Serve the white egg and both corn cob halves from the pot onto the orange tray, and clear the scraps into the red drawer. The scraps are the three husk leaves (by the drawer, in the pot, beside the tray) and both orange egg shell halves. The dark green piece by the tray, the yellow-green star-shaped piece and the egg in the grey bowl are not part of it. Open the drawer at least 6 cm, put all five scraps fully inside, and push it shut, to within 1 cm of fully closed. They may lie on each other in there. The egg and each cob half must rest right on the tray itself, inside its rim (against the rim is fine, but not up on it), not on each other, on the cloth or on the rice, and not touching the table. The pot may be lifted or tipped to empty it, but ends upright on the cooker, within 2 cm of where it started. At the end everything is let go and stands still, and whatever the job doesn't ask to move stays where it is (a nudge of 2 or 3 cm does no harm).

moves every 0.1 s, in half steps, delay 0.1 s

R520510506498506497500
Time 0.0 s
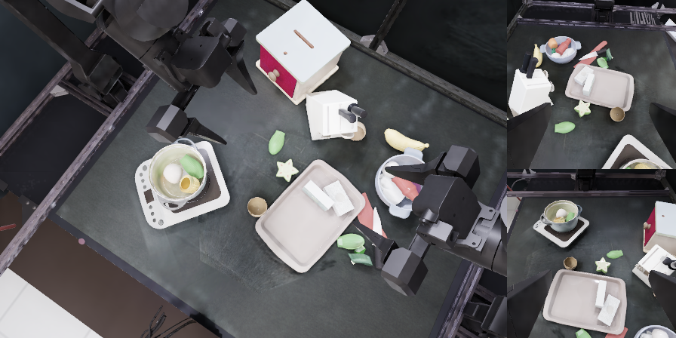C576 R539610266435562544555497584087 L497613299567564461452497413087

R569536517490518487500
R630566521479534478500
R668584510471546471500
R671586489466548471500
R643570473470542478500
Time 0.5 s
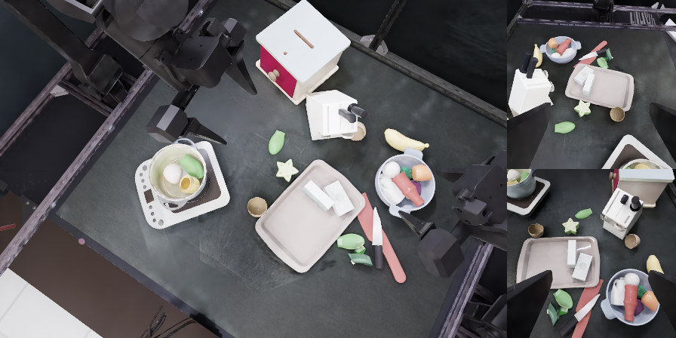C576 R565623270458578547573498568086 L497613299567564461452497413087

R592546474480528486500
R537518487492512495500
R508502498
hold
hold
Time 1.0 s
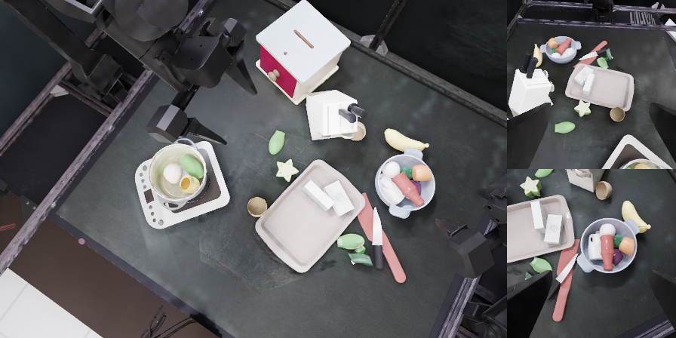C576 R581631267473586543583499555086 L497613299567564461452497413087

hold
L506508506499496503500
L522530521498482513500
L540558543497464525500
L554584570494446536500
L558602591493432542500
L551612607492424545500
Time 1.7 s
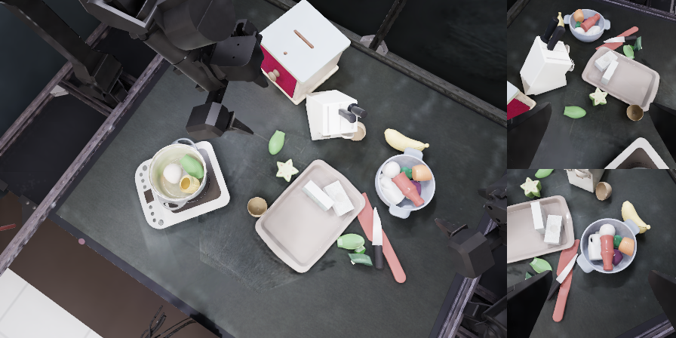C576 R581631267473586543583499555086 L505626310562575478480488403087

L539618617492418545500
L524616619493418542500
L509606614496424535500
L498588597497434530500
L492566575499450522500
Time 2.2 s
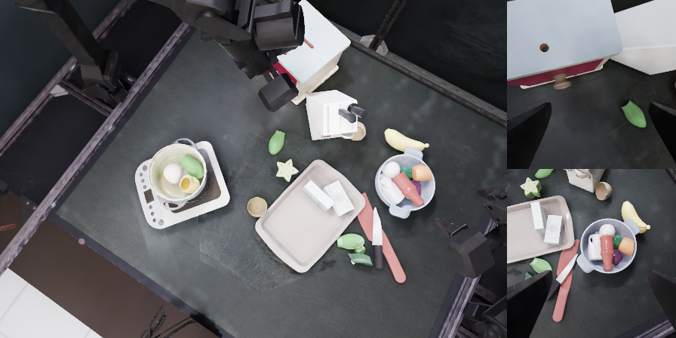C576 R581631267473586543583499555086 L509654338536593509550489414087

L493540546498470513500
L496516516500488504500
L499504503
hold
hold
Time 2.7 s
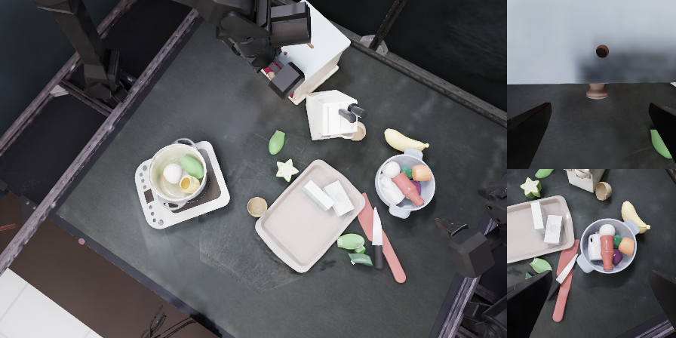C576 R581631267473586543583499555086 L508661345526596514566493425087

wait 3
L501508502500500500492
L502520503500500500492
L502524503498498501485
L502524503498498501492
L505522504500500500485
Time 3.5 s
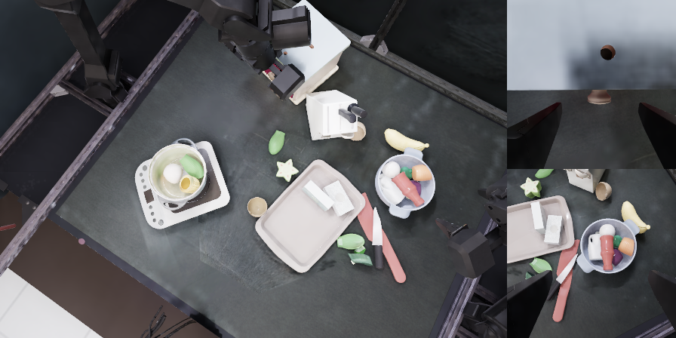C576 R581631267473586543583499555086 L508665346525596514567493426065

L505522504500500500485
L505522504500500500492
L507522503500500500496
L503514501500500500485
L500506500500500500495
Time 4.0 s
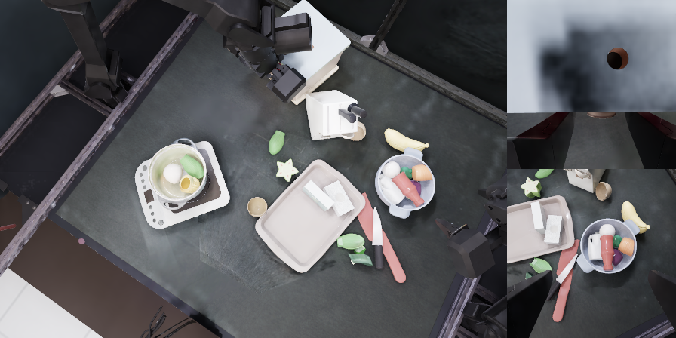C576 R581631267473586543583499555086 L510670347525596514567493426037

L498502501500500500485
L500498500500500500485
L501498497500502500486
L500500500500500500492
L500500500500500500492
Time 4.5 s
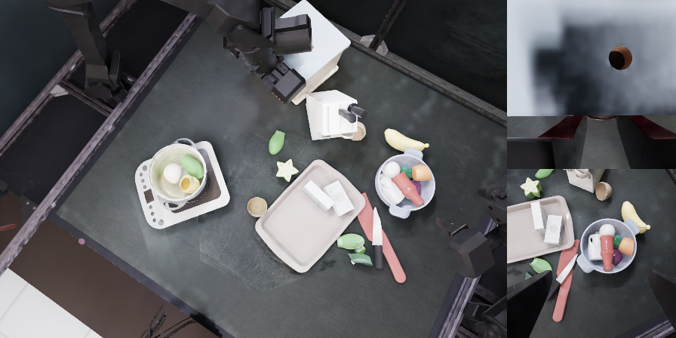C576 R581631267473586543583499555086 L509671347525596515567494426021

L492500491500500500488
L484498486500500500492
L479500480500500500492
L479500480500500500492
L479500480
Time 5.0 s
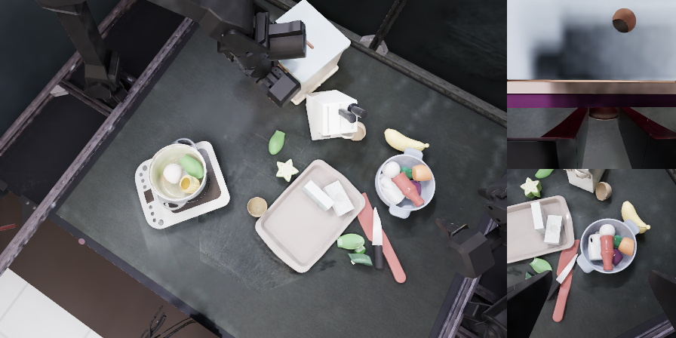C576 R581631267473586543583499555086 L506670344525596515567494426020

L481500481
L480502482
L480502482
L480500482
L479500480
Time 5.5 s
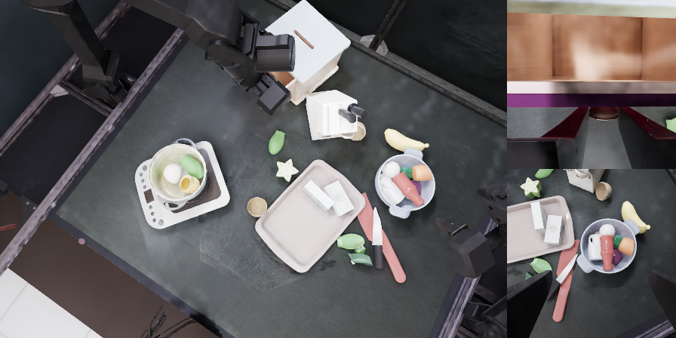C576 R581631267473586543583499555086 L501670340525596515568494426020

L479500480
L479502480
L480500482
L480500482
L479502480
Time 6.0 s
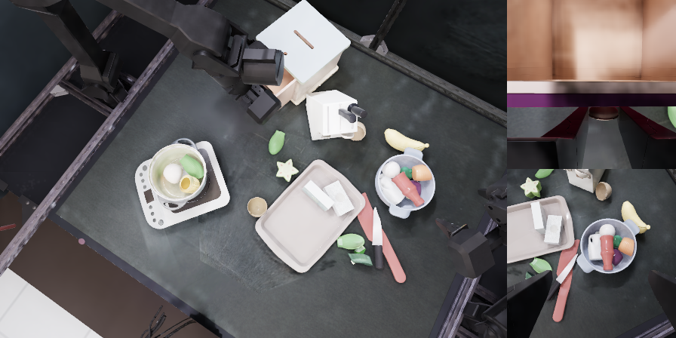C576 R581631267473586543583499555086 L496670335525596515568494427020

L479500480
L478502483
L480502482
L488500488
L495500496
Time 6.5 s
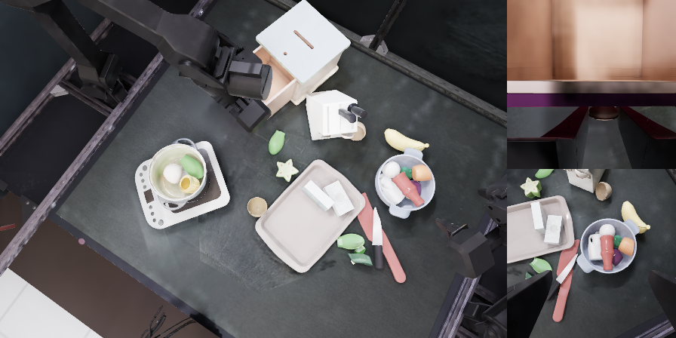C576 R581631267473586543583499555086 L492670331526595515568494426020

L500500500498502501519
L500500500498502501519
L498500501500500500513
hold
hold
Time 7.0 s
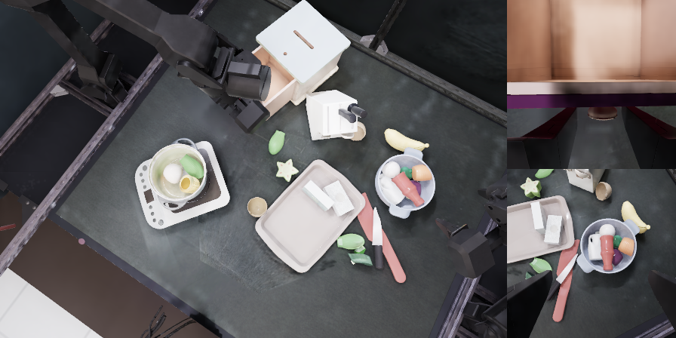C576 R581631267473586543583499555086 L491670330525596514567493426038

hold
hold
L496490498
L495478496
L494472494
L492472495
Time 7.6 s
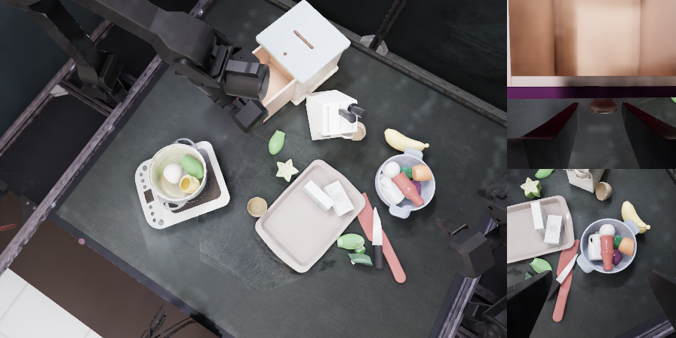C576 R581631267473586543583499555086 L490668330525596514567494426038

L493472497
L493472497
L492470495
L495472496
L493472497500500500513
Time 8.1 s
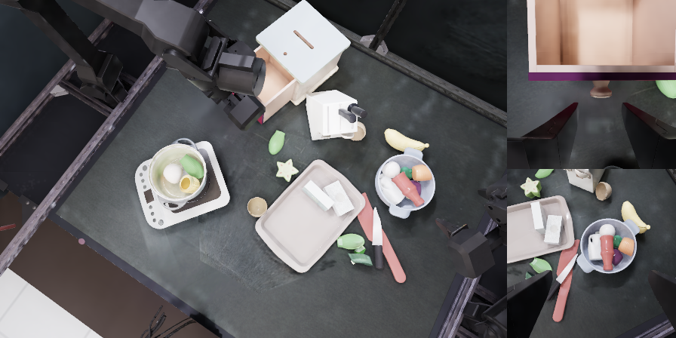C576 R581631267473586543583499555086 L489661329525596514567494426038

L493472497500500500513
L492472495
L496484498
L500494500
hold
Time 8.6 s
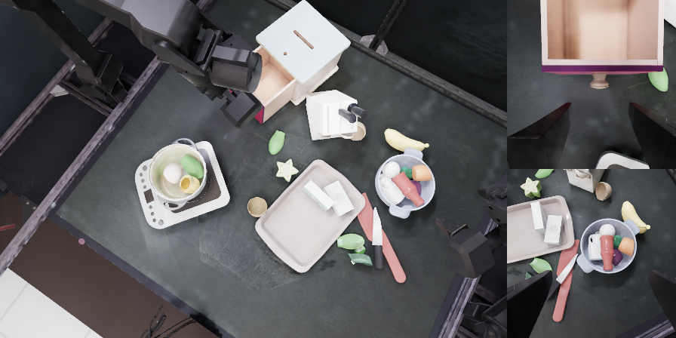C576 R581631267473586543583499555086 L487655328525596514567494426050

hold
hold
L496500486499506503500
L482500452497522511500
L461500409493544523500
L435498378492560533500
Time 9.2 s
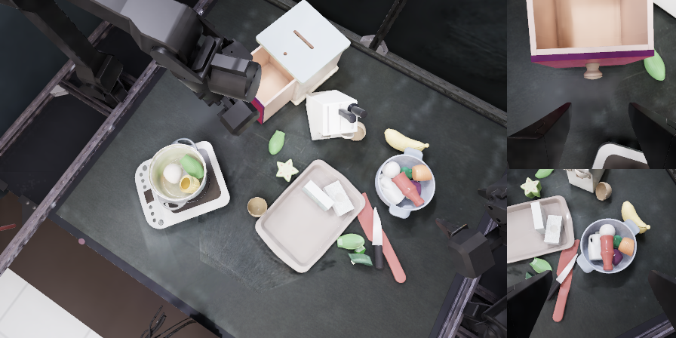C576 R581631267473586543583499555086 L485655322522597511559496420050

L414494367492568537500
L399492377496570540500
L397490397497564537500
L409490424499550529500
L442492456499530517500
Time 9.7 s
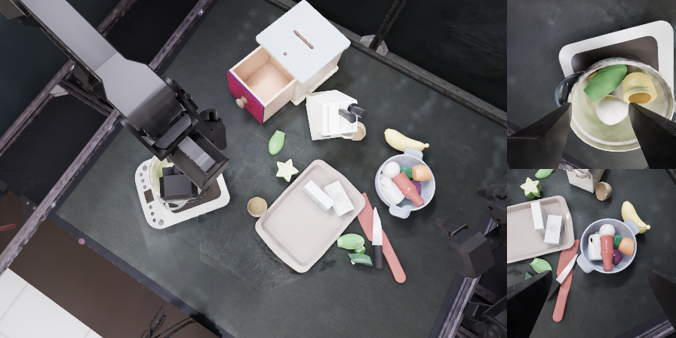C576 R581631267473586543583499555086 L465654294493600502508503400050

L475496482500512507500
L496500498
hold
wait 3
L498512501502500499500
L496524500502498496500
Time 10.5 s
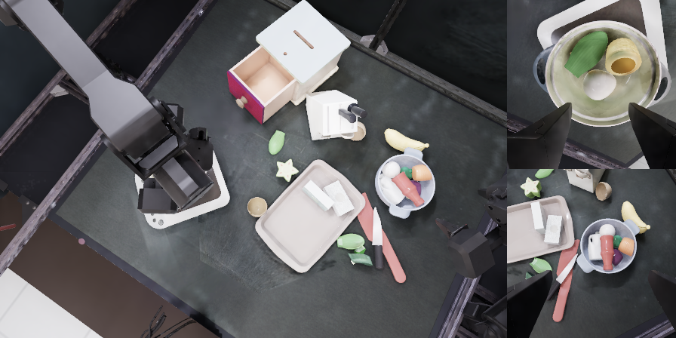C576 R581631267473586543583499555086 L460653290488599503499503400050

L497520502
L498516501
L498520501503500498500
L498524501
L498522501
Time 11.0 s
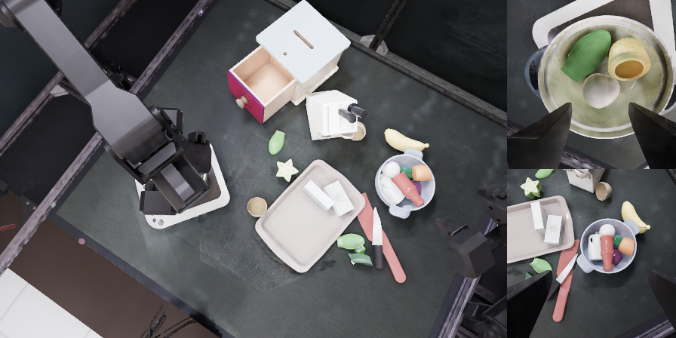C576 R581631267473586543583499555086 L459658290490599505499505400050

L499520503
L498520501
L498520501
L498520501
L498520501
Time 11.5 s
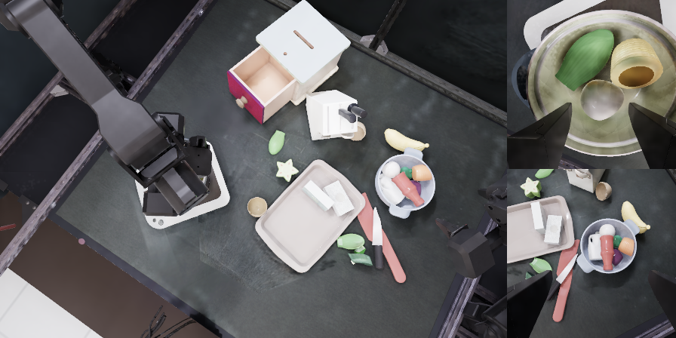C576 R581631267473586543583499555086 L459663290490599505499505400050

L497522502
L498520501
L499520503
L498514501
L498512501
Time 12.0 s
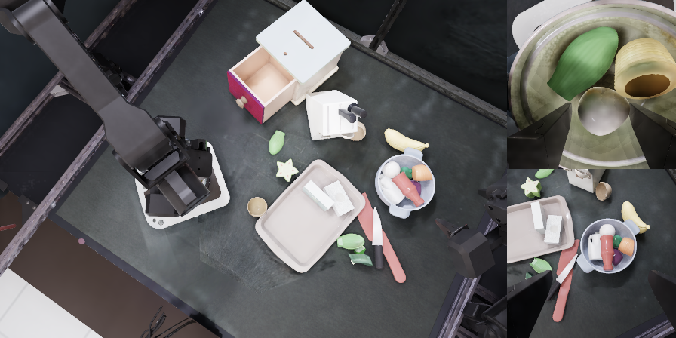C576 R581631267473586543583499555086 L459668291490599505499505400050

L498508501
hold
L500500500500500500495
L498500501500500500495
L498500501500500500492
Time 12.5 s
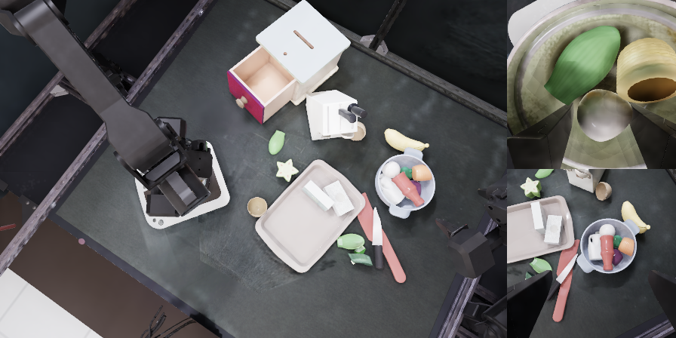C576 R581631267473586543583499555086 L458669291490599505499505400045

L501500502500500500492
L500500500500500500492
L500500500500500500492
L500500500500500500492
L500500500500500500495
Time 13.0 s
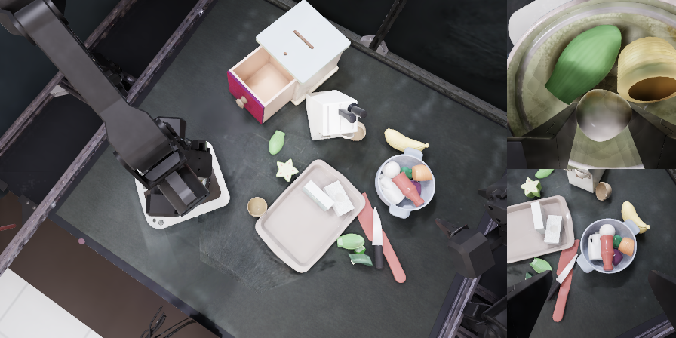C576 R581631267473586543583499555086 L458669291490599505499505400039

L500500500500500500495
L500488500500500500506
L502476499
L503470498
L502470499
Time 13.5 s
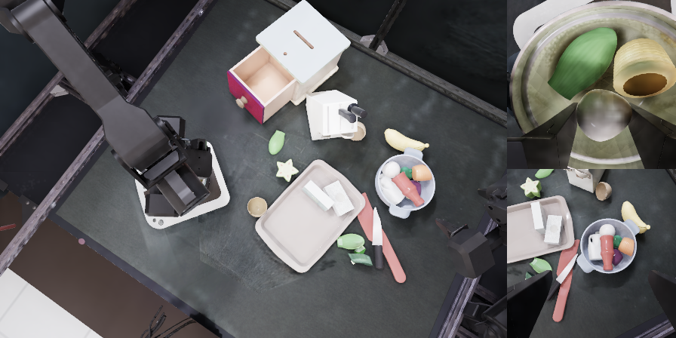C576 R581631267473586543583499555086 L459666290491599505499505400039

L502478499
L502478499
L502474499
L502470499
L502470499
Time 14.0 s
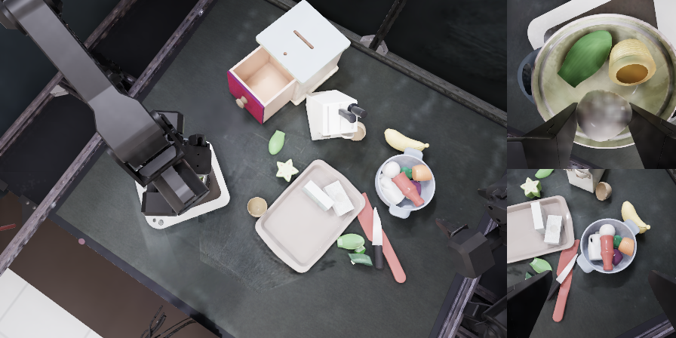C576 R581631267473586543583499555086 L459660290491599505499505400039

L502470499
L502470499
L503470498
L502480499
L500480500
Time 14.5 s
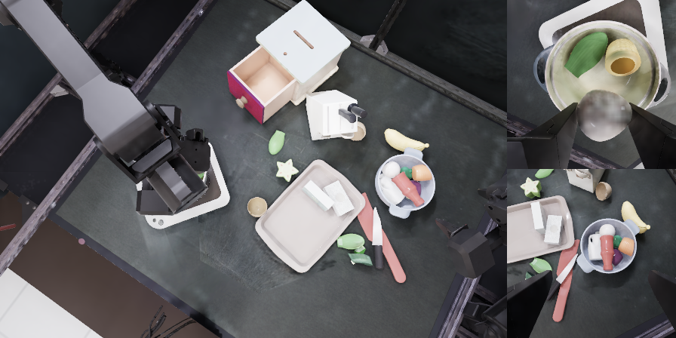C576 R581631267473586543583499555086 L460652290491599505499505400039

L500476500
L500470500
L498474501
L500486500
hold
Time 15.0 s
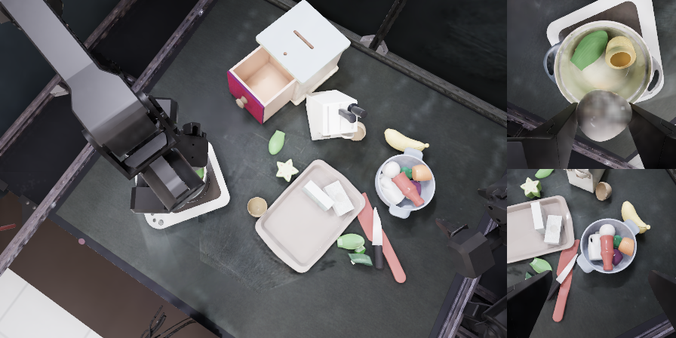C576 R581631267473586543583499555086 L459646290490599505499505400039

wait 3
L502502499500498500500
L509502495499492498500
L516504488499482498500
L525504480498474497500
L532508476498468497500
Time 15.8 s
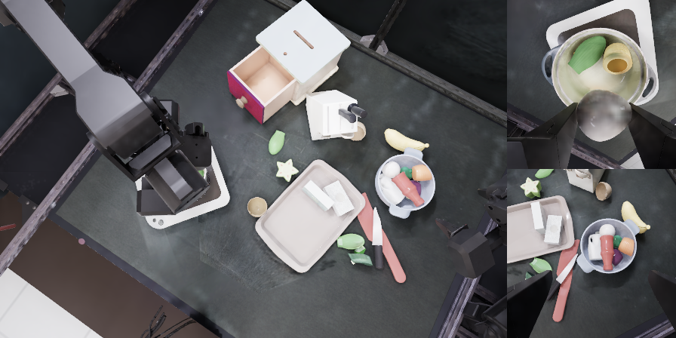C576 R581631267473586543583499555086 L462647288491600504507505400039

L537510473496462498500
L546512467496454498500
L552514466496448498500
L556518466495444496500
L561520465495440496500
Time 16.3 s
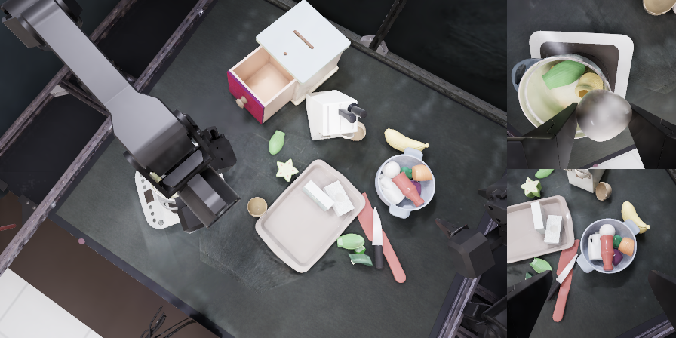C576 R581631267473586543583499555086 L471650281494600499544502410039

L564522463495440499500
L566526467493438500500
L567528468493436500500
L568530470493434500500
L569530472494436501500
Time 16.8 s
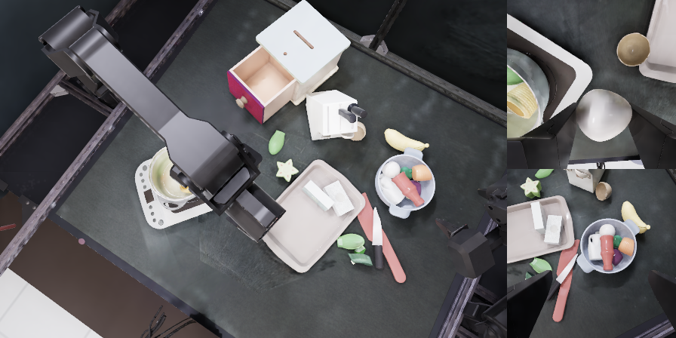C576 R581631267473586543583499555086 L486657272499600492584497446039

L567532475492438502500
L565532479492440502500
L561532481492444502500
L558530483492448502500
L551528488492452502500
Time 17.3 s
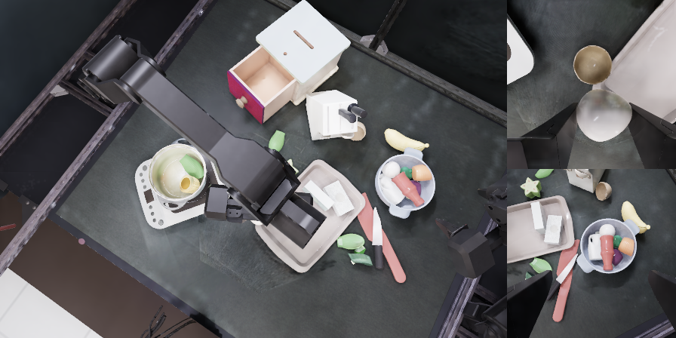C576 R581631267473586543583499555086 L502665265503599487600496495039

L546526491492456502500
L540524492494464501500
L532518495496472500500
L521514496496480500500
L513506499497488502500
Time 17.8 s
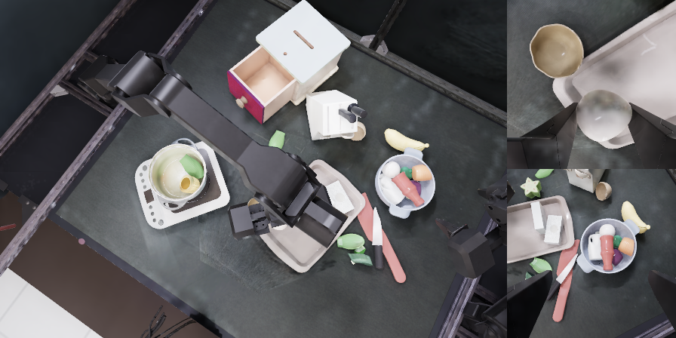C576 R581631267473586543583499555086 L512672262507598484596498527039

L504504500
hold
hold
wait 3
L499510498
L500522496
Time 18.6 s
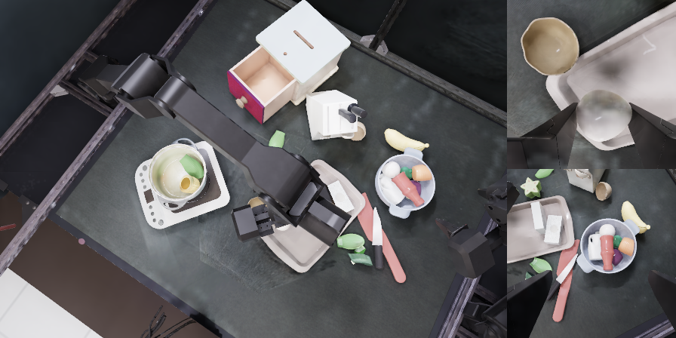C576 R581631267473586543583499555086 L513673262507598483595499531039

L501524495
L500522496
L500518500
L500512500
L500506500
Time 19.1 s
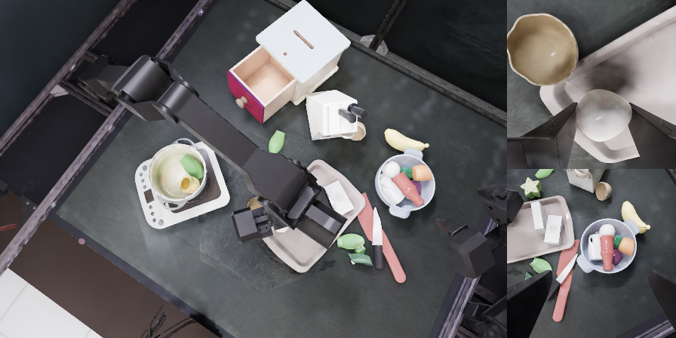C576 R581631267473586543583499555086 L513677261507598483595499530039

hold
L500502500500500500514
L500500500500500500514
L500500500500500500508
hold
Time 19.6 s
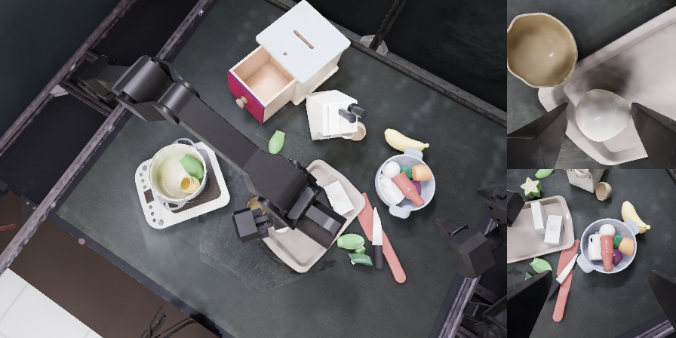C576 R581631267473586543583499555086 L513678261507598483595499530053

hold
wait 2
L500488500
L498476501
L498472501
L499470503
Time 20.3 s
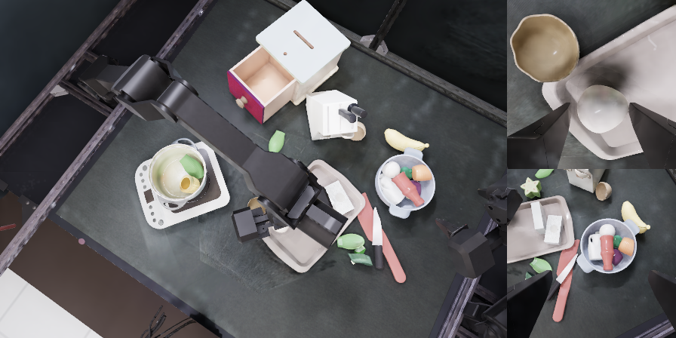C576 R581631267473586543583499555086 L513675261507598483595499530051

L499470503
L500468500
L500468500
L499472503
L499476503500500500495
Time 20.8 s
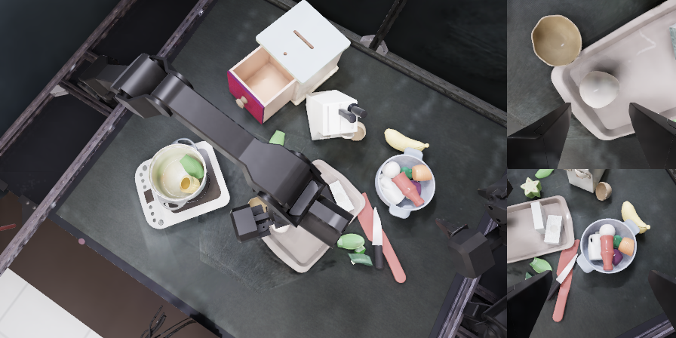C576 R581631267473586543583499555086 L513668261507598483595499530051

L498472501500500500495
L498476501500500500492
L500488500500500500492
L500498500500500500494
hold
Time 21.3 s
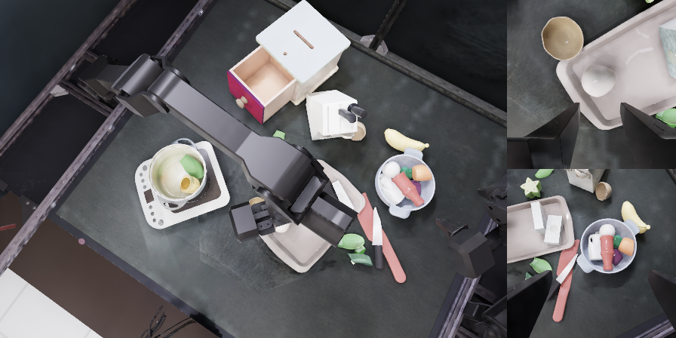C576 R581631267473586543583499555086 L512663262507598483595498531036

hold
hold
hold
L498500501
L496500500502506499500
L491496501503512498500
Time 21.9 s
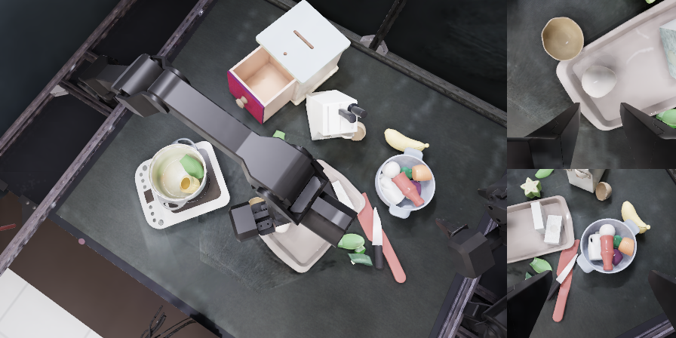C576 R581631267473586543583499555086 L512663262507598483595499530035

L485494502505520497500
L479494504505526497500
L475492506507530496500
L473490505509536495500
L468490505509542495500
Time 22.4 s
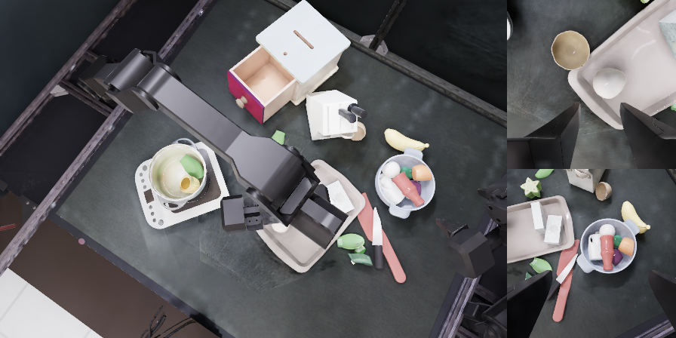C576 R581631267473586543583499555086 L508661263506599486599495510035

L465488507509546495500
L462490511510548494500
L459488513510552494500
L456490515510556494500
L454490517510558494500
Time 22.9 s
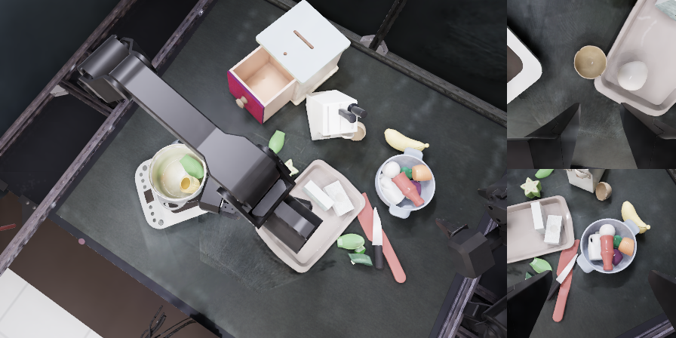C576 R581631267473586543583499555086 L498658267505599491594492468035

L453490519513560494500
L451490520514562496500
L452492525514562496500
L450494526512564497500
L451494528512564497500
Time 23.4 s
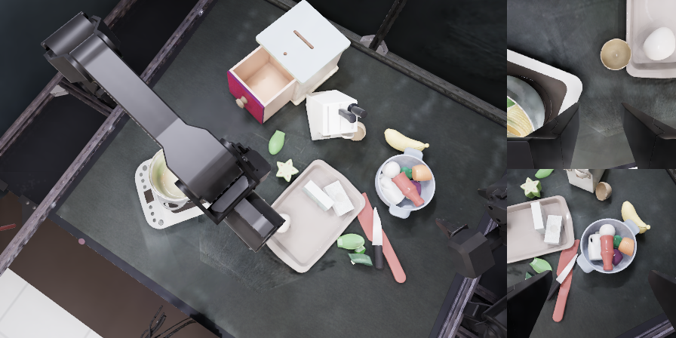C576 R581631267473586543583499555086 L487656273506600498564495424035

L454494528513564499500
L455496530513564499500
L455498530513562499500
L456500532513560502500
L459500529513558502500
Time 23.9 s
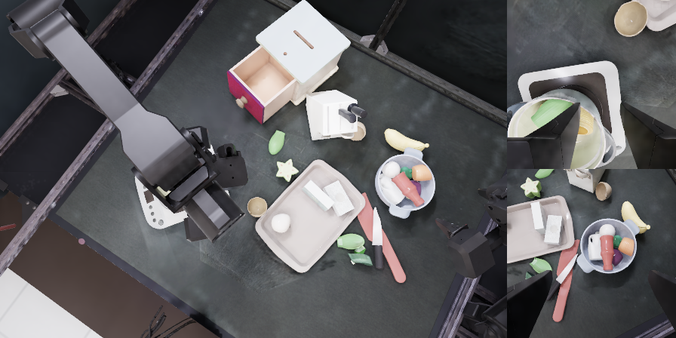C576 R581631267473586544583499555086 L477654280507600505514504401035

L462500530513556502500
L465500531513552502500
L468502529511548503500
L472504527509544504500
L473502526508540502500
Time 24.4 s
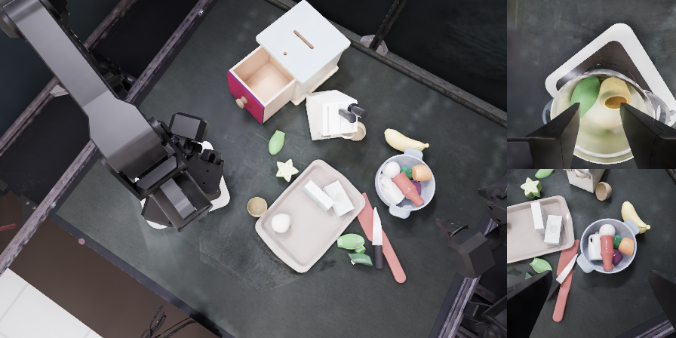C576 R581631267473586544583499555086 L470654287508599511469513406035

L478502521508534502500
L483502518507530500500
L486504516505522501500
L488502512504516502500
L494502506503510501500
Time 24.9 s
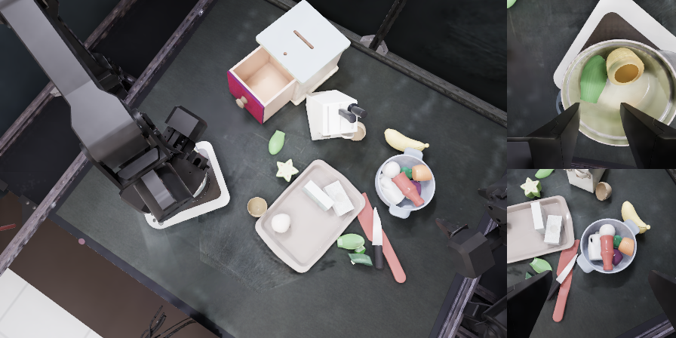C576 R581631267473586544583499555086 L466654291509598515446517418035

L498500504
hold
hold
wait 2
L501508502503500498500
L502516503507498496500
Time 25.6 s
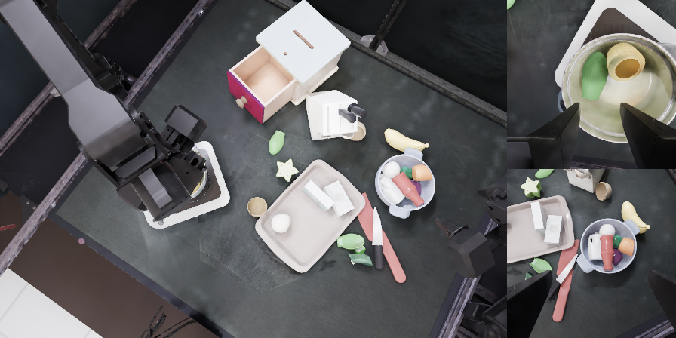C576 R581631267473586543583499555086 L465654292510598515443518420035

L502516503509498495500
L502516503509498495500
L502516503507498496500
L502514503507498496500
L502512503507498496500
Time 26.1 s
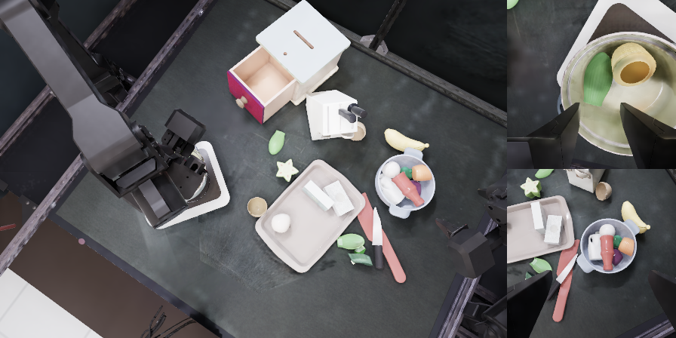C576 R581631267473586543583499555086 L466658293514597522445526421035

L501508502
L503508501503500498500
L503508501
L501510502505498497500
L501510502505498497500
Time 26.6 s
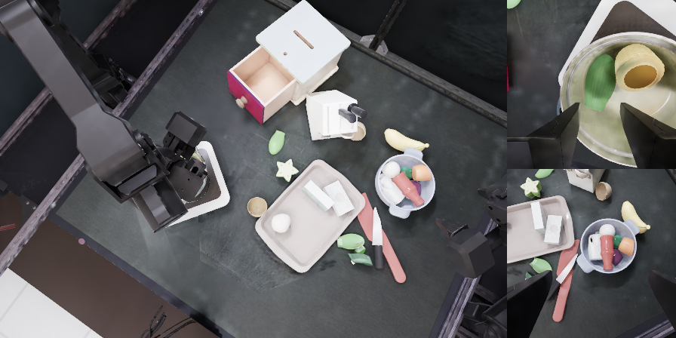C576 R581631267473586543583499555086 L466660293516595525446530421035

L502510503505498497500
L501508502503500498500
L501510502505500497500
L501508502
L499510503505498497500
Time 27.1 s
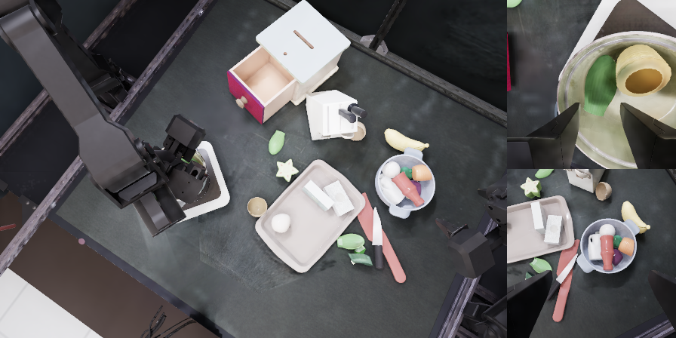C576 R581631267473586543583499555086 L466662294518594529447534422035

L501510502505498497500
L502510503505498497500
L501506502
hold
hold
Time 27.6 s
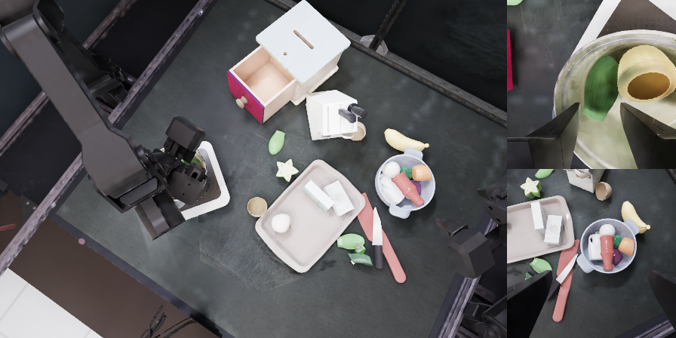C576 R581631267473586543583499555086 L467663294520593532449538423035

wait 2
L501504502
L501506502
L502508503
L502508503
L502508503
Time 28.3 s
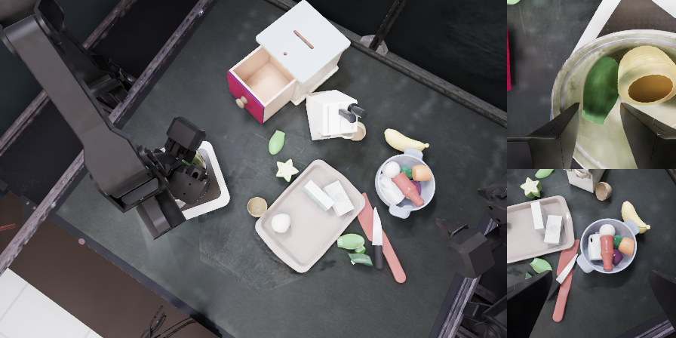C576 R581631267473586544583499555086 L467665294520593532449538422035

L502508503
L501508502
L500510500
L499506498495500503500
L497502499489500509500
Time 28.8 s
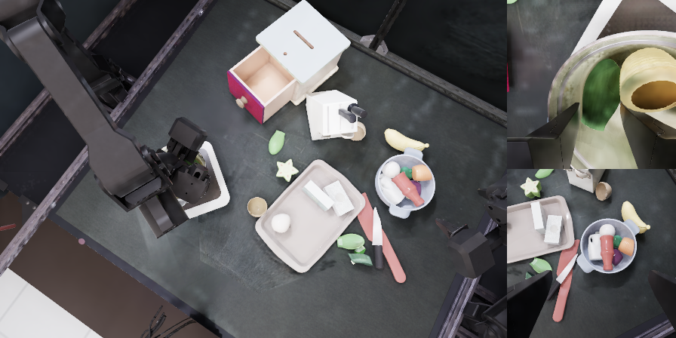C576 R581631267473586544583499555086 L467666295520593532449538422035

L498498497482500513500
L498496497478500514500
L498496497480502513500
L497498499485502509500
L498498501493500504500
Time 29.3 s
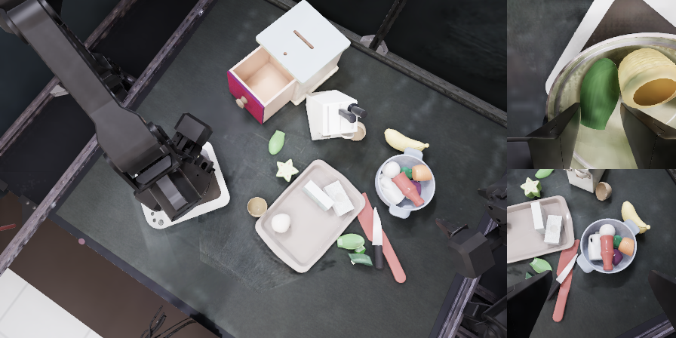C576 R581631267473586544583499555086 L467666294510598517446520418035

hold
L500500500500500500495
L500500500500500500495
L500500500500500500492
L500500500500500500492
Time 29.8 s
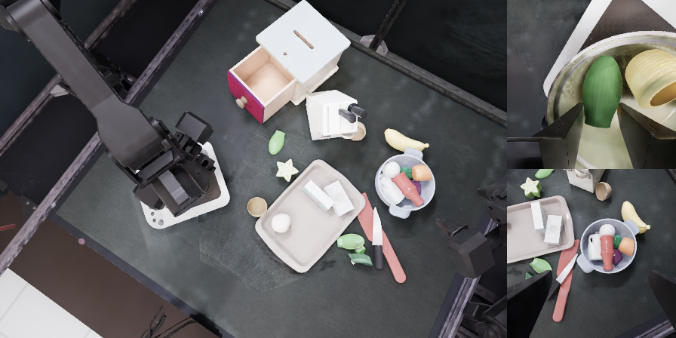C576 R581631267473586544583499555086 L467667294509598515446518418029

L500498500500500500492
L500500500500500500492
L500500500500500500495
L500500500500500500495
L501498502500500500506
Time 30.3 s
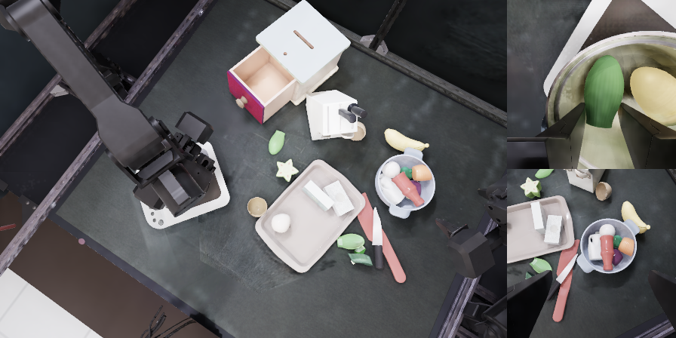C576 R581631267473586544583499555086 L467666294509598515446518418026

L503494505
L503484505
L501474502
L500470500
L502470499
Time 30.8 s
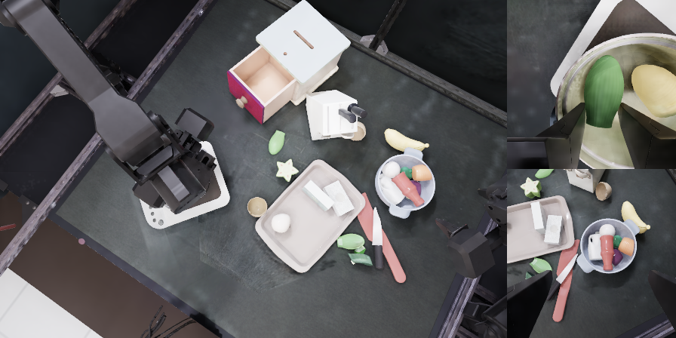C576 R581631267473586544583499555086 L468663295509598515446518417026

L500470500
L500468500
L500470500
L500478500
L500488500
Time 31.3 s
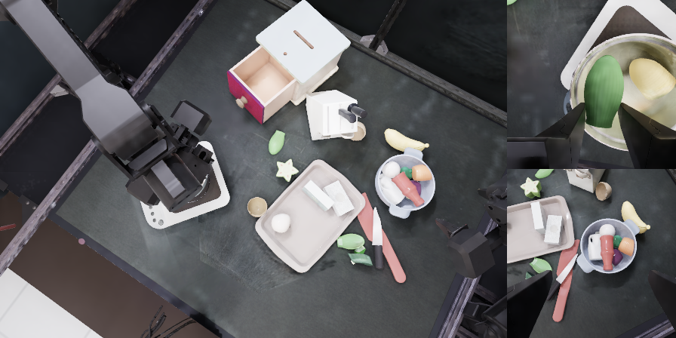C576 R581631267473586544583499555086 L467656295509598515446518418026

hold
hold
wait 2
L505500501498496501500
L523496511498480501500
L549492526497460502500
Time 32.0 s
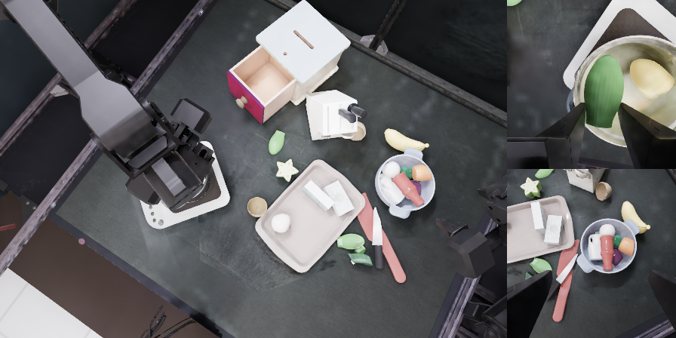C576 R581631267473586544583499555086 L469655296509598515448517416026

L571488543495444503500
L586486560493430504500
L590486578490420504500
L592488596490414504500
L587488608490414504500
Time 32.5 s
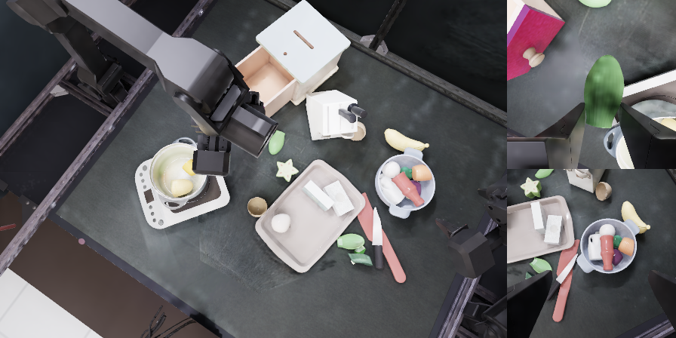C576 R581631267473586544583499555086 L487652311498599512501512401026

L575488616492416502500
L558490614492424502500
L545494604492434502500
L531496582494450501500
L516498549496470500500
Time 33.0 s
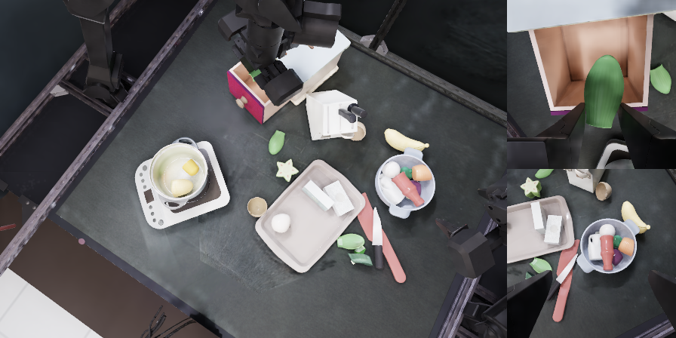C576 R581631267473586544583499555086 L501650338491600502562507422026

L504498518498488501500
hold
hold
hold
hold
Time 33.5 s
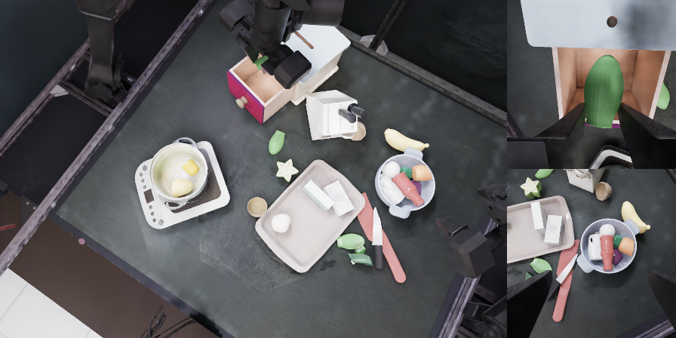C576 R581631267473586544583499555086 L502650342491600500569506428026

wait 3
L499512498502504499500
L499524498501506497500
L499522498
L498522501502504499500
L497524499
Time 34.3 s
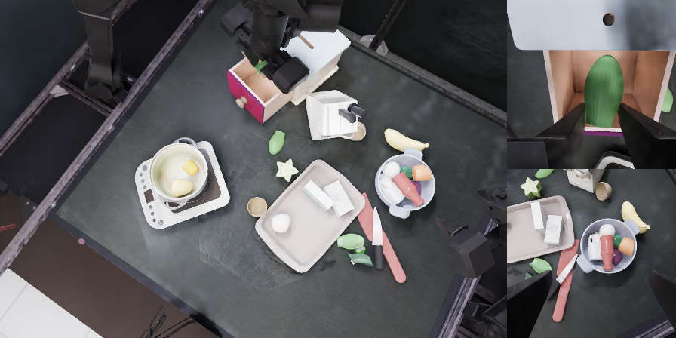C576 R581631267473586544583499555086 L502654342492600500567506426026

L496518500
L500516500
L500520500
L498526501
L501526502
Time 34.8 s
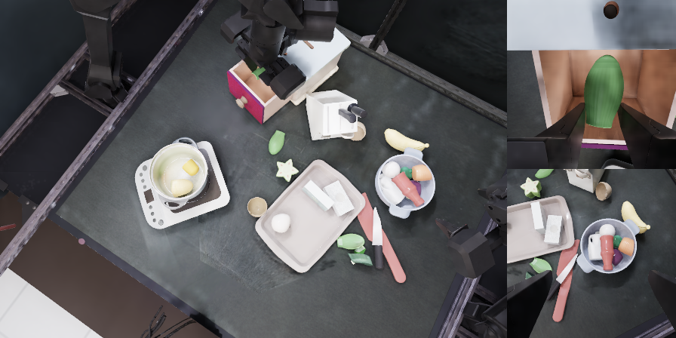C576 R581631267473586544583499555086 L501659341492600501566506425026

L500528500
L500528500
L500526500
L498526501
L500526500
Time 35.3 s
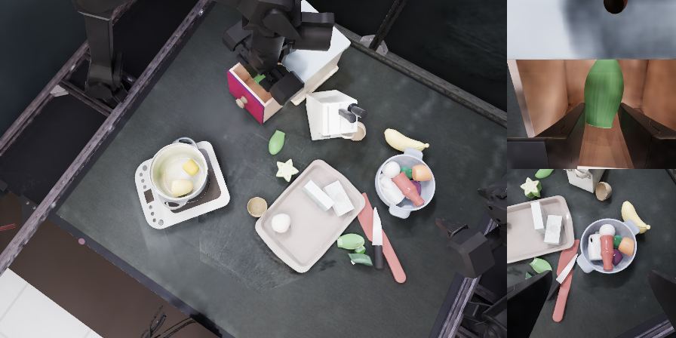C576 R581631267473586544583499555086 L502665341492600501566506425026

L498528501
L500528500
L498526501
L498516501
L498506501
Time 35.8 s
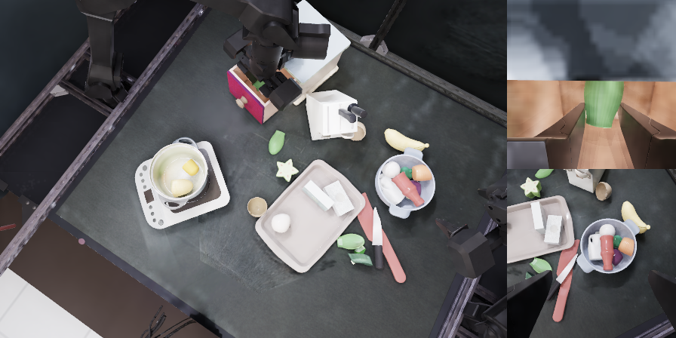C576 R581631267473586544583499555086 L502671341492600501566506425026

L500500500500502500514
L499500498500502500507
hold
hold
hold
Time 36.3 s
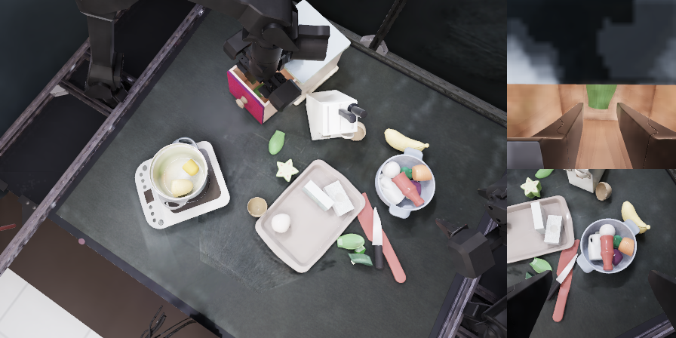C576 R581631267473586544583499555086 L502672341492600501566506425031

hold
hold
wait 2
L500488500
L498476501
L503468501
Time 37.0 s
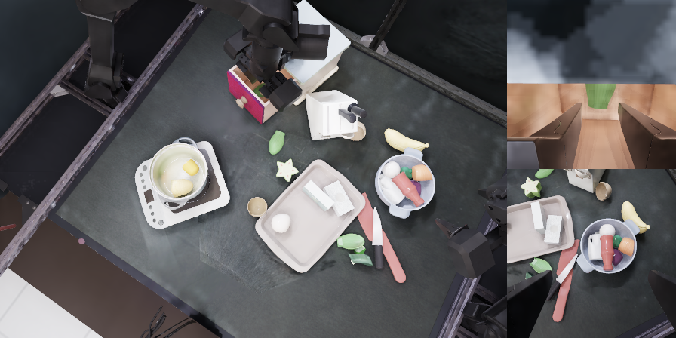C576 R581631267473586544583499555086 L502671341493600501566506425032

L500472500
L501474502
L501472502
L502470499
L500470500
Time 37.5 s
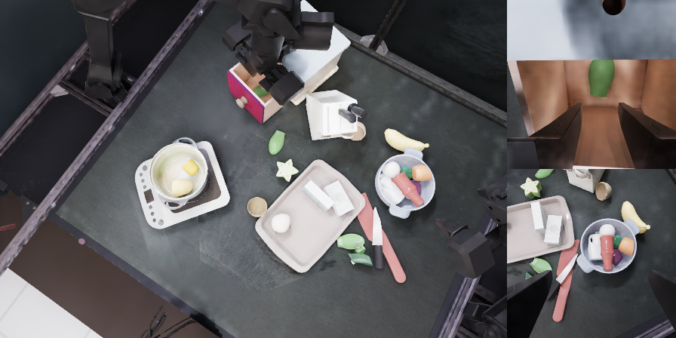C576 R581631267473586544583499555086 L502664341493600501566506425032

L500468500
L500468500
L500478500
L500480500500500500514
L500474500500500500514
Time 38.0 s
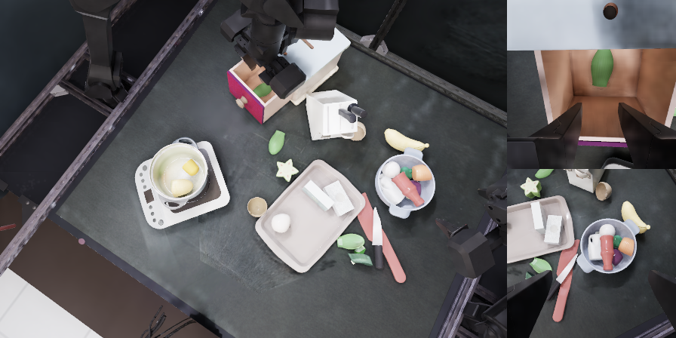C576 R581631267473586544583499555086 L502657341492600501566506425036

L503468501500500500505
L500480500
L500494500
hold
hold
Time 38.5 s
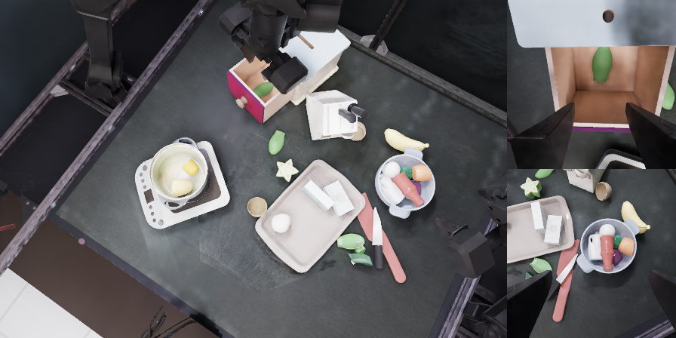C576 R581631267473586544583499555086 L501652341492600501566506425045

hold
L509500492501498495500
L529496463503494486500
L552490428504490476500
L564486402501486471500
L563484391498484471500
L548484398495484473500
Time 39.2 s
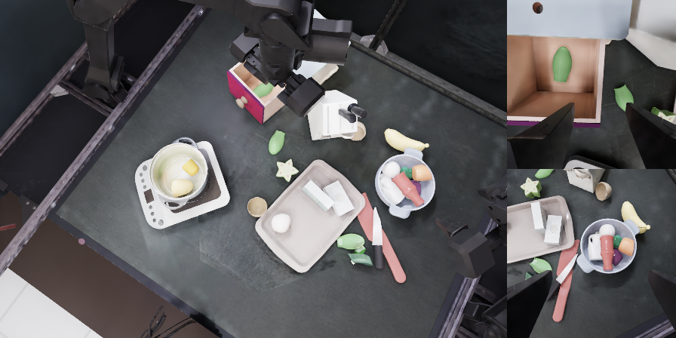C576 R581631267473586544583499555086 L511651326508600503571496430045

L530486430496490482500
L513494471498496492500
L502496496
hold
hold
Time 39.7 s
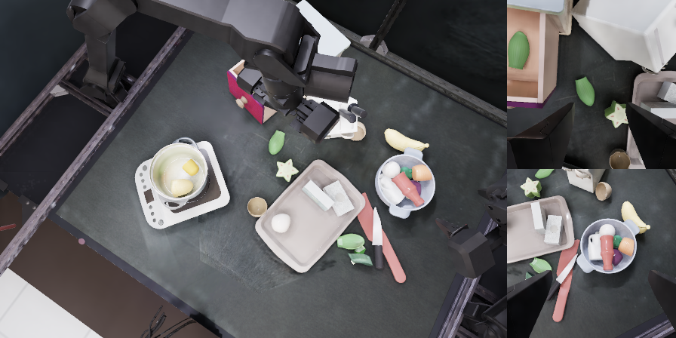C576 R581631267473586544583499555086 L516649314518598502574487434045

hold
L501512497503496501500
L499544494511486503500
L495580489521474504500
L489604486529466501500
L484604486530466496500
L482588490526472493500
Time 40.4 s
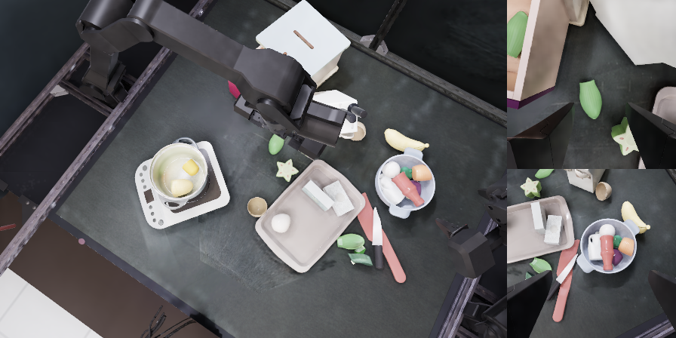C576 R581631267473586544583499555086 L514665312516597520585497447045

L488556496517482494500
L494522501508494498500
L498504501
hold
hold
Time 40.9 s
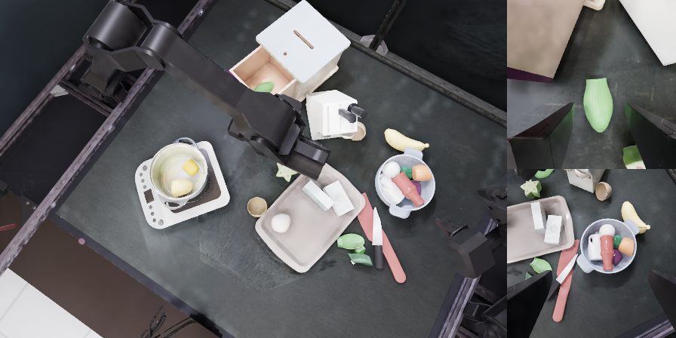C576 R581631267473586544583499555086 L512675310516593532590500456045

hold
L502510503502500499500
L504524507503500498500
L502520503
L501518506
L503518505502500499500
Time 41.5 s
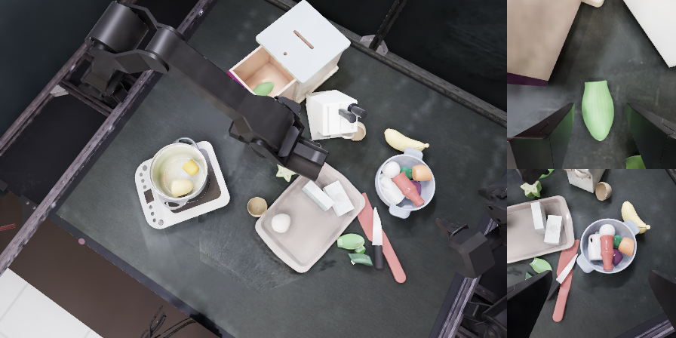C576 R581631267473586544583499555086 L512678311517593533590499456045

L502520508
L503518505
L502514503
L502512503
L500512504
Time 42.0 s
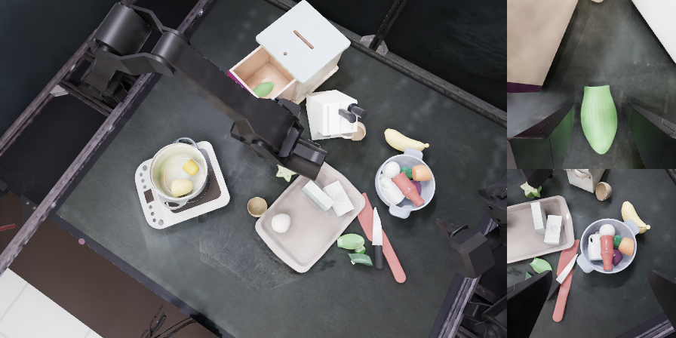C576 R581631267473586544583499555086 L513681312518592534590499456046

L500512504
L499512505
L499510505
L499510505501500502495
L499510505501500502495
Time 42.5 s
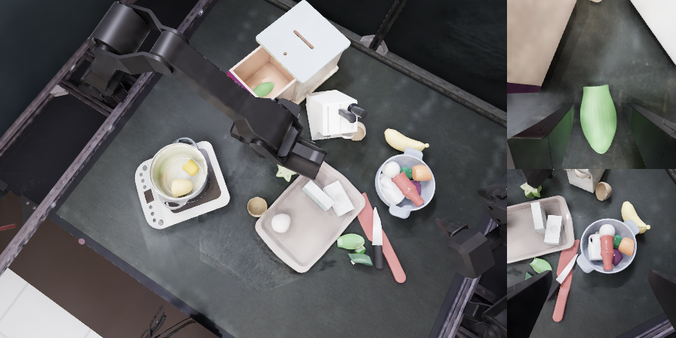C576 R581631267473586544583499555086 L513681312518592533589498455045

L499510505501498502492
L504508507500498500492
L500506504501498502495
L502504503500498500492
L499504503500498500492
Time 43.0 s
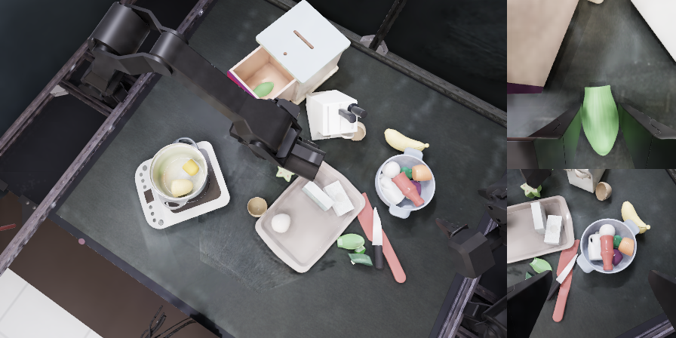C576 R581631267473586544583499555086 L512681312518592534589499455032

L499506503501500502492
L499504503501500502492
L499504503500500500495
L501506502500500500495
L499494498500500500506
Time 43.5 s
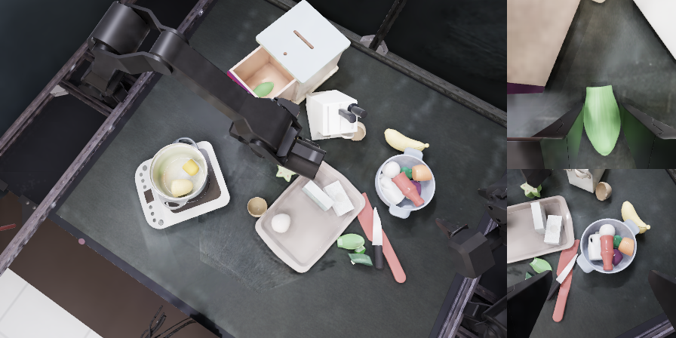C576 R581631267473586544583499555086 L512681313518592534589499455029

L497482495
L498474492
L497482495
L497482495
L496478493
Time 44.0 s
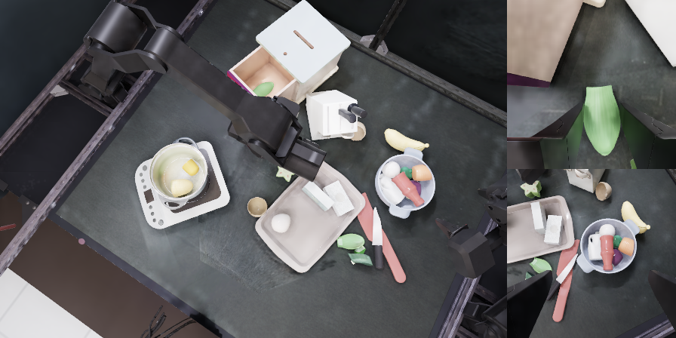C576 R581631267473586544583499555086 L512678312518592534589499455029

L495472491
L496470490
L495472491
L499482494
L497482495
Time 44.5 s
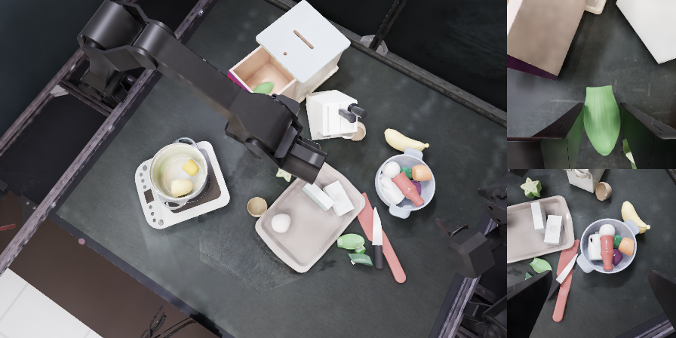C576 R581631267473586544583499555086 L511671310518592534589499455029

L498476492
L496476493
L498486497
hold
hold
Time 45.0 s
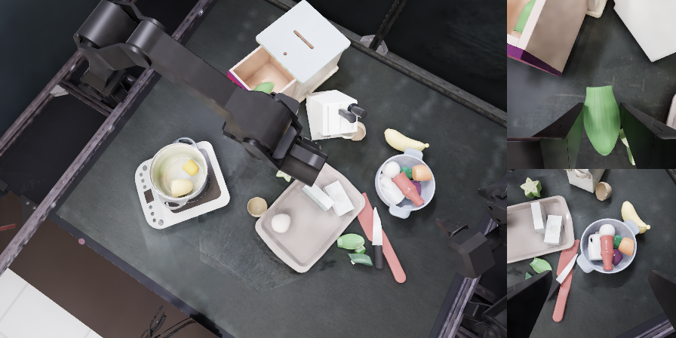C576 R581631267473586544583499555086 L510667308518592534589499455029

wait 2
L516476507496504498500
L543420525490512487500
L560374545486520478500
L547386542490518480500
L520444521496508490500
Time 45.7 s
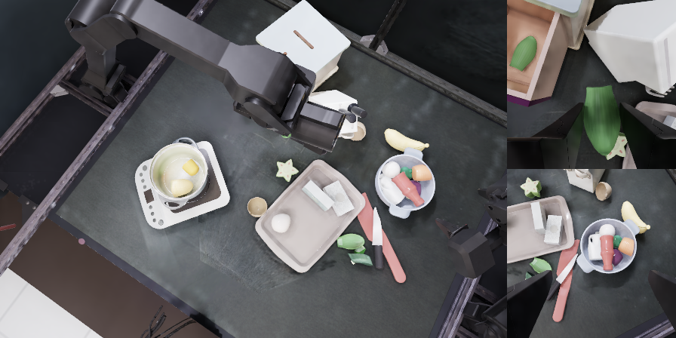C576 R581631267473586544583499555086 L518651314530592526584488448029

L502490503
hold
hold
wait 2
L498504508500502504500
L493504530502506511500
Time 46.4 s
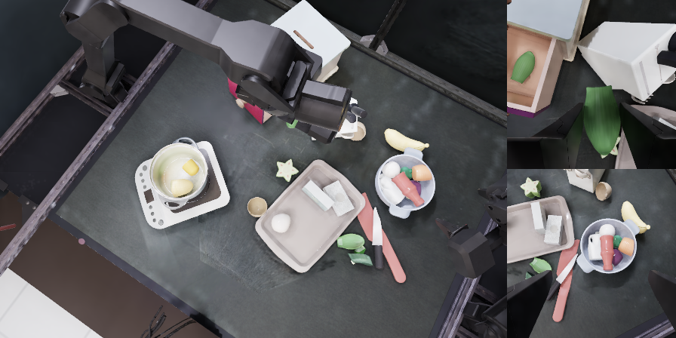C576 R581631267473586544583499555086 L520647316532592524583485446029

L483510557504512518500
L473512578504518526500
L463514588503522531500
L455512588499524533500
L454512582495524531500
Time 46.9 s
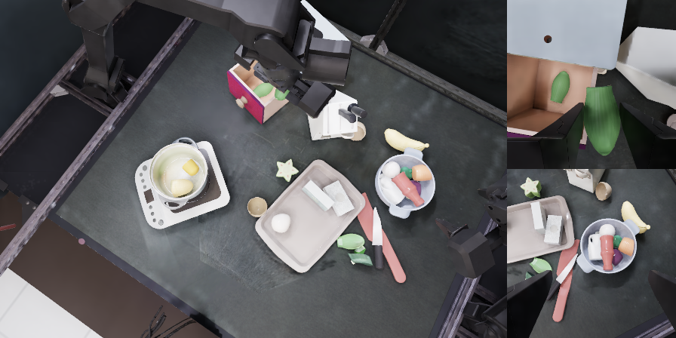C576 R581631267473586544583499555086 L514649333516596523577503436029

L454508570493520527500
L461506552494516520500
L474504530496510512500
L490502511498504504500
hold
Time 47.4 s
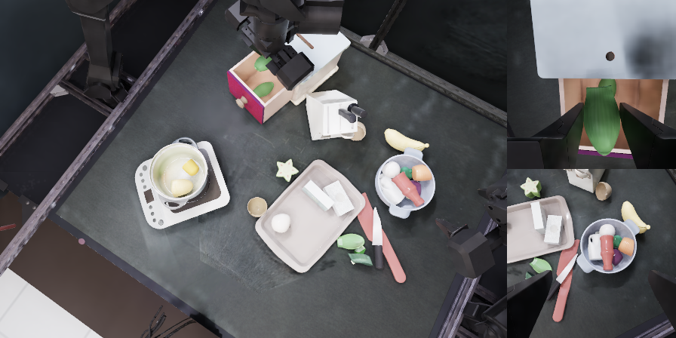C576 R581631267473586544583499555086 L506651347501598517566512426029

hold
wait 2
L500512500498500501500
L500524500497500502500
L499520498
L501522497
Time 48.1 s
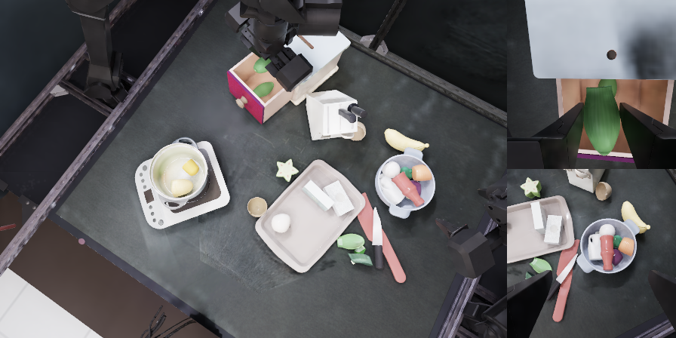C576 R581631267473586544583499555086 L506653347501599516566512426029

L502526499
L502528499
L500528500
L498528501
L500528500
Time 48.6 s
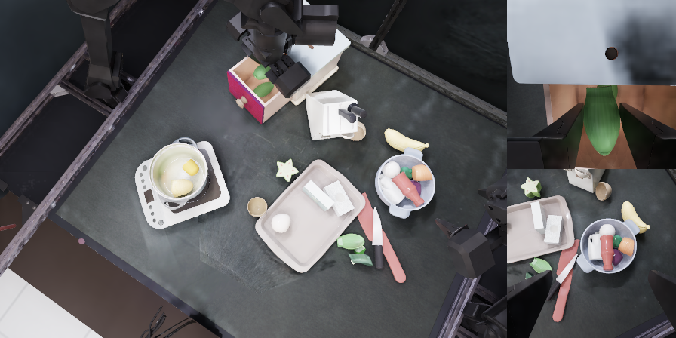C576 R581631267473586544583499555086 L506659346500599516566511425029

L503528501
L500526500
L500528500
L501526502
L500528500
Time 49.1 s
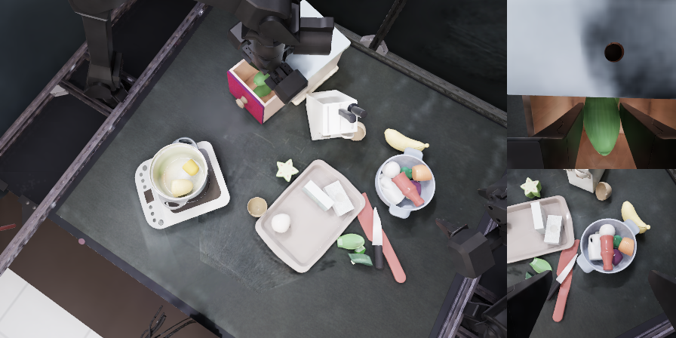C576 R581631267473586544583499555086 L506666346500599516566511425029

L500526500
L501516502
L500506500
L502500499497500499514
L500500500497500499507
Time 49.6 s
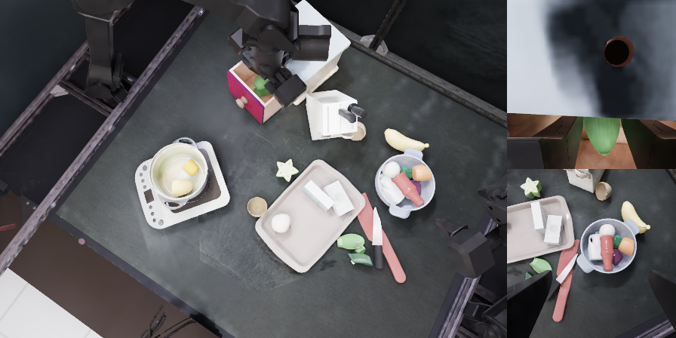C576 R581631267473586544583499555086 L506670346500599515566511425032

hold
hold
hold
hold
hold
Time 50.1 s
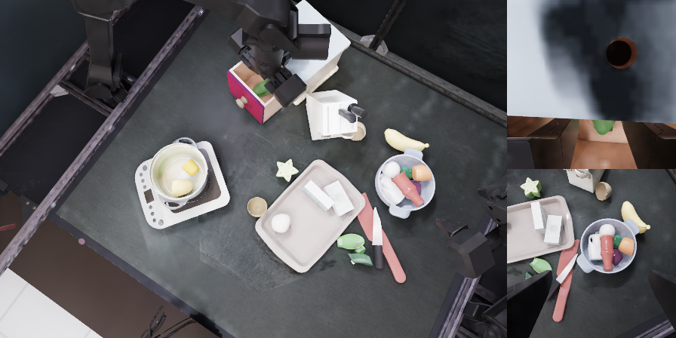C576 R581631267473586544583499555086 L506671346501599514566511425035

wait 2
L502488499
L500476500
L500468500
L498476501
L499476498
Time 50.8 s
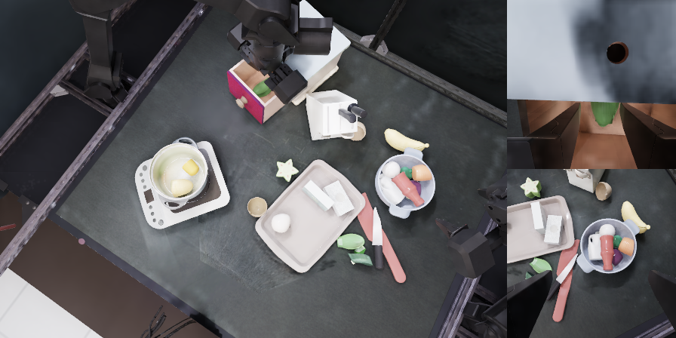C576 R581631267473586544583499555086 L506666346500599514566511425035

L500472500
L500470500
L500470500
L502470499
L500470500
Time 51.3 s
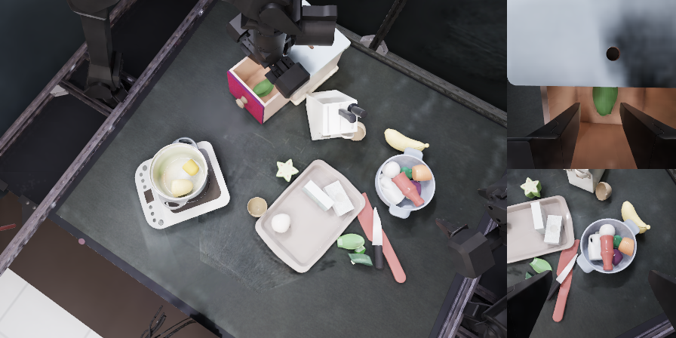C576 R581631267473586544583499555086 L506659346501599514566511425035

L500470500500500500523
L501470502500500500523
L500470500500500500510
L500484500
L500494500
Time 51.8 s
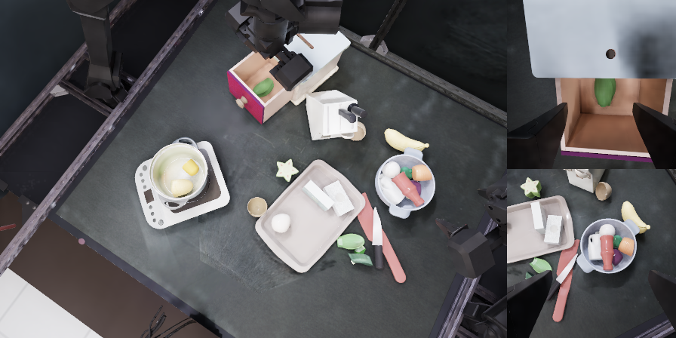C576 R581631267473586544583499555086 L506652346501599514566510425058

hold
hold
L527494474499512491500
L587472409497540469500
L644438321492572444500
L651406256488590430500
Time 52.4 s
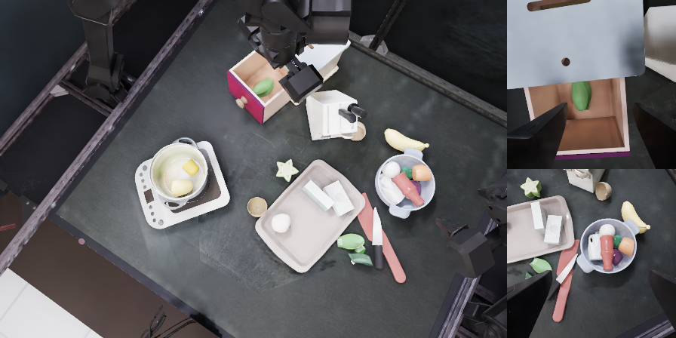C576 R581631267473586544583499555086 L517649335517598512552501415058

L611398252487584433500
L558422322490556452500
L521464424495524480500
L504492488
L501502502
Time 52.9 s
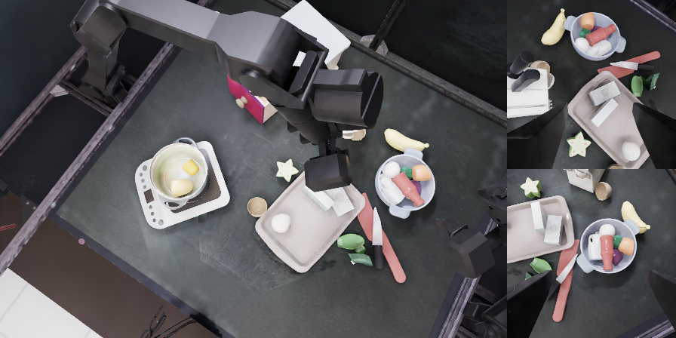C576 R581631267473586544583499555086 L537633293553584485501482402058

hold
hold
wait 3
L511516484502506499500
L538554444507524493500
L561606392513544490500
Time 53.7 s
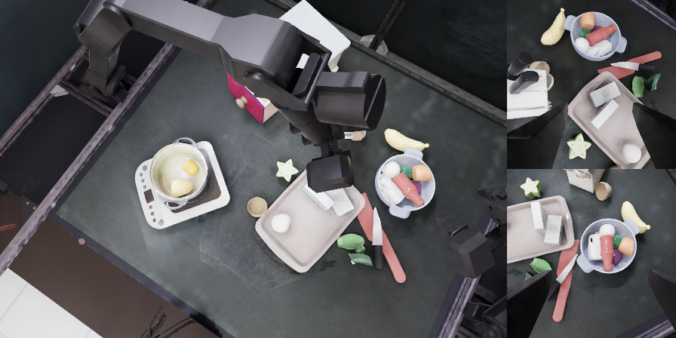C576 R581631267473586544583499555086 L539635291553584485498483401058

L563646358518558487500
L550660352518558484500
L530644374514552484500
L514598419510534489500
L506540468504514495500
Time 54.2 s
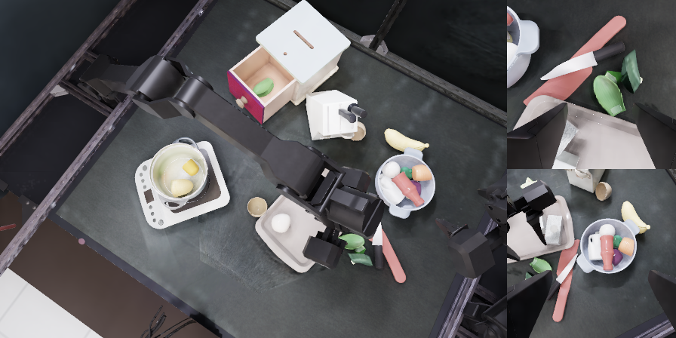C576 R581631267473586544583499555086 L551670260551581472454498411058

L503504493
L501496502
hold
hold
hold
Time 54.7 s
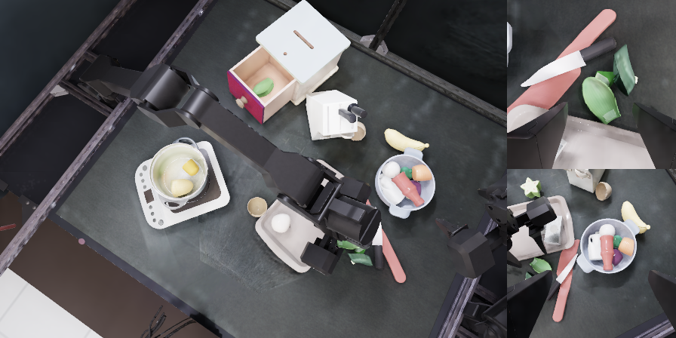C576 R581631267473586544583499555086 L552673257552581471451500413058

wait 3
L505510497
L510522494
L509516495
L509516495
L512520493
L512522493
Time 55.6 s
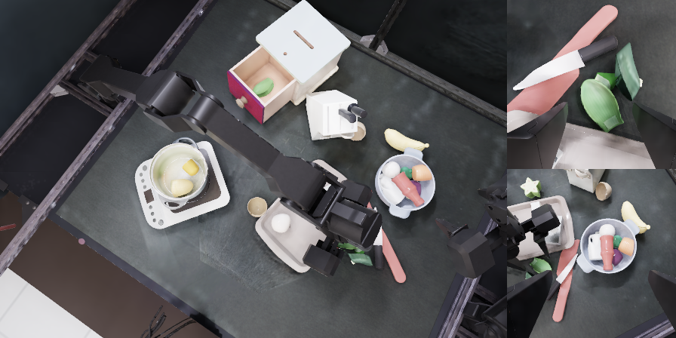C576 R581631267473586544583499555086 L554677256552580471451500413058

L509518495
L505510497
L505508497
L503504498
hold
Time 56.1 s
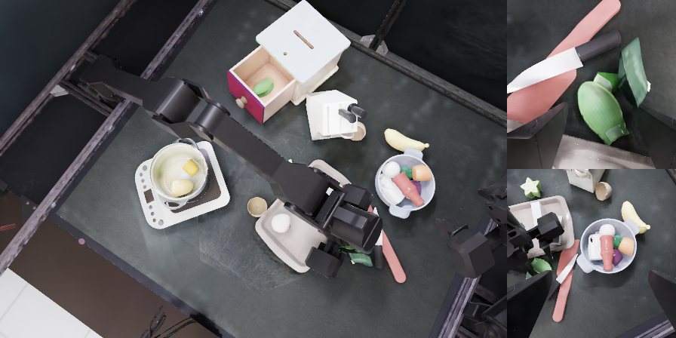C576 R581631267473586544583499555086 L555680255551581471451500413058

L502498499499500498495
L500498500500500500495
L500498500500500500492
L500498500500500500492
L500502500500500500492
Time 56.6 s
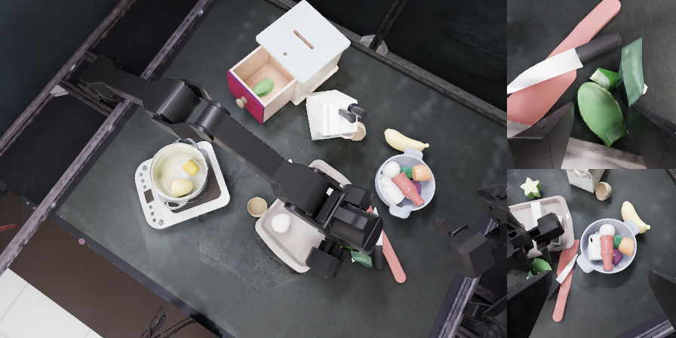C576 R581631267473586544583499555086 L555680255552580471451500413045

L500500500500500500492
L500500500500500500492
L500500500500500500495
L500500500500500500492
L500500500500500500495
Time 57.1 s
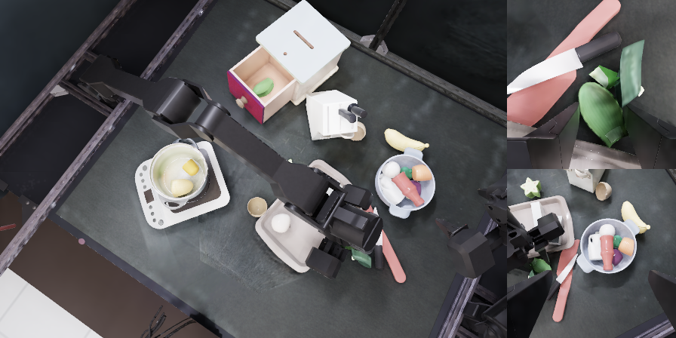C576 R581631267473586544583499555086 L555680255552580471451500413036

L500500500500500500495
L502498499500500500506
L504498500
L499486503
L493478507
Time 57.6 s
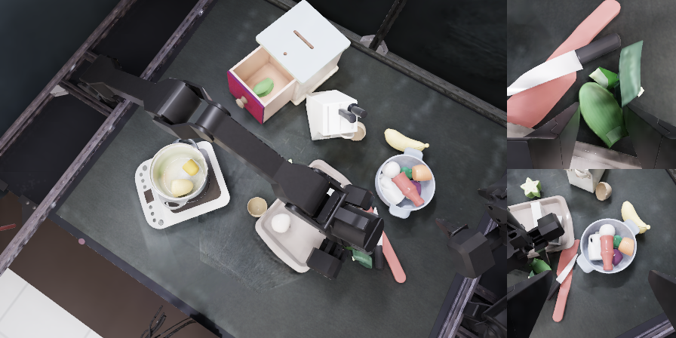C576 R581631267473586544583499555086 L555680255552580471451500413036

L487476506
L490482504
L491482505
L490478506
L487474506
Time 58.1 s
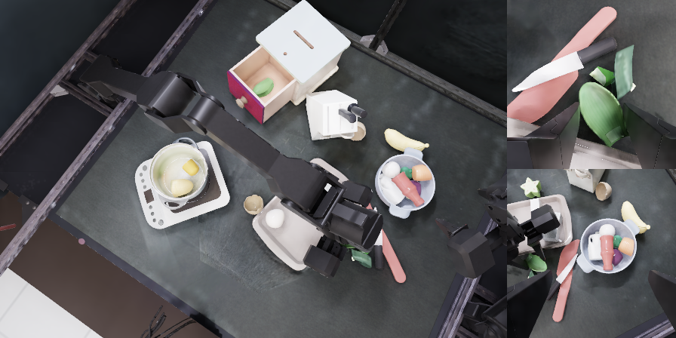C576 R581631267473586544583499555086 L553675256552580471451500413036

L488472507
L486474508
L491480505
L491480505
L490478506
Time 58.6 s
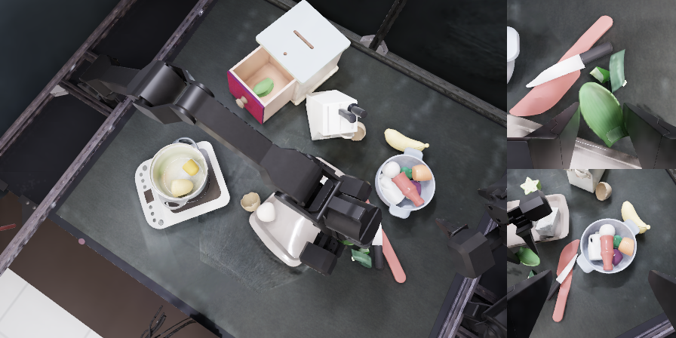C576 R581631267473586544583499555086 L551669258552580470451500413036

L488476507
L494486506
L499498503
hold
hold
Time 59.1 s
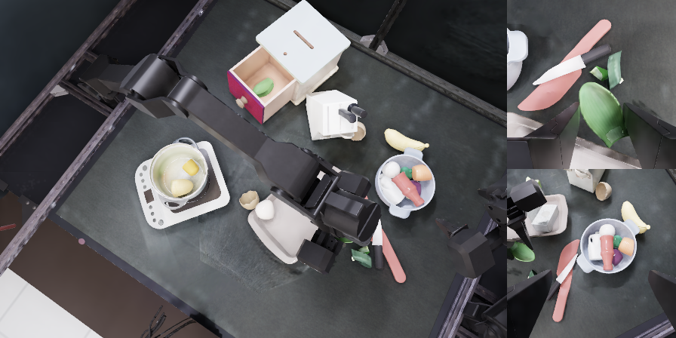C576 R581631267473586544583499555086 L549665259552580470451500413036

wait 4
L502510496
L506520494
L507526493
L506526491
L504518495
L502516496
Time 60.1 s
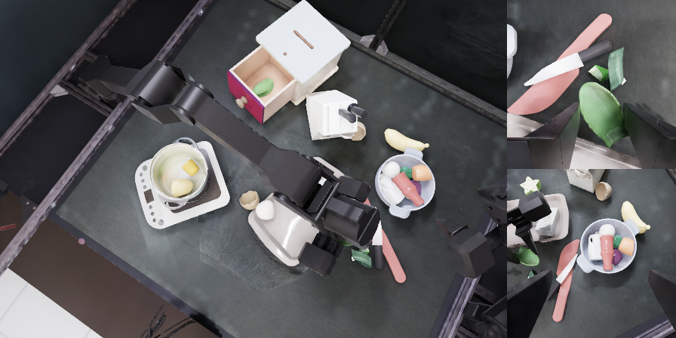C576 R581631267473586544583499555086 L550670257552580471451500413036

L502514496
L502518496
L502518496
L502518499
L502514499
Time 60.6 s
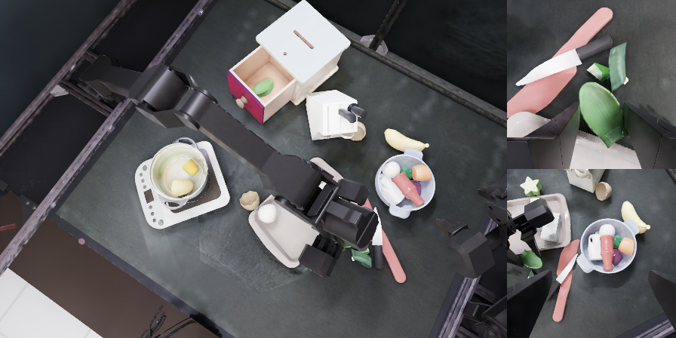C576 R581631267473586544583499555086 L551674256552580471451500413036

L501510497
L498512497
L499510498
L499512498
L502510499
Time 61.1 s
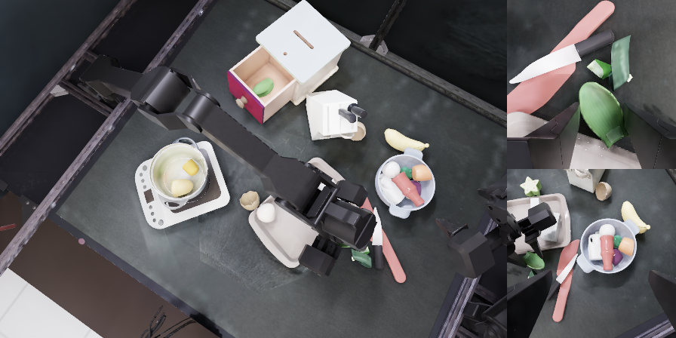C576 R581631267473586544583499555086 L551676256552580471451500413036

L503510498
L504508500
L505506497
L502504496
L503504498
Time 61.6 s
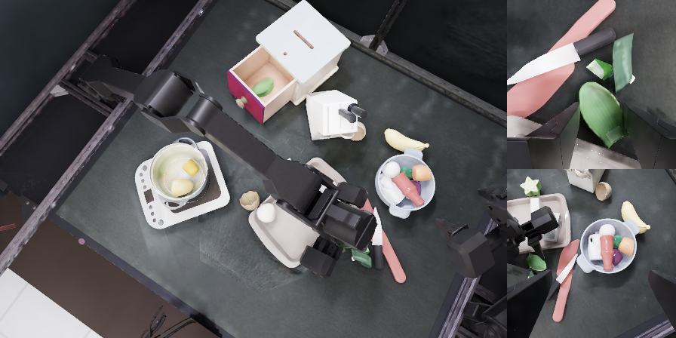C576 R581631267473586544583499555086 L552678256552580471451500413036

L507500496
L510498496
L510500496
L505502497
hold
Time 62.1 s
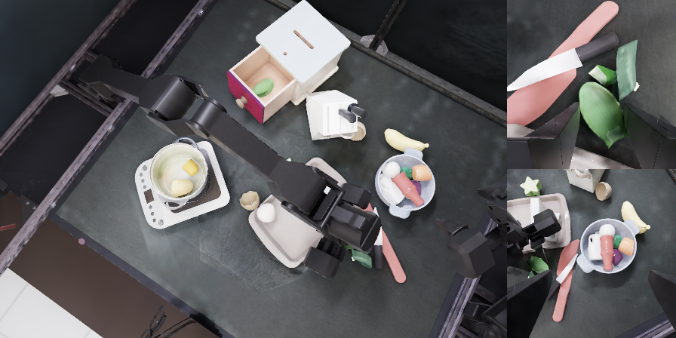C576 R581631267473586544583499555086 L554678256552580471452500413036

hold
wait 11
L499486503
L498476504
L498478504
L493480504
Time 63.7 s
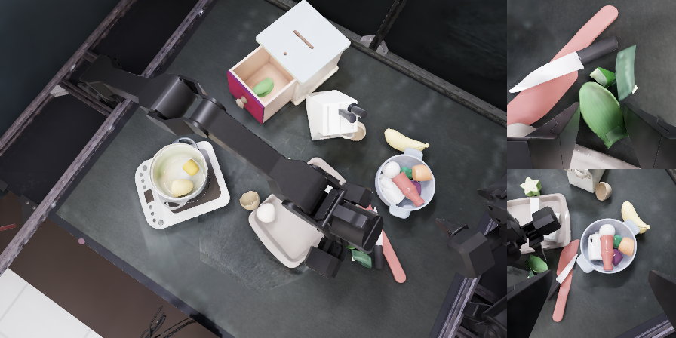C576 R581631267473586544583499555086 L554676256552580471451500413036

L490480506
L488476507
L488474507
L488478507
L487478506
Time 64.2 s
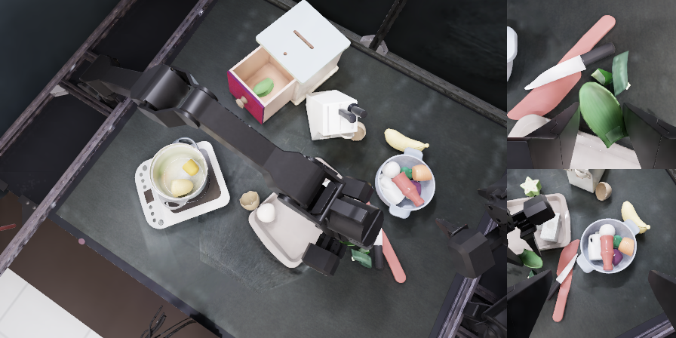C576 R581631267473586544583499555086 L552670257552580471451500413036

L485480507
L486476508
L491486505
L497498502
hold
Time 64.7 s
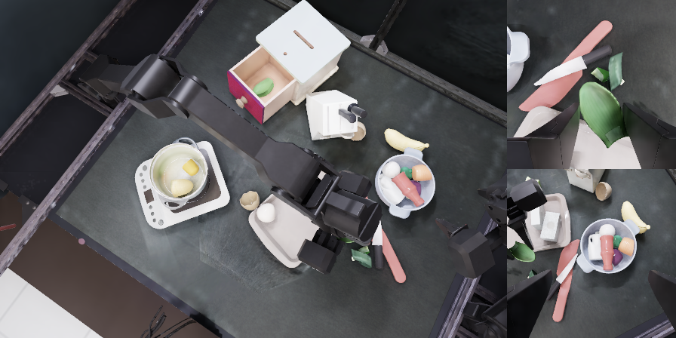C576 R581631267473586544583499555086 L549665259552580471451500413036

hold
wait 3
L500486519499494503500
L500450568495476508500
L493406633489454513500
L473372685485436518500
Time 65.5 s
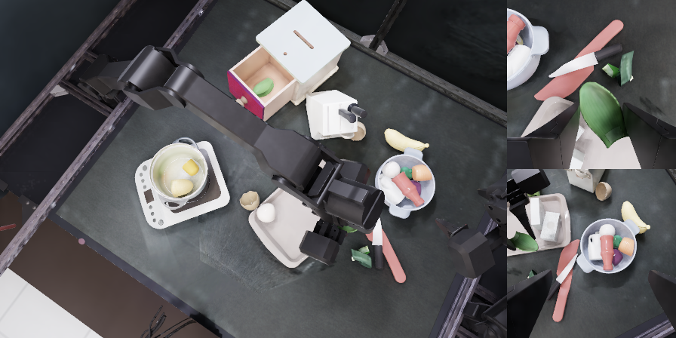C576 R581631267473586544583499555086 L549659267552582474461496408036

L443360710484428519500
L414368708482426520500
L396390683484430517500
L400418639487444513500
L432452584493464507500
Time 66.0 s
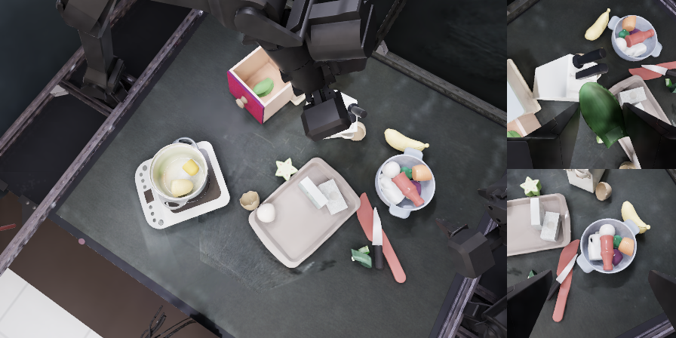C576 R581631267473586544583499555086 L530627316549587494522482404036

L470482532498486504500
L494498506
hold
hold
hold
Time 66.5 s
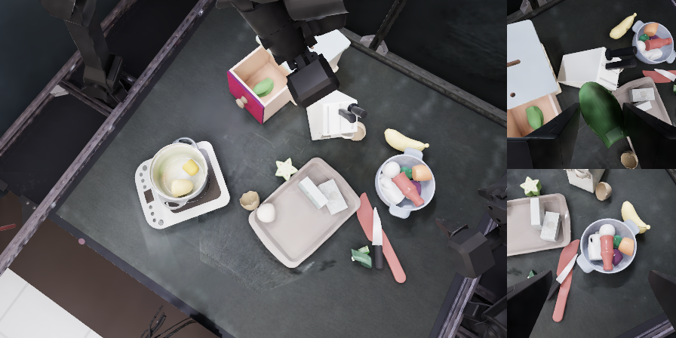C576 R581631267473586544583499555086 L523623323547588498532480407036

L488538531500488516500
L446620596502462553500
L401674640502440583500
L397640615500448573500
L443560549498476534500
L487510506498496508500
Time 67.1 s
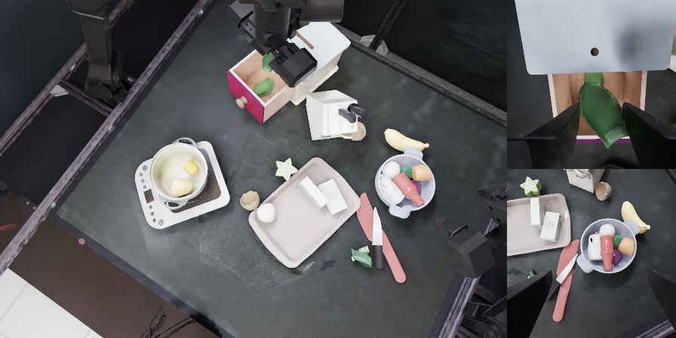C576 R581631267473586544583499555086 L507648344503600508564504424036

hold
hold
hold
hold
L499514503503496501500
L499526505504492502500
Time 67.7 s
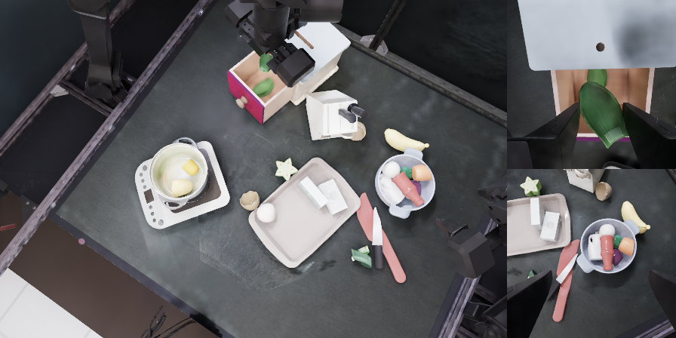C576 R581631267473586544583499555086 L506649344501600507565504424036

L498520504504494502500
L498518501
L499524503502496503500
L499528503
L499526503
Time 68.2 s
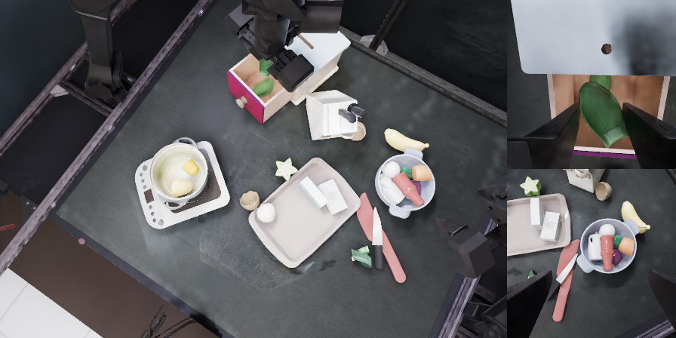C576 R581631267473586544583499555086 L506655345499600509568507427036

L499526503
L498526501
L500526500
L500526500
L501526502
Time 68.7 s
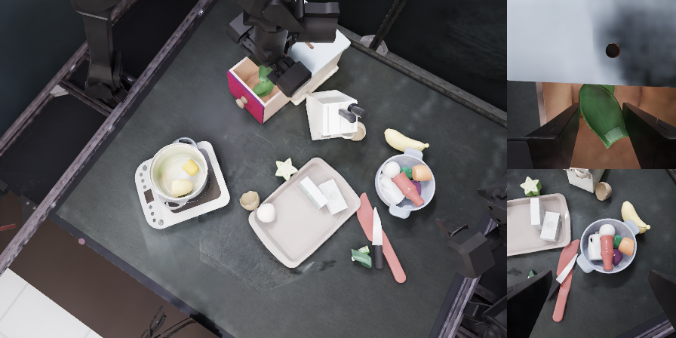C576 R581631267473586544583499555086 L506661345499600510568508427036

L499526503
L499526503
L498526501
L498526501
L500524500
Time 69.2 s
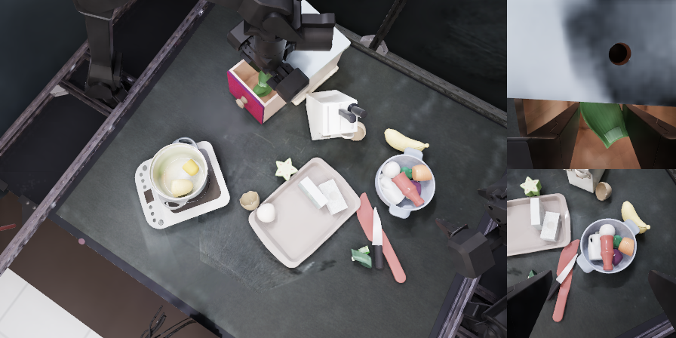C576 R581631267473586544583499555086 L505667346499600510568508427036

L500514500
L500506500
L500500500500500500514
L498500501500500500507
hold
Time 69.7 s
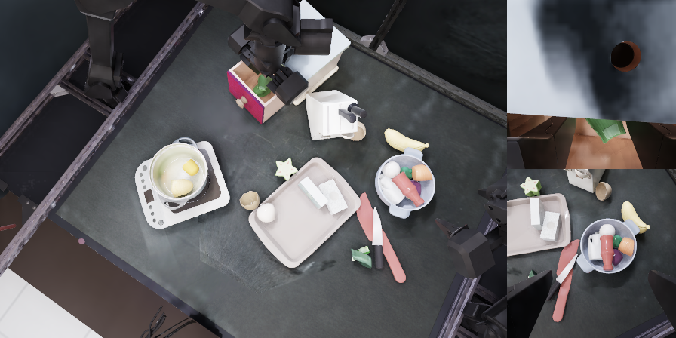C576 R581631267473586544583499555086 L506670346499600510568508427044

hold
hold
hold
hold
hold
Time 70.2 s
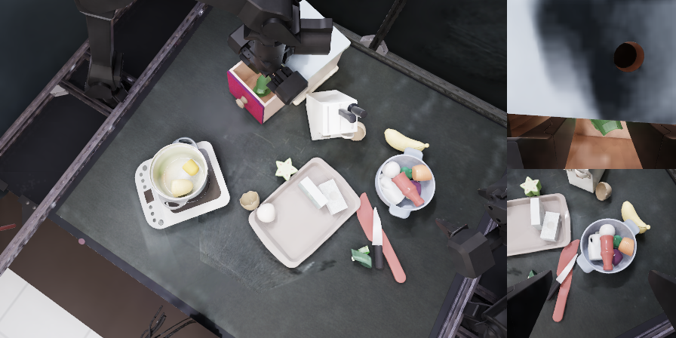C576 R581631267473586544583499555086 L505670346499600510568508427041

hold
L500488500
L499476498
L501470497
L502478499
L502478499
L502474499
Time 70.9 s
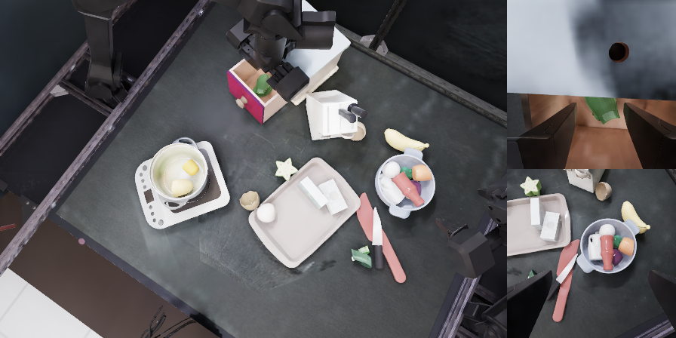C576 R581631267473586544583499555086 L506665346499600510568508427041

L500468500
L499470498
L501468497
L502470499
L500470500
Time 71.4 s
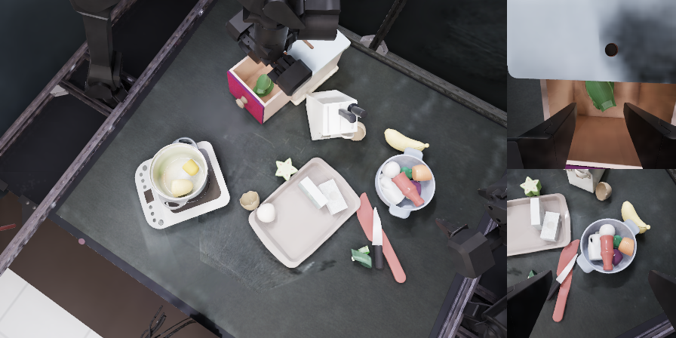C576 R581631267473586544583499555086 L505658345499600510568508427041

L499470498
L501470497
L501470497
L502470499
L500474500
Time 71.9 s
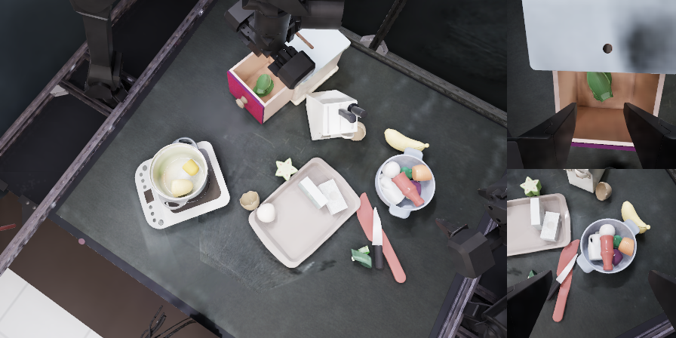C576 R581631267473586544583499555086 L506650345499600510568508427041

L500474500
L501472497
L501472497
L500486500
hold
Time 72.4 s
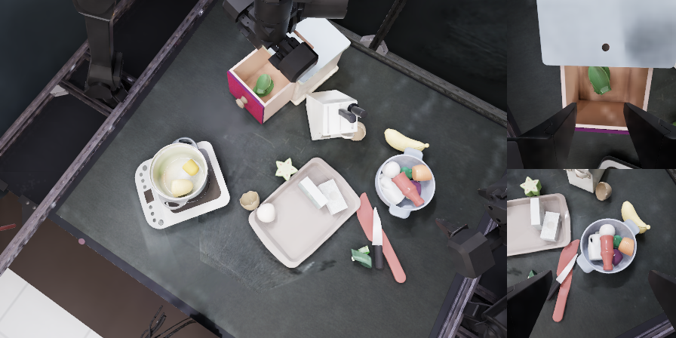C576 R581631267473586544583499555086 L505644344499600510568508427041

hold
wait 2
L503502493499506498500
L507506477497516495500
L513514452495532491500
L516520430490548487500
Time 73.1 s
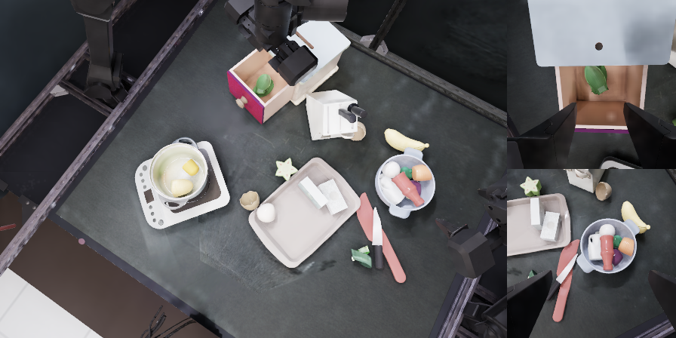C576 R581631267473586544583499555086 L507645342502600509563506422041

L515526409488562484500
L511526395487572480500
L505526385488578477500
L494526379487582475500
L484524378488584472500
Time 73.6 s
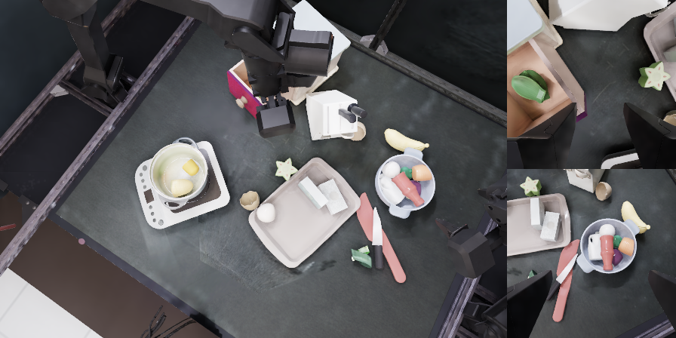C576 R581631267473586544583499555086 L510652318518598492509490401041

L475520382489582471500
L468518393489576471500
L464516407491568473500
L465510423493556476500
L471506445496542482500
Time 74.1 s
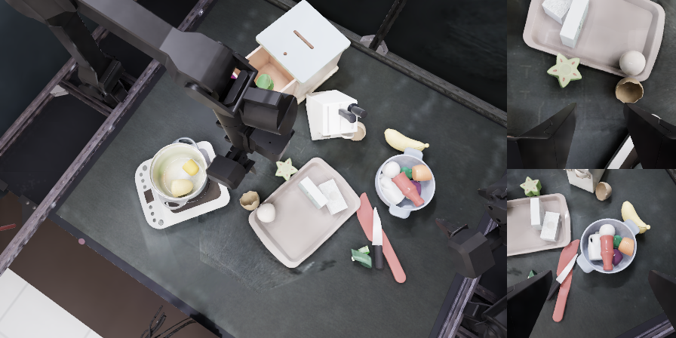C576 R581631267473586544583499555086 L504657291526591468444487418041

L480502468497526488500
L493502488498510497500
hold
hold
hold
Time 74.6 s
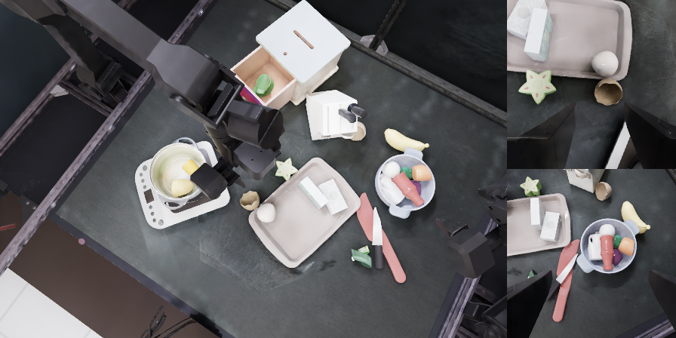C576 R581631267473586544583499555086 L502658285527588462431490428041

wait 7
L501512497498500501495
L502522496497500502495
L501520497499502503492
L502520499498502504494
L503524498496500505500
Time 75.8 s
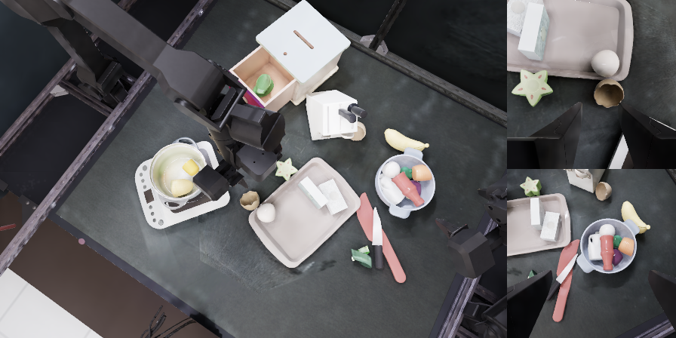C576 R581631267473586544583499555086 L502661284525588460431487429030

L501520497
L502520496499500503500
L503524498498500504500
L502520499
L502520499498500504500
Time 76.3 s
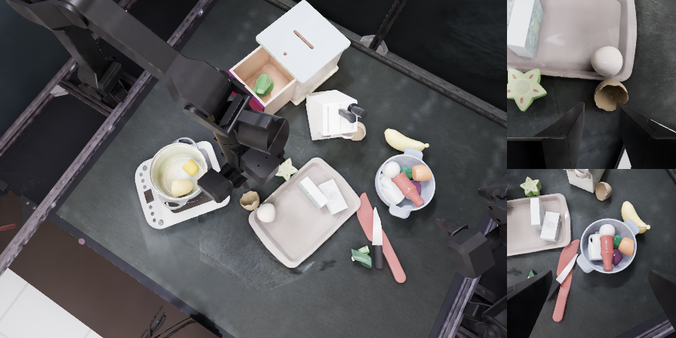C576 R581631267473586544583499555086 L503666283522588458431483429028

L504524495498502504500
L503526493
L503522493
L503520493
L504520495
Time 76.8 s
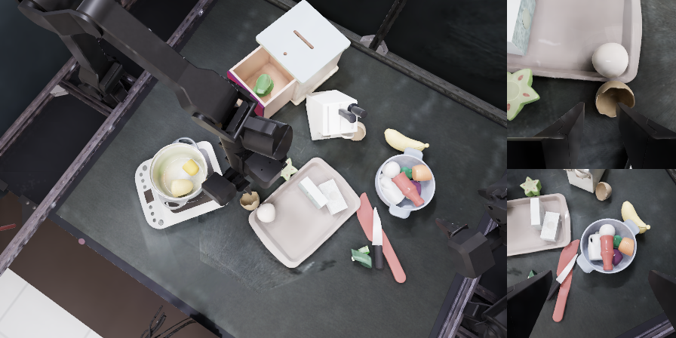C576 R581631267473586544583499555086 L503671282520588456431481430028

L504520495
L501520495
L501520495
L503520493
L503520493
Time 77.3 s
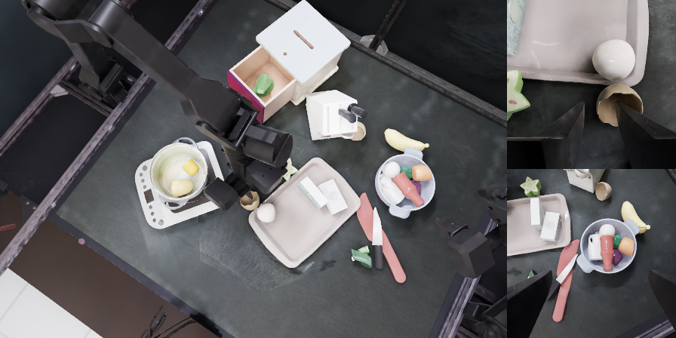C576 R581631267473586544583499555086 L504676280520588456431481430028

L504518495
L501512497
L500506500
L500500500500500500495
L501502502500500500495
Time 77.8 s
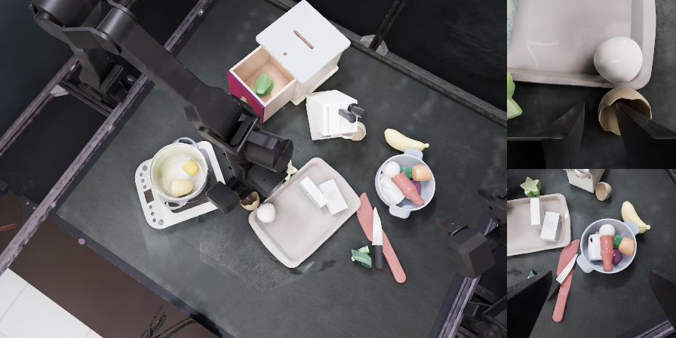C576 R581631267473586544583499555086 L505679280520588457431481430026

L501500502500498500492
L500500500500500500492
L498502501500500500493
L500500500500500500495
L500502500500500500495
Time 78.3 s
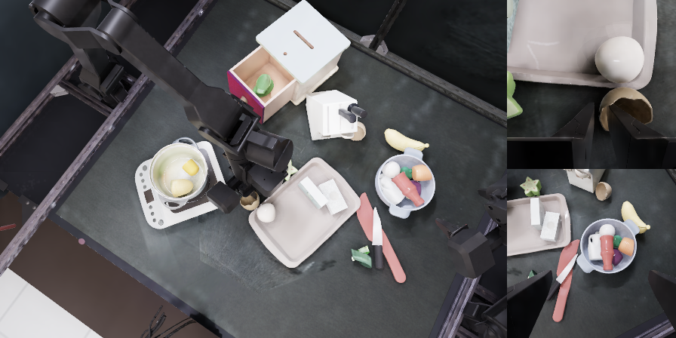C576 R581631267473586544583499555086 L505679280520588457432481429008

L502498499500500500495
hold
hold
hold
hold
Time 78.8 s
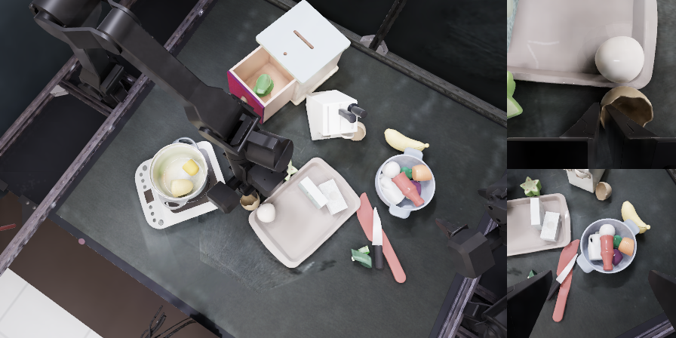C576 R581631267473586543583499555086 L505679280520588457432481429003

L497500502500500500506
L492500502
L492500502
L492500502
L493488507
L494476509
L495472510
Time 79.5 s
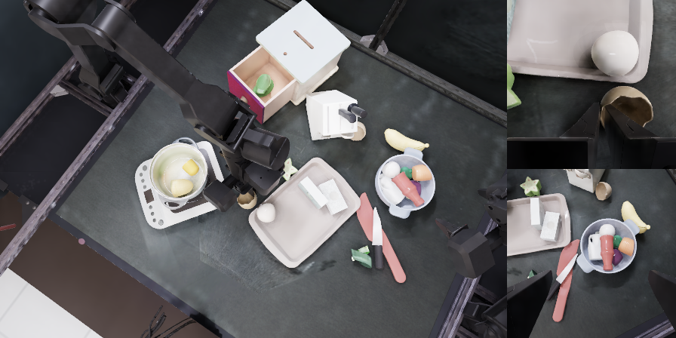C576 R581631267473586543583499555086 L503678281520588457432481429003

L497482507
L497480507
L497476507
L496472509
L496470509
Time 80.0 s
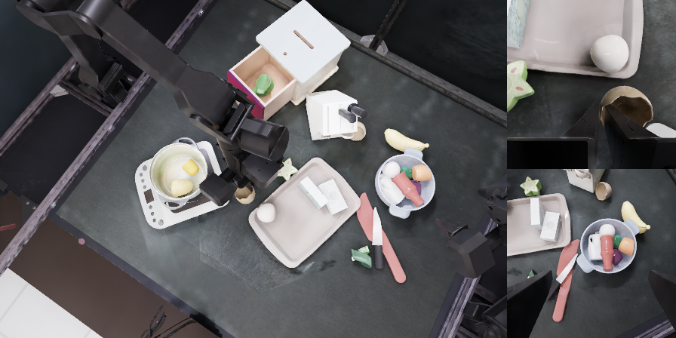C576 R581631267473586543583499555086 L502672283520588457432481429003

L495472510
L497482507
L497480507
L496476509
L495474508
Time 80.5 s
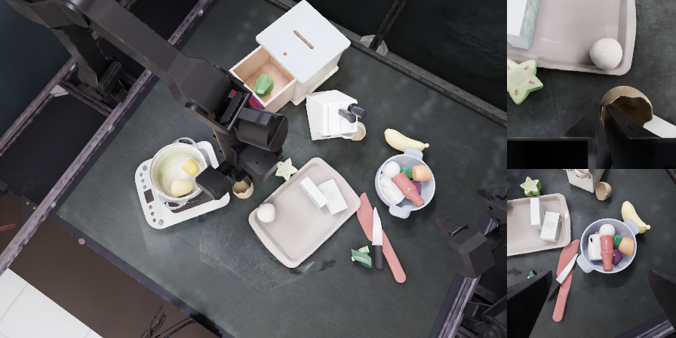C576 R581631267473586543583499555086 L501666285520588457432481429003

L498488504
L500496500
hold
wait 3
L510494513502498499500
L530480549508496498500
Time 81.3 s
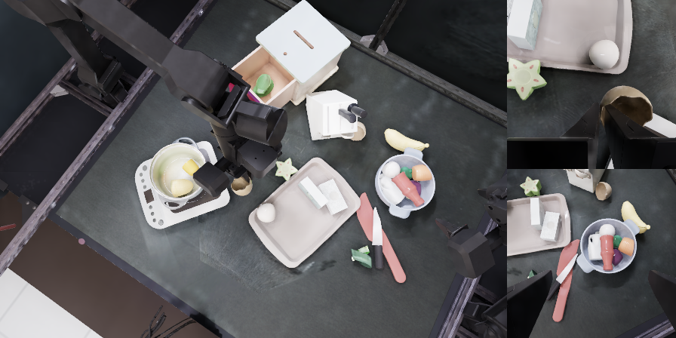C576 R581631267473586544583499555086 L501664286520588457432481429003

L551464598516494495500
L561450641523494495500
L551442668525494499500
L532438675524494502500
L509442664521494504500
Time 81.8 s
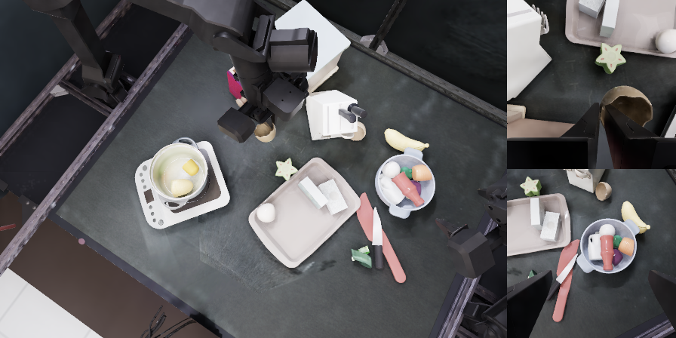C576 R581631267473586544583499555086 L513652316524593472435494424003

L495452630516496504500
L492470582509498504500
L495488531
L499498505
hold
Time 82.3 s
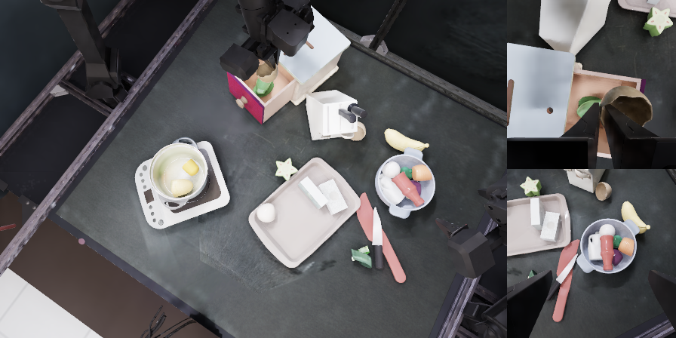C576 R581631267473586544583499555086 L513643338522596481437499422002

hold
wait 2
L500514500501500502500
L500526500500500504500
L500522500
L499520498500498504500
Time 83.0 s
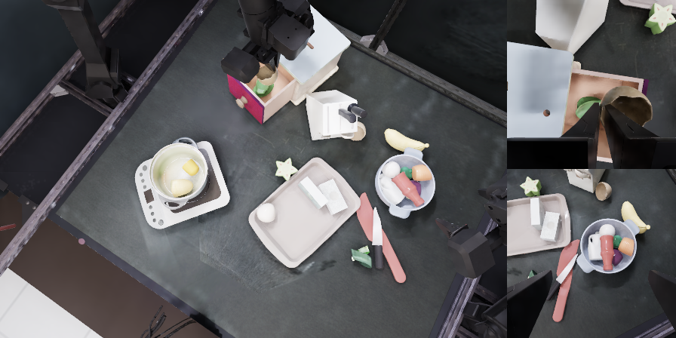C576 R581631267473586544583499555086 L513646338521596481437499423002

L500524500
L500522500
L500520500499500503500
L498524501
L499528498
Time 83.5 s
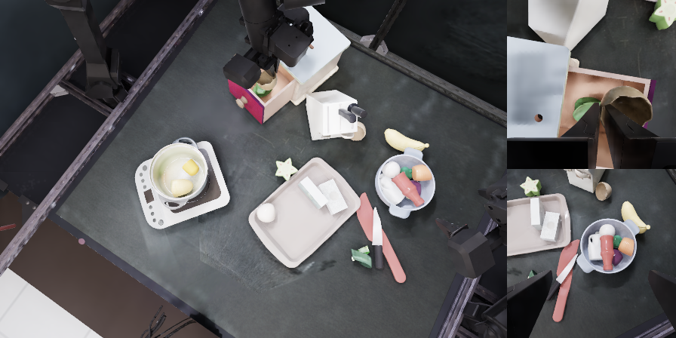C576 R581631267473586544583499555086 L513651338519596481438497422002

L500528500
L500524500
L500526500
L500526500
L502524499
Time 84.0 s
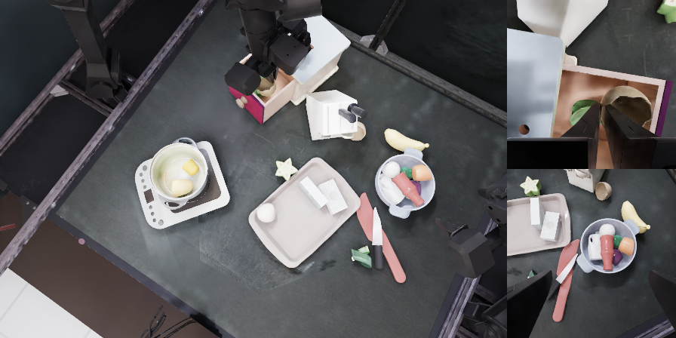C576 R581631267473586543583499555086 L513658338518596481438497422002

L500526500
L499526498
L499526498
L501524497
L500526500
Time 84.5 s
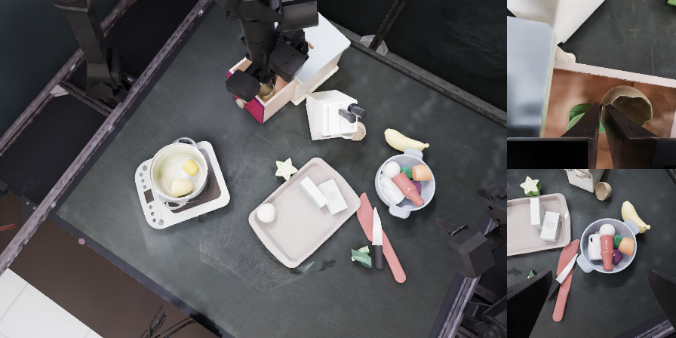C576 R581631267473586543583499555086 L513664338518596481438497422002

L500526500
L500516500
L500506500
L500500500500500500514
L500500500500500500511
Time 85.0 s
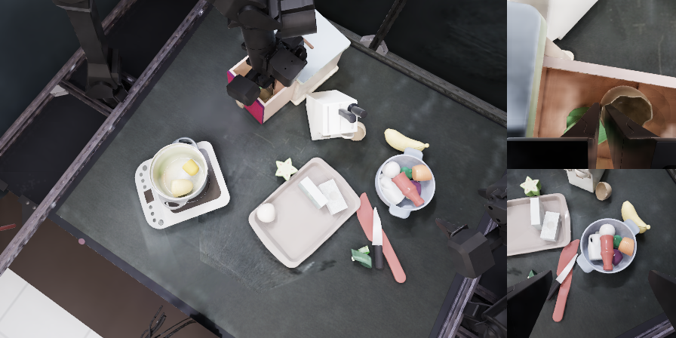C576 R581631267473586543583499555086 L513668338518597481438497422005

L500500500500500500505
hold
hold
hold
hold
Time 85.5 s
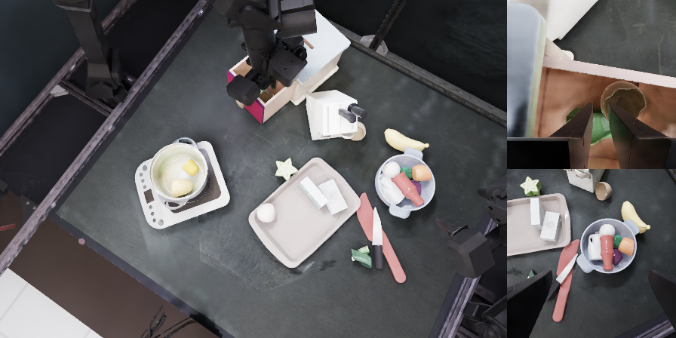C576 R581631267473586544583499555086 L513668338518596481438497422013

hold
L499488498
L500476500
L500468500
L500468500
L500468500
L500468500
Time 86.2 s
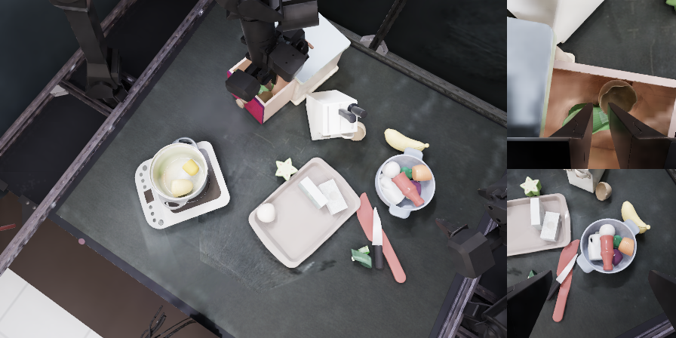C576 R581631267473586544583499555086 L512663338518597481438496422013

L500468500
L501468502
L500468500500500500534
L500468500500500500534
L500476500500500500520
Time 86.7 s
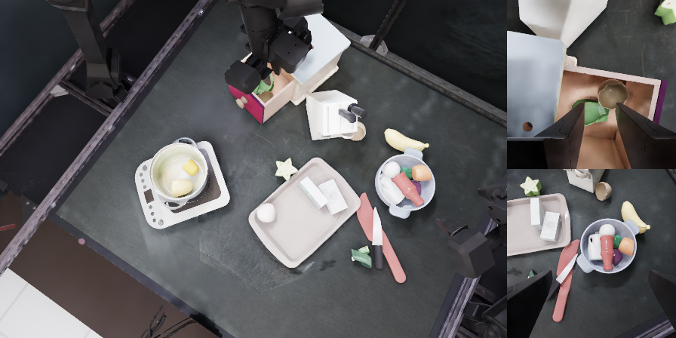C576 R581631267473586544583499555086 L512655338518597481438496422037

L500488500
hold
hold
hold
L499498491
L491498470502502499500
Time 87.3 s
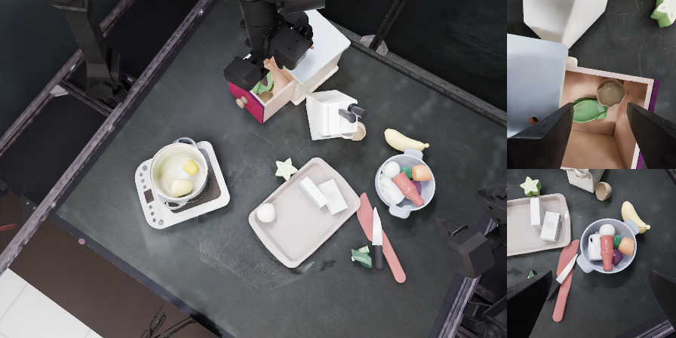C576 R581631267473586544583499555086 L512653338518597481438496422047

L480498440505506497500
L467500412506510494500
L454500394506512491500
L438500383505514490500
L424502383504514488500
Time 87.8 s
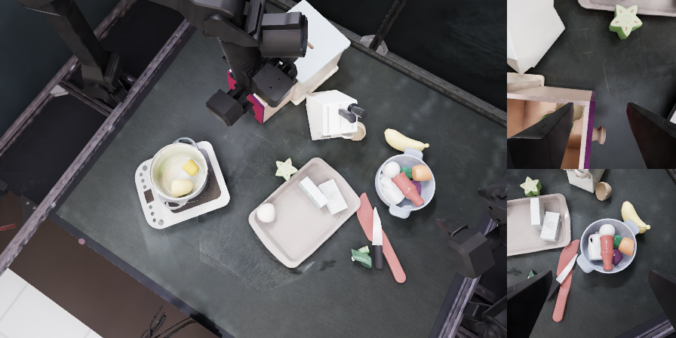C576 R581631267473586544583499555086 L505652318521596483432503427047

L415502388502514487500
L407504398499514487500
L402506412496514486500
L403508426493514485500
L412506441493512488500
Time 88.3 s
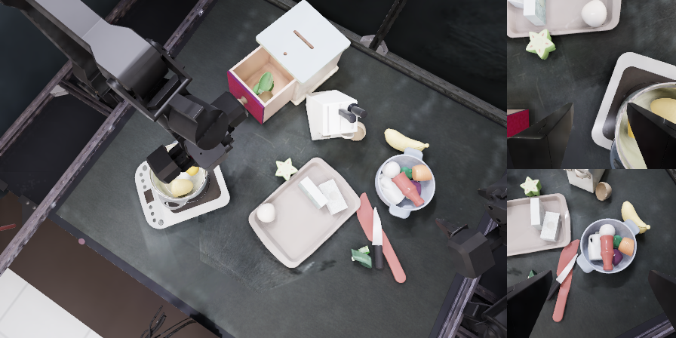C576 R581631267473586544583499555086 L482652292530593480423511437047

L427506458492510491500
L446506472493506493500
L467504485497504495500
L488502496
hold
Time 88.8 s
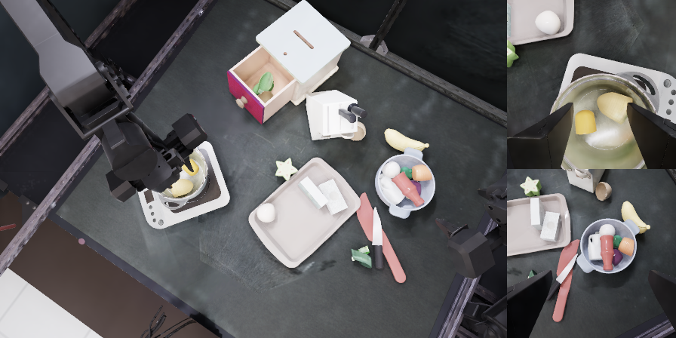C576 R581631267473586544583499555086 L468653284535590473420513441047

hold
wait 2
R498502504
R493508516503500498500
R486514530508500498500
R479522543510500496500
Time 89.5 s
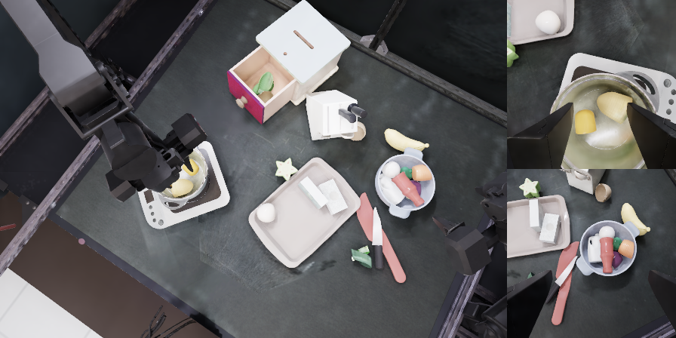C576 R580632269473585545583498555086 L468654284535590473420514441047

R475528555512502497500
R470534563514502496500
R468538566516502495500
R466542568518502496500
R465546566518504496500
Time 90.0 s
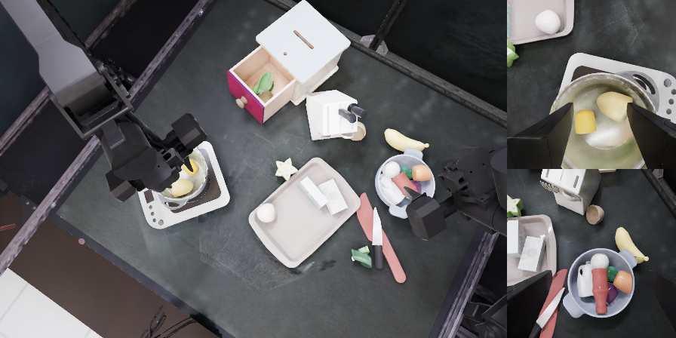C576 R573640283476580555584488553086 L468654284535590473420514441047

R467548560520504495500
R471550555520504495500
R474550549520504497500
R476548541518506498500
R480544533518506498500
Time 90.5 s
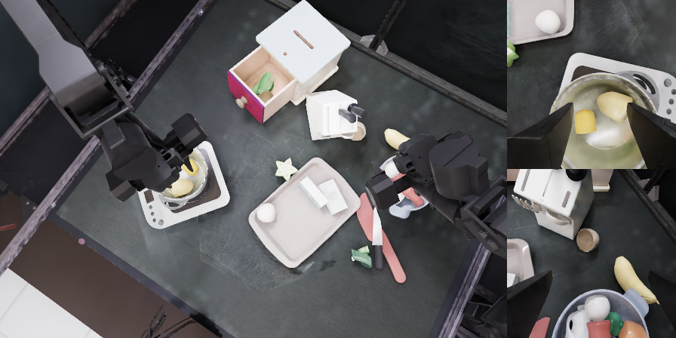C576 R566653297481570568585477548086 L468654284535590473420514441047

R485538526515504498500
R491532520513504499500
R492528514509504499500
R495522508507502500500
R498512504
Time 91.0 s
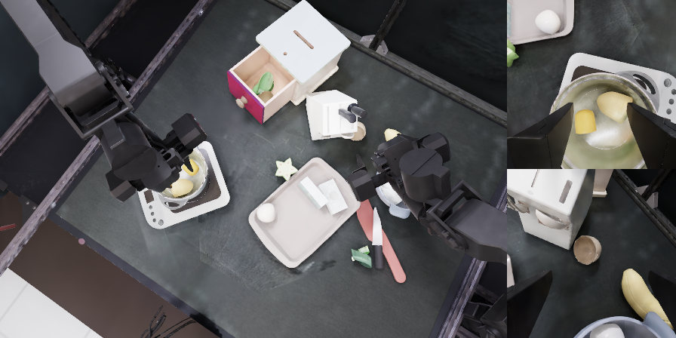C576 R562661302484562577586471542086 L468654284535590473420514441047

R498506501
hold
hold
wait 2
R499506510502500499495
R497508523502500499495
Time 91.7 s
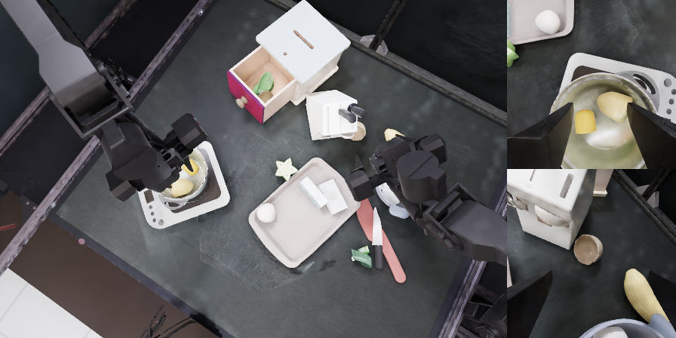C576 R562663302484561577586470541085 L468654284535590473420514441047

R498506520500500500492
R497508518501500502492
R496512521501498502492
R495514522501498502492
R495512519500500500492
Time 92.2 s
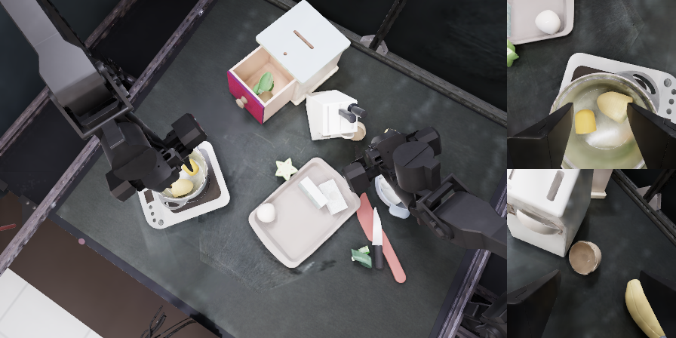C576 R562666307484560578586470541067 L468654284535590473420514441047

R496512516500500500492
R496512516500500500492
R497512518502500499492
R496512516500500500492
R496510516500500500492
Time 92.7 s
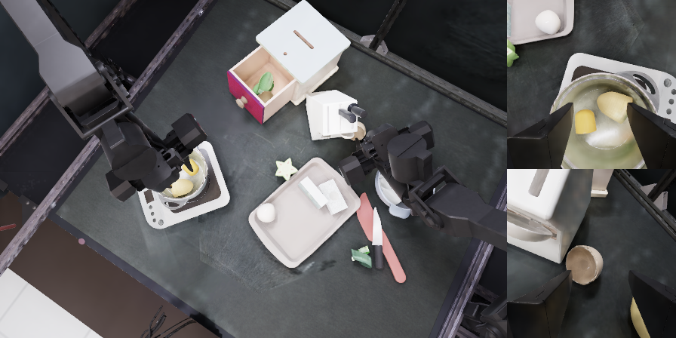C576 R561669311484560578586470541047 L468654284535590473420514441047

R496510516500500500492
R499512517500500500492
R497512518500500500492
R497506511
R499502503500500500495
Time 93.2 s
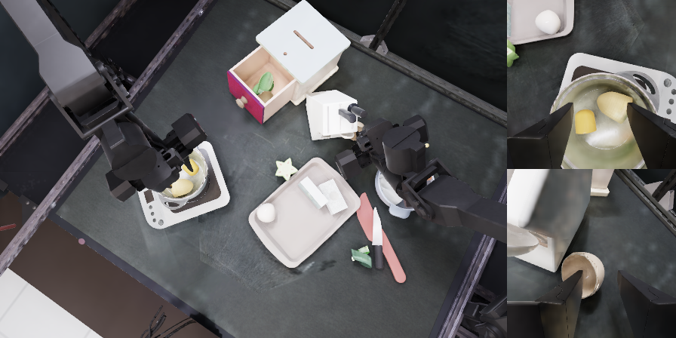C576 R560672315484561578586470541032 L468654284535590473420514441047

R500500500500500500492
R500500500500500500492
R500500500500500500492
R500500500500500500492
R500498500501500502495
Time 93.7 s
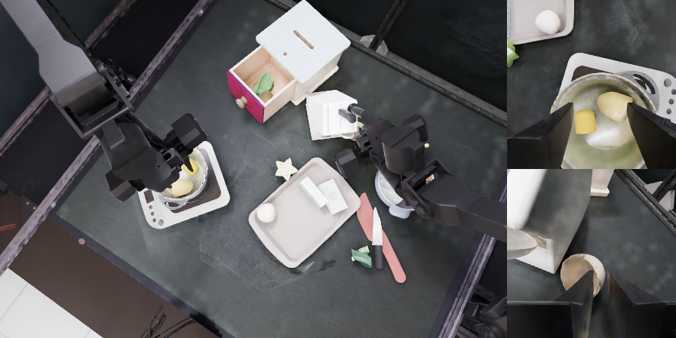C576 R560672316484561578586470541014 L468654284535590473420514441047

R500500500500500500493
R500500500500500500496
R500500500500500500495
hold
hold
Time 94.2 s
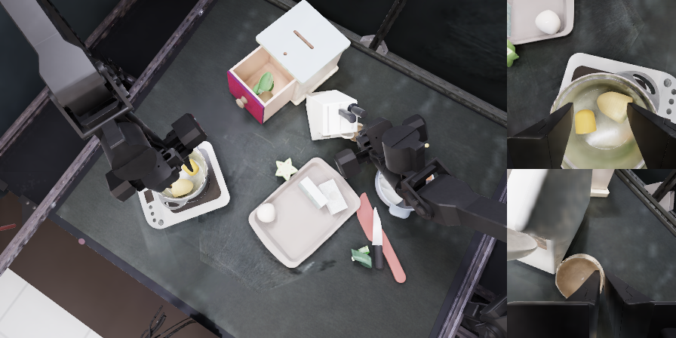C576 R560672316484560578586470541002 L468654284535590473420514441047

hold
R504500500500500500506
R505498501
R506490491
R505484481
R506482475
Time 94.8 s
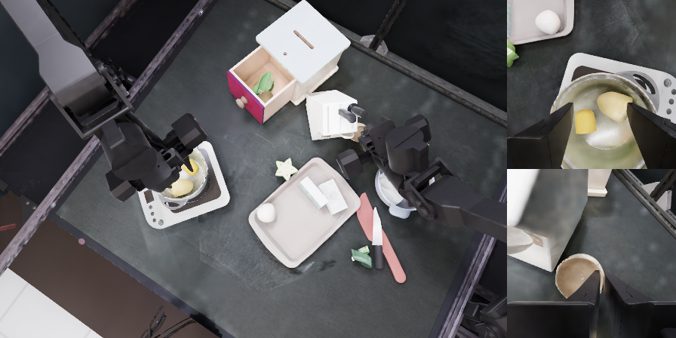C576 R561671315484560578586470541002 L468654284535590473420514441047

R506482475
R504488484
R502488485
R504486479
R504482476
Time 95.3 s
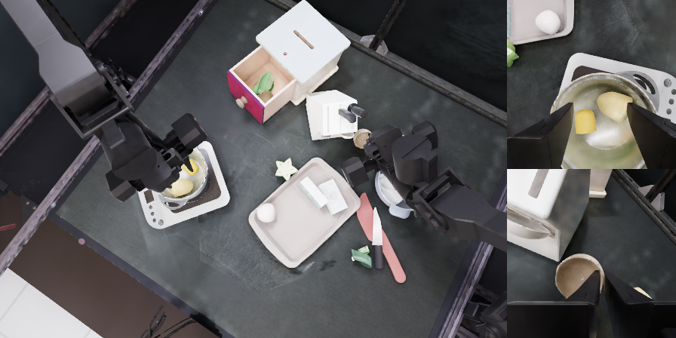C576 R562667310484560578586470541002 L468654284535590473420514441047

R506482475
R507482477
R504482476
R504484476
R504484479
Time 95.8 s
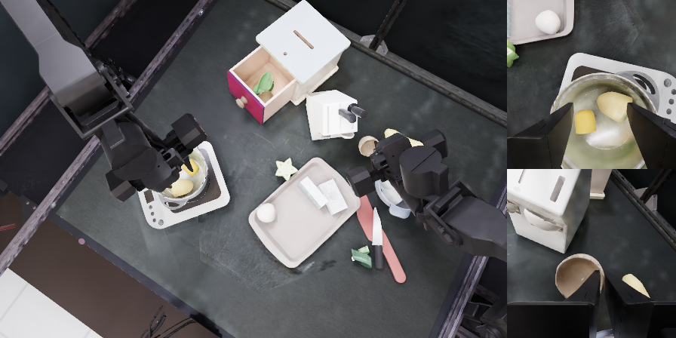C576 R563662304484560578586469541002 L468654284535590473420514441047

R505484481
R505484478
R506484475
R504480476
R502488485
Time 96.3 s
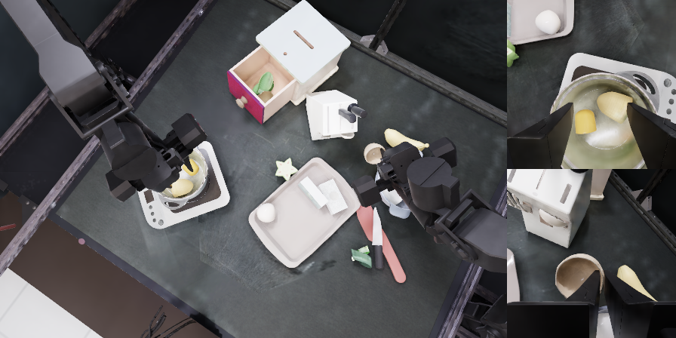C576 R564658298484560578586469541002 L468654284535590473420514441047

R501496495
hold
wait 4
R486466492502494503500
R459388471512482512500
R446330446520472518500
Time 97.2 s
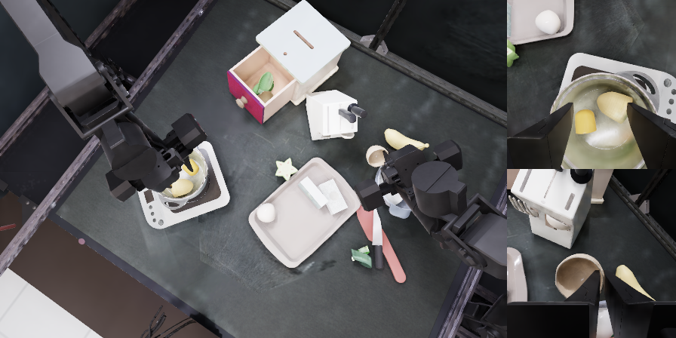C576 R562652296481559579585470543002 L468654284535590473420514441047

R461352444519474516500
R487430471510488508500
R499486494
hold
hold
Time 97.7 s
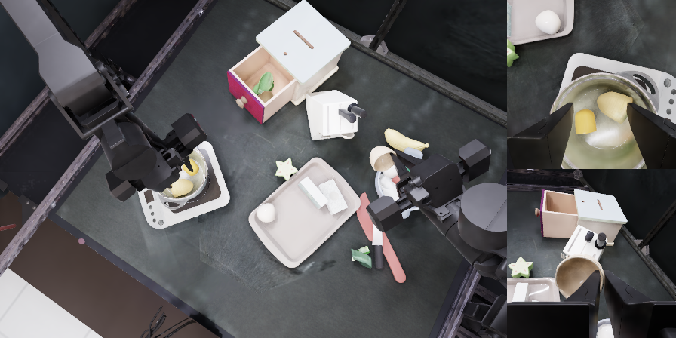C576 R556629287465548580581473551002 L468654284535590473420514441047

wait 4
R498498504
R487496510497498499500
R475488520496498498500
R463482532496496498500
R452482544495496496500
R441484553495496496500
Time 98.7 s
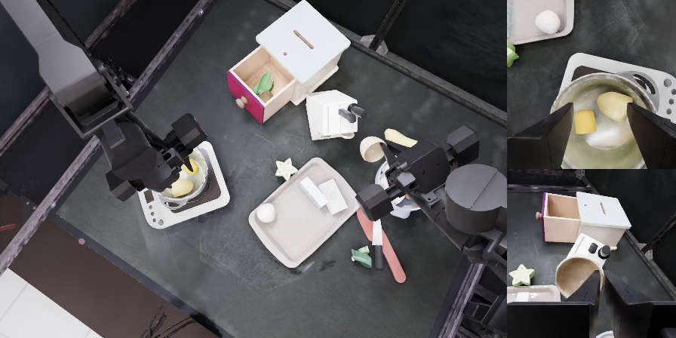C576 R550627293465551579580473553002 L468654284535590473420514441047

R432490558494494494500
R426496564493492493500
R427504568491494494500
R426512571492494495500
R429524572492494495500
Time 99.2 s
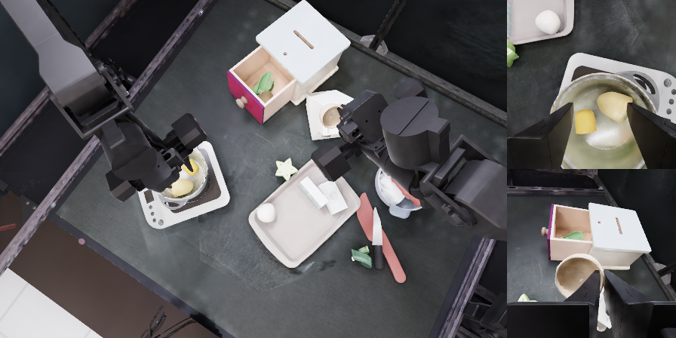C576 R533628308464558573576473559002 L468654284535590473420514441047

R431534568492494495500
R437538562492494495500
R447540556492494495500
R455538549495494496500
R466532540496496498500
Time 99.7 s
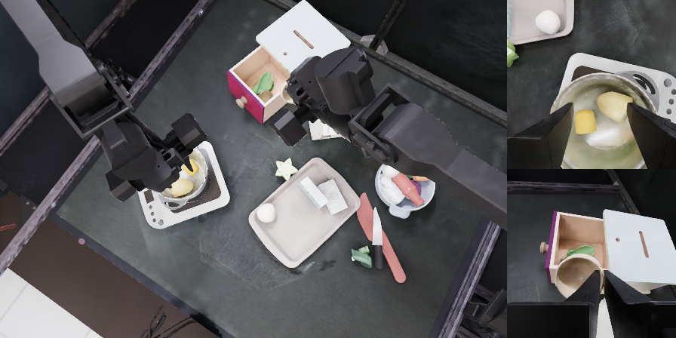C576 R517638324463564567572474564002 L468654284535590473420514441047

R476526529496498498500
R484516517
R494506506
hold
hold
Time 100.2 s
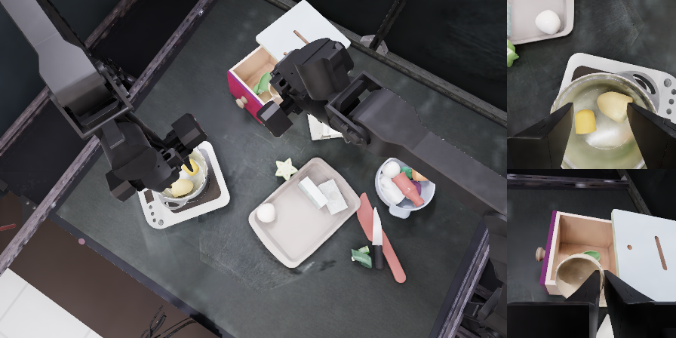C576 R513643329463567565571475566002 L468654284535590473420514441047

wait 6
R495508508
R492518514
R493516511
R493518511497500499500
R491518515
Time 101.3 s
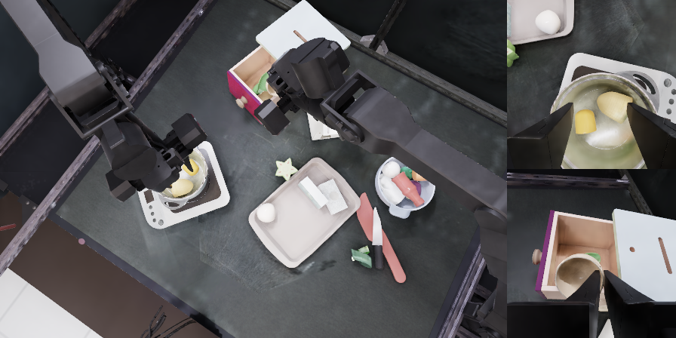C576 R512645331463566565571474566002 L468654284535590473420514441047

R490522518
R492520517
R489516516
R491520515
R492520517
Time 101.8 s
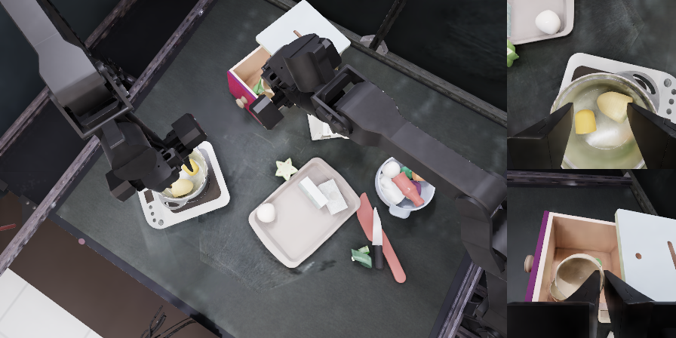C576 R509650335464567565571475566002 L468654284535590473420514441047

R492520517
R489516516
R492518517
R491520515
R491520515
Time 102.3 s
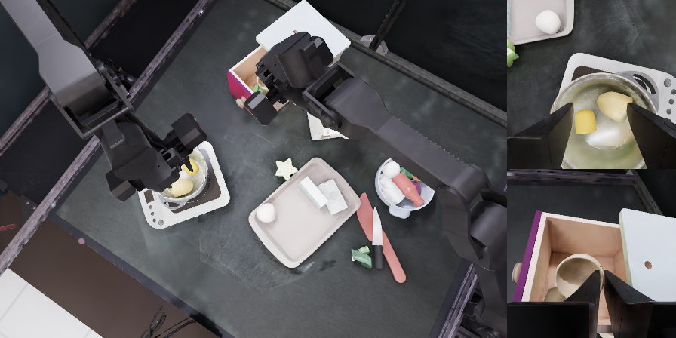C576 R507654339464567565571475566002 L468654284535590473420514441047

R489520516
R489518516
R494512509
R498506501
R500504500500500500514
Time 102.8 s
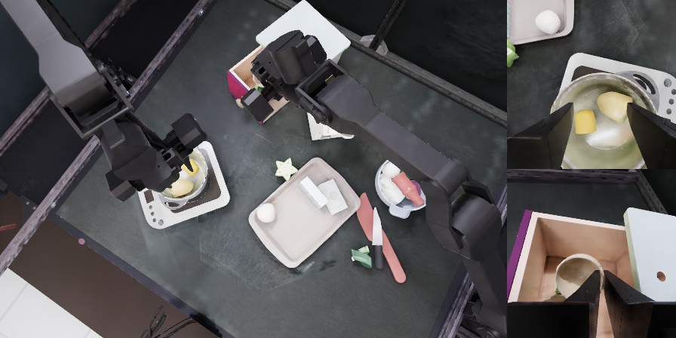C576 R505658342464567565571475566002 L468654284535590473420514441047

R500502500500500500511
R500502500500500500506
hold
hold
hold
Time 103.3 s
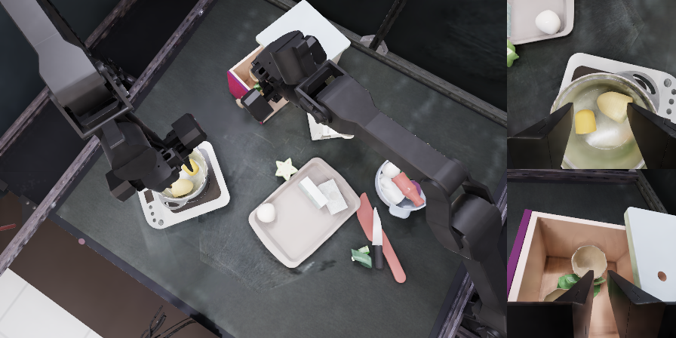C576 R505658342464567565571475566012 L468654284535590473420514441047

hold
hold
R504490491
R508482483
R512482481
R508484483
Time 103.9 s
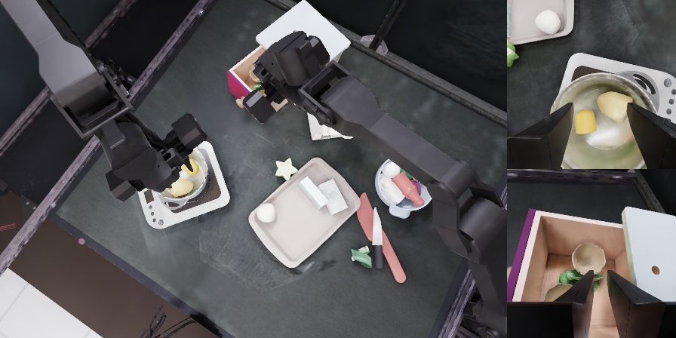C576 R506656340463567565571475566012 L468654284535590473420514441047

R510486482
R510480482
R511482479
R509480480
R511482479
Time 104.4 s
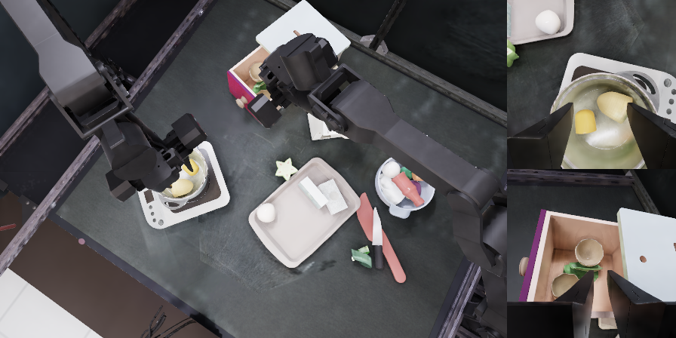C576 R509651336463567565571475566012 L468654284535590473420514441047

R512482481
R511480479
R510480482498500501540
R511482479499500498540
R511482479499500498534
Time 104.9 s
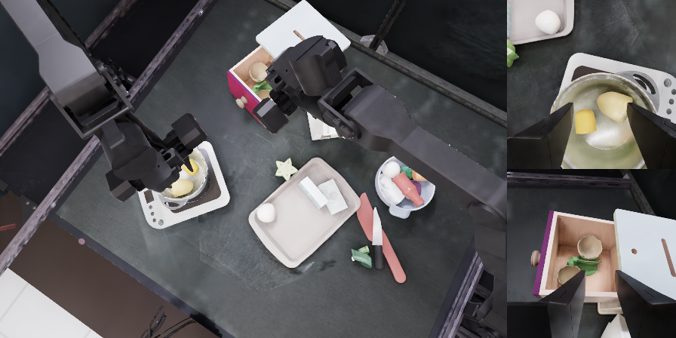C576 R511646331463567565571475566037 L468654284535590473420514441047

R510484482500500500512
R506492491
hold
hold
hold
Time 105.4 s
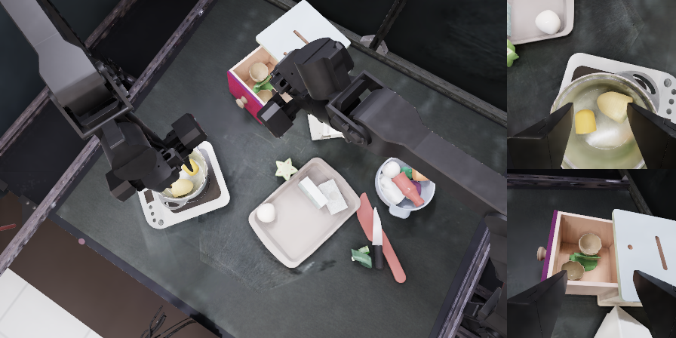C576 R513643329463567565570475566059 L468654284535590473420514441047

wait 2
R505496497
R519488489497502499500
R539474476493504500500
R561462462490504499500
R581454448488504500500
R596454434488506500500
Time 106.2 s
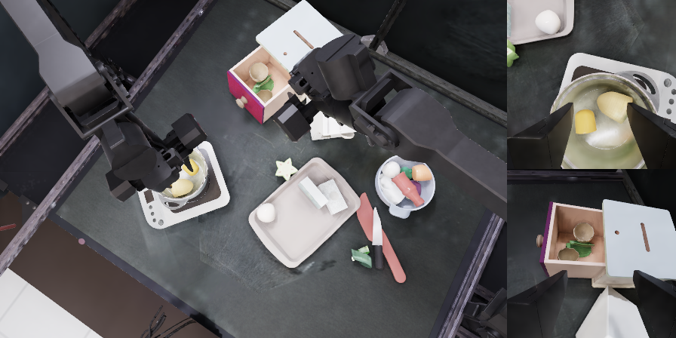C576 R522637323465570562572478566059 L468654284535590473420514441047

R606456421487508501500
R612464408484508500500
R616470399484508500500
R619484392481508500500
R614494388482510502500
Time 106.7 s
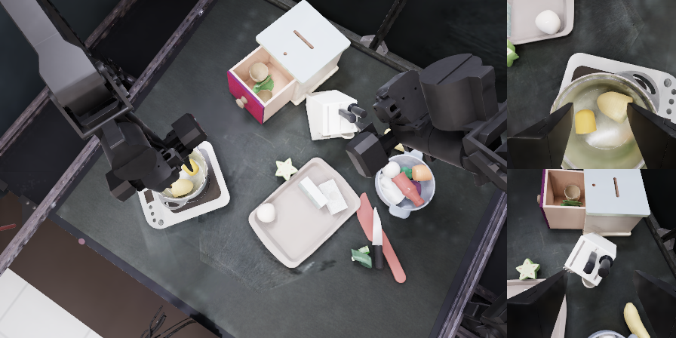C576 R550626302469577555577486563059 L468654284535590473420514441047

R604508387484510500500
R595518390484508500500
R584524399485508502500
R568526412488508503500
R552526428489506502500
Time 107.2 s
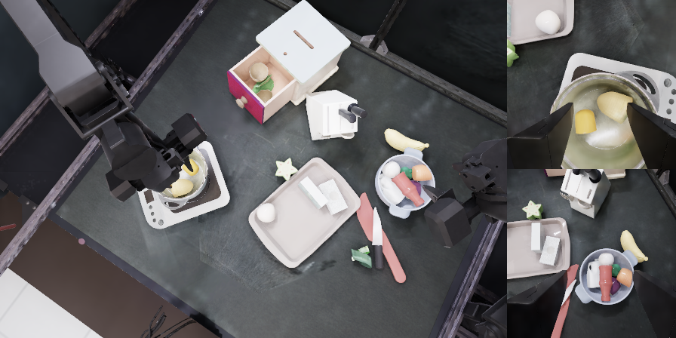C576 R574628276472584546582496557059 L468654284535590473420514441047

R538522447493504500500
R523514469
R509506488
hold
hold
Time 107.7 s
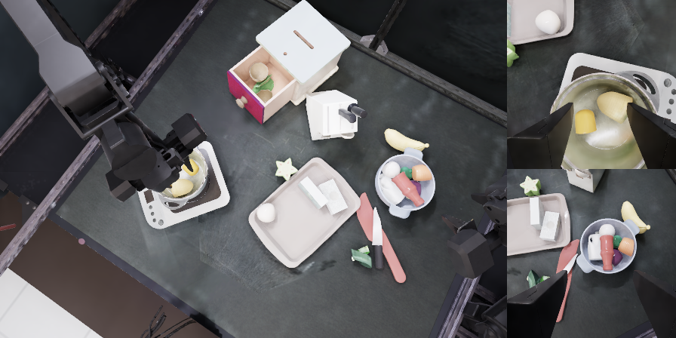C576 R581631267473586544583498555059 L468654284535590473420514441047

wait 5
L500500500504506500500
L501500502511514498500
L500504504518522498500
L499506505522530498500
L497506507526536496500
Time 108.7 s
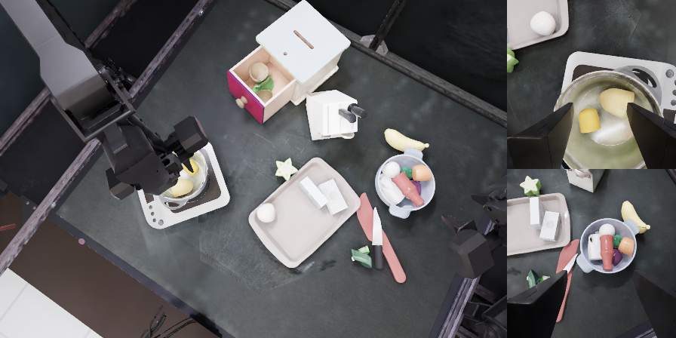C576 R581631267473586544583498555059 L468654284533591477414519452047

L498504508528540497500
L498504508531544497500
L500504507532548499500
L500504507533552501500
L497504511534554502500
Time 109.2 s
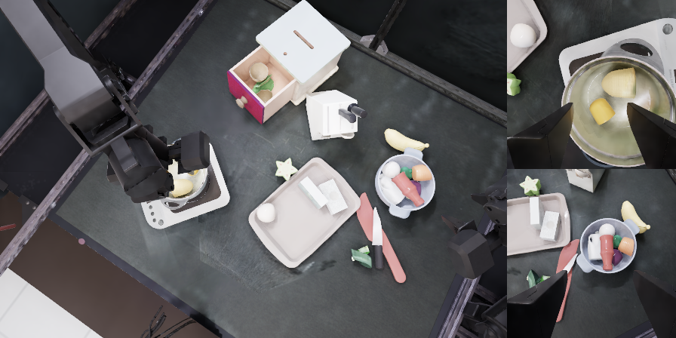C576 R581631267473586544583498555059 L468654284528595489404527493047

L497502511534554502500
L499502510532554506500
L498502508530552507500
L498500508527550507500
L498500508526546508500
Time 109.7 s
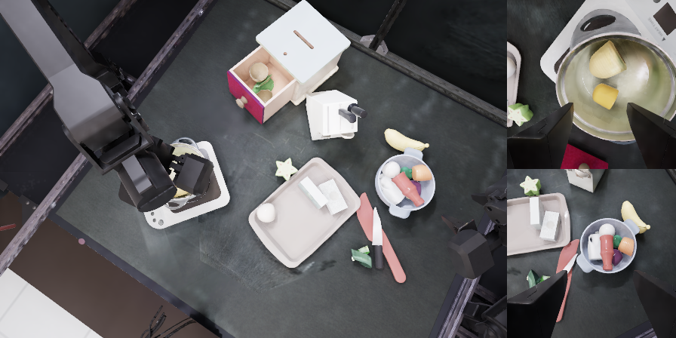C576 R581631267473586544583498555059 L467655285522598504412518544047

L500498507524542509500
L499498505519536507500
L499500505516528507500
L498502504512522504500
L499500503507512503500
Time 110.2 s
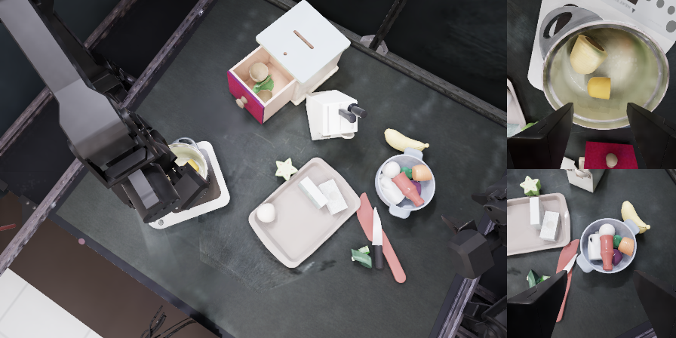C576 R581631267473586544583498555059 L466655286518597514430503571047

hold
hold
hold
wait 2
L501512502
L505522504502496499500
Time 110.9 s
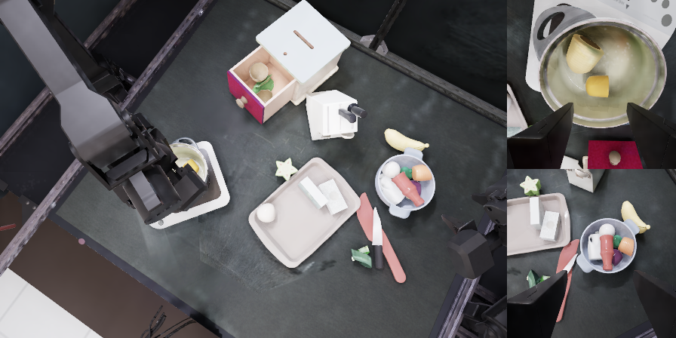C576 R581631267473586544583498555059 L466656286518597515432501573047

L505524504
L505522504
L504520502
L504520502
L504520502
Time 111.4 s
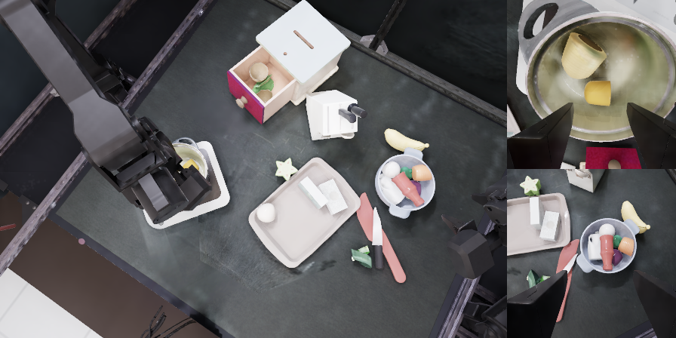C576 R581631267473586544583498555059 L467661287518597516431501572047

L505520504
L504520502
L504520502
L502520503
L504520502
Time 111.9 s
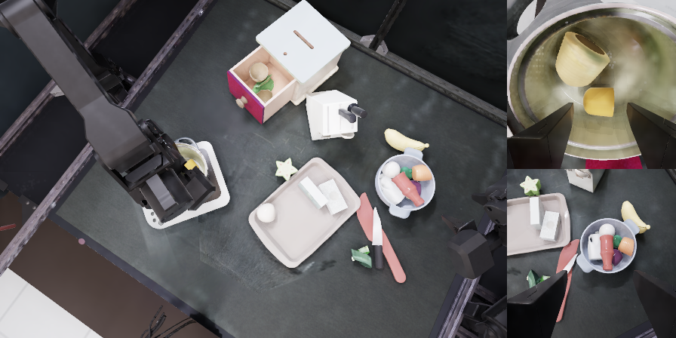C576 R581631267473586544583498555059 L468666288518597516431501572047

L505518504
L502518503
L502514503
L503512501
L502508499
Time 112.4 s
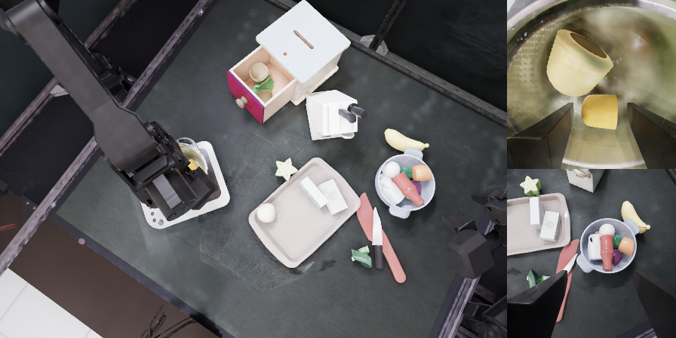C576 R581631267473586544583498555059 L469670288518597516431501572047

L500502500
L499500503503500501495
L500500500503500501495
L500500500500500500492
L502500499499500498495
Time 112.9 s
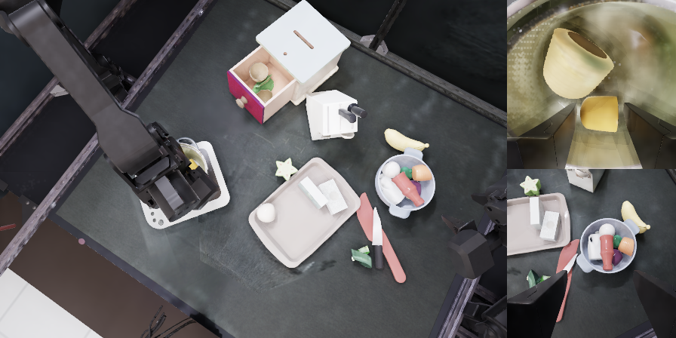C576 R581631267473586544583498555059 L469671289518597517431500572038

L500500500500500500492
L500500500500500500495
L500500500500500500492
L498500501500500500495
L500500500500500500495
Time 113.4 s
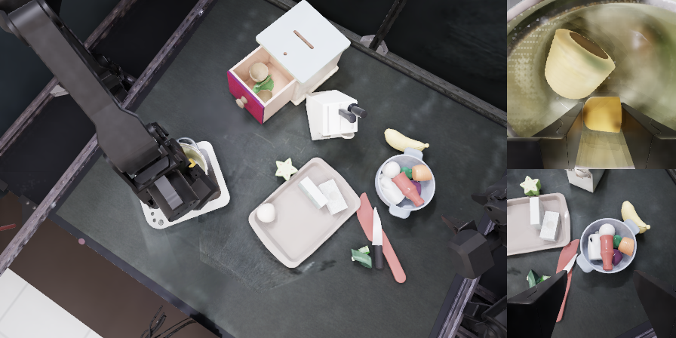C576 R581631267473586544583498555059 L469671289518597517431500572029

L499488498500500500492
L496476498500500500495
L495470496500500500495
L493470497500500500495
L497478495500500500506
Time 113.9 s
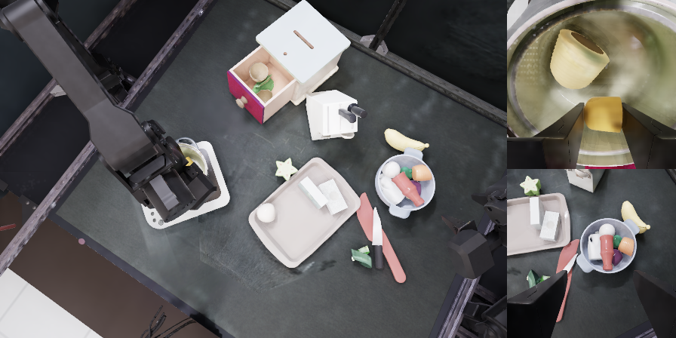C576 R581631267473586544583498555059 L468666288518597517431500572028

L497478495
L495476496
L495470496
L495470496
L495470496
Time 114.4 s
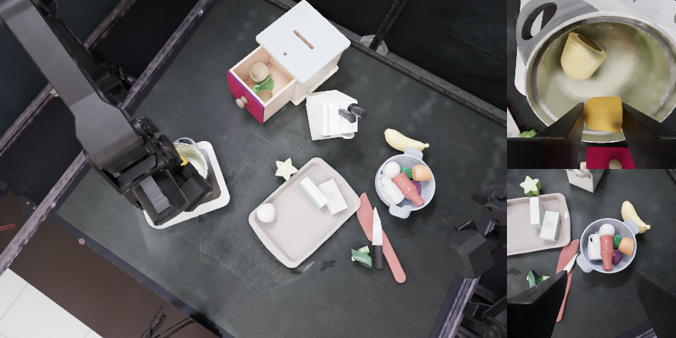C576 R581631267473586544583498555059 L467660287518597517431499573028

L495470496
L495470496
L496478498
L497480499
L500474500
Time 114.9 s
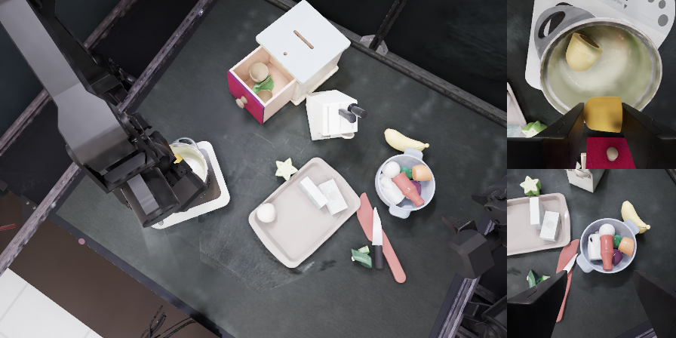C576 R581631267473586544583498555059 L466654286518597517431500573028

L500468500
L500472500
L500486500
L502496499
hold
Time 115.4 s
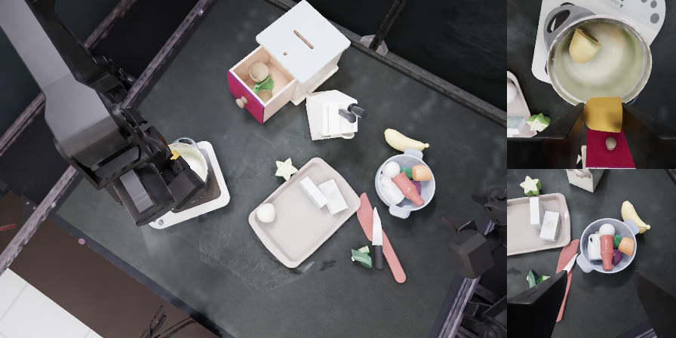C576 R581631267473586544583498555059 L466648286518597517431500573028

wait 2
L507502493497502499500
L531506478497506499500
L564516459496514498500
L597526443495520496500
L622536439494524494500
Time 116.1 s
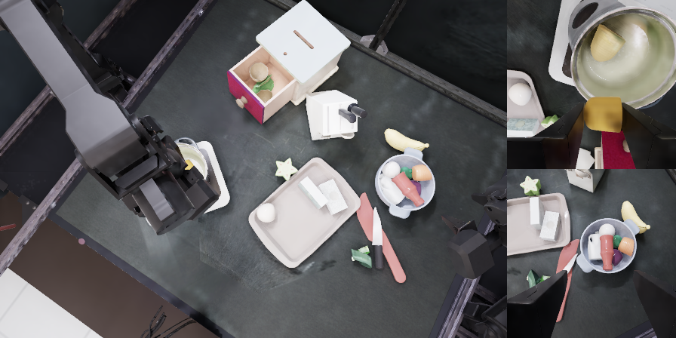C576 R581631267473586544583498555059 L475651280520597514436502577028

L642546444496528493500
L651556452496528490500
L651562464498528489500
L644564478500526488500
L624558492501522490500
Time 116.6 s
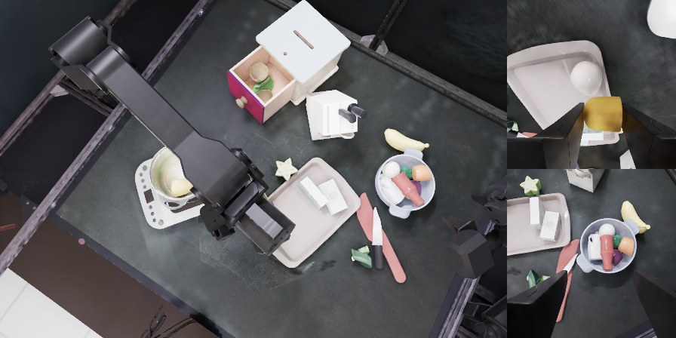C576 R581631267473586544583498555059 L509664268528596506455508589028

L595548498502518492500
L557528501501510495500
L523512500
L504502500
hold
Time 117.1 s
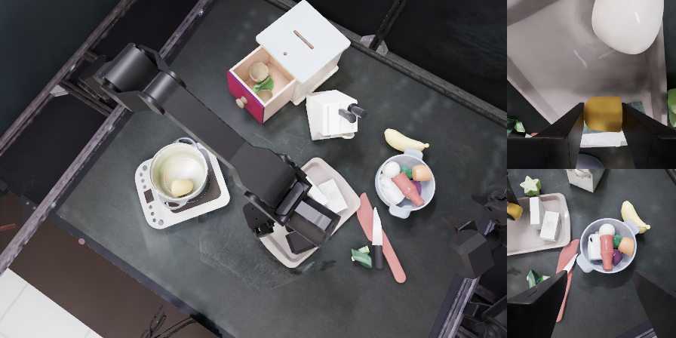C576 R581631267473586544583498555059 L526673268533594504465509593028

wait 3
L503510501499504498500
L504522500496508498500
L504524500496506498500
L503520498
L502514499
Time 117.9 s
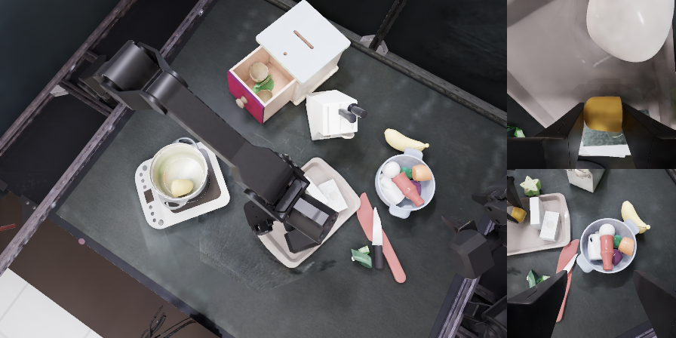C576 R581631267473586544583498555059 L526677268534594500469511594028

L503510501
L503508501
hold
L502500499500502500514
L500500500500502500514
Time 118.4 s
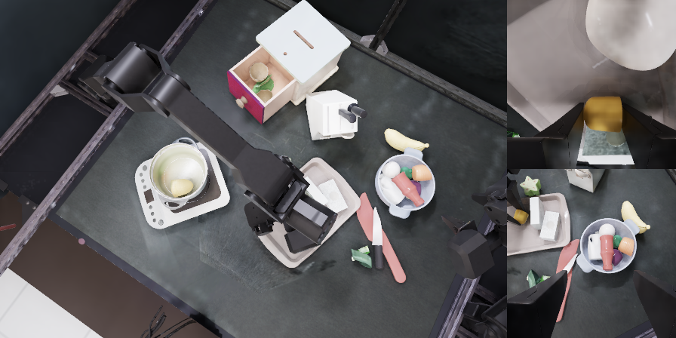C576 R581631267473586544583498555059 L526679268534594500469511594030

L500500500499500498508
hold
hold
hold
hold
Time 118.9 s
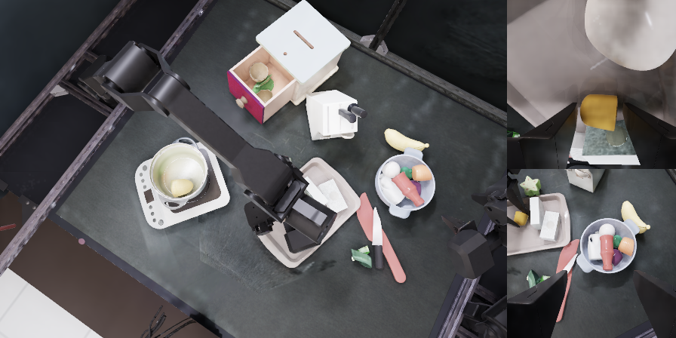C576 R581631267473586544583498555059 L526679268535594500469511594040

L500486500
L497476499
L496470500
L496472500
L496472500
L496470498
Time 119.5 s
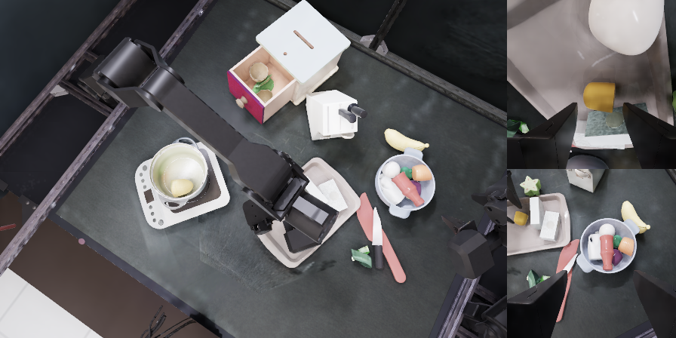C576 R581631267473586544583498555059 L526673268534594500469511594040

L496470500
L497472499
L497474502
L496470500
L496478500
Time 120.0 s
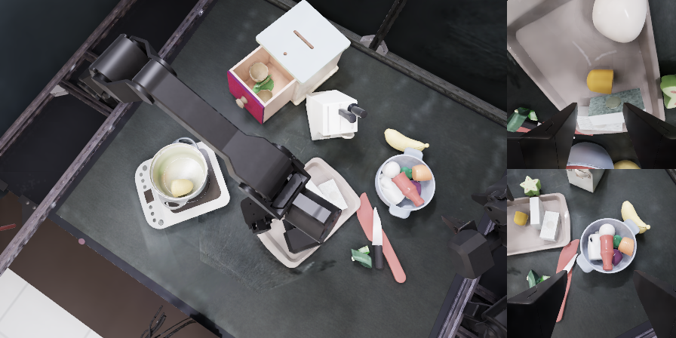C576 R581631267473586544583498555059 L525666268535594500470511595040

L498488501
hold
hold
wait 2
L492496498498500501500
L469488495498500504500
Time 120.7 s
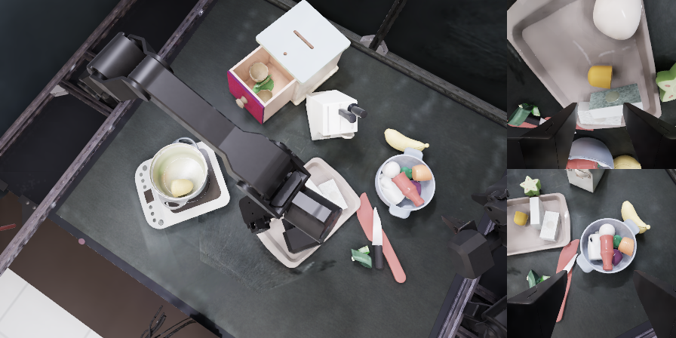C576 R581631267473586544583498555059 L524663268535594500469511595040

L440476494494502506500
L410470499492502510500
L387466503488502512500
L368470510487502513500
L358476521488502515500
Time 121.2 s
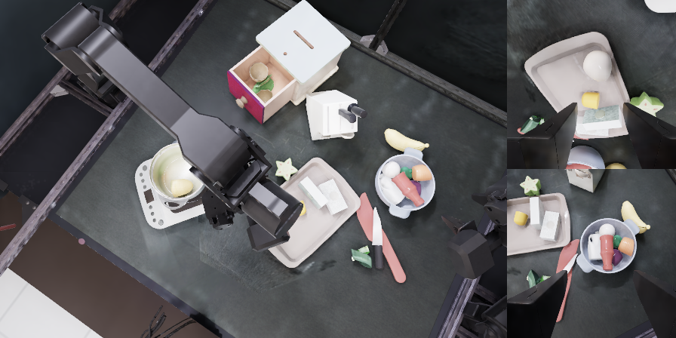C576 R581631267473586544583498555059 L505656268528596493470516594040

L358484528489502516500
L365494536491502515500
L376502538491502515500
L397510539492500514500
L423510531495500510500
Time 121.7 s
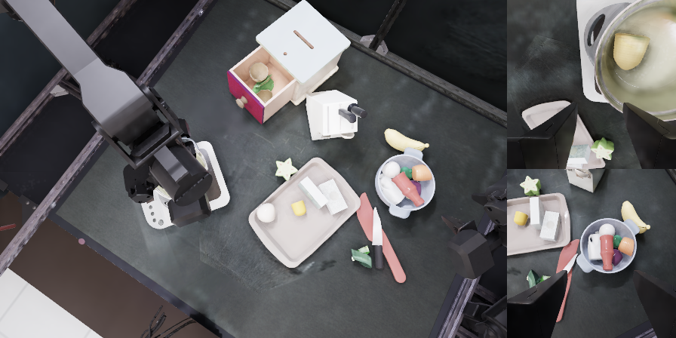C576 R581631267473586544583498555059 L472653276516597484469521593040

L453508519499500505500
L481504507
L497502502
hold
hold
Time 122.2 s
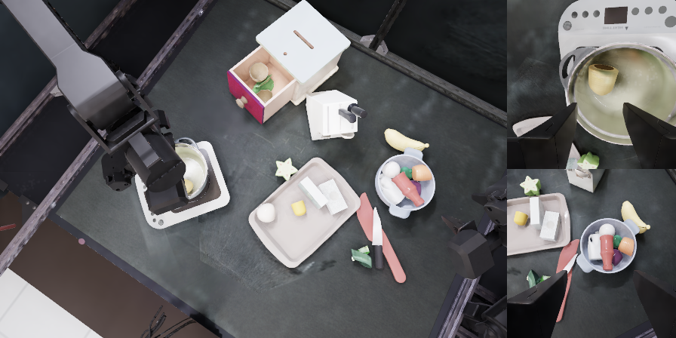C576 R581631267473586544583498555059 L464654280513598482468521592040

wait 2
L495510503498494501500
L493518504497488502500
L496522500497490502500
L499522498498494501500
L501522497
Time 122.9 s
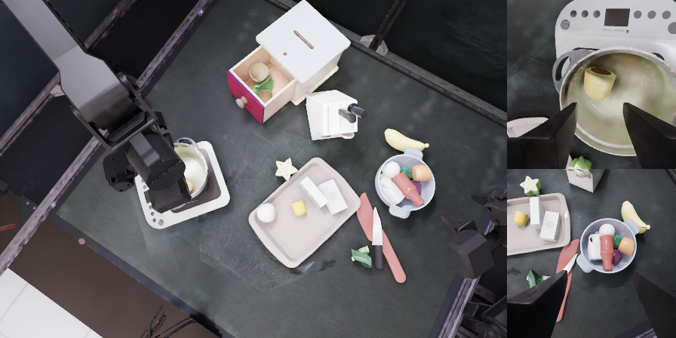C576 R581631267473586544583498555059 L463657280513597482462522590040

L502522496
L502520496
L502522496
L502522496
L502522496
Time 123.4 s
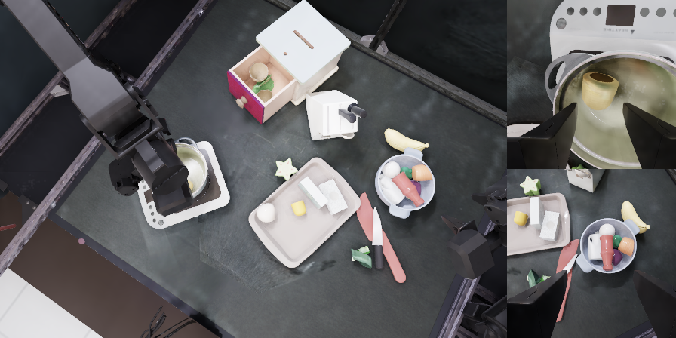C576 R581631267473586544583498555059 L464662279513597481462522590040

L502520496
L503520498
L502520499
L502518496
L502516499
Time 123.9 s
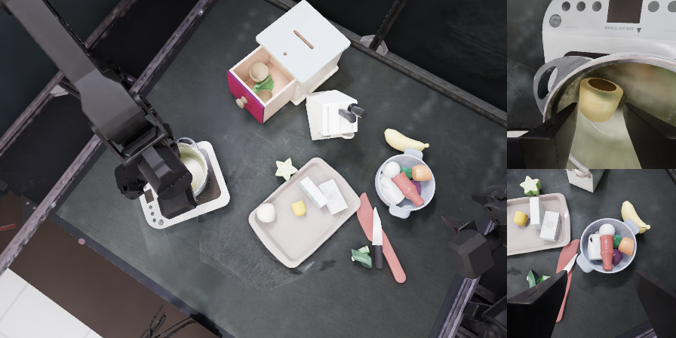C576 R581631267473586544583498555059 L464667279513597481462522590040

L502514499
L500508500
hold
L500500500500500500495
L500502500500500500495
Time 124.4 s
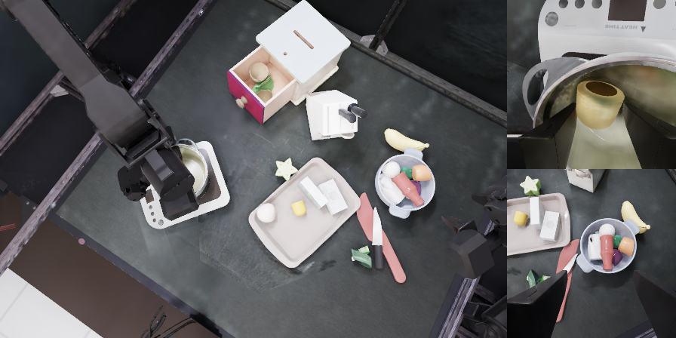C576 R581631267473586544583498555059 L465669278513597481462522590039

L500500500500500500492
L500500500500500500492
L500500500500500500495
L500500500500500500492
L500500500500500500495
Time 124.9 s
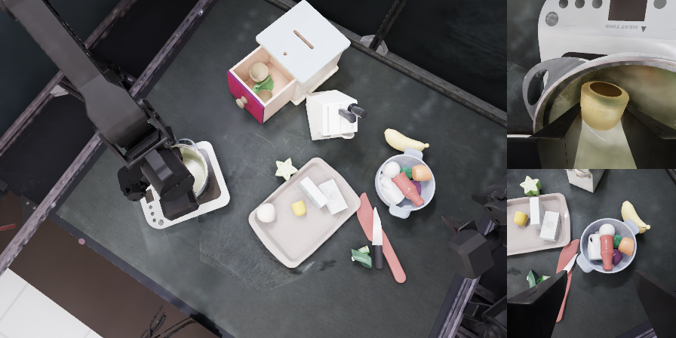C576 R581631267473586544583498555059 L465669278513597481462522590031

L500500500500500500495
L498488501500500500506
L496476505
L498470504
L499478503
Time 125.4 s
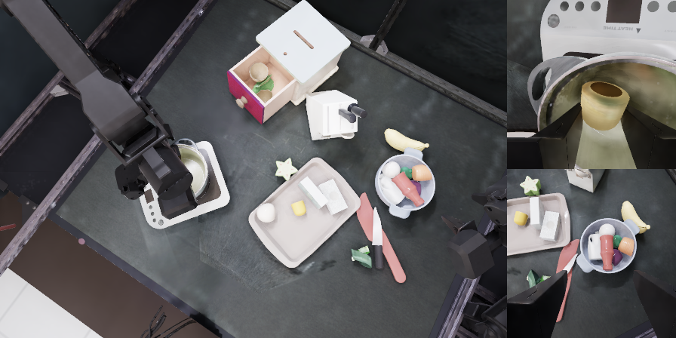C576 R581631267473586544583498555059 L464666279513597482462522590030

L499478503
L498472504
L499468505
L497470507
L497470507
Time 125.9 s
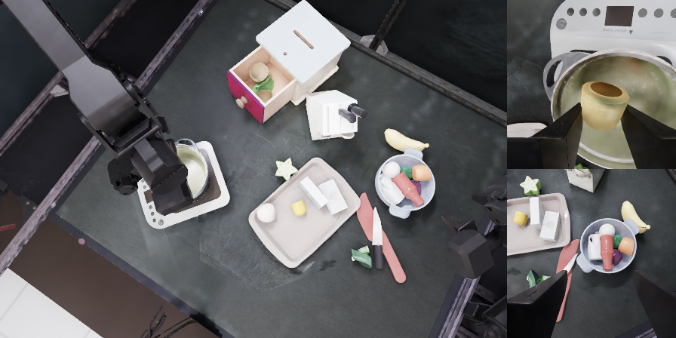C576 R581631267473586544583498555059 L463660280513597482461522590030

L498476504
L498474504
L498472504
L498472504
L498484501
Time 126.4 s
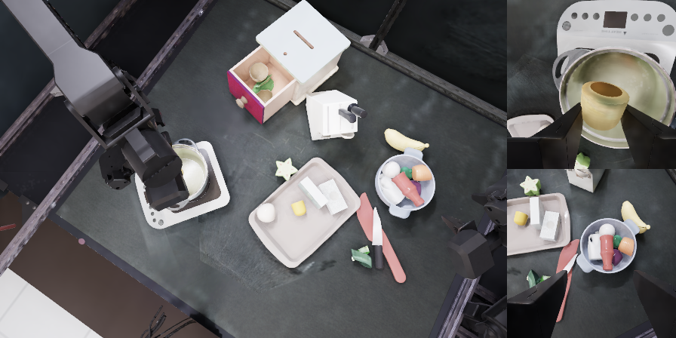C576 R581631267473586544583498555059 L463653281513597482461522590030

L498494501
hold
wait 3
L507498496
L524496485500496500500
L548492468499490498500
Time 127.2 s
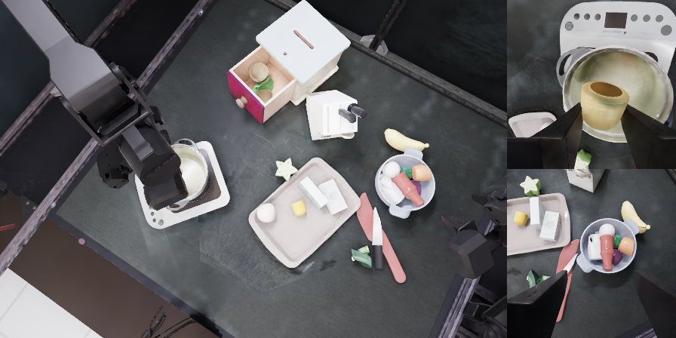C576 R581631267473586544583498555059 L463652281513597482461522589030

L570492453497486499500
L589496443497484499500
L608504439496482498500
L620516439498480497500
L626528442498478497500
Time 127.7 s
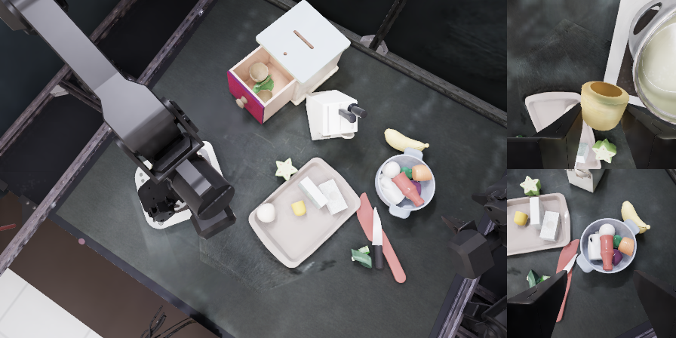C576 R581631267473586544583498555059 L484652268517597482450524583030

L629540447496478498500
L624548454496478498500
L615556465496480498500
L599556474498482497500
L584552484498486497500
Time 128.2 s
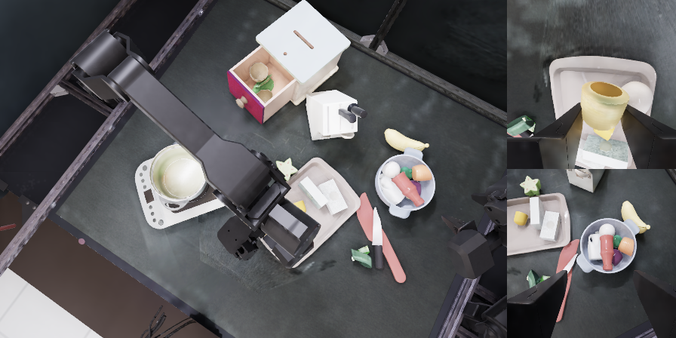C576 R581631267473586544583498555059 L514664257521596483437527573030

L560542491499488498500
L535528495498494501500
L515510498
L504502500
hold
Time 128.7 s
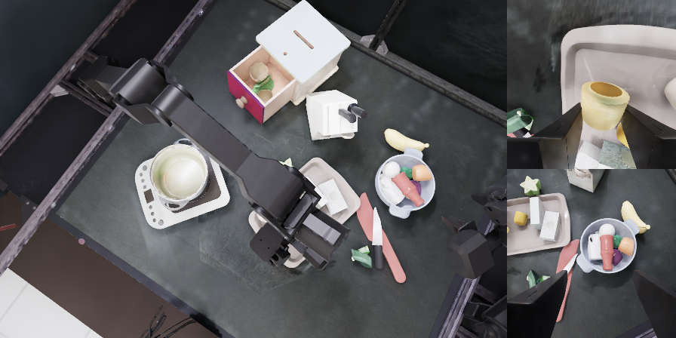C576 R581631267473586544583498555059 L525672255523596484432528568030

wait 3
L502510499
L502522496
L503526498
L501522497
L500516500
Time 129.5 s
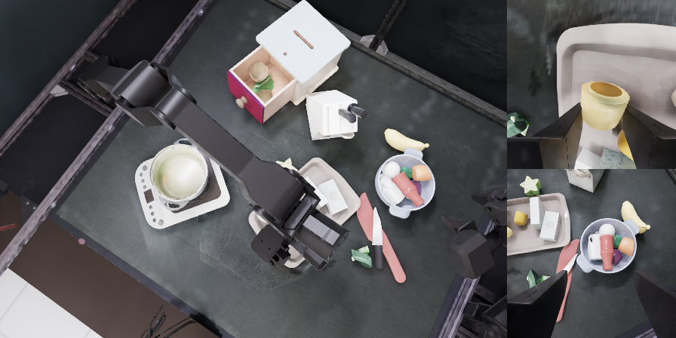C576 R581631267473586544583498555059 L526675255523596484432528568030

L500514500
L500506500
hold
L501500502501500497514
L500500500499500498514
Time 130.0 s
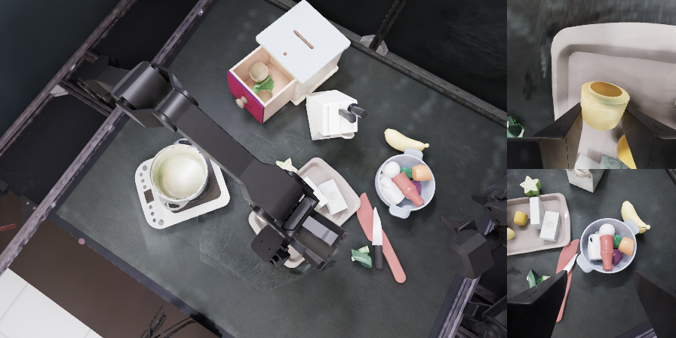C576 R581631267473586544583498555059 L526677255523596484432528568032

L502500499500500500508
hold
hold
hold
hold
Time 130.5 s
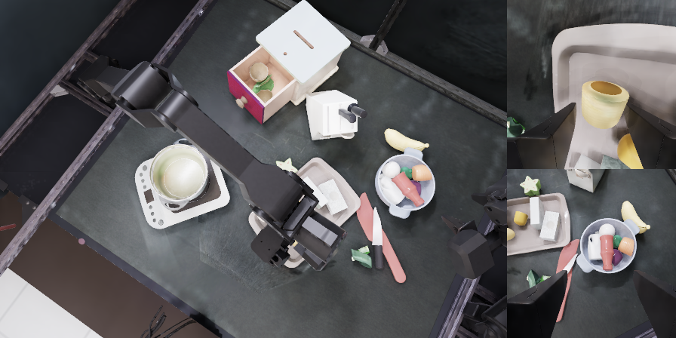C576 R581631267473586544583498555059 L526677255523596484432528568042

L499488503
L499476503
L497468502
L497470502
L497470502499500498495
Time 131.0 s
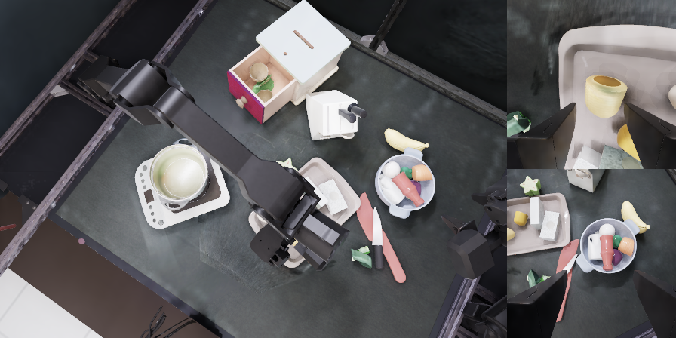C576 R581631267473586544583498555059 L525673255523596484432528568042

L498470501500500500495
L498470501
L498476501
L498490501
hold
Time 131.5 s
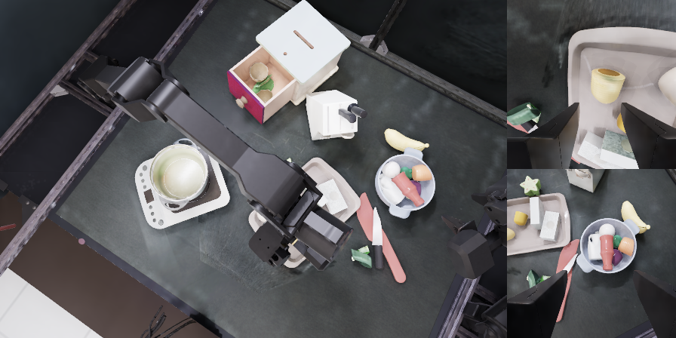C576 R581631267473586544583498555059 L525667256523596484432528568036

hold
hold
L499498505
L497492523503498498500
L493488546510496496500
L487484571514494496500
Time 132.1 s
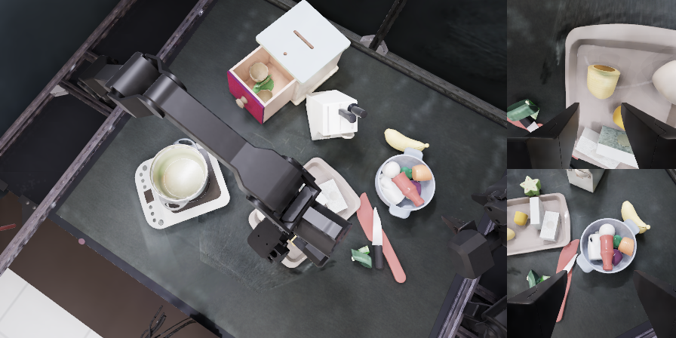C576 R581631267473586544583498555059 L524665258524596486432527568036

L479482592520494497500
L471482609521492496500
L461482620524492497500
L451484626524492497500
L440490628525492499500
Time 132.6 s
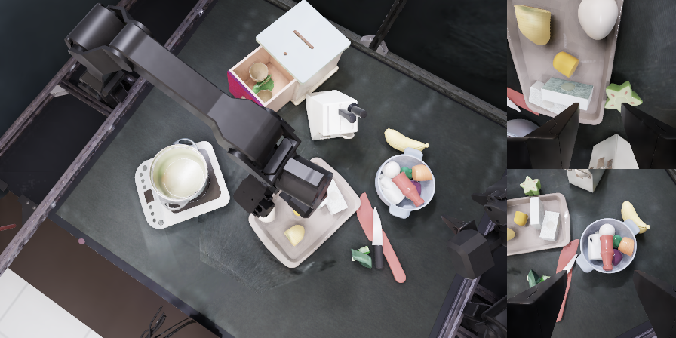C576 R581631267473586544583498555059 L518660284528596504428518567036

L432496626526492500500
L428500619526492500500
L429504609523494500500
L434506595519494500500
L444508577517496501500
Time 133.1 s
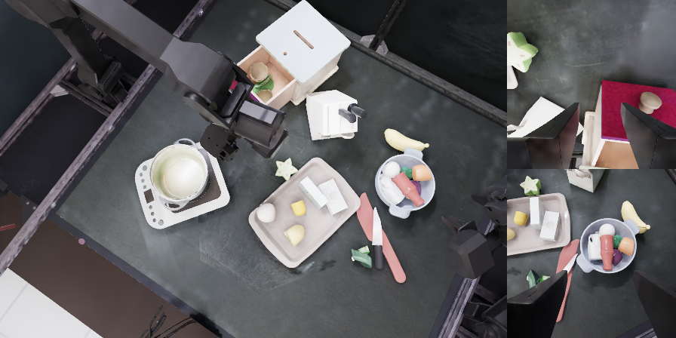C576 R581631267473586544583498555059 L501660313527593525424504565036

L455508556513496502500
L472506531507498500500
L488502512
hold
hold
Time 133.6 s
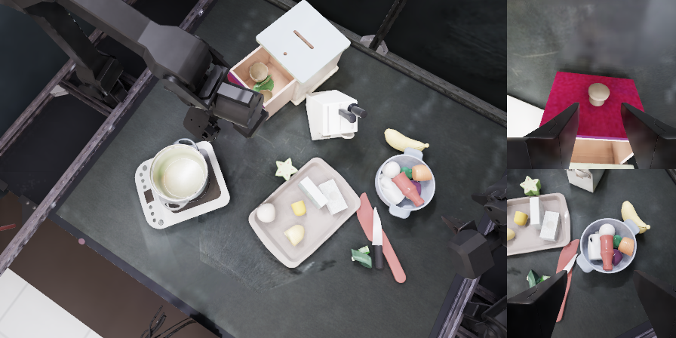C576 R581631267473586544583498555059 L493661323526591533423499564036

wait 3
L502512503
L507522507
L506520506
L508518509
L509522511
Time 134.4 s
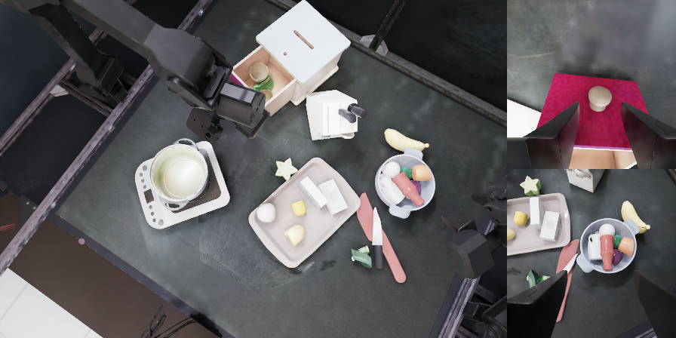C576 R581631267473586544583498555059 L494664324527591533423499564036

L508516509
L511506510
L517500516
L521500520
L521500520
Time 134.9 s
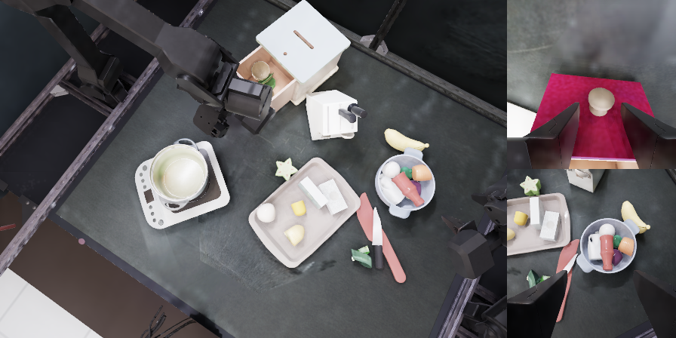C576 R581631267473586544583498555059 L497666327526591533423499564036

L521500520
L523498519
L524500520501500497500
L522500521
L521500520
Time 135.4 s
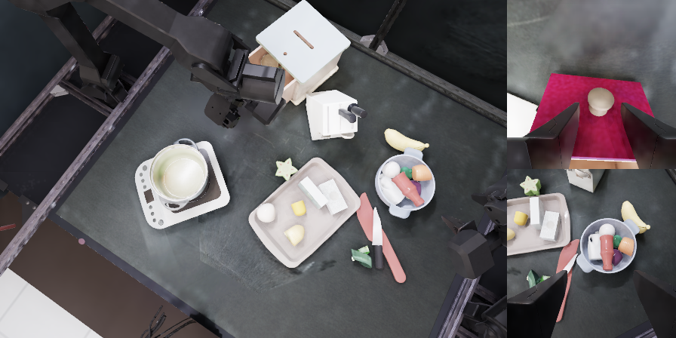C576 R581631267473586544583498555059 L503666332527591533423500564036

L523498519
L521500520
L521500520
L521500520
L523498519
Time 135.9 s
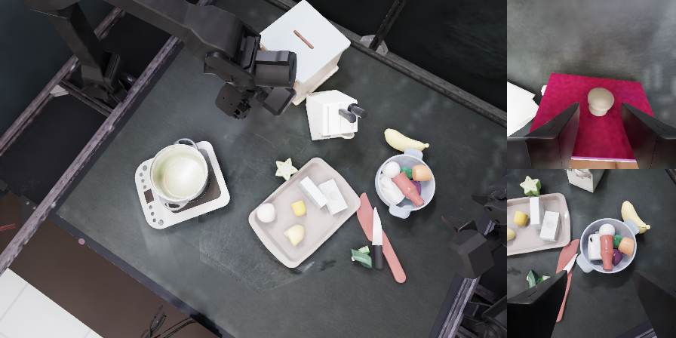C576 R581631267473586544583498555059 L508666337527591533423500564036

L524498520
L522500521
L521500520
L520500518
L513498511
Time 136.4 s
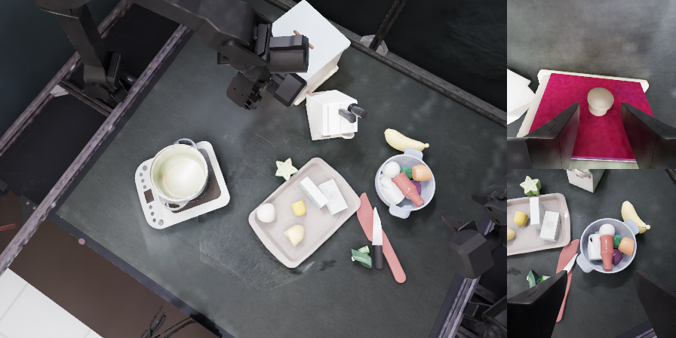C576 R581631267473586544583498555059 L513666342527591533423500564036

L505500504
L495492496
L489484490
L488476488
L488480488
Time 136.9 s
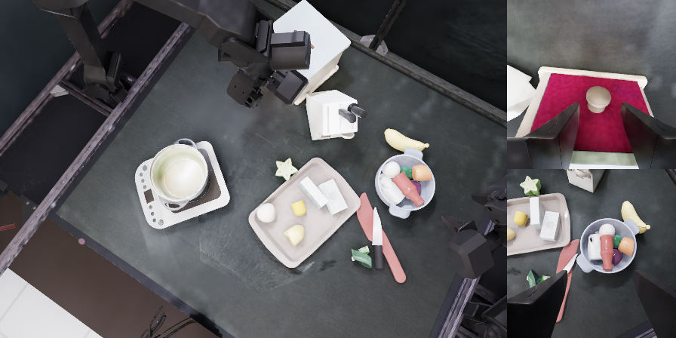C576 R581631267473586544583498555059 L513664342527591533423500564036

L491478489
L489476490
L489474490
L490474492
L489474490
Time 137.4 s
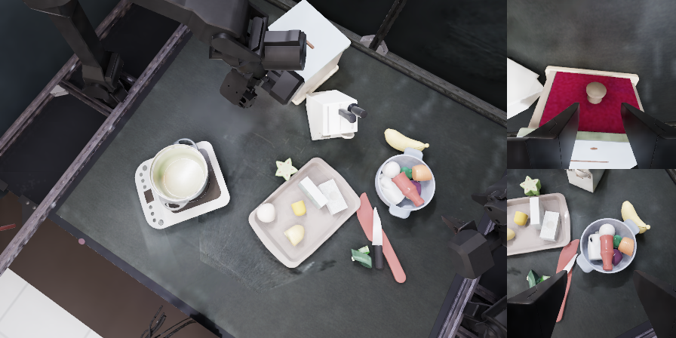C576 R581631267473586544583498555059 L510659339527591533423500564036

L488472491
L492482495
L494482494500500500524
L493476493500500500524
L491472489500500500511
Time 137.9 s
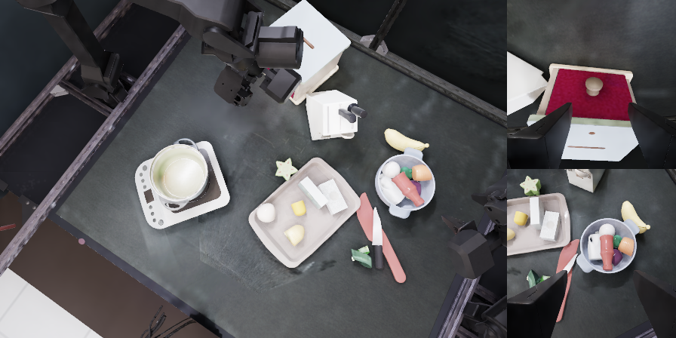C576 R581631267473586544583498555059 L508653337527591533424500564056

L494484494
L499494498
hold
hold
hold
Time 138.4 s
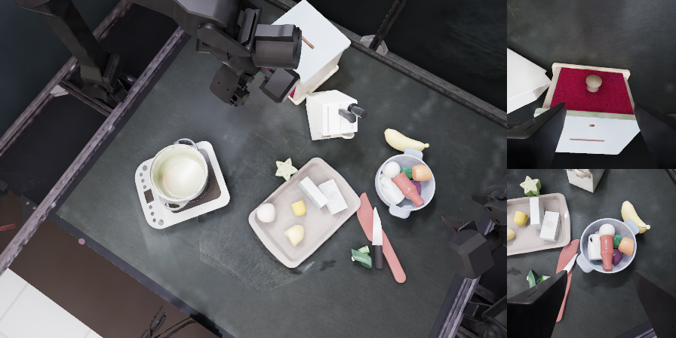C576 R581631267473586544583498555059 L507650336527591533424499564060

hold
hold
hold
hold
hold
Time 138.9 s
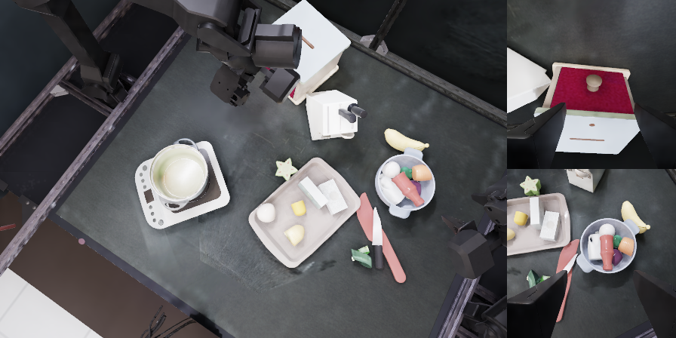C576 R581631267473586544583498555059 L507650336527591533424499564060

hold
hold
hold
hold
hold
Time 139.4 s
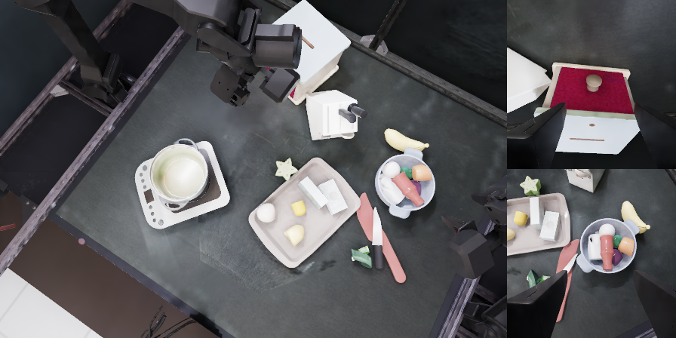C576 R581631267473586544583498555059 L507650336527591533423499564060

done
